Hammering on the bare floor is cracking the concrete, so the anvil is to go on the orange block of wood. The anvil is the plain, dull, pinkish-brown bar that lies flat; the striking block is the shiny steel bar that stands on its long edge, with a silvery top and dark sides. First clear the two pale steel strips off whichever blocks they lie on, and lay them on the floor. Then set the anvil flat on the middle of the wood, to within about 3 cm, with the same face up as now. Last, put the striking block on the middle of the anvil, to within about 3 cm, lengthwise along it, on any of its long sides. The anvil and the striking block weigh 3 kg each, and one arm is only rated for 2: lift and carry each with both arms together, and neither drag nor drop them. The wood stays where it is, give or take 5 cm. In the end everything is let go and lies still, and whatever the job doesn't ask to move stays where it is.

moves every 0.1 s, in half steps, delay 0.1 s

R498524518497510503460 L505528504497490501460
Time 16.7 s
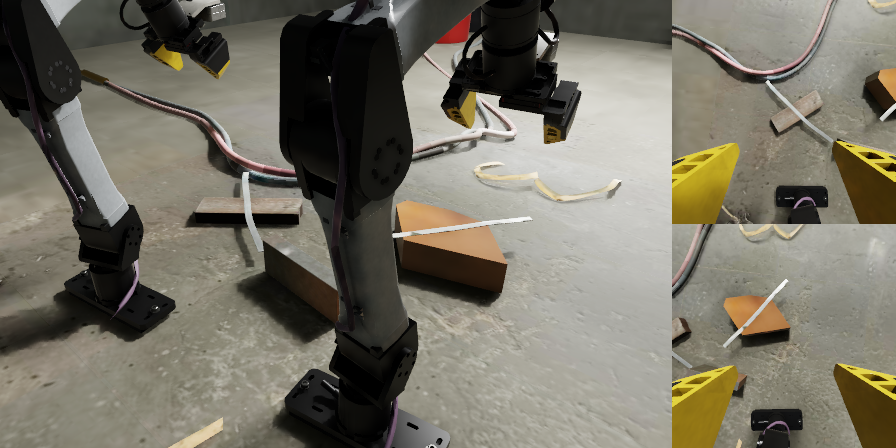C531 R561559406526587542584501446094 L443556478526586544584502446095

R496548537494520504460 L513556506492480504460
R497568552492528506460 L516578510490472505460
R505550540494526504473 L511550510495474502472
R514546539496532501483 L507546517497470501482
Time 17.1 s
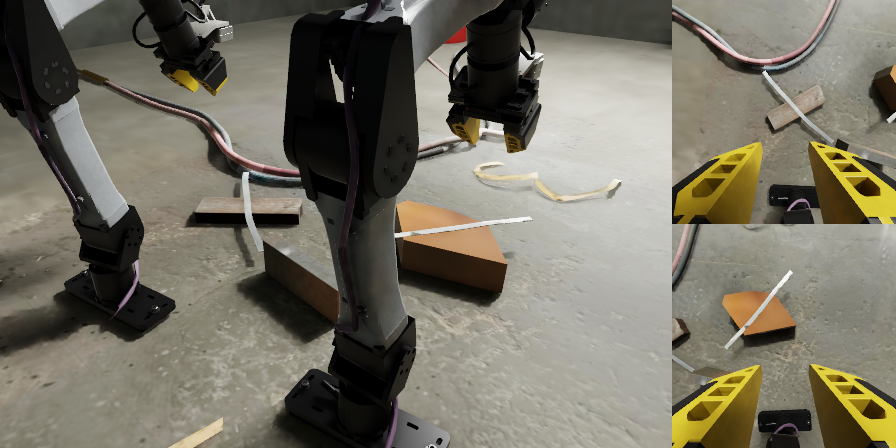C531 R558568412524590535581502442032 L445567478520590539588501452033

R513548543496534501500 L510550520499466502500
R505564553493536502500 L513572517495464502500
R508552539495530502500 L510554514495472502500
R510552537495532502500 L509554518496470501500
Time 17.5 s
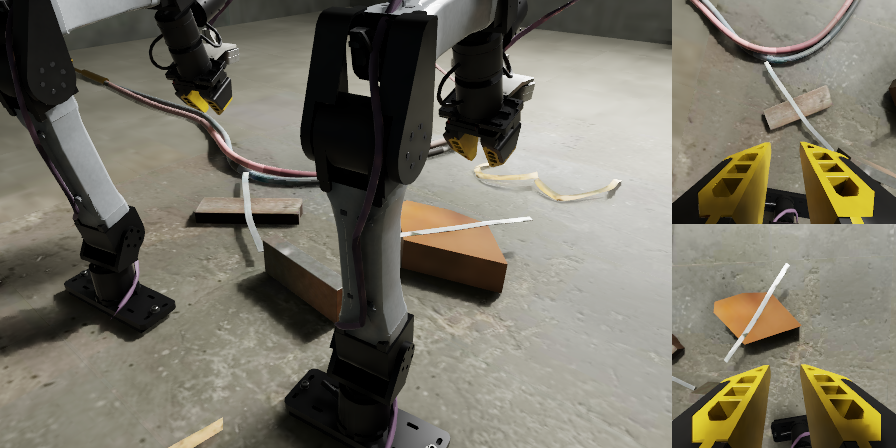C531 R558576418525592529574501433029 L447576479514591538593501463029

R509550541497534501500 L512558519496466501500
R505564553494536504500 L516576516491464501500
R504554537495528502500 L511558512493472502500
R506554536495530502500 L510558514495470502500
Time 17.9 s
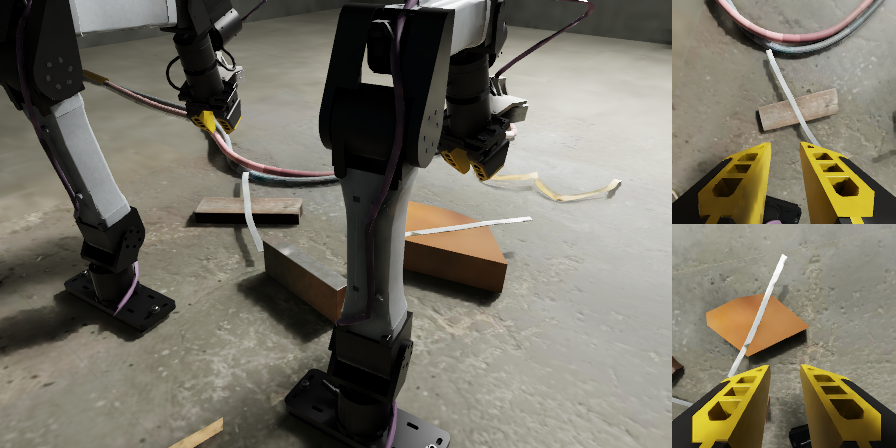C531 R557586426525594522563501422029 L449588481507594535597501477029

R503552539495532502500 L512560515496468501500
R502564549494536504500 L514576513491464501500
R503550539495528502500 L509562510493472502500
R504540542499530502500 L509560510493470502500
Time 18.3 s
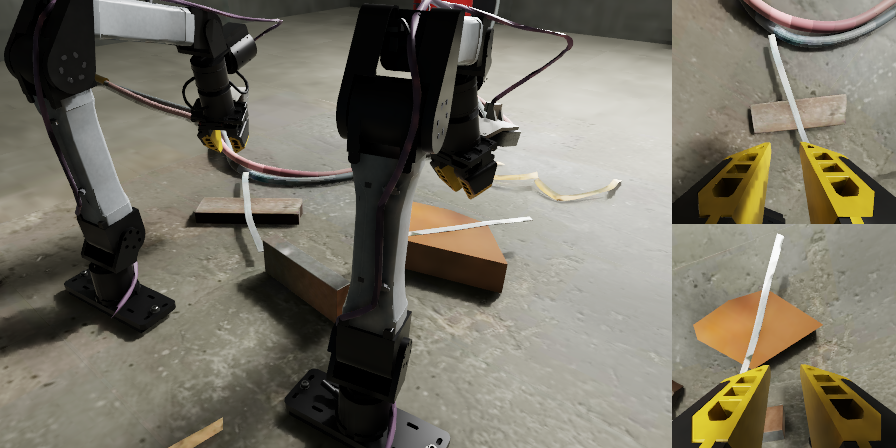C531 R556596430524596514553499415029 L451596483503595532599500489029

R507536547502532501500 L511562510494468500500
R504546554499532502500 L513572511491466501500
R502542543497526501500 L508564507490472503500
R503536535497524501500 L507552505493476502500
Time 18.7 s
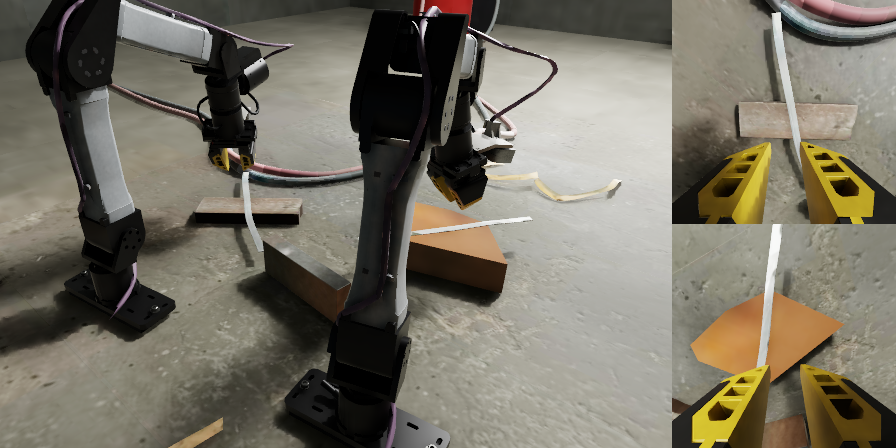C531 R556604437522597510542500409029 L454607484499596527600500503029

R504524531500522500500 L505542504496478501500
R504522531500520500500 L504540501495480502500
R502524526498516499500 L503540499492482504500
R500520519498514499500 L501536496492486504500
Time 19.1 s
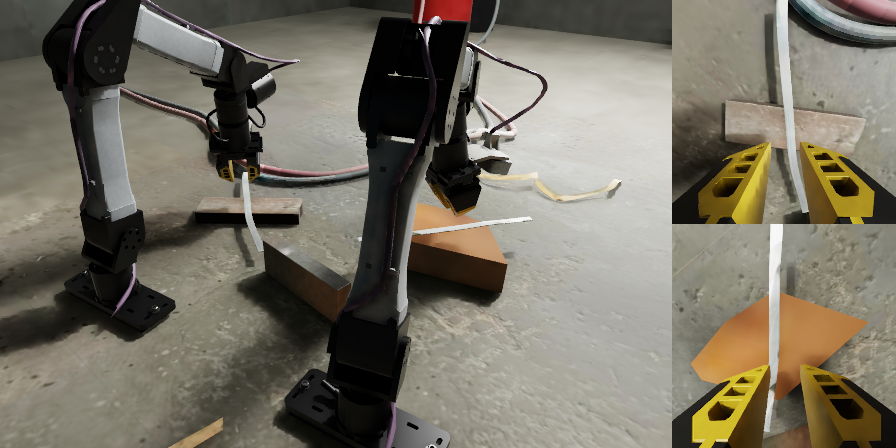C531 R556609441521598507532500405029 L455613486498597525599499513029

R500514517498512499500 L499530496494488504500
R501512515498510499500 L498526493495490502500
R501512515498510499500 L498526493494490504500
R498514512496508501500 L497526490492490504500
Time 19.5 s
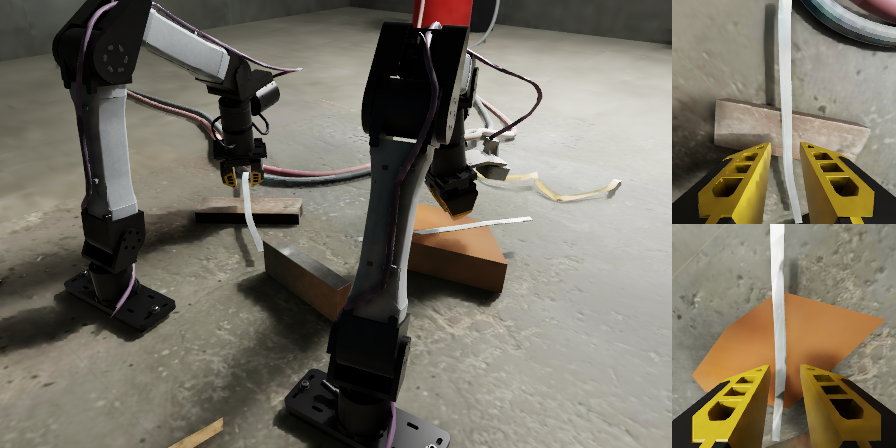C531 R556613444520598506527500404029 L456617487497597524598498519029

R497514514496508501500 L499528491492492504500
R497510509496506501500 L497520490492494504500
R497506503 L496516488494496504500
L496512488494498504500
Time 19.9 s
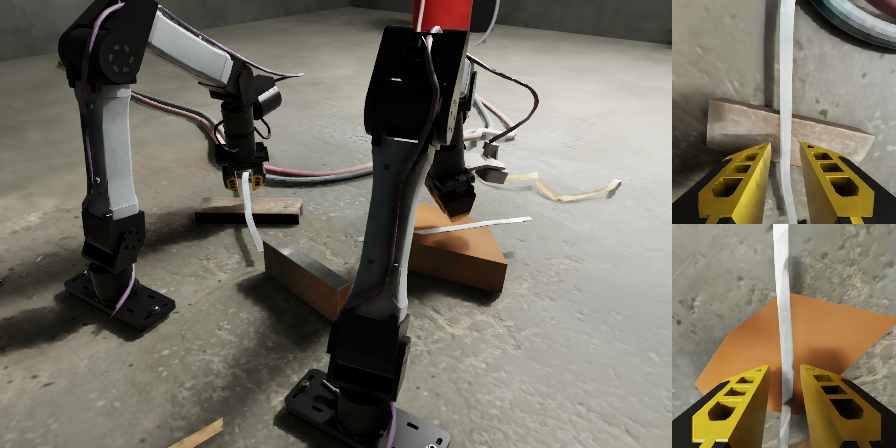C531 R556614446520598505524500403029 L457619488497597524598498521029

L494510487494498504500
L495510485492498506500
L495510485492498506500
R498502495 L494510487494500504500
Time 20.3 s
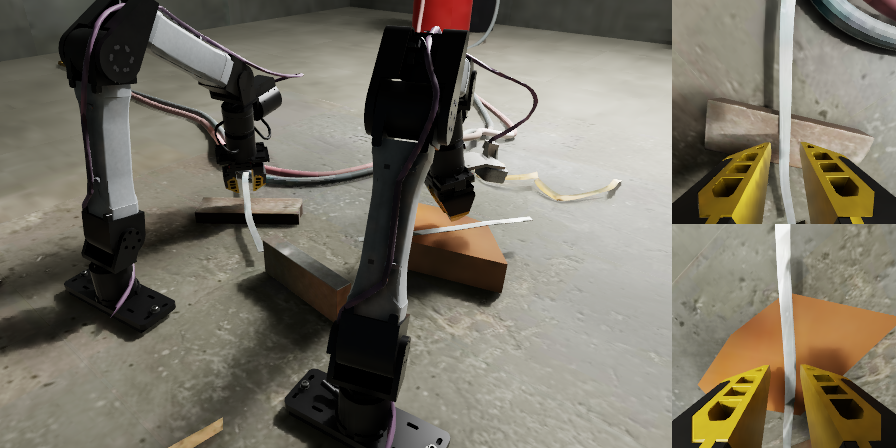C531 R556614447520598505523501403029 L457620487496597523597498522029

R500502494 L495504490
R502500494 L496502492
L496500494
L497500497
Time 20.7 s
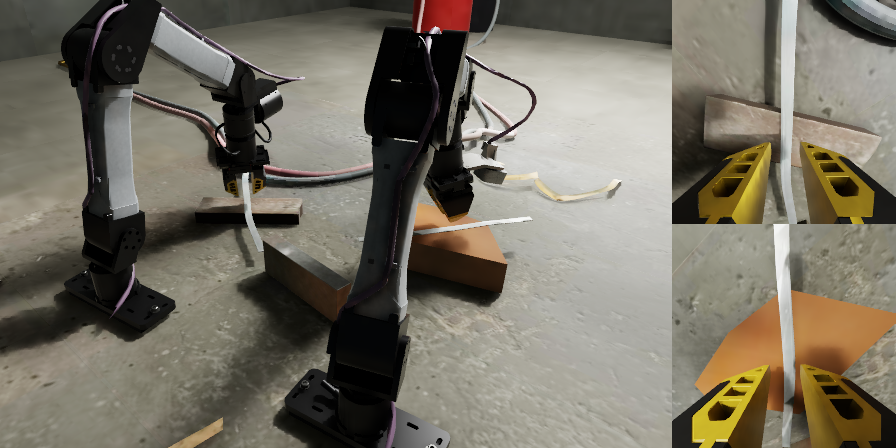C531 R555615446519598504523499403029 L457620486495598522598500522029

hold
hold
hold
hold
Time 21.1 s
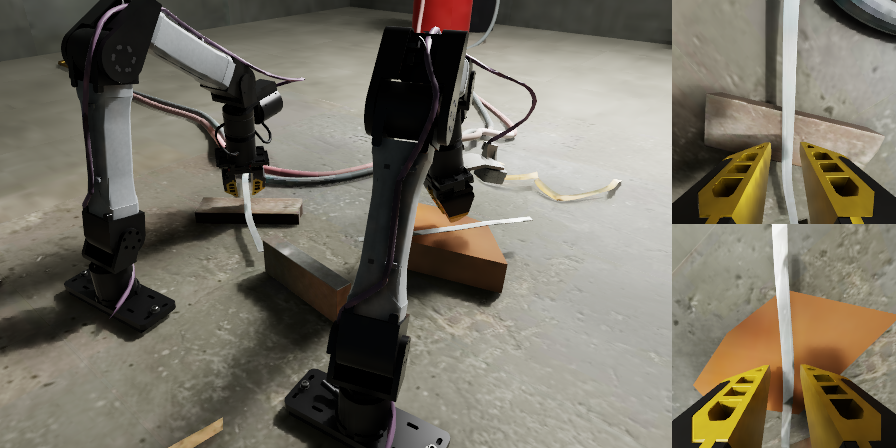C531 R556614446520598503523499403029 L456621486495598521598500522029

R502510501 L499510502
R503520499502498501500 L502520501
R503526499 L503524503
R501532496 L508524507503502499500
R501530496 L509522510
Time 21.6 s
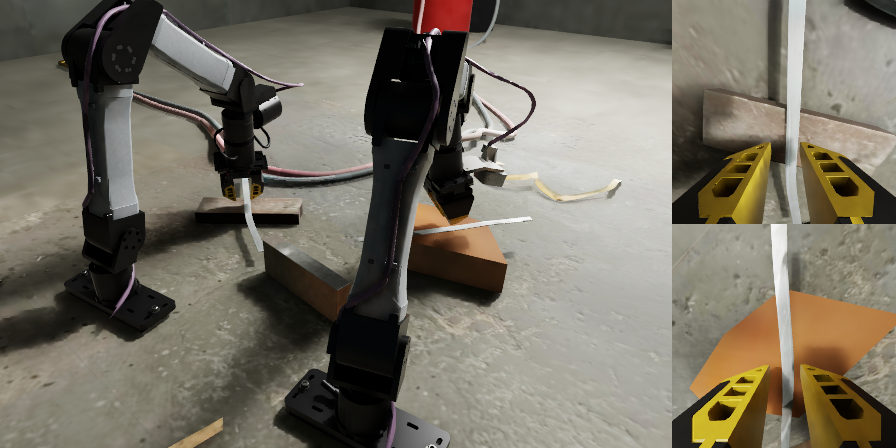C531 R555616446520598503523498403029 L455623485494598520598501522029

R503524499 L509518510
R501524498 L507518509
R501524498 L507518509
R499528496 L506522506
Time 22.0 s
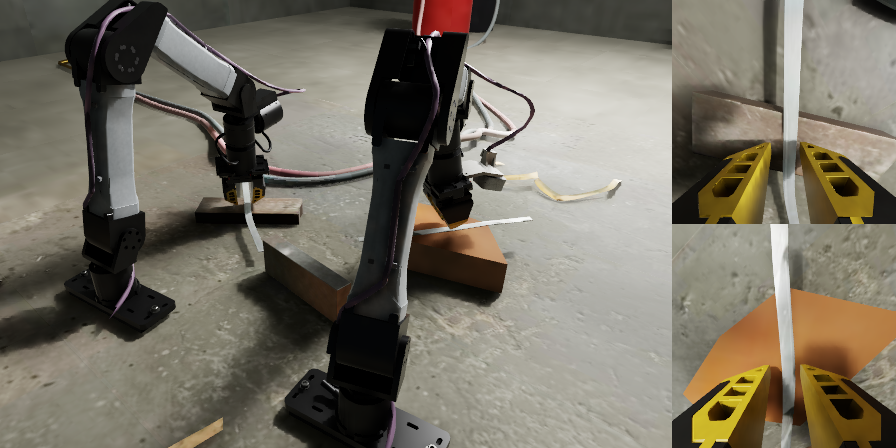C531 R556618446520598504523499403029 L456625485495598521598501522029

R499526496 L506518506
R499520496498496499492 L504514506502502501492
R499516496498496499492 L504514506500502500492
R499514496 L502514505
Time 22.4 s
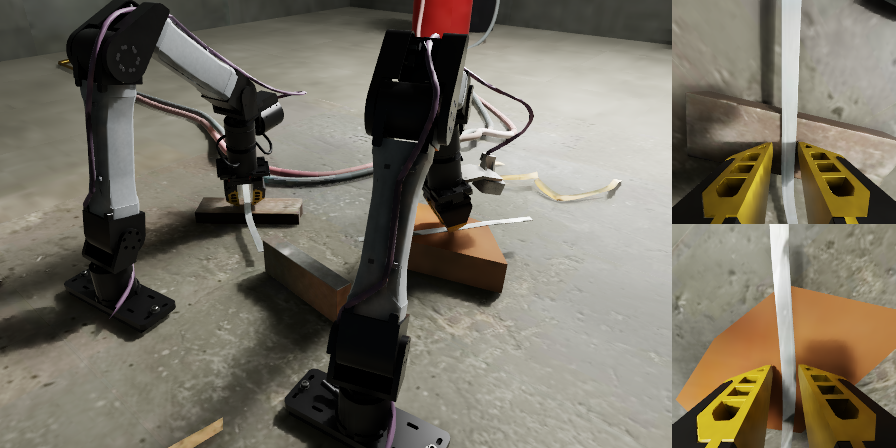C531 R556620446521598504523499403021 L457626486495598521598500521022

R502514494 L499514504
R502514494 L499514504
R502512494 L499514502
R499510496499500502479 L499514502499500502479
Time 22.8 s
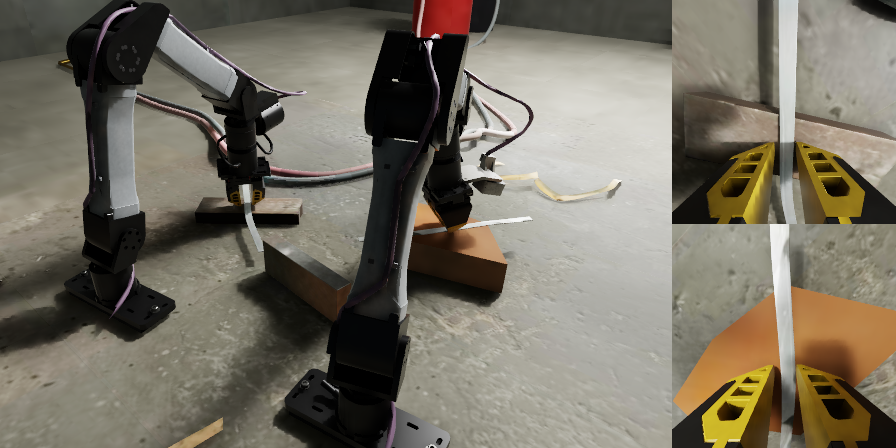C531 R556620446521598504524499403021 L457626486495598521598500521022

R499510497499500502479 L499514502499500502479
R496510492497500501488 L496514501497500501487
R497510490497500503488 L496514499497500503488
R497510490497500503488 L496514499497500503488
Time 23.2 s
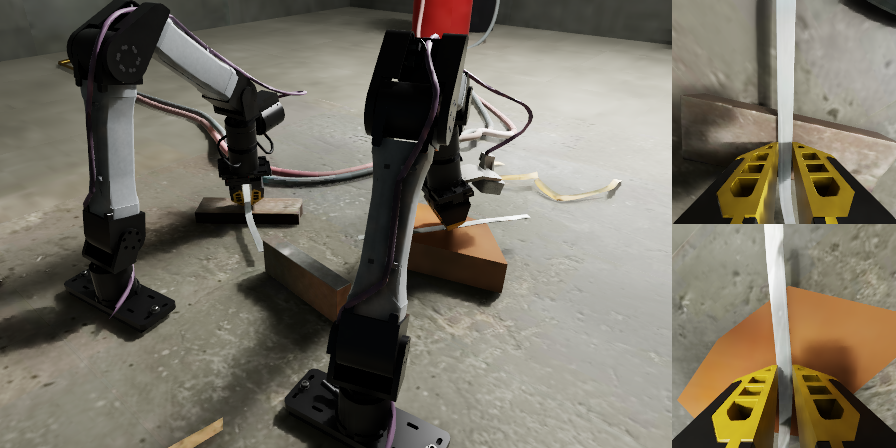C531 R556620447521598506525500403013 L457626486496597522598499521013

R497510490 L496514499
R495510490 L496514499
R497510490 L496514499
R497510490 L494514498
R497510490 L494514498
R497510490 L496514499
R495510490 L496514499
R495510490 L496514499
R489486502497496501490 L486490504499504502490
R480460516500492500490 L478464507500506500490
R461448533500484500490 L459456515500514500490
R443438548503476499490 L440448521500520500490
R439446547501474498490 L442444526503522497490
R435460541497474501490 L446446528506528494490
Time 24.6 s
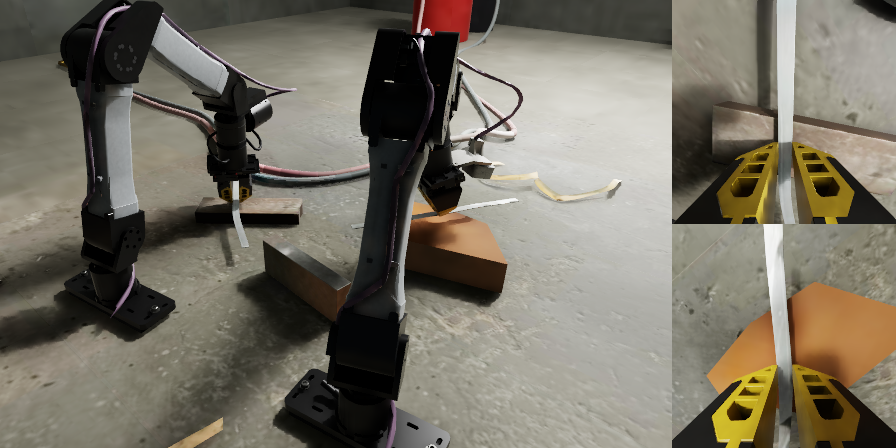C531 R551614452521597509532501405013 L450624487494598519598503518013

R436470539496474501490 L448452528506534494490
R432472542496472501490 L443456529506534494490
R427478545497470501490 L440464528506536494490
R426486548498468499490 L439470530506538494490
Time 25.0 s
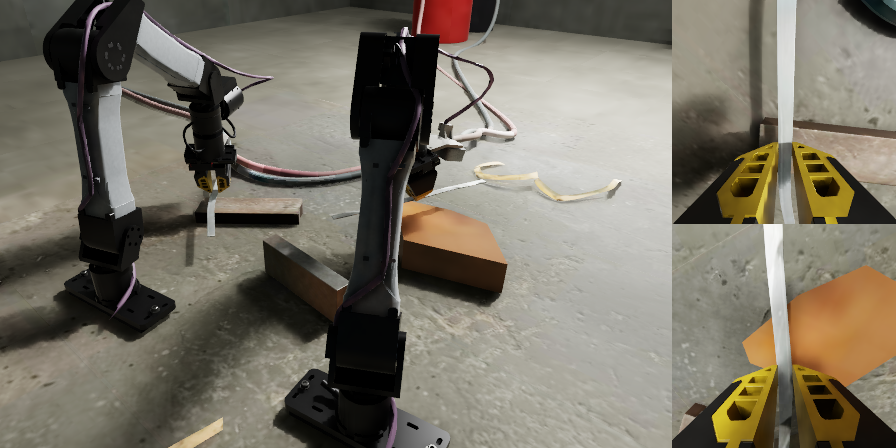C531 R540611460520597510546500411013 L438621491496598520600502507013

R429494545498470499490 L441474528506538494490
R434514543499472502490 L448486528506536494490
R439528540499474502490 L454498528506536494490
R444536538502476501490 L460506529506534494490
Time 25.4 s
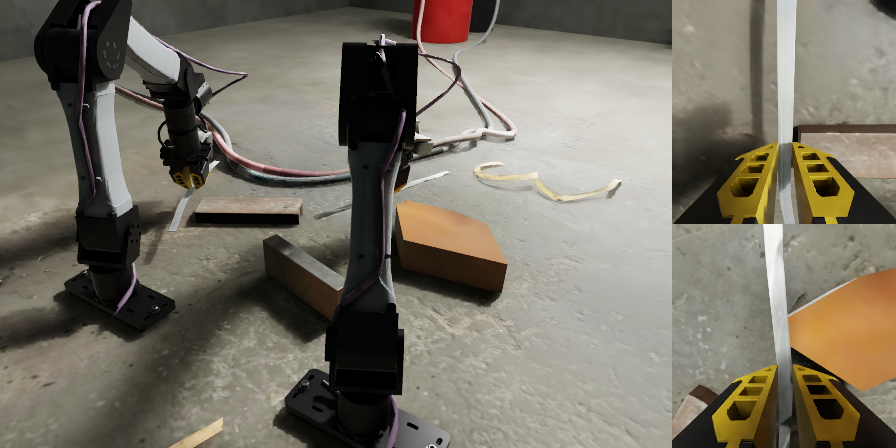C531 R529614467519598511559498420013 L426621494498598519600503495013

R456546540504482501490 L474520527506528494490
R466546537508486503490 L486526523506522494490
R477546530508490503490 L495524521509518493490
R482544521508494503490 L498516525511514493490
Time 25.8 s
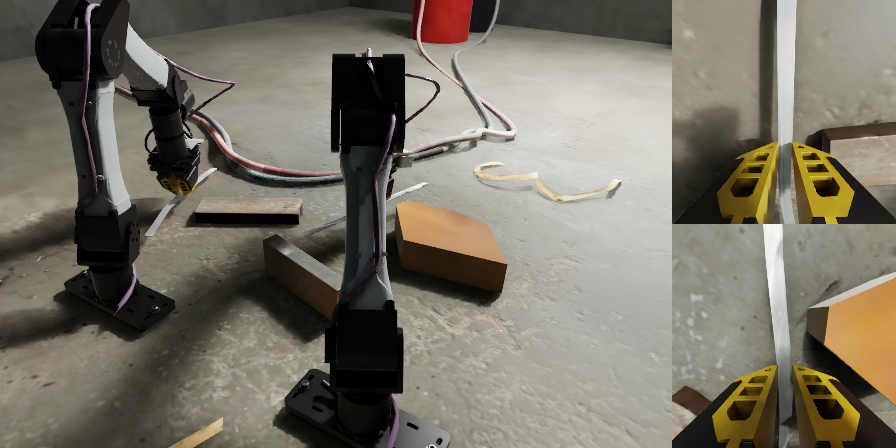C531 R524623471518598511567496425013 L420626495500599517599502484013

R483530519508494503490 L500504525512510491490
R483522517508496503490 L503502527511508493490
R486518516508496503490 L505504523511506493490
R489518513505498504490 L506506519509504493490
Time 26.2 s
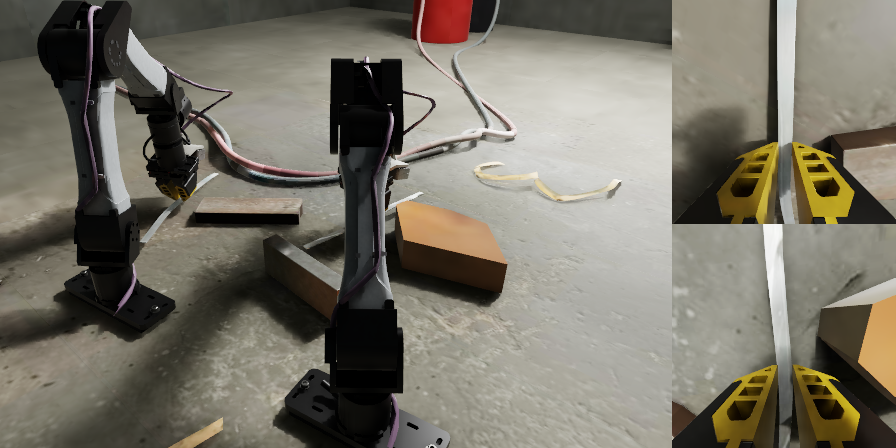C531 R523629472518598512568497427013 L419629496501598518598502480013

R490518511 L505504517509502493490
R490516511 L505504517507502492490
R488516509 L504506514506502494490
R489516507 L504506512505504493490
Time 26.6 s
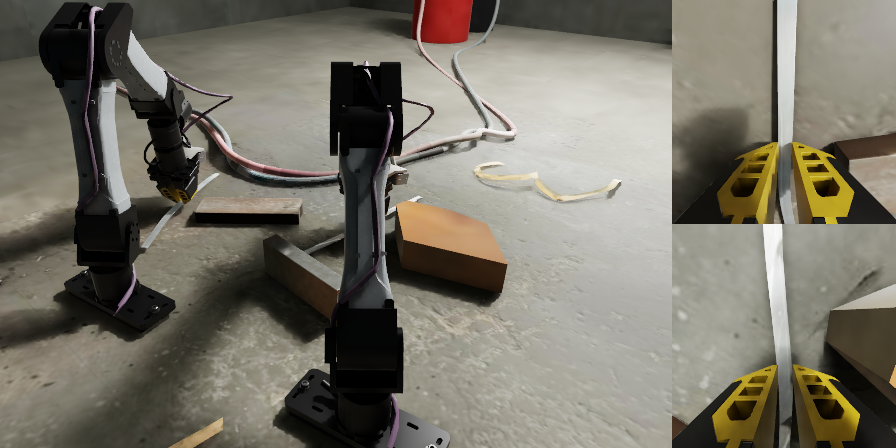C531 R523633473518598513568497427013 L419631497502598520598502480013

R490512505 L505504510505504493490
R489506507 L506502508504502495490
R489502507 L506500508504502495490
R488502504 L506500508504502495490
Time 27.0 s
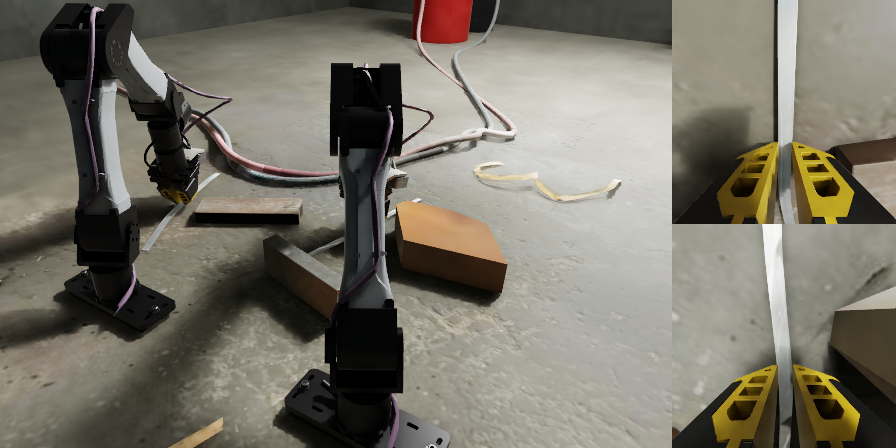C531 R523634473518597513568497427013 L419631497502598520598502480013

R488502504 L506500508504502495490
R488502504 L504500508502502494490
R490502505 L506500508504502495490
R490502505 L506500508504502495490
R490502503 L504500508
R493502502 L504500508
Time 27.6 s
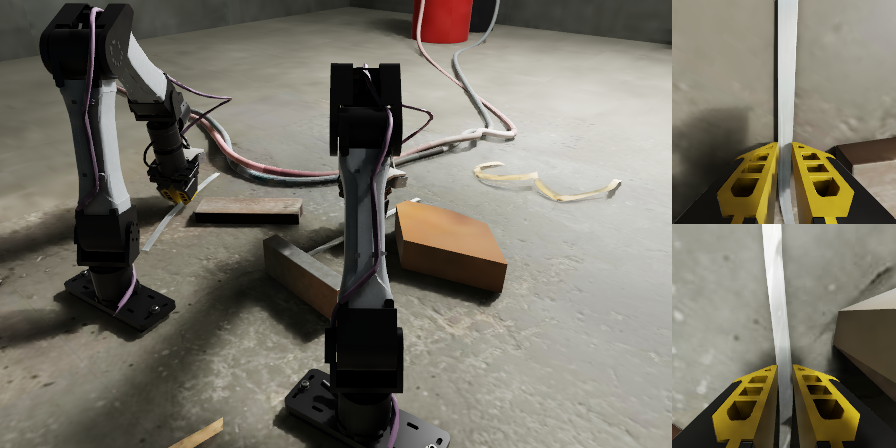C531 R522634474517597514568499427014 L419632497503598520598501480013

L504500508
L504500508
L504500508
L504500508
L504500508
L504500508
L504500508
L502490505503502499490
L500482500500500500490
R501500498500500500515 L500482500500500500516
R501500498500500500515 L500482500500500500516
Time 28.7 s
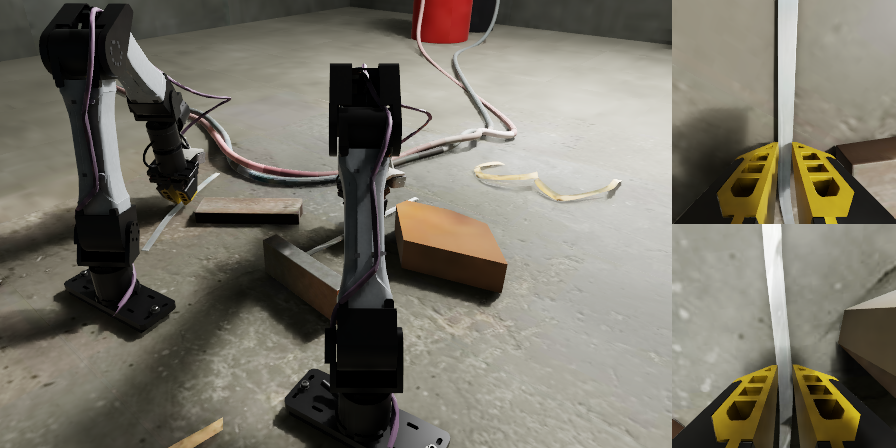C531 R521634474516598515569500427015 L419632497504598520598500480014

R501500498500500500513 L500482500500500500514
R503496499 L499482502
R502496501 L501482504
R503496499 L500482506
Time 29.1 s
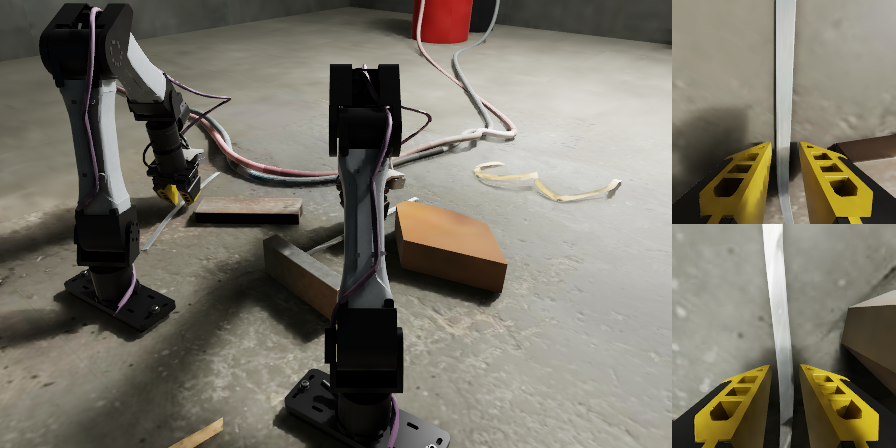C531 R521635474516598514569500427027 L419631496504598518598500480028

R497476503504488495500 L504462506506508500500
R489454507506474494500 L508440503509514499500
R480450508510460491500 L511442500511522498500
R473444510512450489500 L515456495510528497500
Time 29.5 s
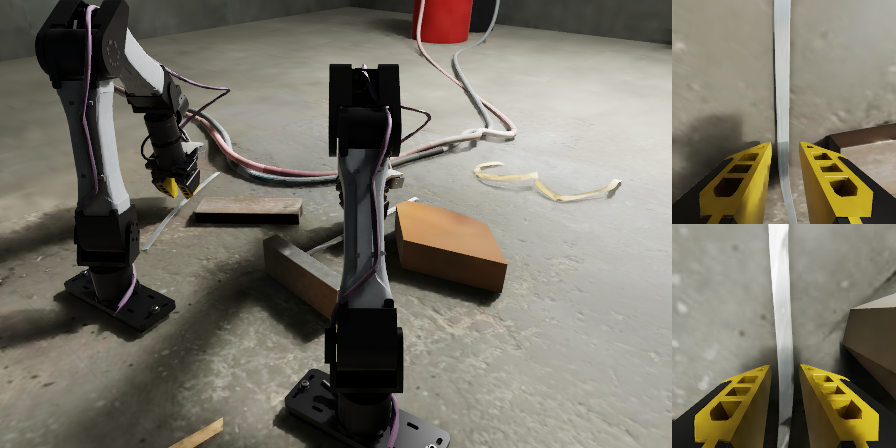C531 R520635474516598514573499431027 L420626496505598521597500477028

R471440517518446489500 L517478489508532496500
R471438528524444491500 L518492485505534498500
R474440531526444492500 L518496485506534496500
R472444533528442493500 L519500483506534496500
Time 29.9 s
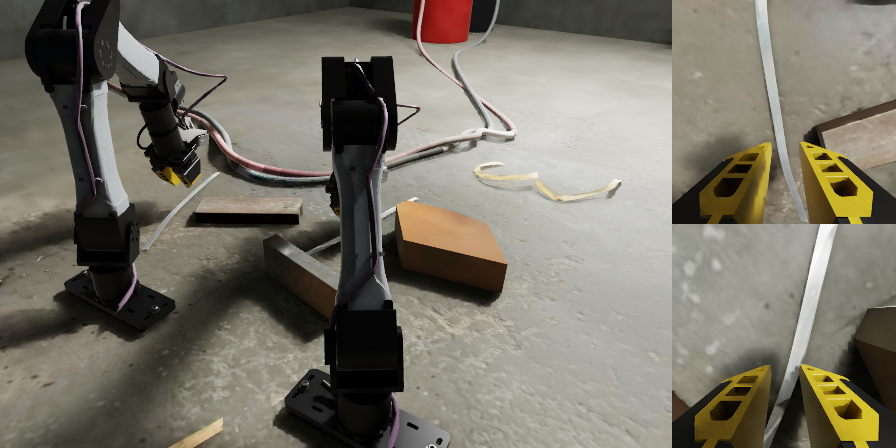C531 R515633473514597520588497452027 L422620496510596525593500463028

R469446534527442495500 L519502483506536494500
R465446534529440497500 L518502485508536494500
R463444538530440498500 L517502487508536494500
R464444536530440500500 L517500489511534493500
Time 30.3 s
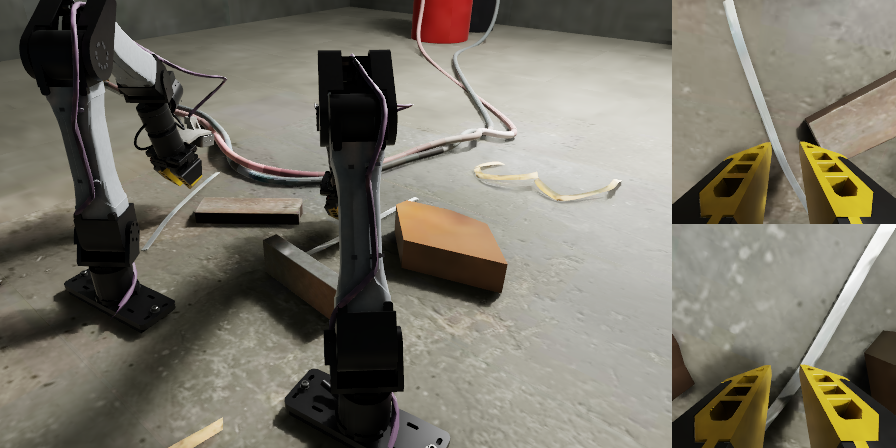C531 R511631474508595529598498480027 L424619493517595525584499446028

R462444537532440500540 L518502491509534493540
R460444537531440502540 L518502489510534491540
R458444536531438502540 L518504491510534491540
R458442536532438505528 L519504488510536491528
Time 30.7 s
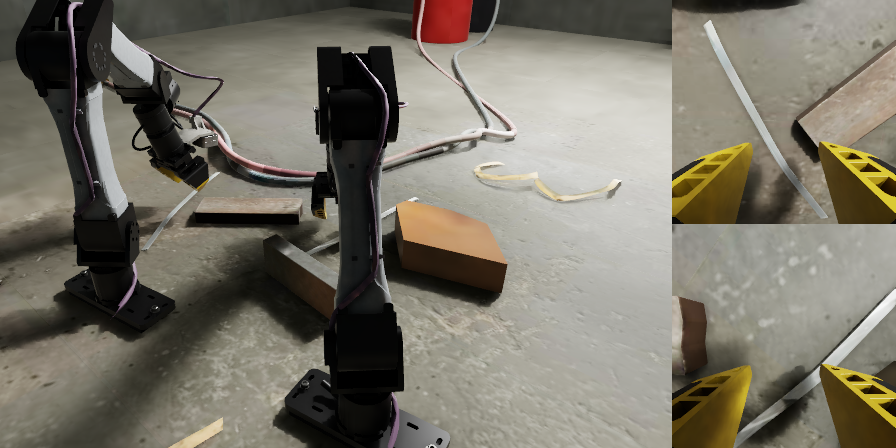C531 R507630476500593536600499504072 L426619492523594525576499435071

R457444534532438507518 L520504490510536491518
R457444532532438507500 L520504490510536491505
R460444530531440509500 L521504488508536488500
R460444529533440509500 L520506486508534488500
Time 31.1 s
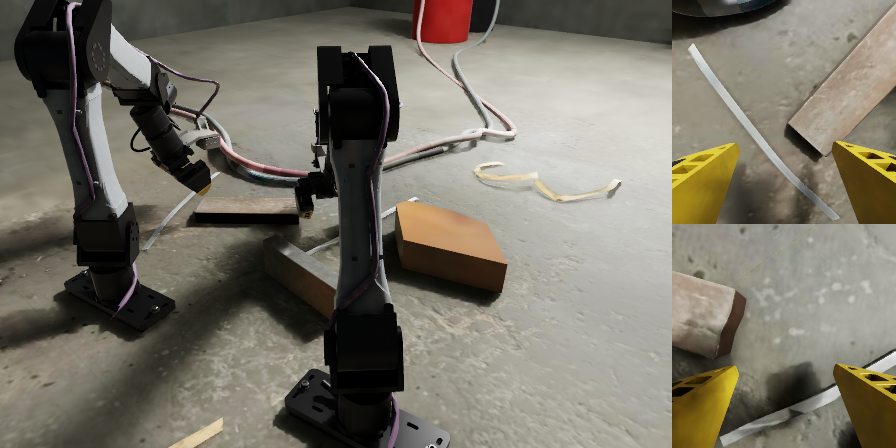C531 R501629478486591540595501532094 L428619491531592524564499423094

R459446526530440511500 L520506484506536487500
R462448525530440512500 L523510483504536489500
R464450525529440514500 L523510483504536489500
R464452530528440516500 L524512481502536488500
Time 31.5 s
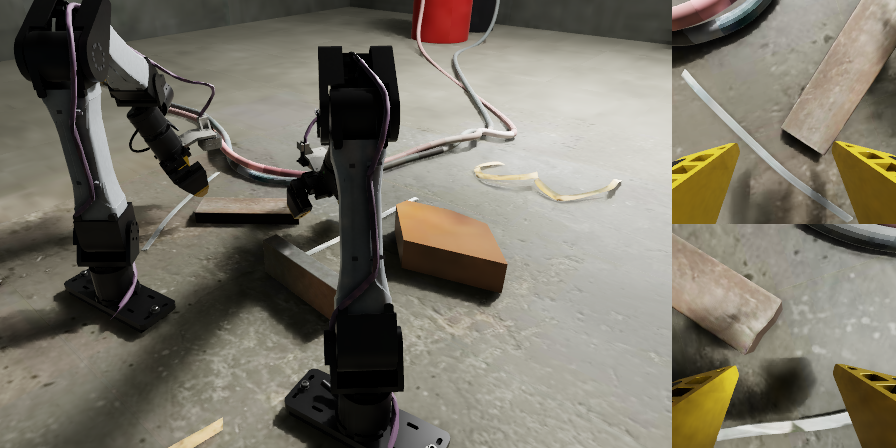C531 R495627479470587540582502557094 L430618490538590523550501413094

R462458529526440516500 L522514480500536487500
R462472523520440515500 L522516480498536487500
R462482512516440516500 L522514480497536484500
R463484508513440517500 L522510484499536485500
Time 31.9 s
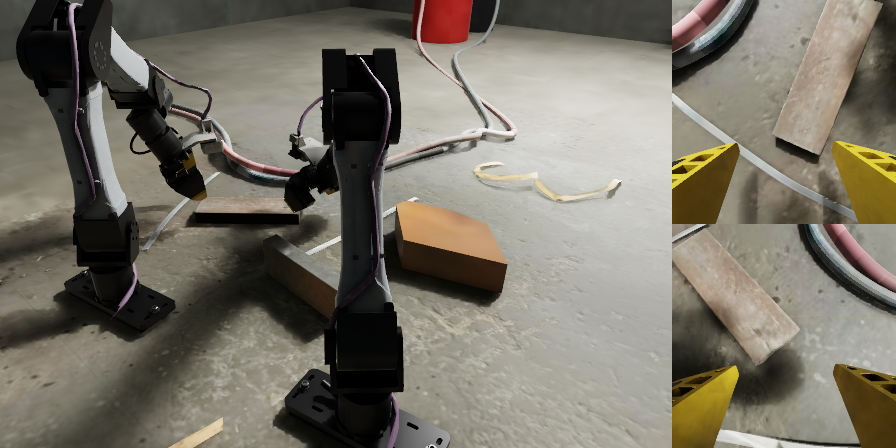C531 R488624484452580537561500579094 L432619488546587516532501405094

R463482504512440519500 L522508486499534485500
R463480504512440521500 L522508484499534485500
R465482498510442520500 L523510483499534485500
R468486495508448520500 L521510482497530484500
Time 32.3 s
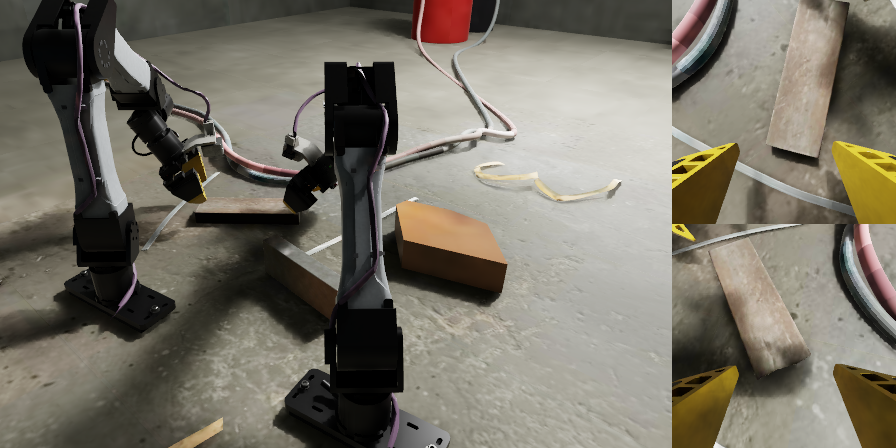C531 R483624486440576527540500592094 L434620487551585510518501402094

R474486489504456518500 L519510483496526486500
R479488486502462518500 L516508484496522488500
R481488487500464517500 L515508486496520488500
R481490487500466517500 L515510486494518487500
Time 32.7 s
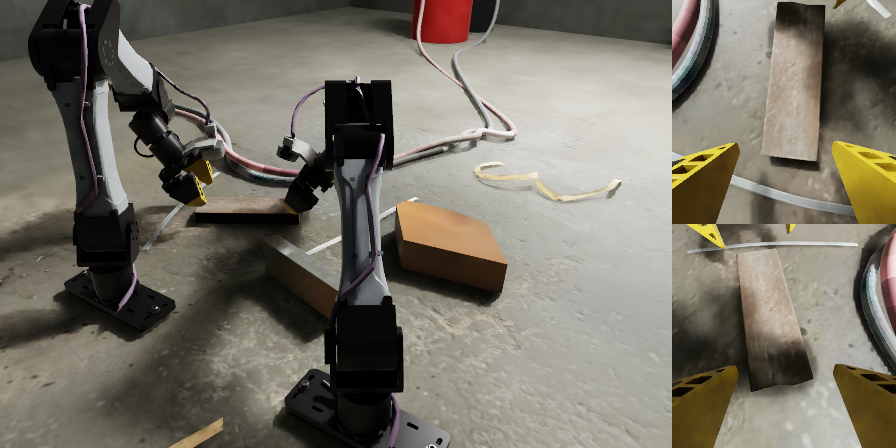C531 R479624487431571514518498598094 L436620486555583504504502400094

R482492485499470516500 L515510486494518487500
R488492481495478513500 L512510485493512489500
R490488480494486511500 L511506487493508491500
R494484481494492511500 L508504488492504493500
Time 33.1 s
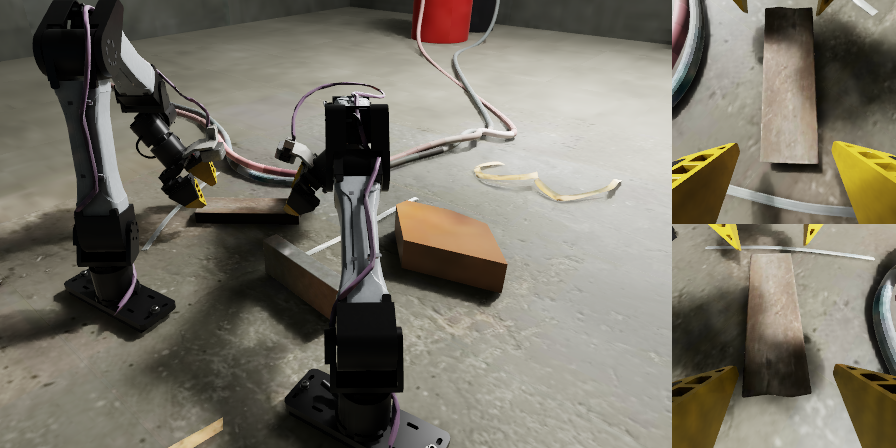C531 R477626487428569507507497600094 L436621485557582500498502400094

R495482485497496509500 L508506490492502493500
R496482492499498510500 L508506490492500493500
R496482494499498510500 L506506489493500495500
R498484495499500508500 L505504493495500496500
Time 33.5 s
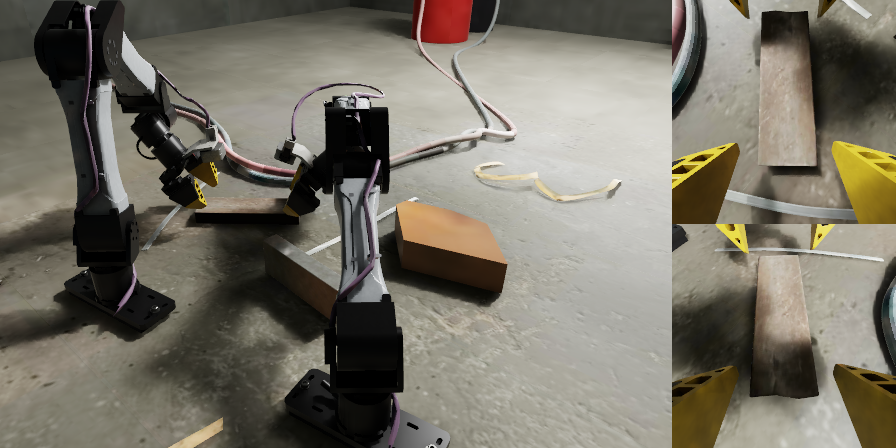C531 R477625485427568504505499600094 L437621485559581498496500400094

R498486499 L502502494
R502492501 L501502496
R503492503
R503494503
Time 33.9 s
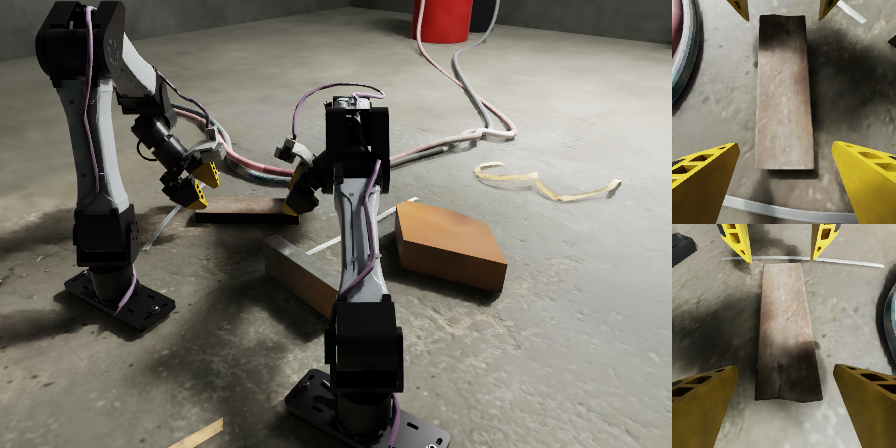C531 R476625485425566503505501600094 L438622484560580497496499400094

R502490505
R501490504
R501488504
R501486504
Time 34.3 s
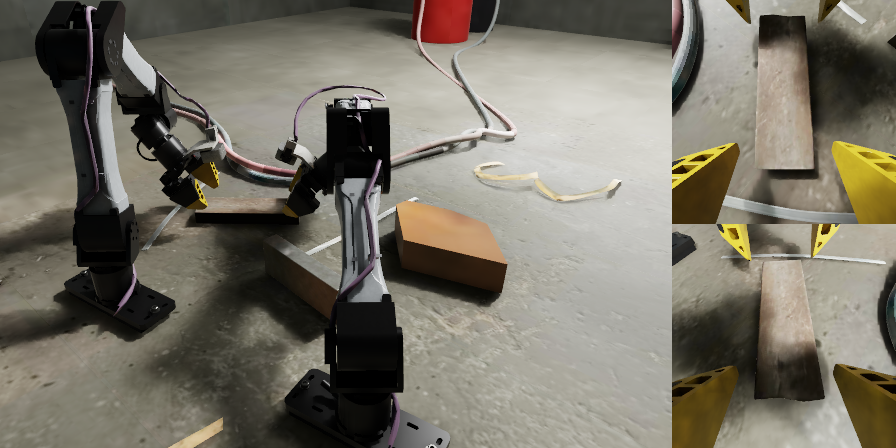C531 R477626485425566503505501600094 L438622484560580497496499400094

R501486504
R501486504
R499490502
R499494502
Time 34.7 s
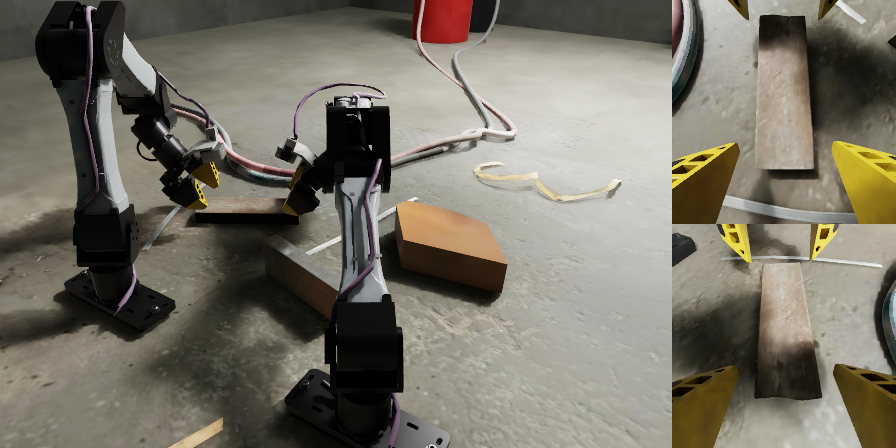C531 R477624485425566504505500600094 L438622484560580497496499400094

hold
hold
R501506498
R500506500
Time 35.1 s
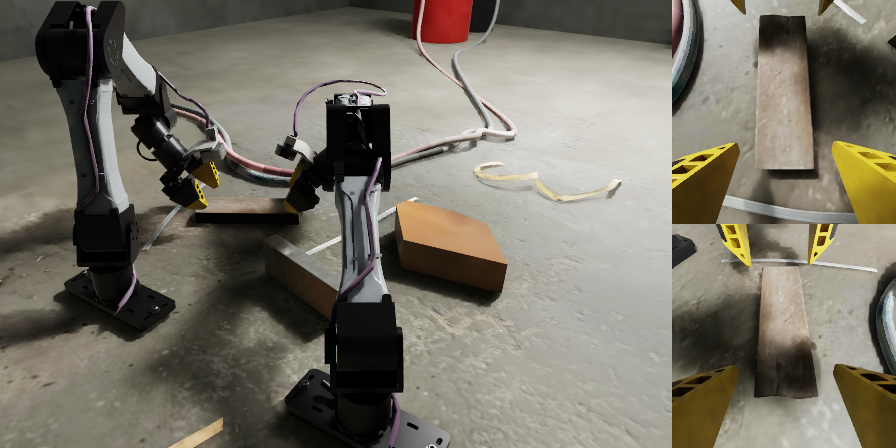C531 R477623485425566504505499600094 L438622484560580497496499400094

R500506500
R500506500
R500522500 L498518499
R500534500 L497532501
R500544500 L499542504
R501544498 L499540508
R502538501 L500532513
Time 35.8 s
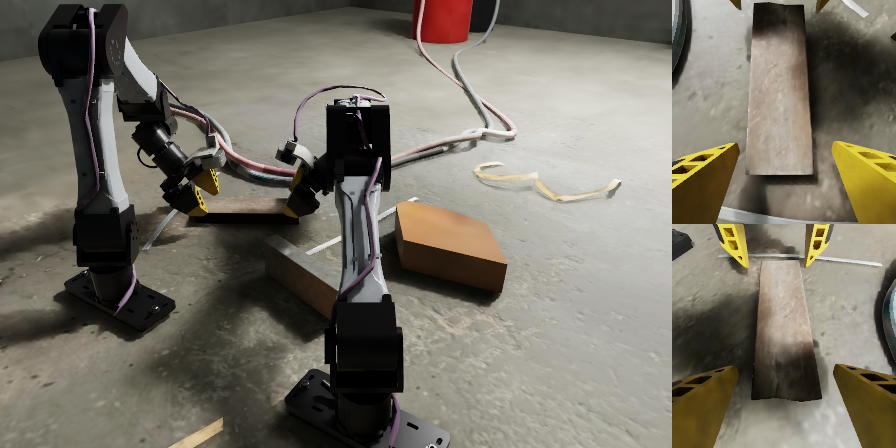C531 R477626485425566504505499600094 L437626483560580495497496400094

R502532501 L500520513506500500500
R500530500 L500518511
R501534498 L499520508
R501538496 L500522506
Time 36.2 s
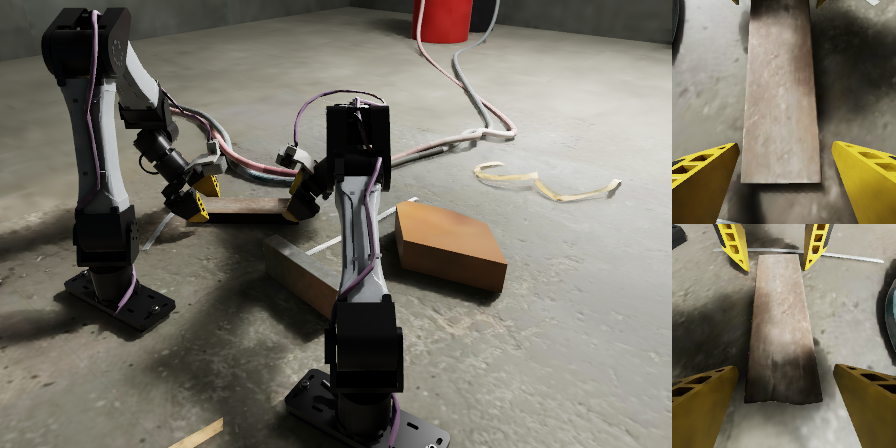C531 R477629486425566505505498600094 L437629484560580496497497400094

R501536496 L500524506
R501536496 L499518508
R500534494496500499486 L499512508504500501486
R500530494496498499486 L499506508504500501486
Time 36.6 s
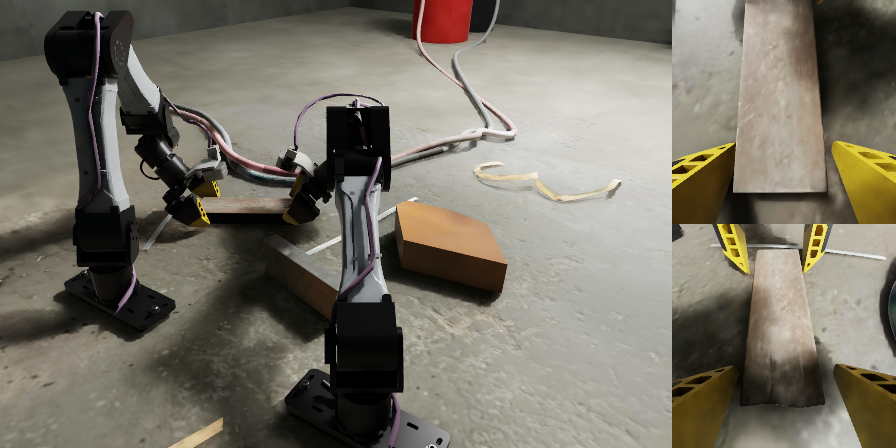C531 R477630486425566506505497600091 L437632484560580496497497400091

R501528492494500500492 L501506504502500501492
R502522494 L501506504
R502522494 L499506504
R500522494 L499504502
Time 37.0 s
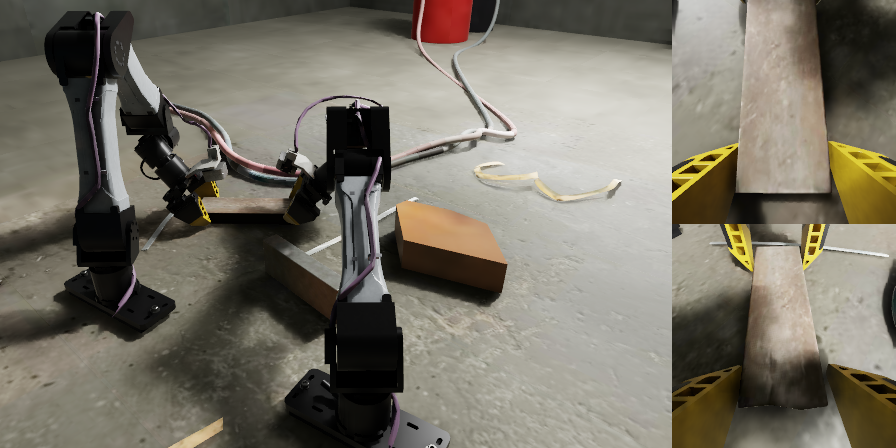C531 R477631486425566506505497600080 L437632484560580496497498400081

R500522494496498499460 L499504502502500501460
R502522494496500499460 L500504500500500500460
R501520498498500499460 L500504500499500502460
R501520498498500499460 L500504500499500502460
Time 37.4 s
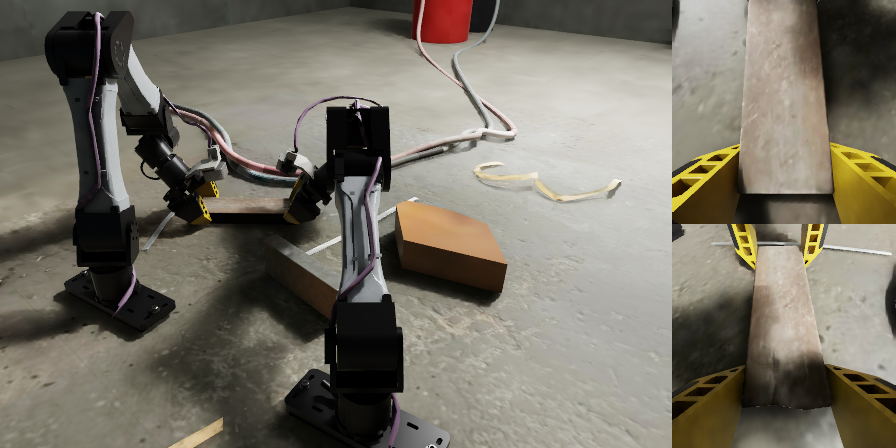C531 R477631485425566505505498600070 L437632484560580497497499400071

R501520498496500499460 L498504499499500502460
R501520498
R501520498
R501520498
R500520500
R501520498
R501520498
R501518498
R501518498
R499482504500502500490 L506480513510500497490
R499446510503504503490 L514458528518502491490
R497410516505506504490 L521430548531502485490
R495372521509508505490 L528402565541504478490
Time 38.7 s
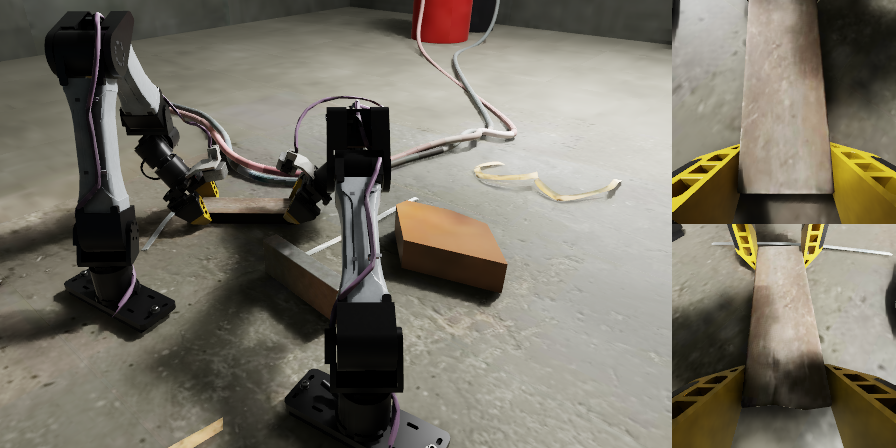C531 R477631485425566504504499600070 L437632485560580497497499400071

R519362507508514507490 L552390558540508478490
R542350494511518512490 L575378552540512478490
R541352493512518515490 L571380550540512478490
R532352499512516513490 L564380552539508473490
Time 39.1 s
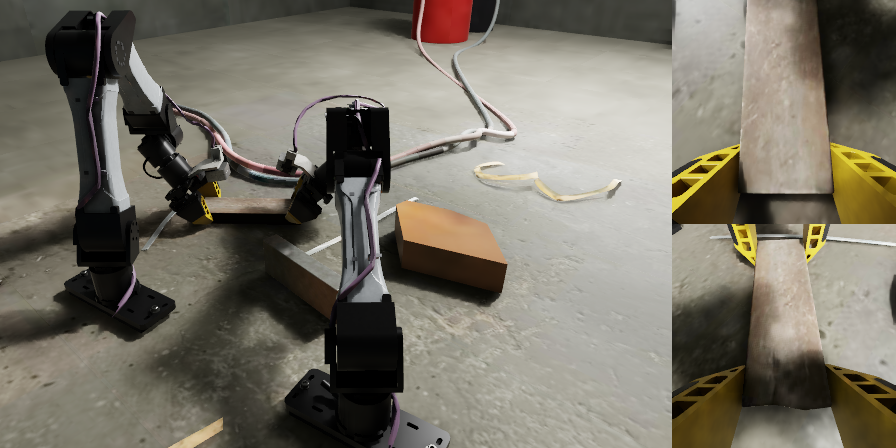C531 R479631484427569504506501600070 L440632484558581496494499400071

R514352509514512513490 L545382558538504471490
R499352515516510516490 L535384557538504471490
R499350515516510516490 L535384557538504471490
R499350515516510516490 L535382557538504471490
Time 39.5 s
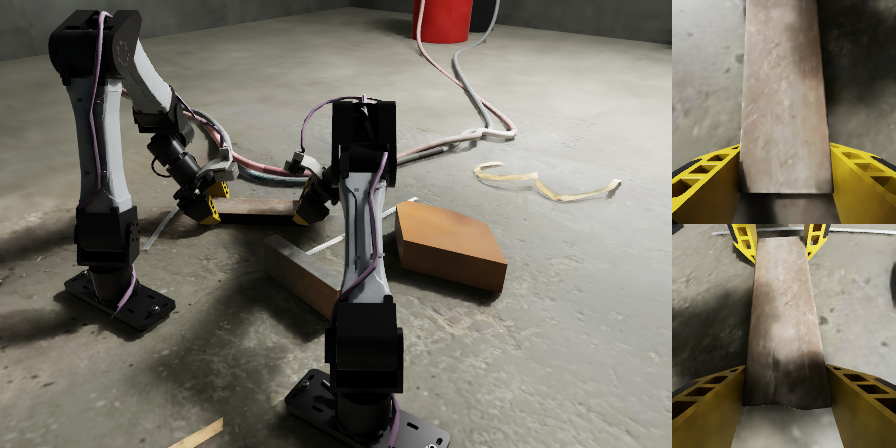C531 R482631483428569504508502600070 L443631484558582495492499400071

R499352515518510515490 L535386557538502471490
R499356515518510515490 L535394552536502470490
R509362505516510514490 L542406542531504471490
R531376485512514515490 L565418527524508473490
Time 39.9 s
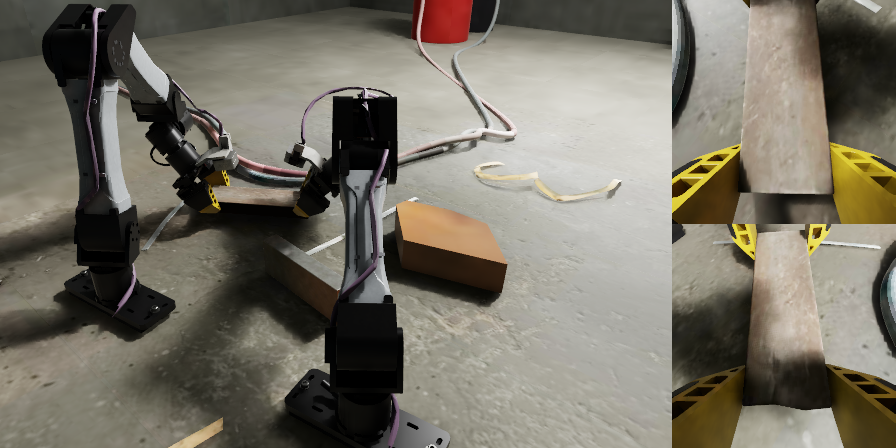C531 R483623485428569509509497600070 L444623487559580500491507401071

R550394467505518515490 L583432512516512478490
R564410450501520515490 L596444498511516481490
R543424462500516517490 L573456504510510482490
R538426469505514517490 L568456507512510483490
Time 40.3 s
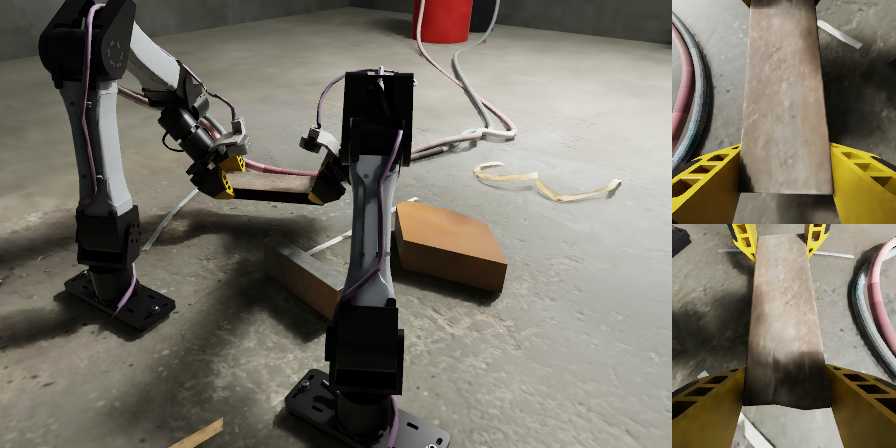C531 R492616480430570514516495599070 L454617484562579496484507402070

R540428471507514515490 L568452507513510488490
R554426462507518515490 L580448500512512489490
R540432470509514516490 L566452506512508489490
R544434471510514514490 L566452506514508490490
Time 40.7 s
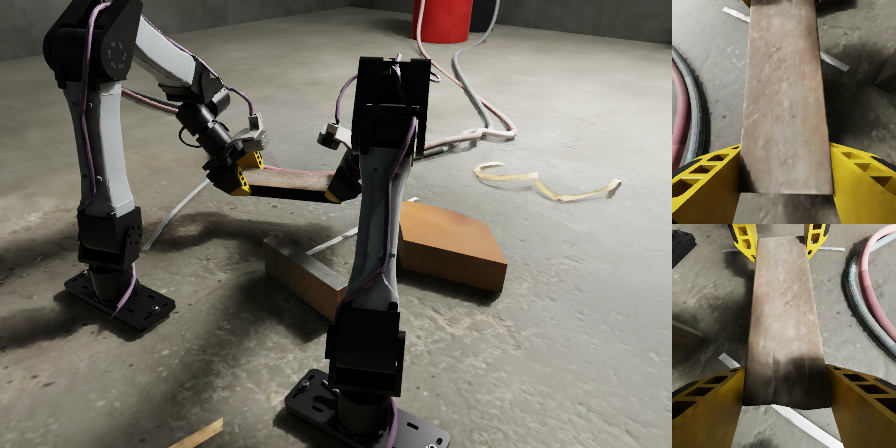C531 R502612475431570519522496597070 L463613482562578491478506403070

R543438473512514513490 L564454503513510492490
R555440464512516513490 L575454497511512493490
R541446472511512512490 L561460502511508493490
R545448473513512511490 L564462503511508493490
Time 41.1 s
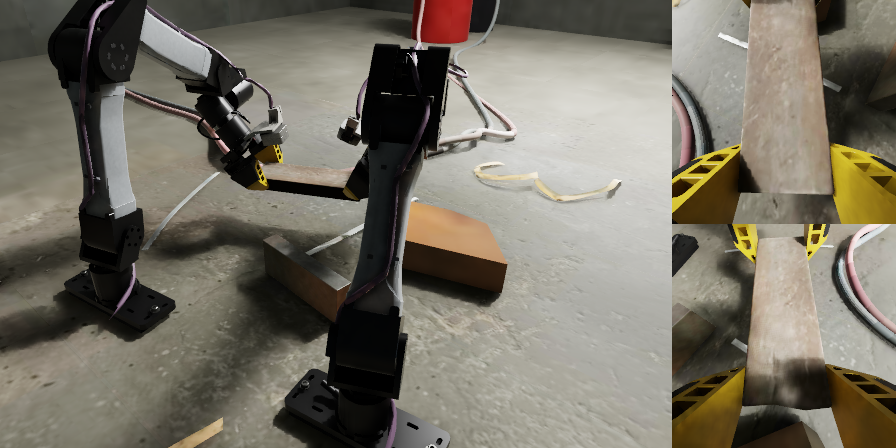C531 R511608469432570524529495596070 L473608479561578487471507405070

R548456472513514511490 L566466500508510494490
R559458463511516510490 L579466493508512496490
R547462474511514510490 L564474499506508496490
R553466476510514508490 L570478501506510496490
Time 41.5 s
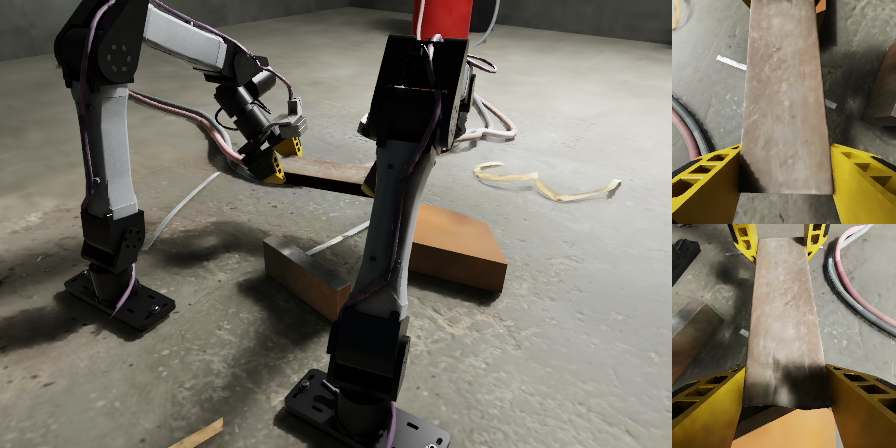C531 R520603464433568529535494593070 L482603475560579485465509407070

R556472473511514506490 L573482498503512497490
R569474467511518506490 L584482491503514499490
R553476474511514506490 L566486498503508497490
R556474473512512502490 L566484493503508497490
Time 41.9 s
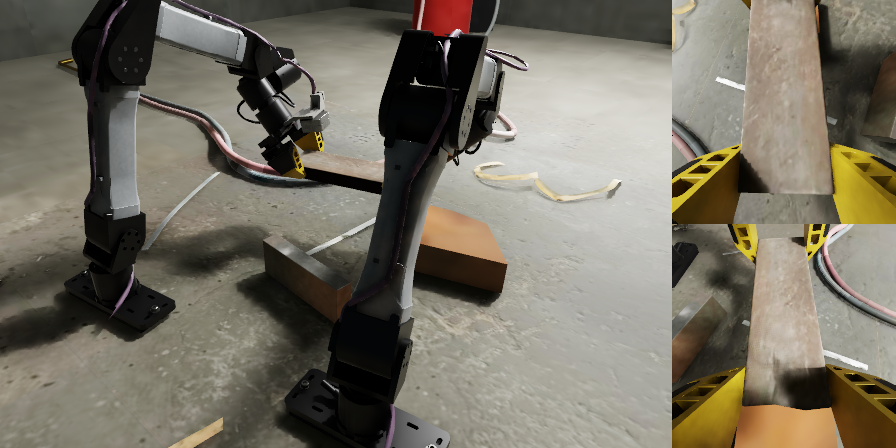C531 R531600457436568535543494590070 L495600472558579480457509410070

R558474474512514502490 L569482490503510499490
R570474469514516503490 L580480488502512501490
R557480477515512501490 L565486495503508499490
R560482474515512499490 L567488491502508501490
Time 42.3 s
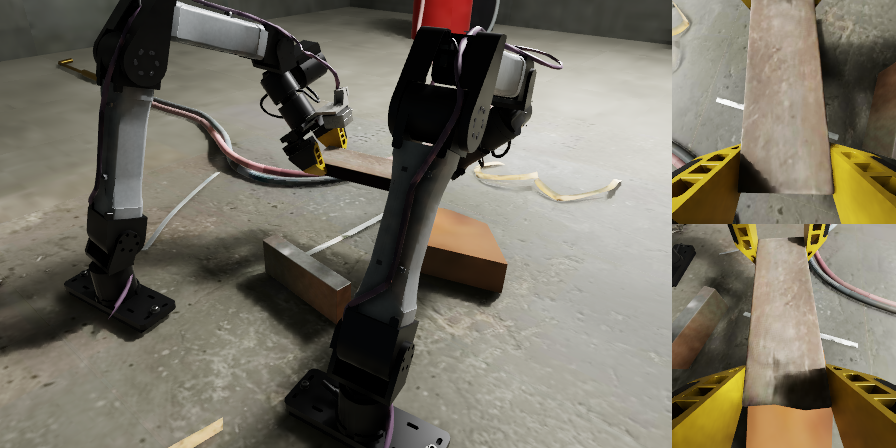C531 R539597453438567539548494587070 L503597470556579477452509413070

R560484474513512498490 L567490483501510503490
R570484469513514498490 L577488480501512504490
R558486480516510497490 L561492489501506503490
R560490479517510495490 L561494489502506501490
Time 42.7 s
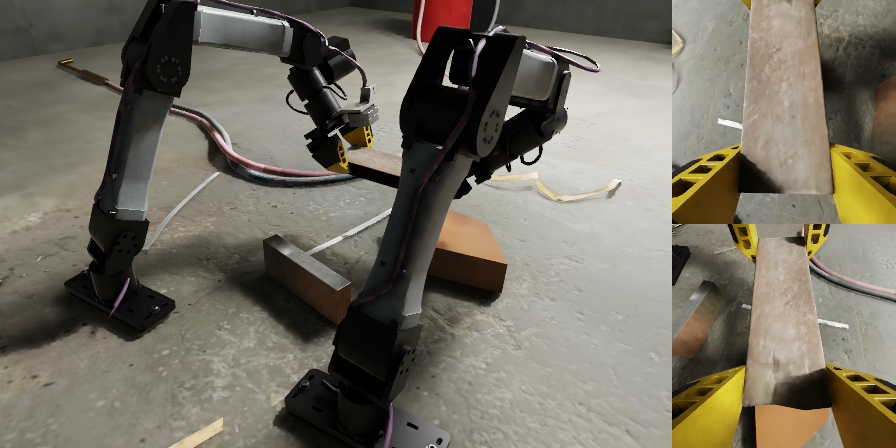C531 R548596447440567544555494583070 L515595466553580473445509417070

R560490479515510495490 L565494484499508502490
R567492477515512495490 L573494485499510502490
R558492484515510493490 L563496490500506500490
R550502490515506493490 L551504492500504500490
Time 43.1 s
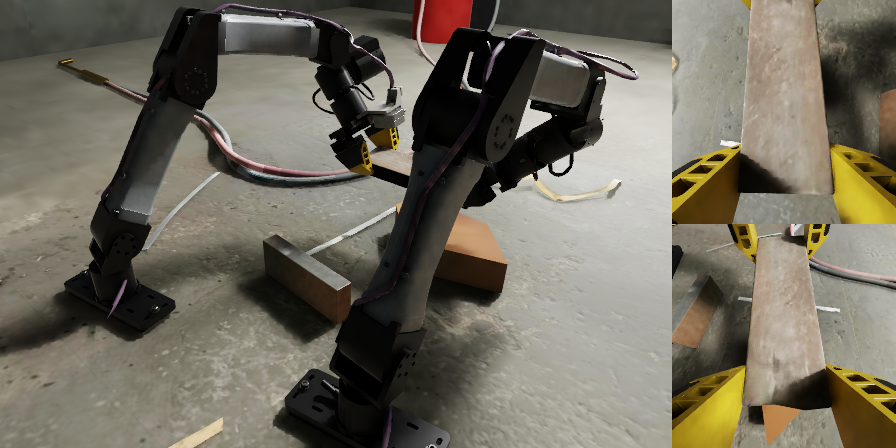C531 R558596441444567549562494578070 L525595463551580469438509422070

R539508497515504495490 L537510496499500502490
R536512500515502495490 L535512497499500502490
R535516502515502495490 L533516497
R531518502515502495490 L528518499497498501490
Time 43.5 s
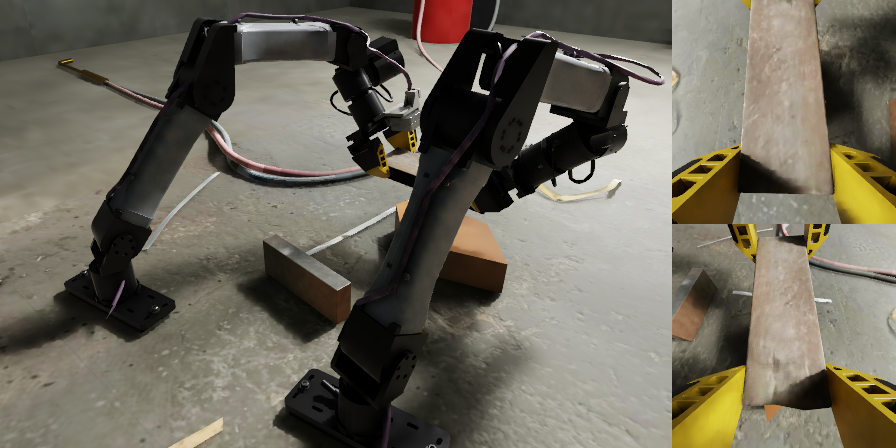C531 R563596437447567552565493575070 L532595461550580467435510425070

R527520507512500496490 L523520502497498503490
R525522509512500496490 L520520503
R525524509512500496490 L520520503496496505490
R525526509513498498490 L518522502498496506490
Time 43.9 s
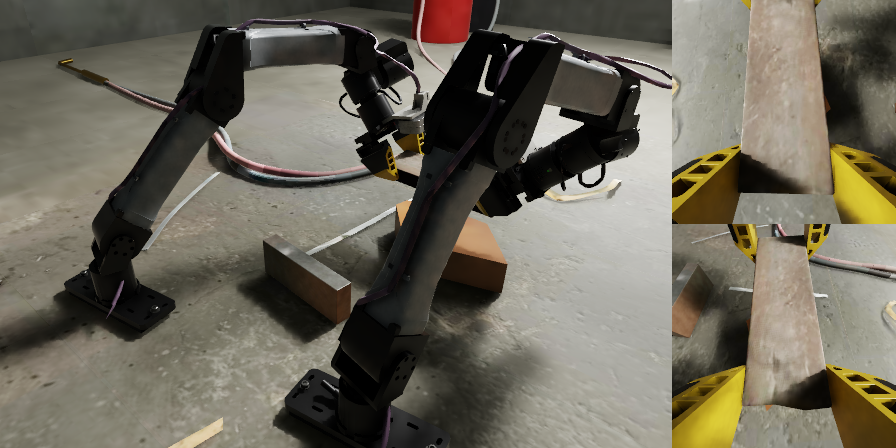C531 R567597435449567554567492574070 L536596460550580466433511427070

R523528508513498498490 L516522501498496506490
R518526510511496498490 L511522504496494505490
R514522513513496498490 L507518505498494506490
R509518516514496496490 L502514505498494506490
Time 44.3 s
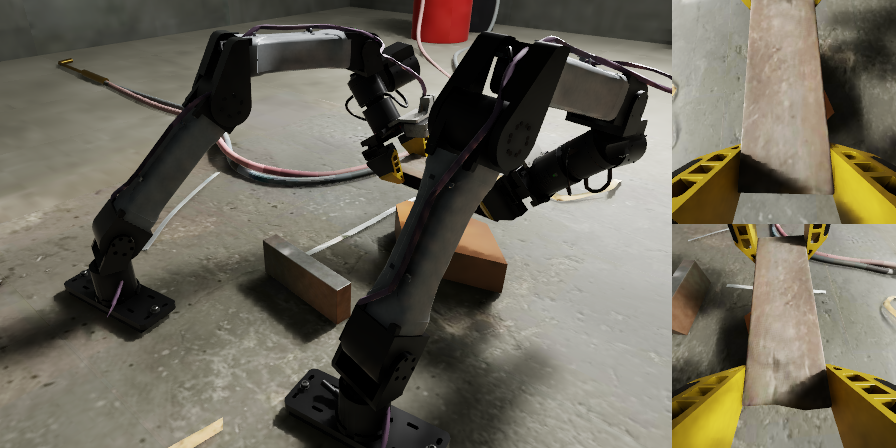C531 R568598435450567554568492573070 L538597459550580465432511427070

R509516516514496496490 L502514507498494506490
R509518516514496496490 L502514507498494506490
R509516516514496496490 L502512507499494504490
R509514518514496496490 L502510507499492504490
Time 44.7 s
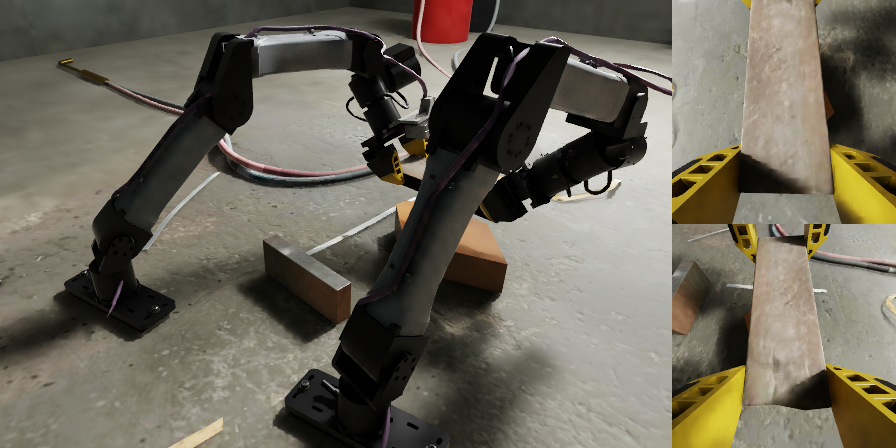C531 R568599434450567554568493573070 L538598459549580465432510428070

R509508518514494496490 L500506506499492504490
R507504515512494496490 L500502506497492501490
R506500513510496495490 L501500504497494501490
R506496508508496494490 L500500500496494501490
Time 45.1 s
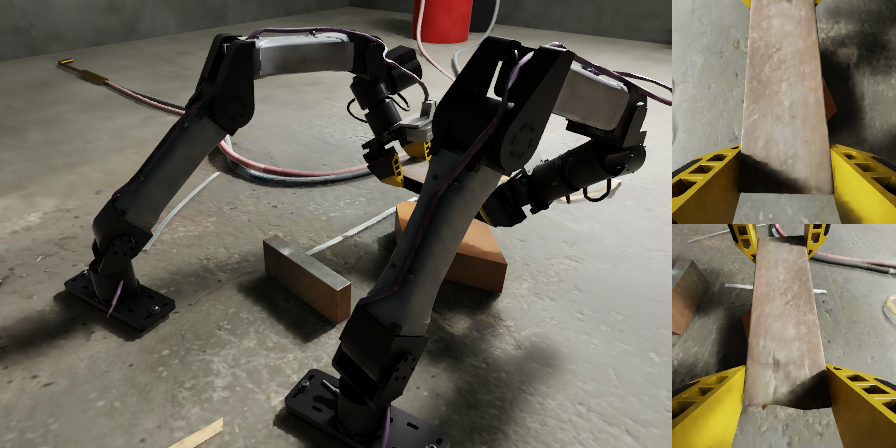C531 R569601435448565555568492573070 L538599460548581467432511427070

R504494506506498494490 L499500497494494500490
R502494505506498496490 L499500497493496502490
R501494504504498495490 L497500497493496502490
R499494502 L495498496492496504490
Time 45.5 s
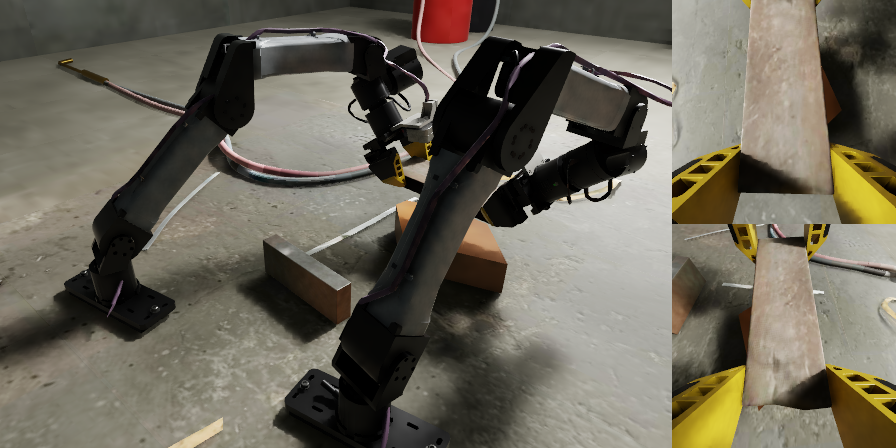C531 R569601436449565556568490573070 L539599461549581468432512428070

R499496502 L495498496492496504490
R494512498492496499490 L489522490482494504490
R491528495479494499490 L482546485471492505490
R489542494475494500490 L481566483466492505490
R488554492470494500490 L479562482471492505490
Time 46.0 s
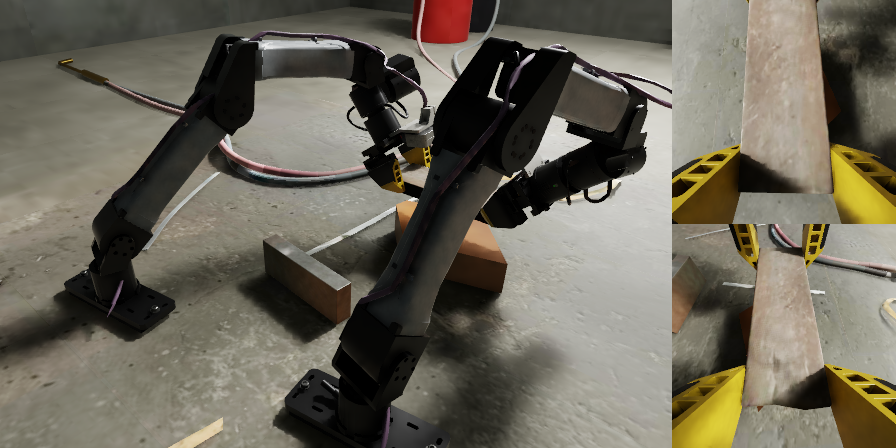C531 R569603436448566555567492574070 L538604460549579463433507426071

R489546494479496499490 L485546488482494504490
R493540495486498497490 L490536492489496500490
R493540495491498497490 L491530495493496502490
R493544495491498497490 L488534492492496504490
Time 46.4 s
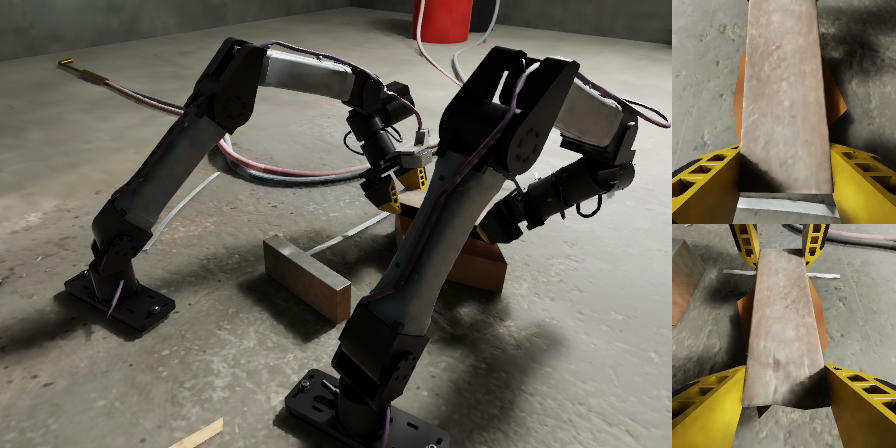C531 R568610435447569549566497575070 L537614459549576458434501425071

R493540495490498499490 L486528491492496504490
R493536495490498499490 L486526493492496506490
R486540487482498502490 L476542490492498512490
R479548480477496505490 L469558487494500517490
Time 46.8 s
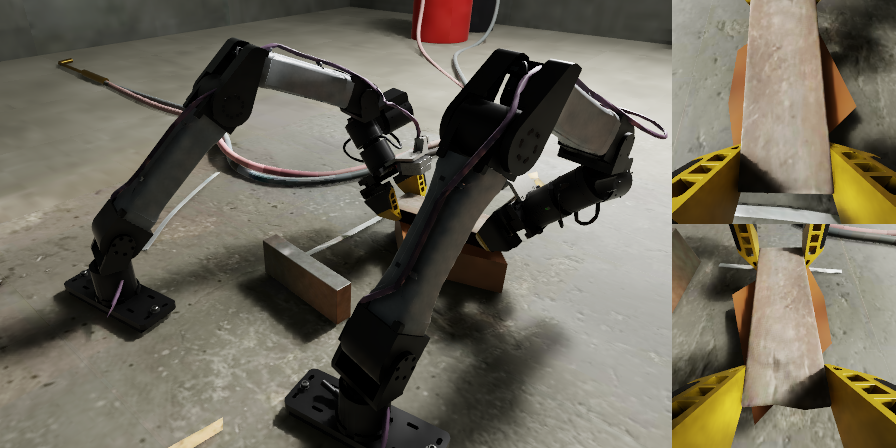C531 R568613435447569549566496575070 L538616459551575458434502424071

R476552477473496505490 L462570487495502521490
R476550477473496505490 L462570487495502521490
R473550474471494505490 L458578486495502526490
R472550471468494506490 L454586486496504528490
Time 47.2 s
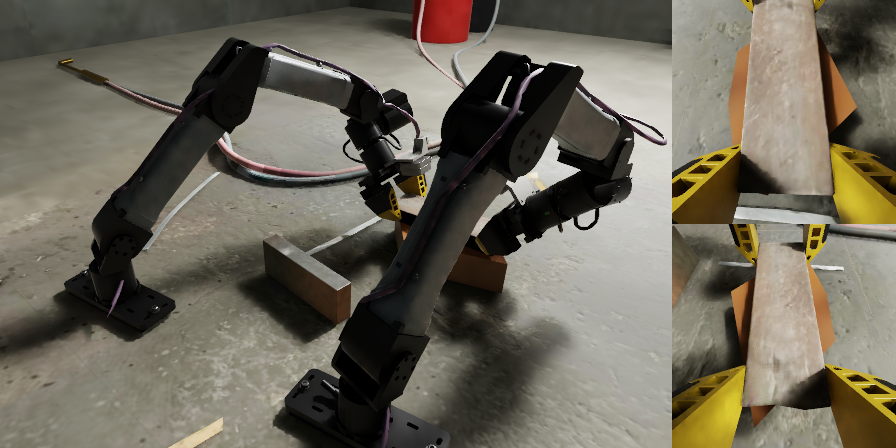C531 R568615435447569549566497575070 L538617459551575458434503425071

R471552469468494506490 L452592485496504530490
R471554467466494507490 L450596485498504531490
R468556464464494506490 L448600484497504533490
R467558461463494508490 L446606483499506534490
R466562458461494508490 L442612484498506535490
R466562458461494510490 L442614484498506535490
R466562458461494510490 L442614484498506535490
R466560458461494510490 L442614484498506535490
R466560458461494510490 L442614484498506535490
R466560458461494510490 L442614484500506536490
R466560458461494510490 L442614484499506538490
R468558459461494508490 L442614484499506538490
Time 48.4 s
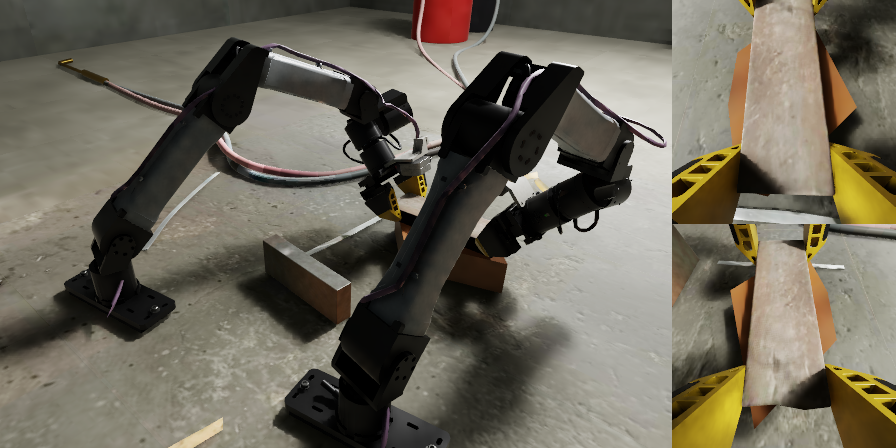C531 R568616435447569549566497575070 L538617459552574457434503425071

R468558459461494508490 L442612484500506536490
R468558459461494508490 L444610485500506536490
R468558459461494508490 L444610485499504538490
R468558459461494508490 L443610487501504539490
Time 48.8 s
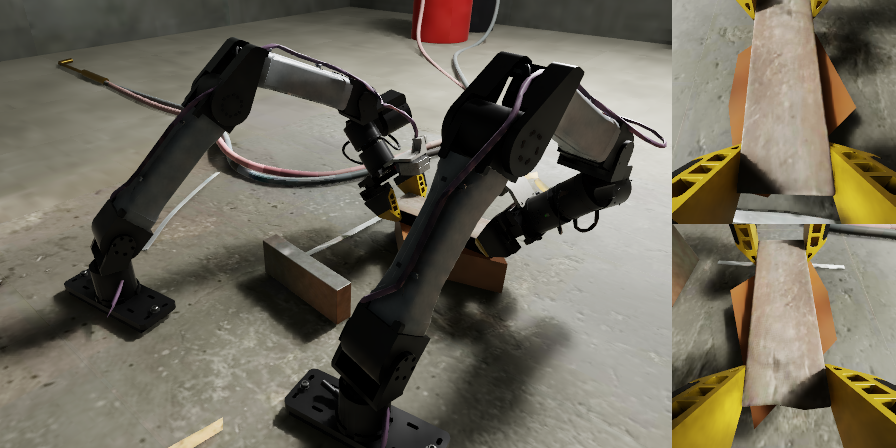C531 R568616435447569549566497575070 L538617459553573457434503425071

R468558459461494508490 L444610485501504539490
R473556461464494506490 L455592489507506530490
R479556463469494504490 L468574493510510520490
R482554466471494503490 L482556498512510513490
R488552468476496502490 L495538502516512503490
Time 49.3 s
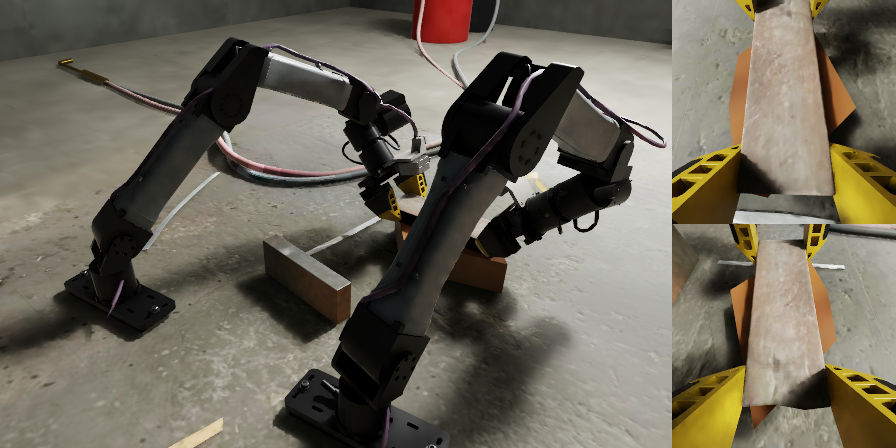C531 R568616435447569549566497575070 L538617459553573456434503425071

R488552468476496502526 L496540501516512503525
R485552469474494502525 L493540502515512505525
R483552469474494502522 L492542499515512505522
R482558460466494501500 L492542499517514506500
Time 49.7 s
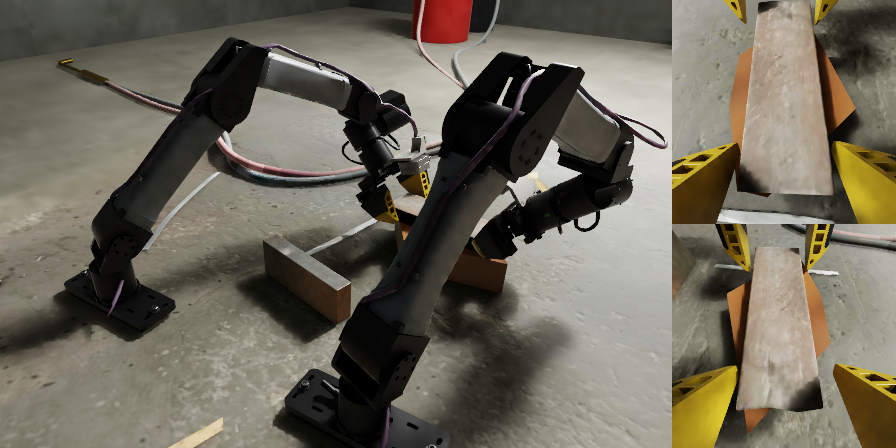C531 R569615437447566553567493574094 L538616459553572456435502424094

R480560455463494502500 L492542499519514507500
R479562452461492501500 L492542499520514505500
R476526454464494500500 L486512497515512505500
R478488459469496498500 L482480496513510505500
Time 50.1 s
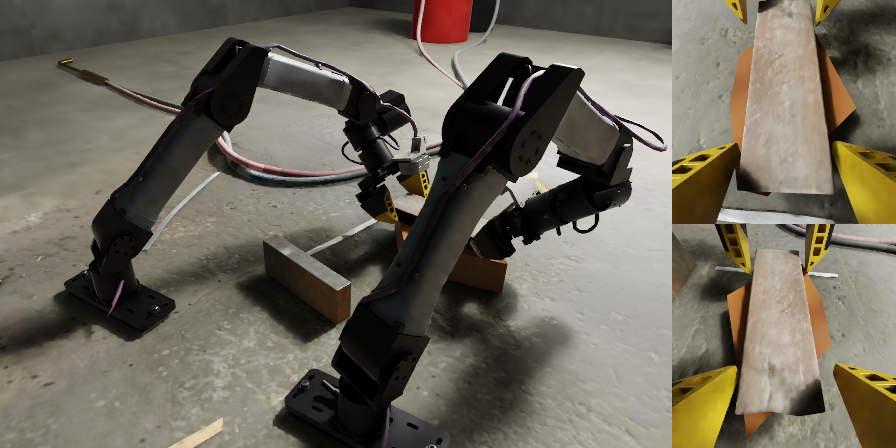C531 R568615436446566553567495574094 L537617459553573456434503425094

R480452466475496493500 L480444497508508503500
R484420473481498487500 L480414495506506500500
R464428469481498483500 L463414485506508496500
R441452456479500482500 L442430473505510493500
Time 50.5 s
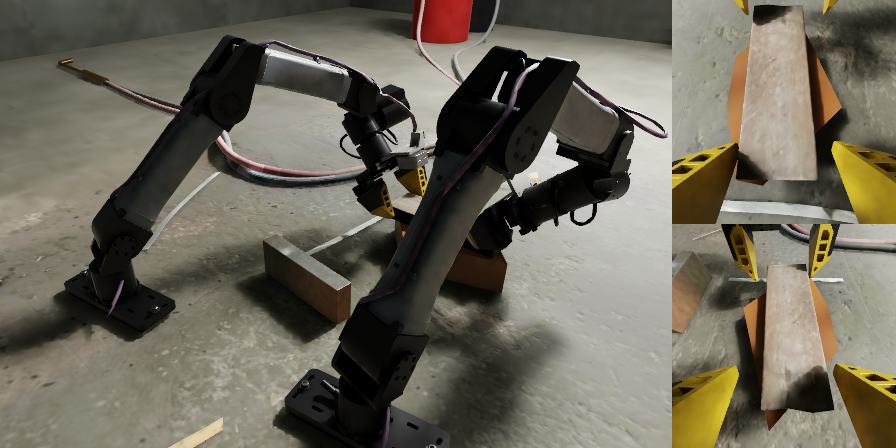C531 R565608435445566551567499574094 L536612458550574455434500425094

R420484445472502484500 L421454464502510494500
R446510454472502484500 L443478476502510494500
R459522460474504478500 L448492478503512492500
R461530461474504476500 L449500476503512491500
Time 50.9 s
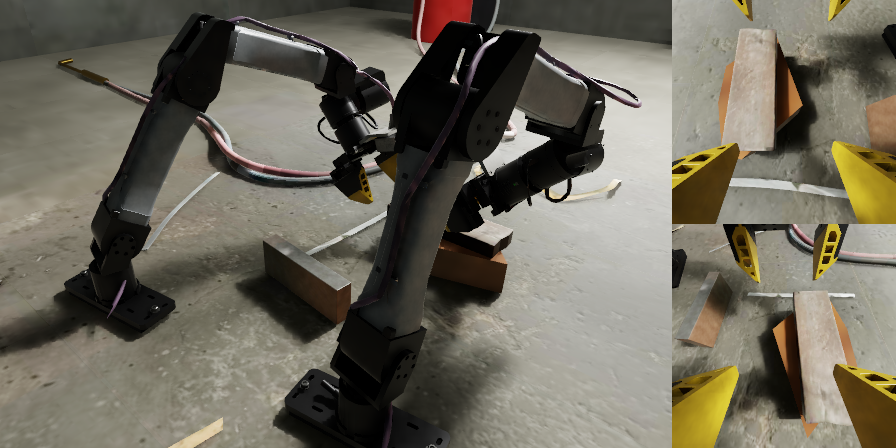C531 R552600430445567549567501574094 L525604453550573454434499425094

R442534452473506474500 L433502466501514492500
R468524464478504473500 L455490478504512489500
R474526465480506472469 L459486479505512485468
R471532467479508474469 L451494477505512485469
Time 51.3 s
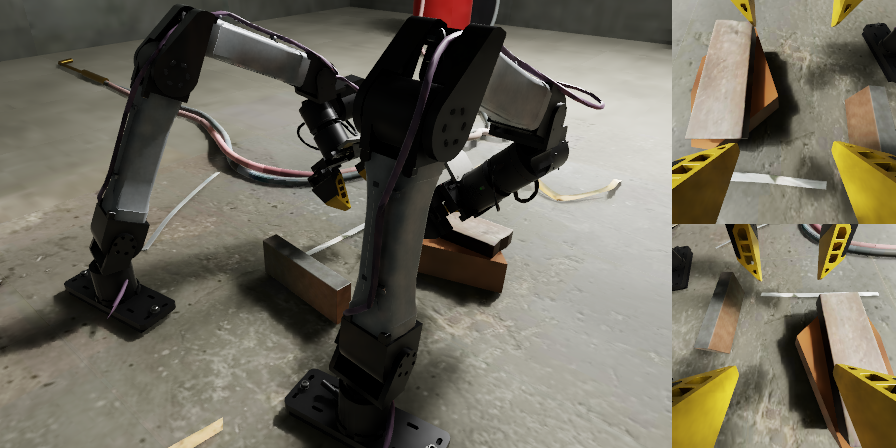C531 R540601425447571547568502574086 L516605449549572451433496426087

R450540455476508472484 L433504468502514488483
R471530467479506474500 L454500480505512487500
R479530469480510472500 L457500479505514485500
R474536470480512472500 L452506475503514486500
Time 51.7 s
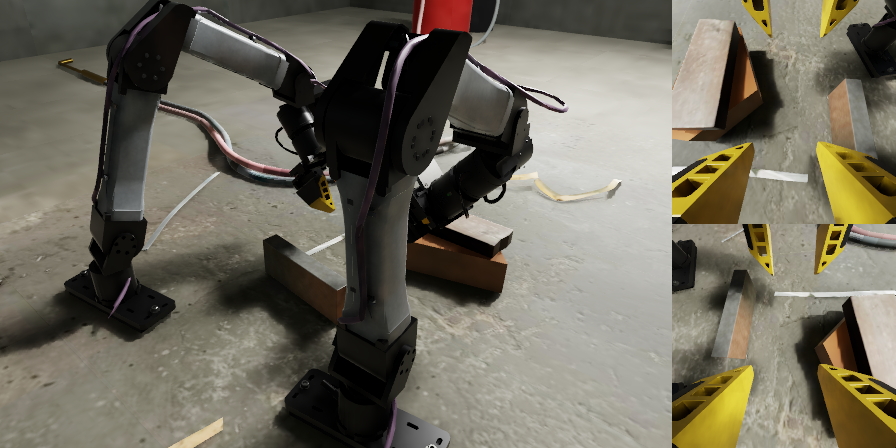C531 R529603421449574544568503573063 L506605445550570449432495427063

R454544461476512471500 L433510466500514487500
R476532471482510473500 L453504477502512488500
R485530476483514471500 L454504475505512487500
R481536474483516471500 L450508472503514486500
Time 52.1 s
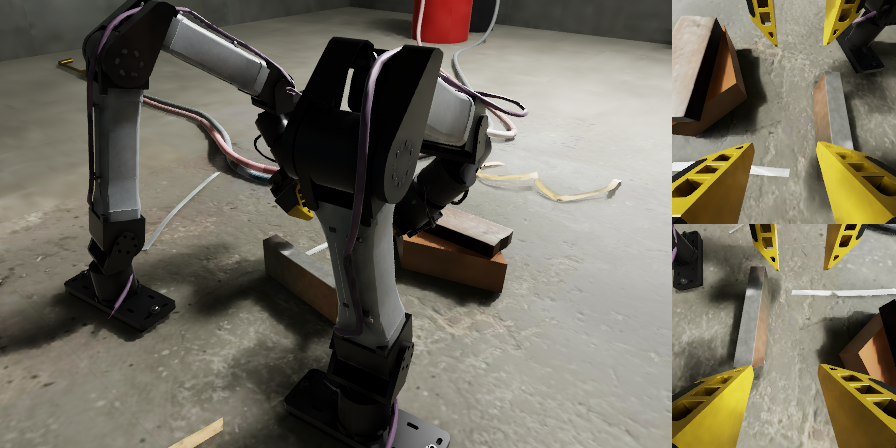C531 R518606416451577540568505573063 L497607441551567446430495428063

R466540469481516470500 L438516466501514490500
R485530476485516471500 L452510475501512490500
R501526485489520471500 L459508477501512490500
R507526492489520471500 L461508478501512490500
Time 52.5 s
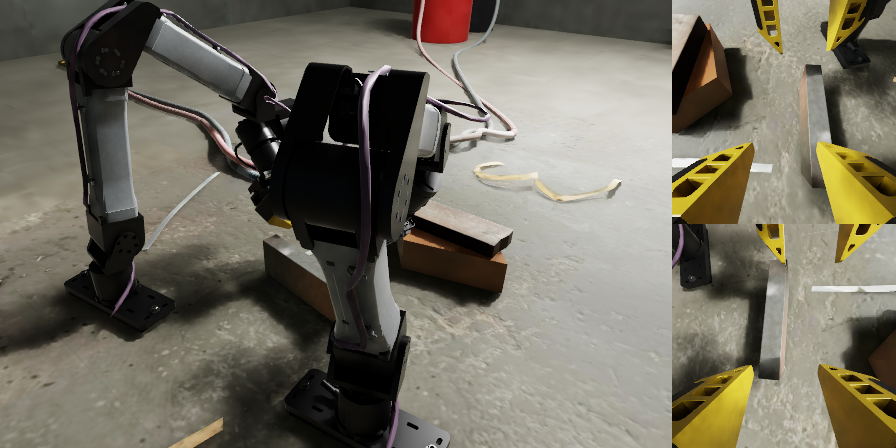C531 R507609411453581535568508573063 L489609437551565444429496430063

R501526490491516471500 L461510478501512492500
R506522494493516472500 L465510479501512492500
R518522498495516471500 L471506479503512492500
R521520501497516471500 L473506480502512494500
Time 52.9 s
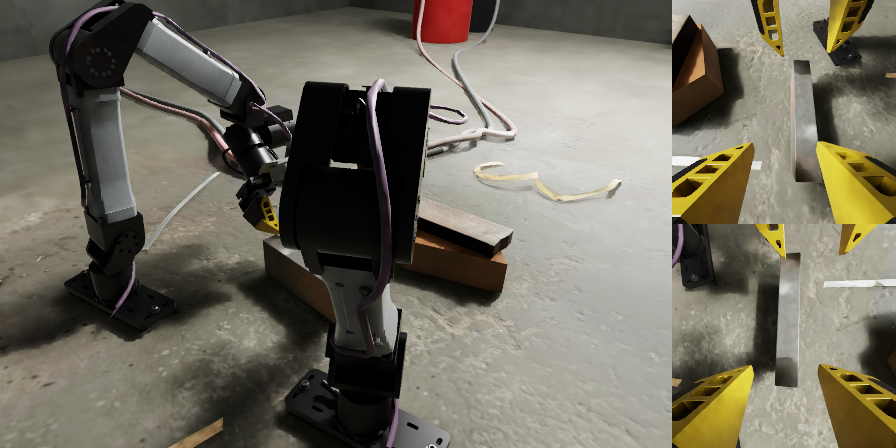C531 R502610408455583532569509571063 L484610435552564443428496431063

R524518504499516472500 L477504481502510494500
R523516506498514474500 L476504483500510494500
R523514506500514475500 L476506483499510496500
R523516506501514473500 L476506483499510496500
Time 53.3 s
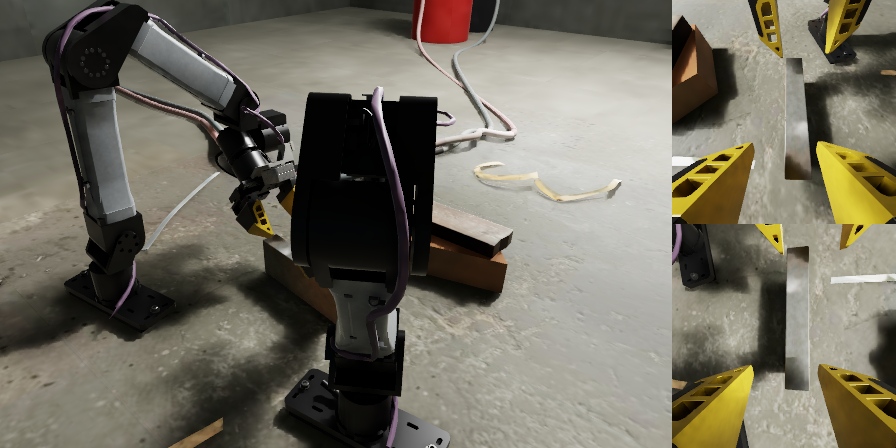C531 R499611406457585531571511570063 L481611433552563442427497432063

R527514507503512473500 L482504485499508496500
R534512512503512473500 L486502487501508496500
R537510515505512474500 L489500490501508496500
R537510515505512474500 L491500490501508496500
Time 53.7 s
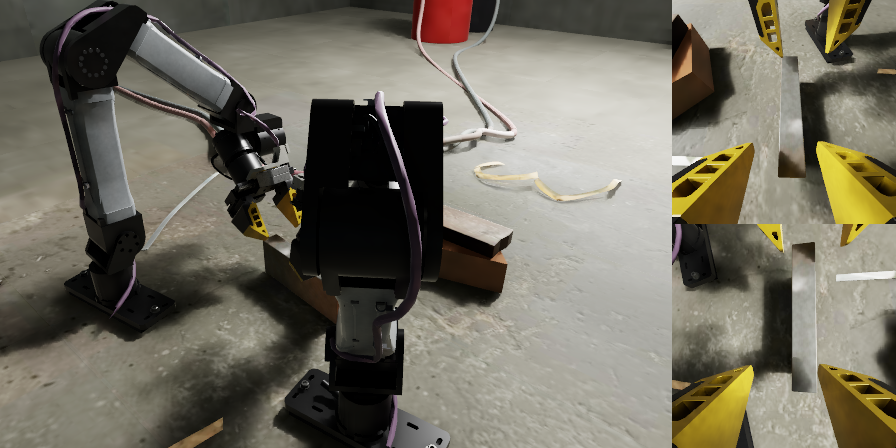C531 R498612405458586530571511569063 L480611432552563442427497432063

R537510515504510476500 L491500490501508498500
R537510515504510476500 L491500490501508498500
R533510514504508476500 L493500491501506498500
R530510511503508480500 L494500494
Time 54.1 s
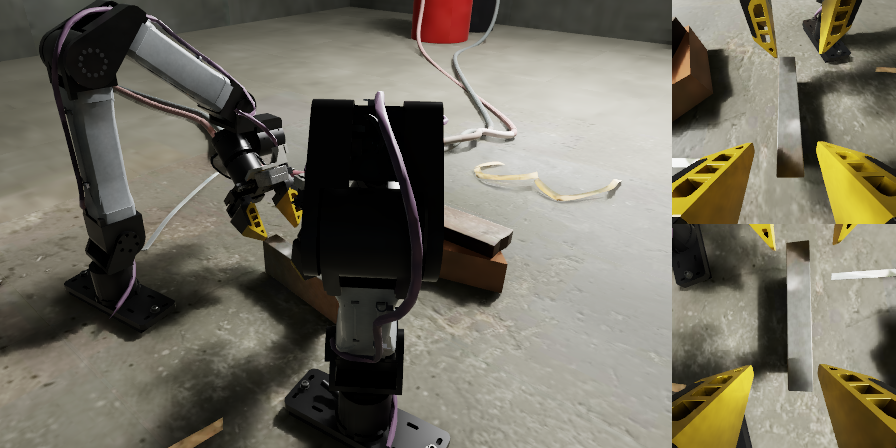C531 R499612407462587532573507568063 L479611432551562441425498434063

R525508507501506484500 L497500497
R520506503500504487500
R515504501499504491500
R509502499
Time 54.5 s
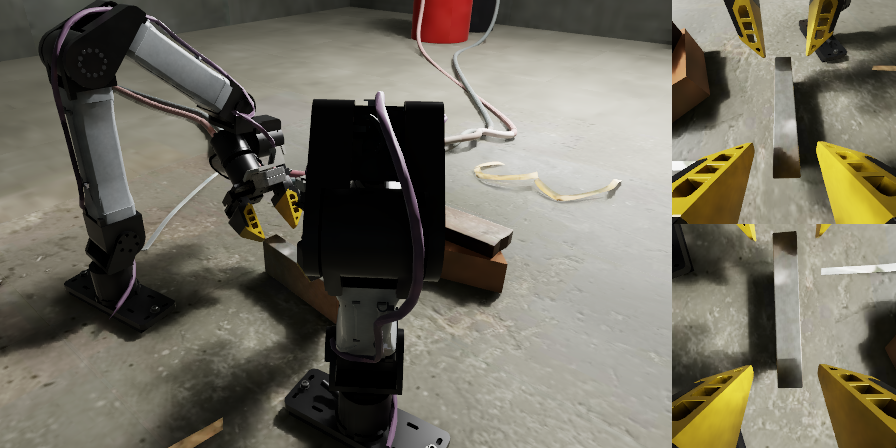C531 R502613407467589533575502567063 L479611431551562440424499435063

hold
hold
hold
hold
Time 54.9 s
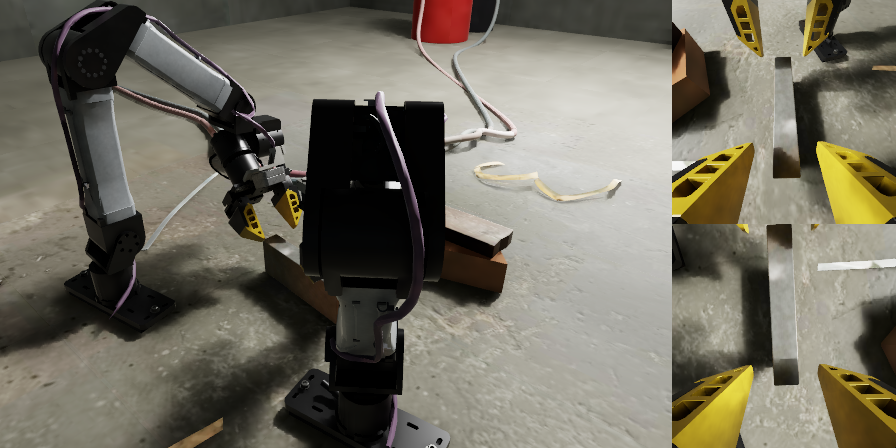C531 R503613407470589533575501566063 L479611431551562440424499435063

R498518499499498502500 L500518500
R498534499 L502532501
R499542502 L502544501500496500500
R498538506501496503500 L505544504
R498528512504494501500 L506540506
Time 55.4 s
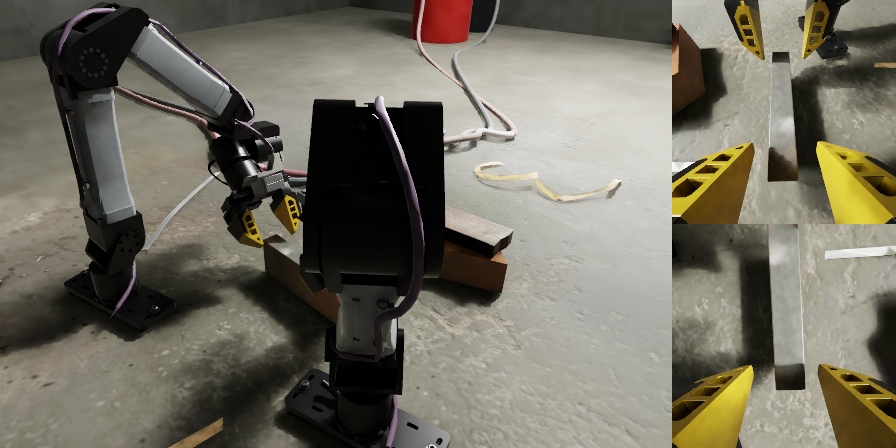C531 R502618406470590531575503566063 L478615430551562440425499434063

R498518512506494502500 L507530509
R499516510506496502500 L508526507
R497516508506496502500 L504526506
R496518505 L505528504
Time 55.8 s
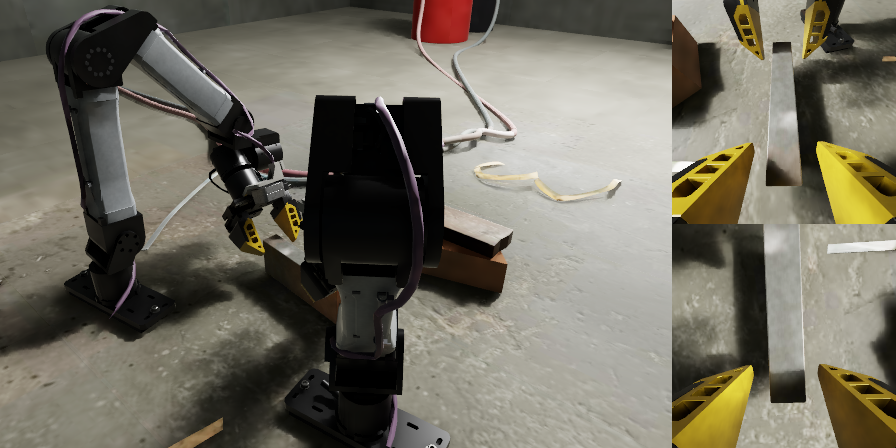C531 R503622407470590532575501567063 L478618431552562441425500434063

R496518505 L503528503
R495518507 L503526503
R496512505501496503476 L503522503499498502477
R496506505501496503476 L504516501499498502477
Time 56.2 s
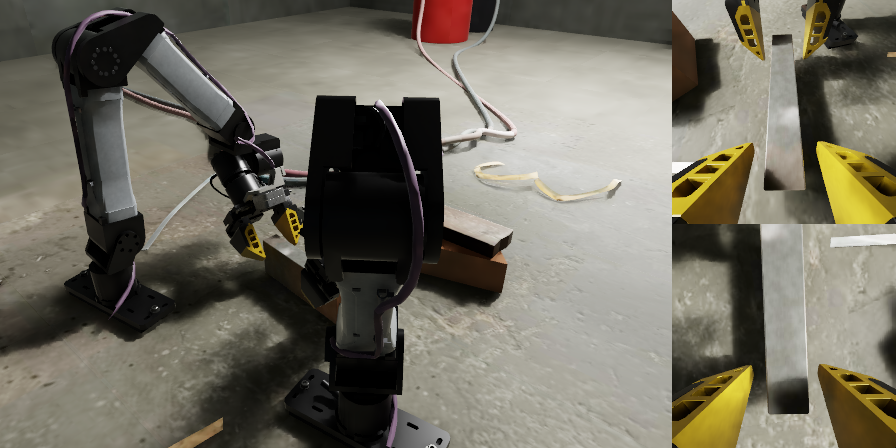C531 R503625407470590532575501567058 L478621431552562441425500434058

R496502505501496503488 L504514501497498501487
R497502503 L502512501
R497502503 L500512500
R497500503 L500512500
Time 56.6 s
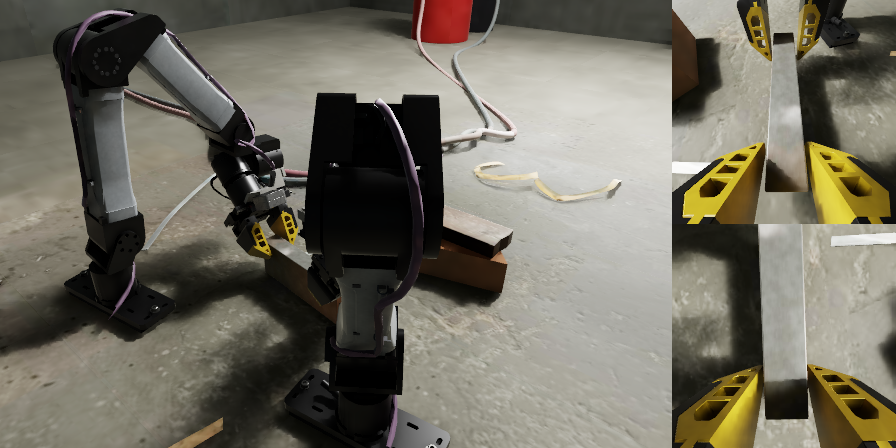C531 R503625407470590532574501567040 L479621431552562441425500434040

R497498501501498503460 L500510500499500502460
R497498501501500503460 L502506501499500502460
R497498501501500503471 L502502501500500500471
R496498499501500503471 L500502500500500500470
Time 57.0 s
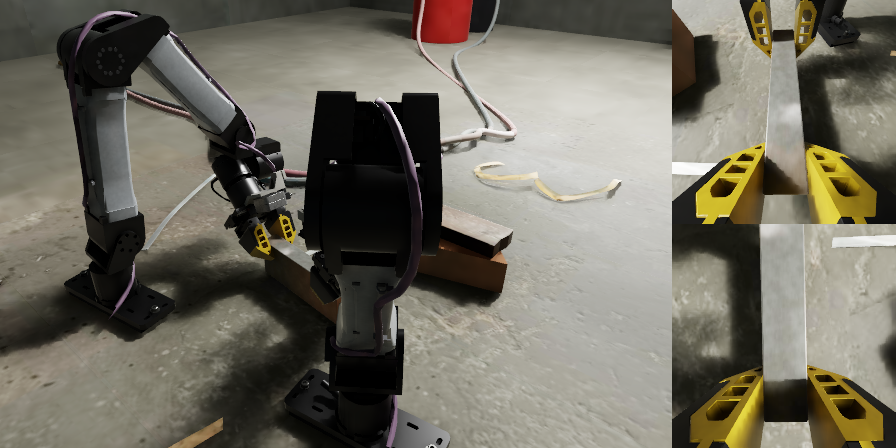C531 R503625407469589532573501568030 L479622431552562441425499433031

R496498499499500502471 L500502500499500502470
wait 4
R498482512506500502490 L512480502500500494490
R498468525510500501490 L522460503499498485490
R494444542518500502490 L534432506498498474490
R492420559524500504490 L549404506497496465490
R519398568524500504490 L571380514497496465490
R544376579527498503490 L593356524497494465490
R537384581530498504490 L591360530500494464490
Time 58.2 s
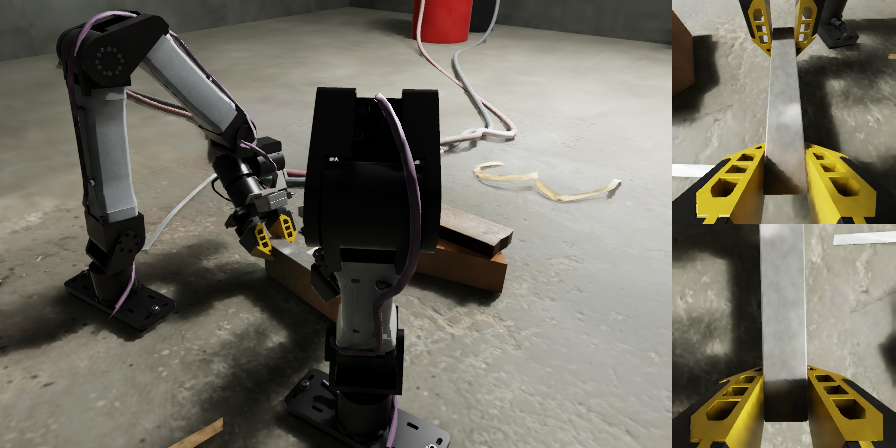C531 R504623407469590529573503568030 L480621431551562440426497433030

R520402575533498503490 L576376526501494460490
R523408567528498505490 L571382522499494466490
R538402562523498508490 L578376521497494471490
R533404562525498507490 L577378523498494470490
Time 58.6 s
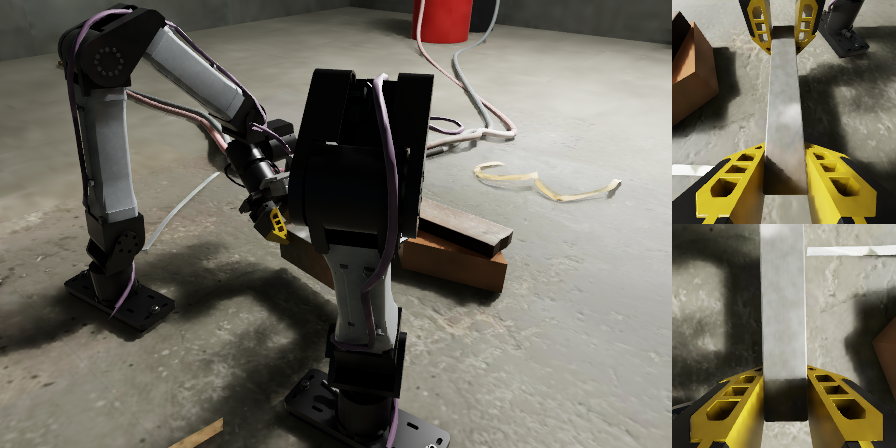C531 R510617411470591530572501569030 L486615434553562443427499432031

R548398568529500502490 L589372531503496467490
R531414557527500501490 L571388522500498468490
R542410555522500503490 L578384525499498472490
R554404557523498502490 L584378527500496475490
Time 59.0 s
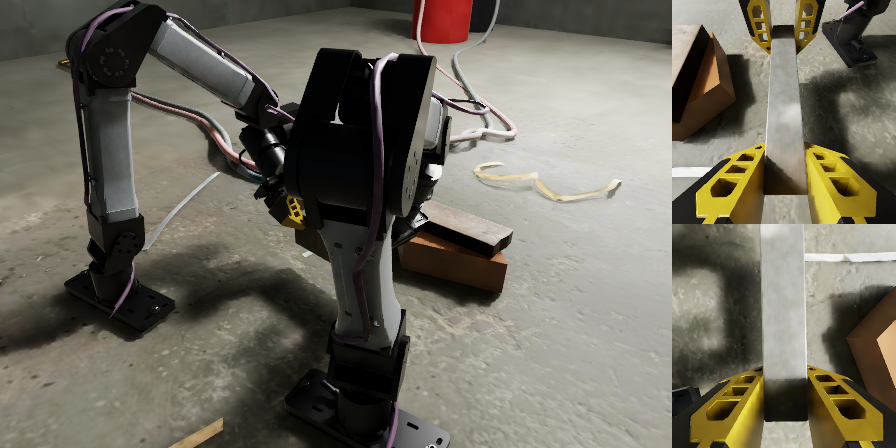C531 R517612414470590530571500570030 L493610437554563444427500431031

R568394560523496502490 L594368533502496475490
R552404556526496498490 L579378530505494472490
R528418546526498498490 L555392519504496472490
R530420540521498501490 L554396517502496475490
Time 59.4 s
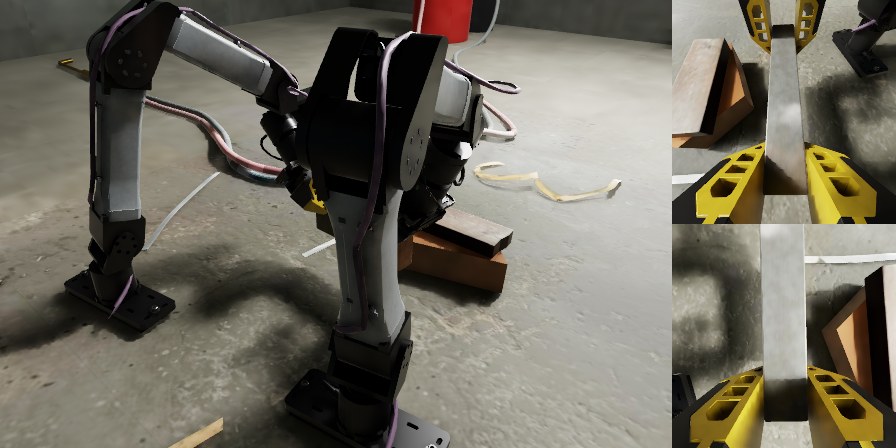C531 R527607418470590531571499571030 L502605441554564445428501430031

R549412542519498500490 L567388521501496479490
R573400553520496496490 L588376533503496478490
R563404551526496492490 L577380533509496474490
R537416540526498492490 L552392522509496474490
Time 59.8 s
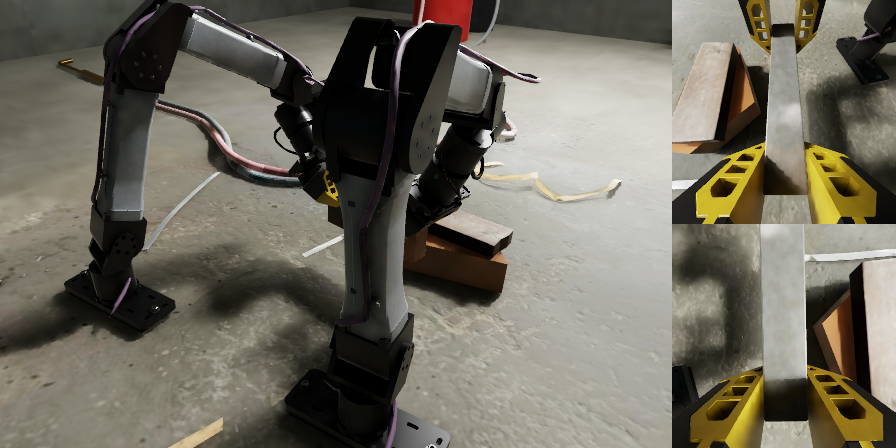C531 R534604421468590529570502571030 L509601443553564444429498430031

R535420533521496495490 L547396518506496477490
R552416533516496497490 L559394520504496482490
R578406542517496493490 L580384532506494483490
R568408541523496489490 L569388533510496476490
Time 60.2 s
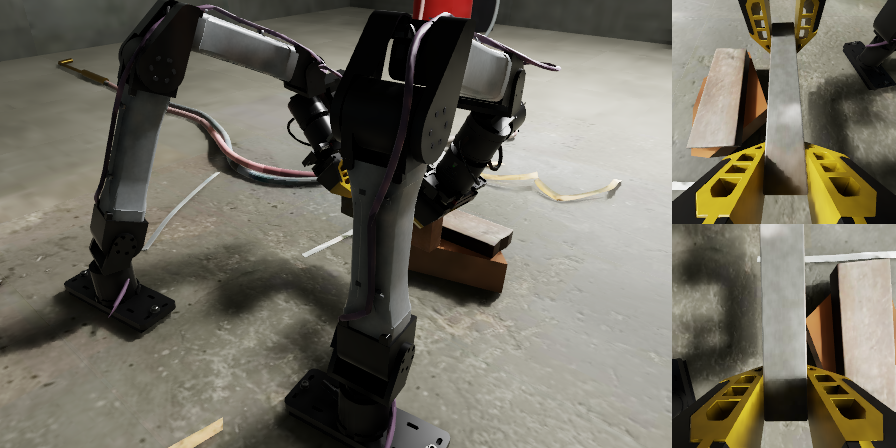C531 R542601424466590527569504572030 L516598446552565445430496429031

R567410540523496489490 L565390531510494476490
R564414535520494492490 L562394528507494479490
R572416536517494495490 L569394528506494483490
R562418530520496492490 L559398525509496480490
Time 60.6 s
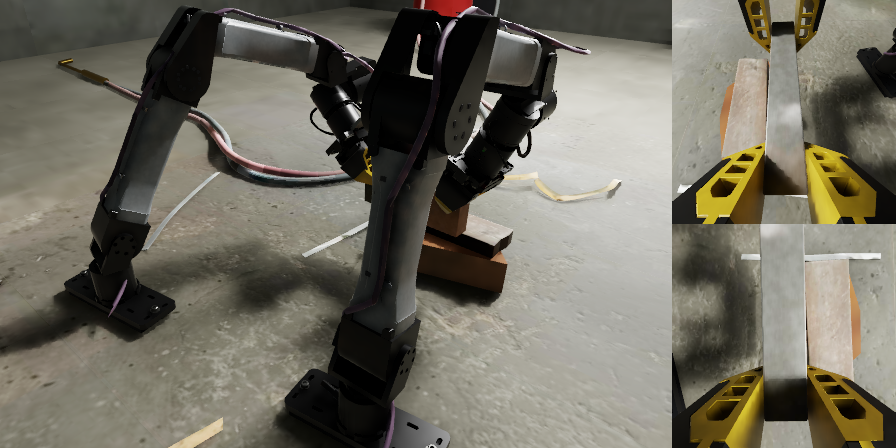C531 R552598430467590527568503574030 L526596451554565447431497428031

R553422529522496491490 L550402522510496478490
R539424522520496492490 L539404516509496480490
R538424519519498494490 L537404515507496481490
R537426521520498490490 L535406514509498480490
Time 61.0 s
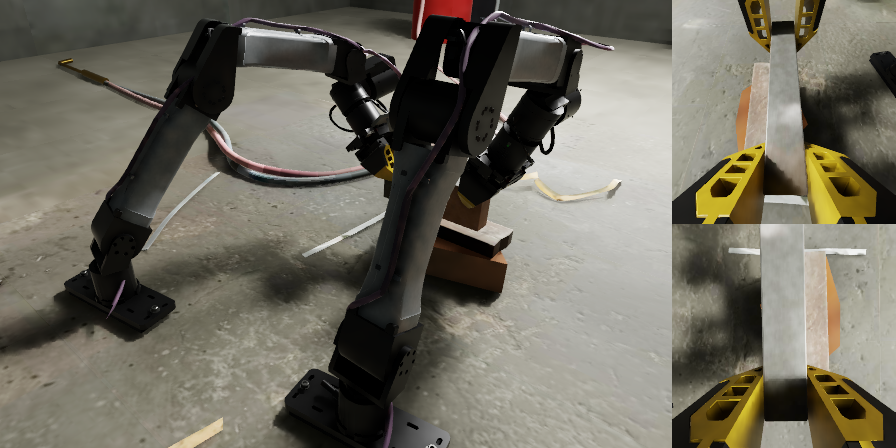C531 R559598433466590527567503575030 L533596454554566448432498427031

R531424519522498491490 L531404513510498478490
R526420517520498490490 L524402510510496478490
R521418514520498490490 L520400509508496477490
R521418514520498490490 L520400509508498477490
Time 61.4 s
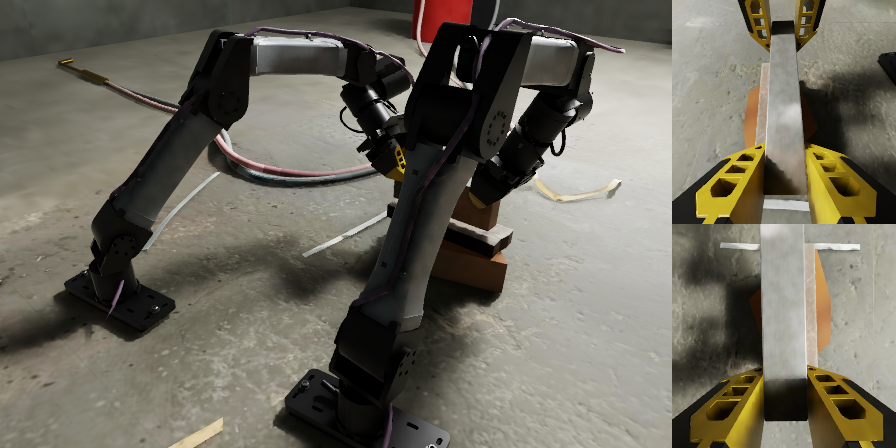C531 R563599435466590526566503575030 L537597456554566448433497426031

R523418512520500490490 L524400510510498478490
R525418513522498491490 L523400508510498478490
R518418510522498491490 L517400506510498478490
R510418508520500490490 L509398503508498477490
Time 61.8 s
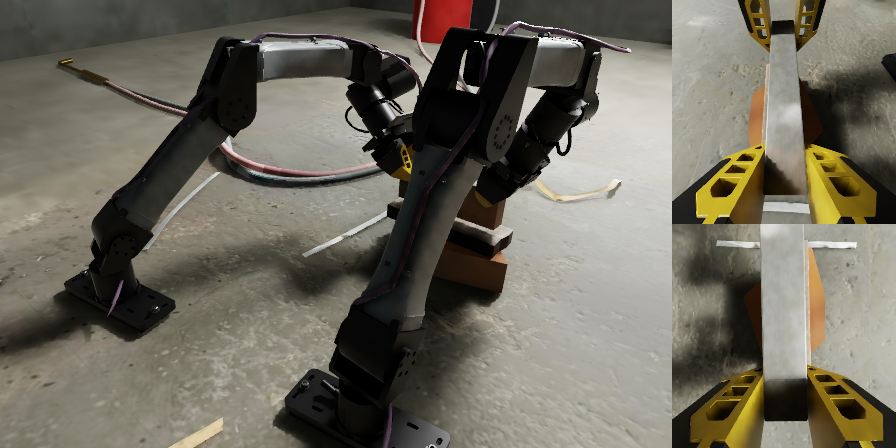C531 R566600436466590526566503575030 L540597457554566448433497426031

R504416506520500490490 L506398502508498477490
R502414505520500490490 L504396501509498475490
R504414506522500491490 L506396502509498475490
R504414506522500491490 L504398501508498477490
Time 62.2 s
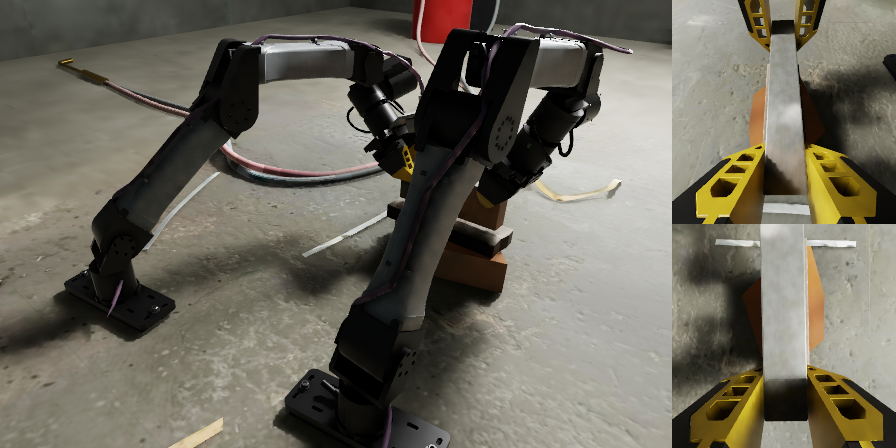C531 R567600436466590526566503575030 L540597457554566448433497426031

R502416507522500491490 L503400503508498477490
R502424507522500493490 L501406503507498479490
R497436508519500494490 L499418504507500481490
R496448505517500495490 L497430501506500483490
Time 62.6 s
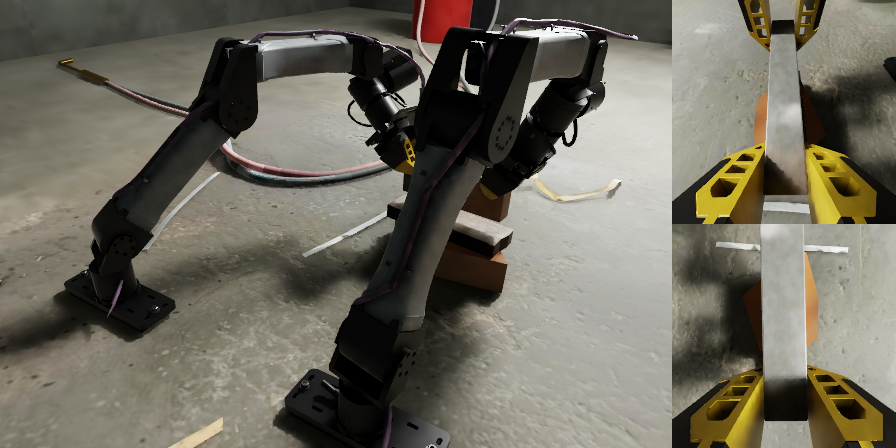C531 R568595436468590528565500576030 L541593457556566450433500426031

R497464508513500498490 L497446501503500486490
R499482510511500500490 L499462504500500489490
R500494511510500501490 L502476505499500491490
R502500511508500501490 L504480506499500491490
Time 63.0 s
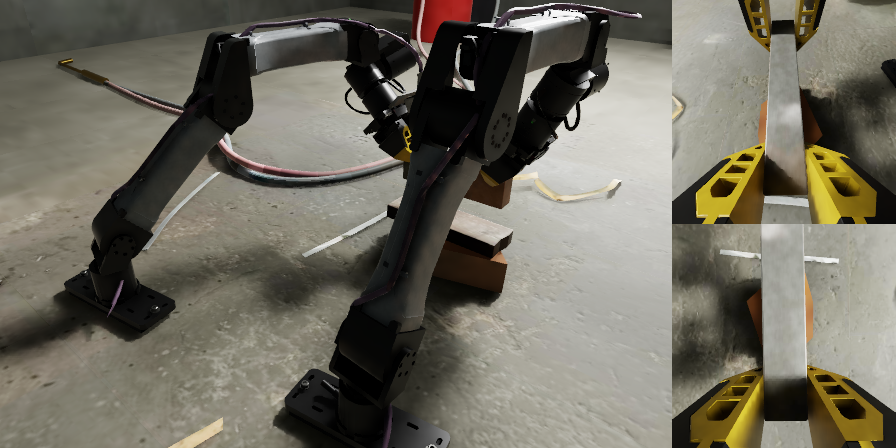C531 R567590436470590531566496575030 L540587456558565451433504426031

R504500512508500501490 L504482506499500491490
R501502509506500500490 L504482506499500491490
R501502509 L504484506499500491490
R500502506 L503484503498500493490
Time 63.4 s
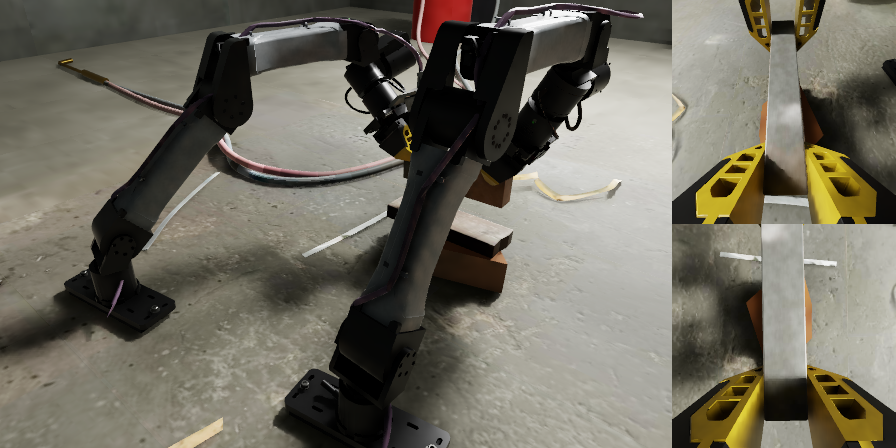C531 R567589436469589533566495575030 L541587457558565452433505426031

R501502504 L502486501496500494490
L501488496
L501488496
R501504498 L502488494
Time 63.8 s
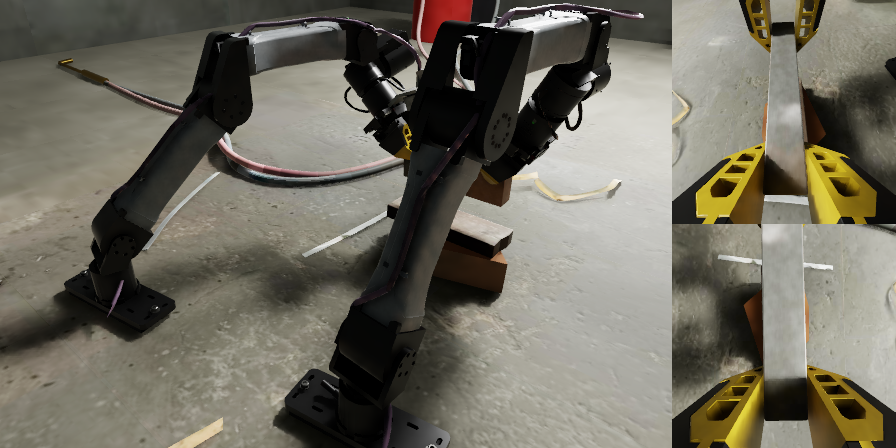C531 R567589437469589535566494575030 L541587458559565452433507426031

R501504498 L502490494
R501506498 L502490494
R501506498 L502492494
R501506496 L502492494
R501526498493498502490 L501514496490500499490
R500546500488498504490 L499536496487498502490
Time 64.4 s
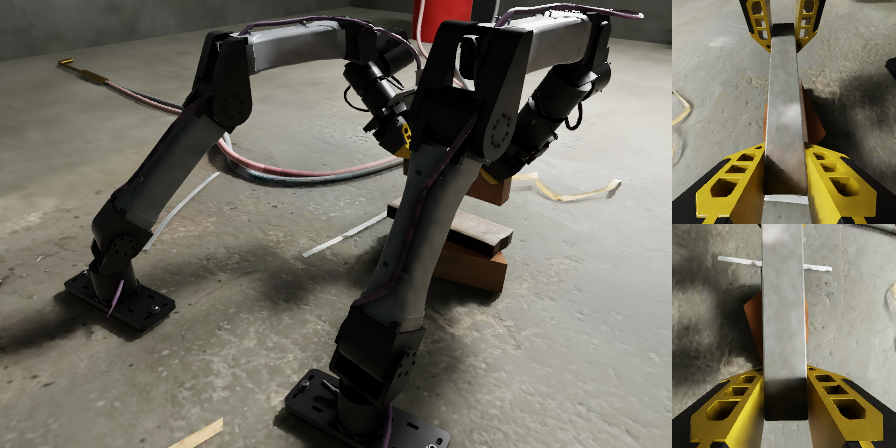C531 R567589437469588535566493575030 L540587458560565453433507426031

R499562502486498504490 L499554497484498503490
R499572502483498505490 L500564500484498503490
R501576504486498504490 L502566501486498504490
R502576505489498502490 L504566501489498502490
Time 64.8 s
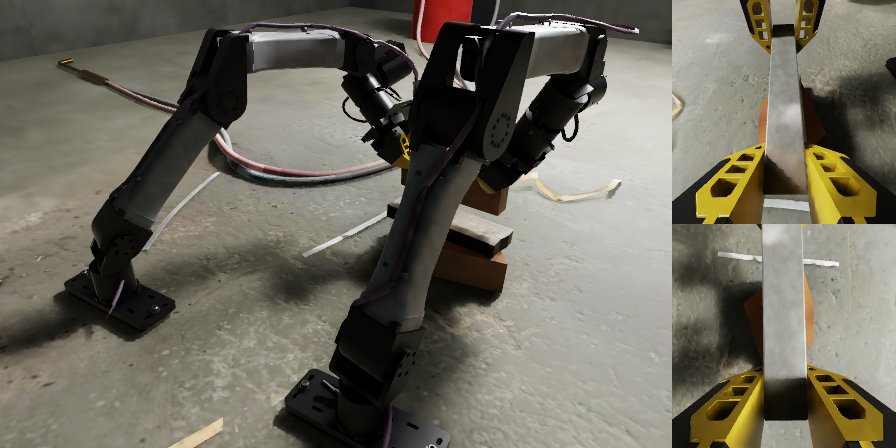C531 R566594437467589533565496576030 L540592457560563451434504425031

R502572505489498502490 L502560501490498503490
R502566505491498501490 L500552500490498503490
R499560497484498503490 L495552496492498510490
R494560492480496504490 L492554493493498514490
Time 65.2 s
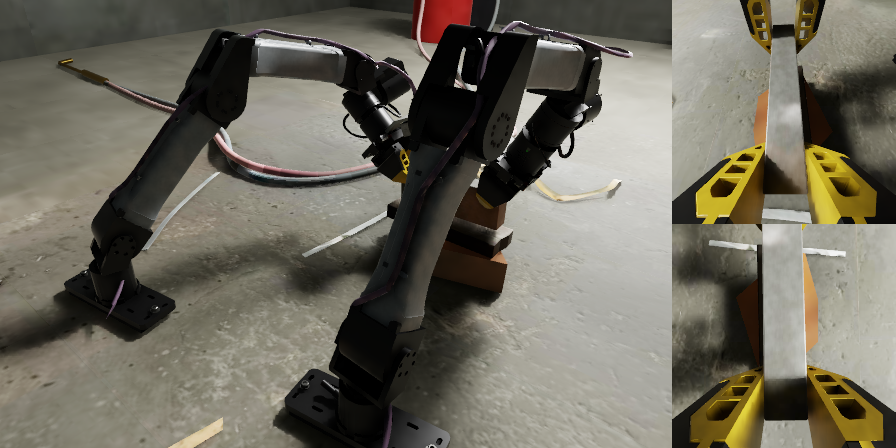C531 R567601437468589533565496576030 L540599458560562450434504425031

R494558487477496505490 L488554492494498517490
R493562483475496506490 L486560491493500519490
R492564480473496505490 L485564488495500521490
R490568480471496505490 L485568488494500523490
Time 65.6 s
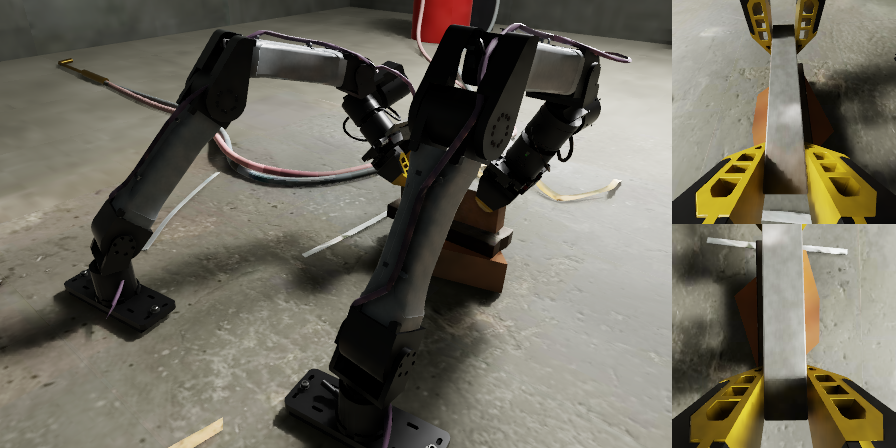C531 R567602437468589533565496576030 L540600458560562450434504425031

R491572478468496506490 L483574488495500526490
R490576475466496507490 L481580487495500526490
R488580473464496506490 L479586486495500528490
R489580471464496506490 L479588486496500528490
R489582471464496506490 L479588486496500528490
R489580471464496506490 L479588486496500528490
R489580471464496506490 L479588486496500528490
R489580471464496506490 L479586486496500528490
R489580471464496506490 L479586486495500528490
R492578470464498506490 L479584486496500528490
R492574470464498506490 L479582488496500528490
R490568469466498505490 L480578491499500527490
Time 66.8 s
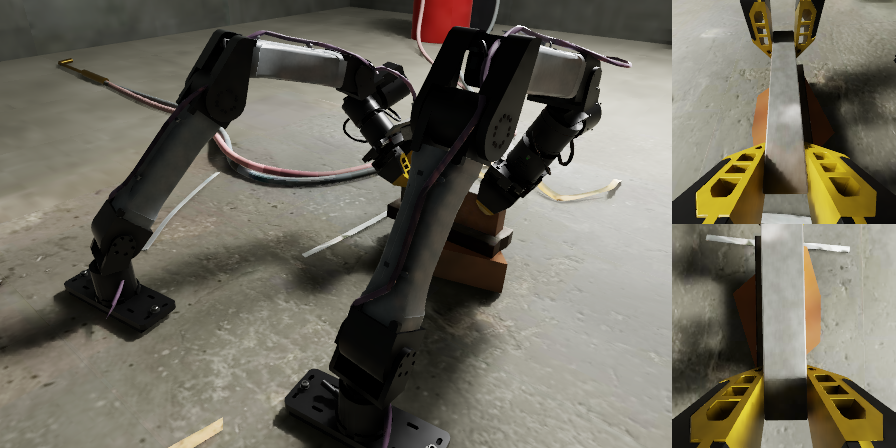C531 R567603437467589532565497576030 L541600457561561450434504425031

R490568469466498505490 L480578491499500527490
R500556477475498500490 L489566496503502516490
R510544484483498494490 L498556499508506507490
R510544484483498494540 L498556499508506507540
R508544484483498494540 L498556499509506510540
R508544484482498496540 L497554501510506508540
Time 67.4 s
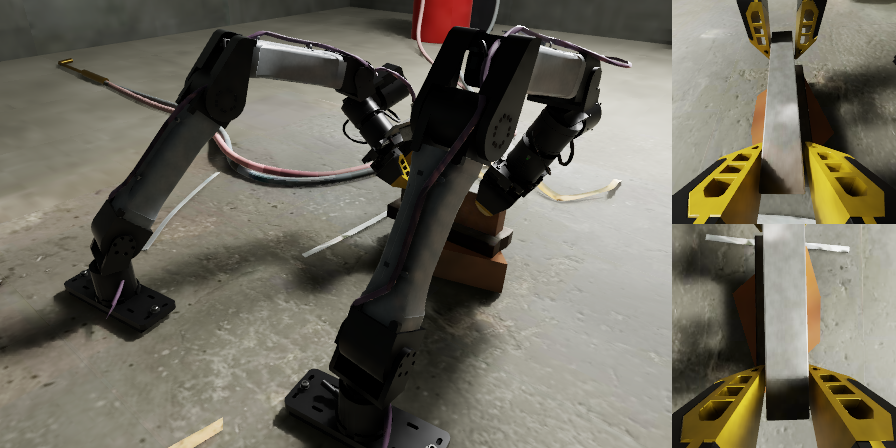C531 R567603438467589532565496576052 L540602457560561448434501425052

R507542481482498496509 L504538506514506503509
R507540481482498496500 L508524507518506498500
R507540481482498496500 L510520508518506498500
R508538484482498496500 L510518508516506497500
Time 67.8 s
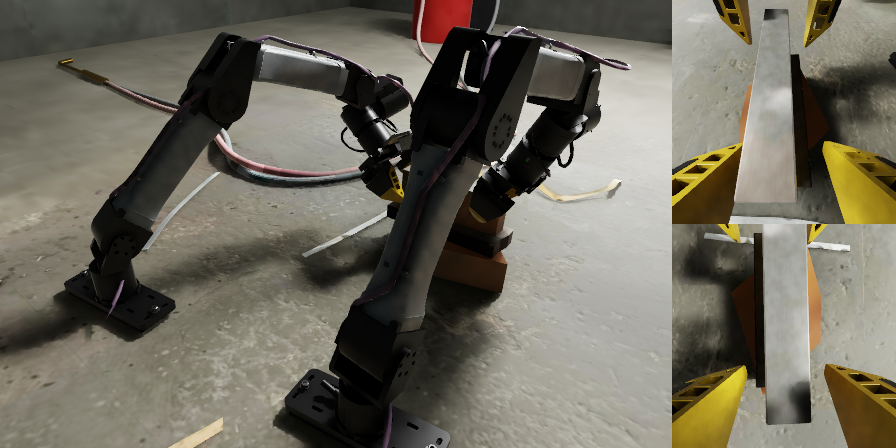C531 R567604437467589532565497576076 L539606457557563448434498425076

R509534486485498495500 L508514507514506496500
R505504491491498497500 L506478508508504494500
R501476496498500499500 L504440508503502492500
R497444503504502501500 L502408507499500491500
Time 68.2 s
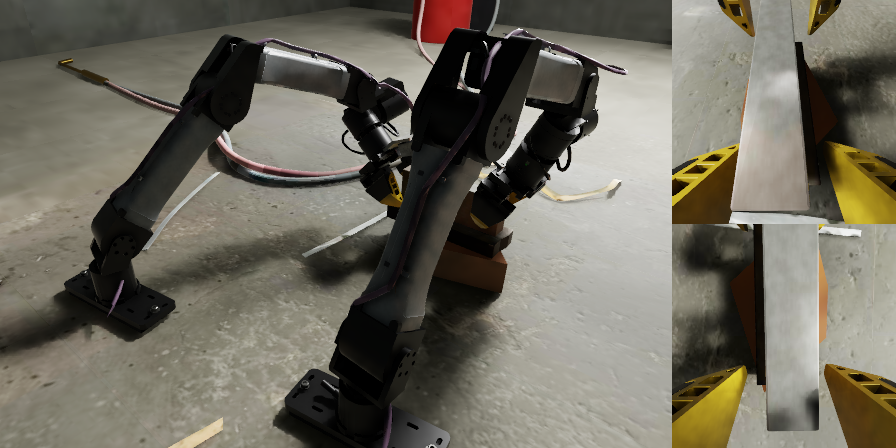C531 R568606436469591528564499577076 L539606458557565450433502426076

R497422508508502503500 L497398503496500494500
R493410508512504502500 L480402504490500499500
R486406504514506503500 L464410511485502501500
R484432499511506506500 L464444506483502505500
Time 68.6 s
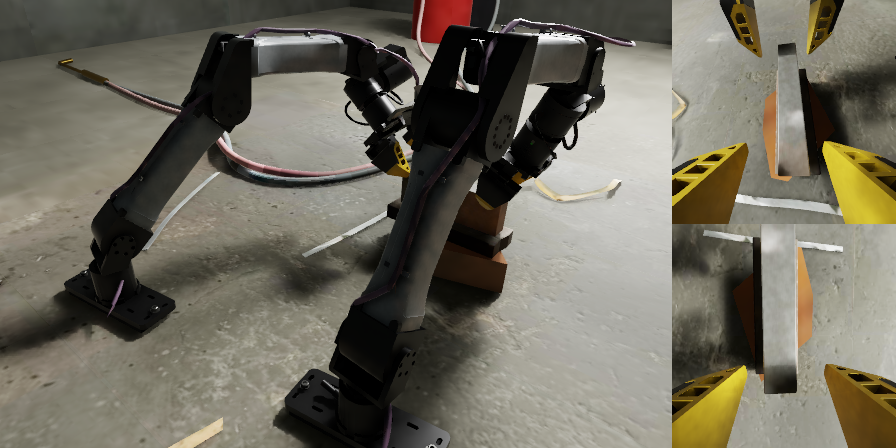C531 R569597438471591531564494576076 L541592460560564452433508426076

R484448497509506505500 L469476498483502507500
R488460498509506505500 L476496483482502509500
R490466499507506505500 L486496480485502505500
R492468499508504503500 L493490483487502500500
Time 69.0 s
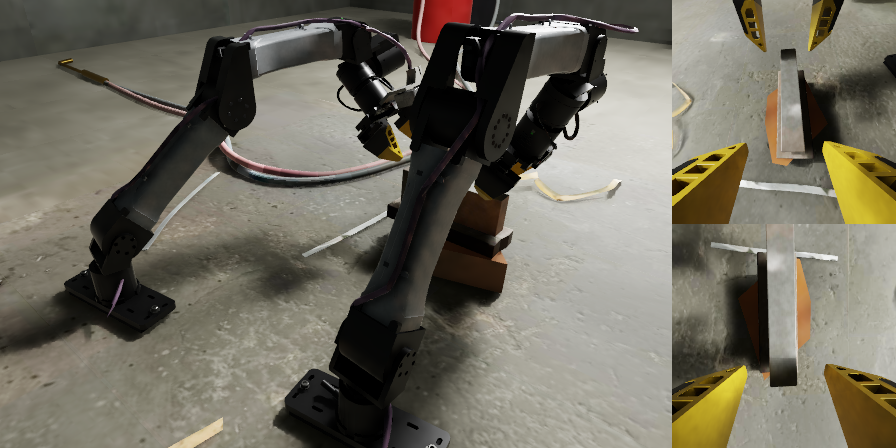C531 R568594438470590532565494576076 L537588463559564451434504425076

R492468499508504503500 L496488486490502499500
R496470501508504501500 L498490489492502497500
R497478501506502500500 L499492491494502498500
R499490502 L499494496
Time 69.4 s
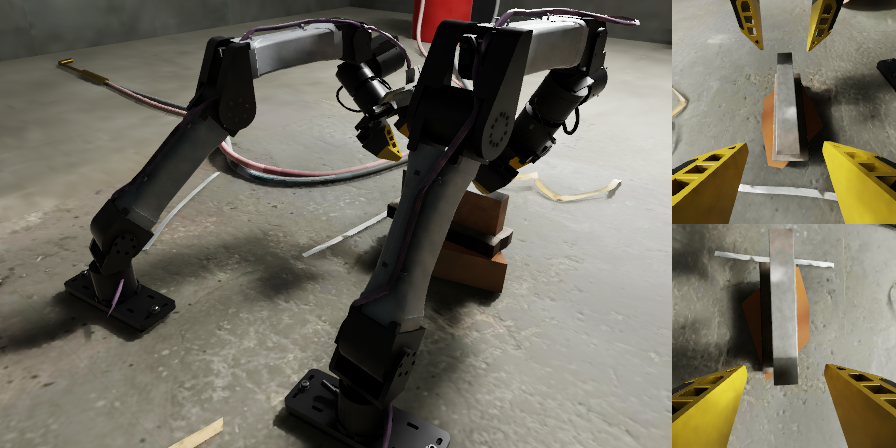C531 R567590438470589536566492575076 L537587462559562448433502426076

L499496497
hold
R502504501
R502504501
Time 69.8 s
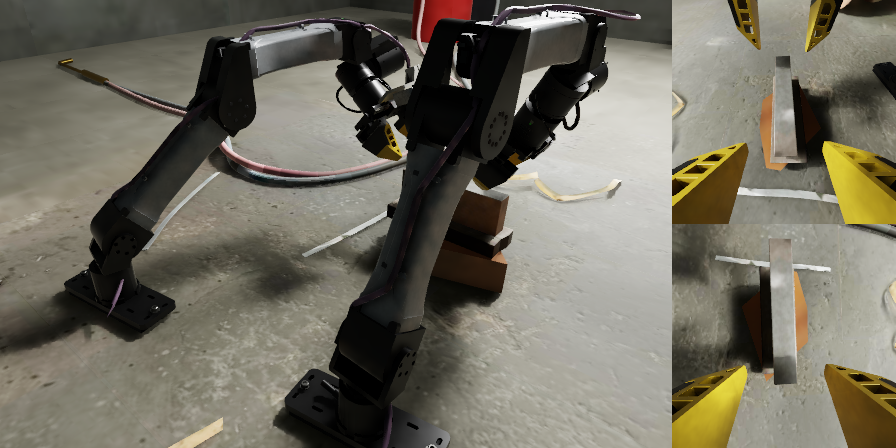C531 R567589438470588536566492575076 L537587461559561447433501426076

R502504501
hold
R502504501
hold
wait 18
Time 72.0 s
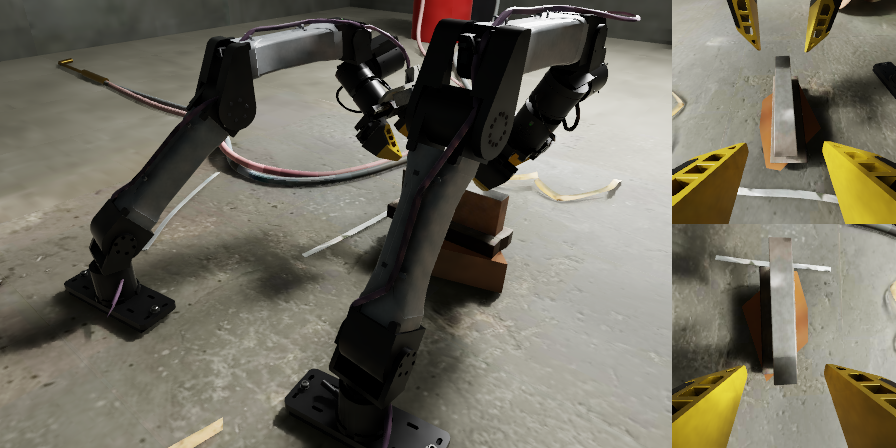C531 R567590438470588536566492575076 L537587461559561447433501426076

done
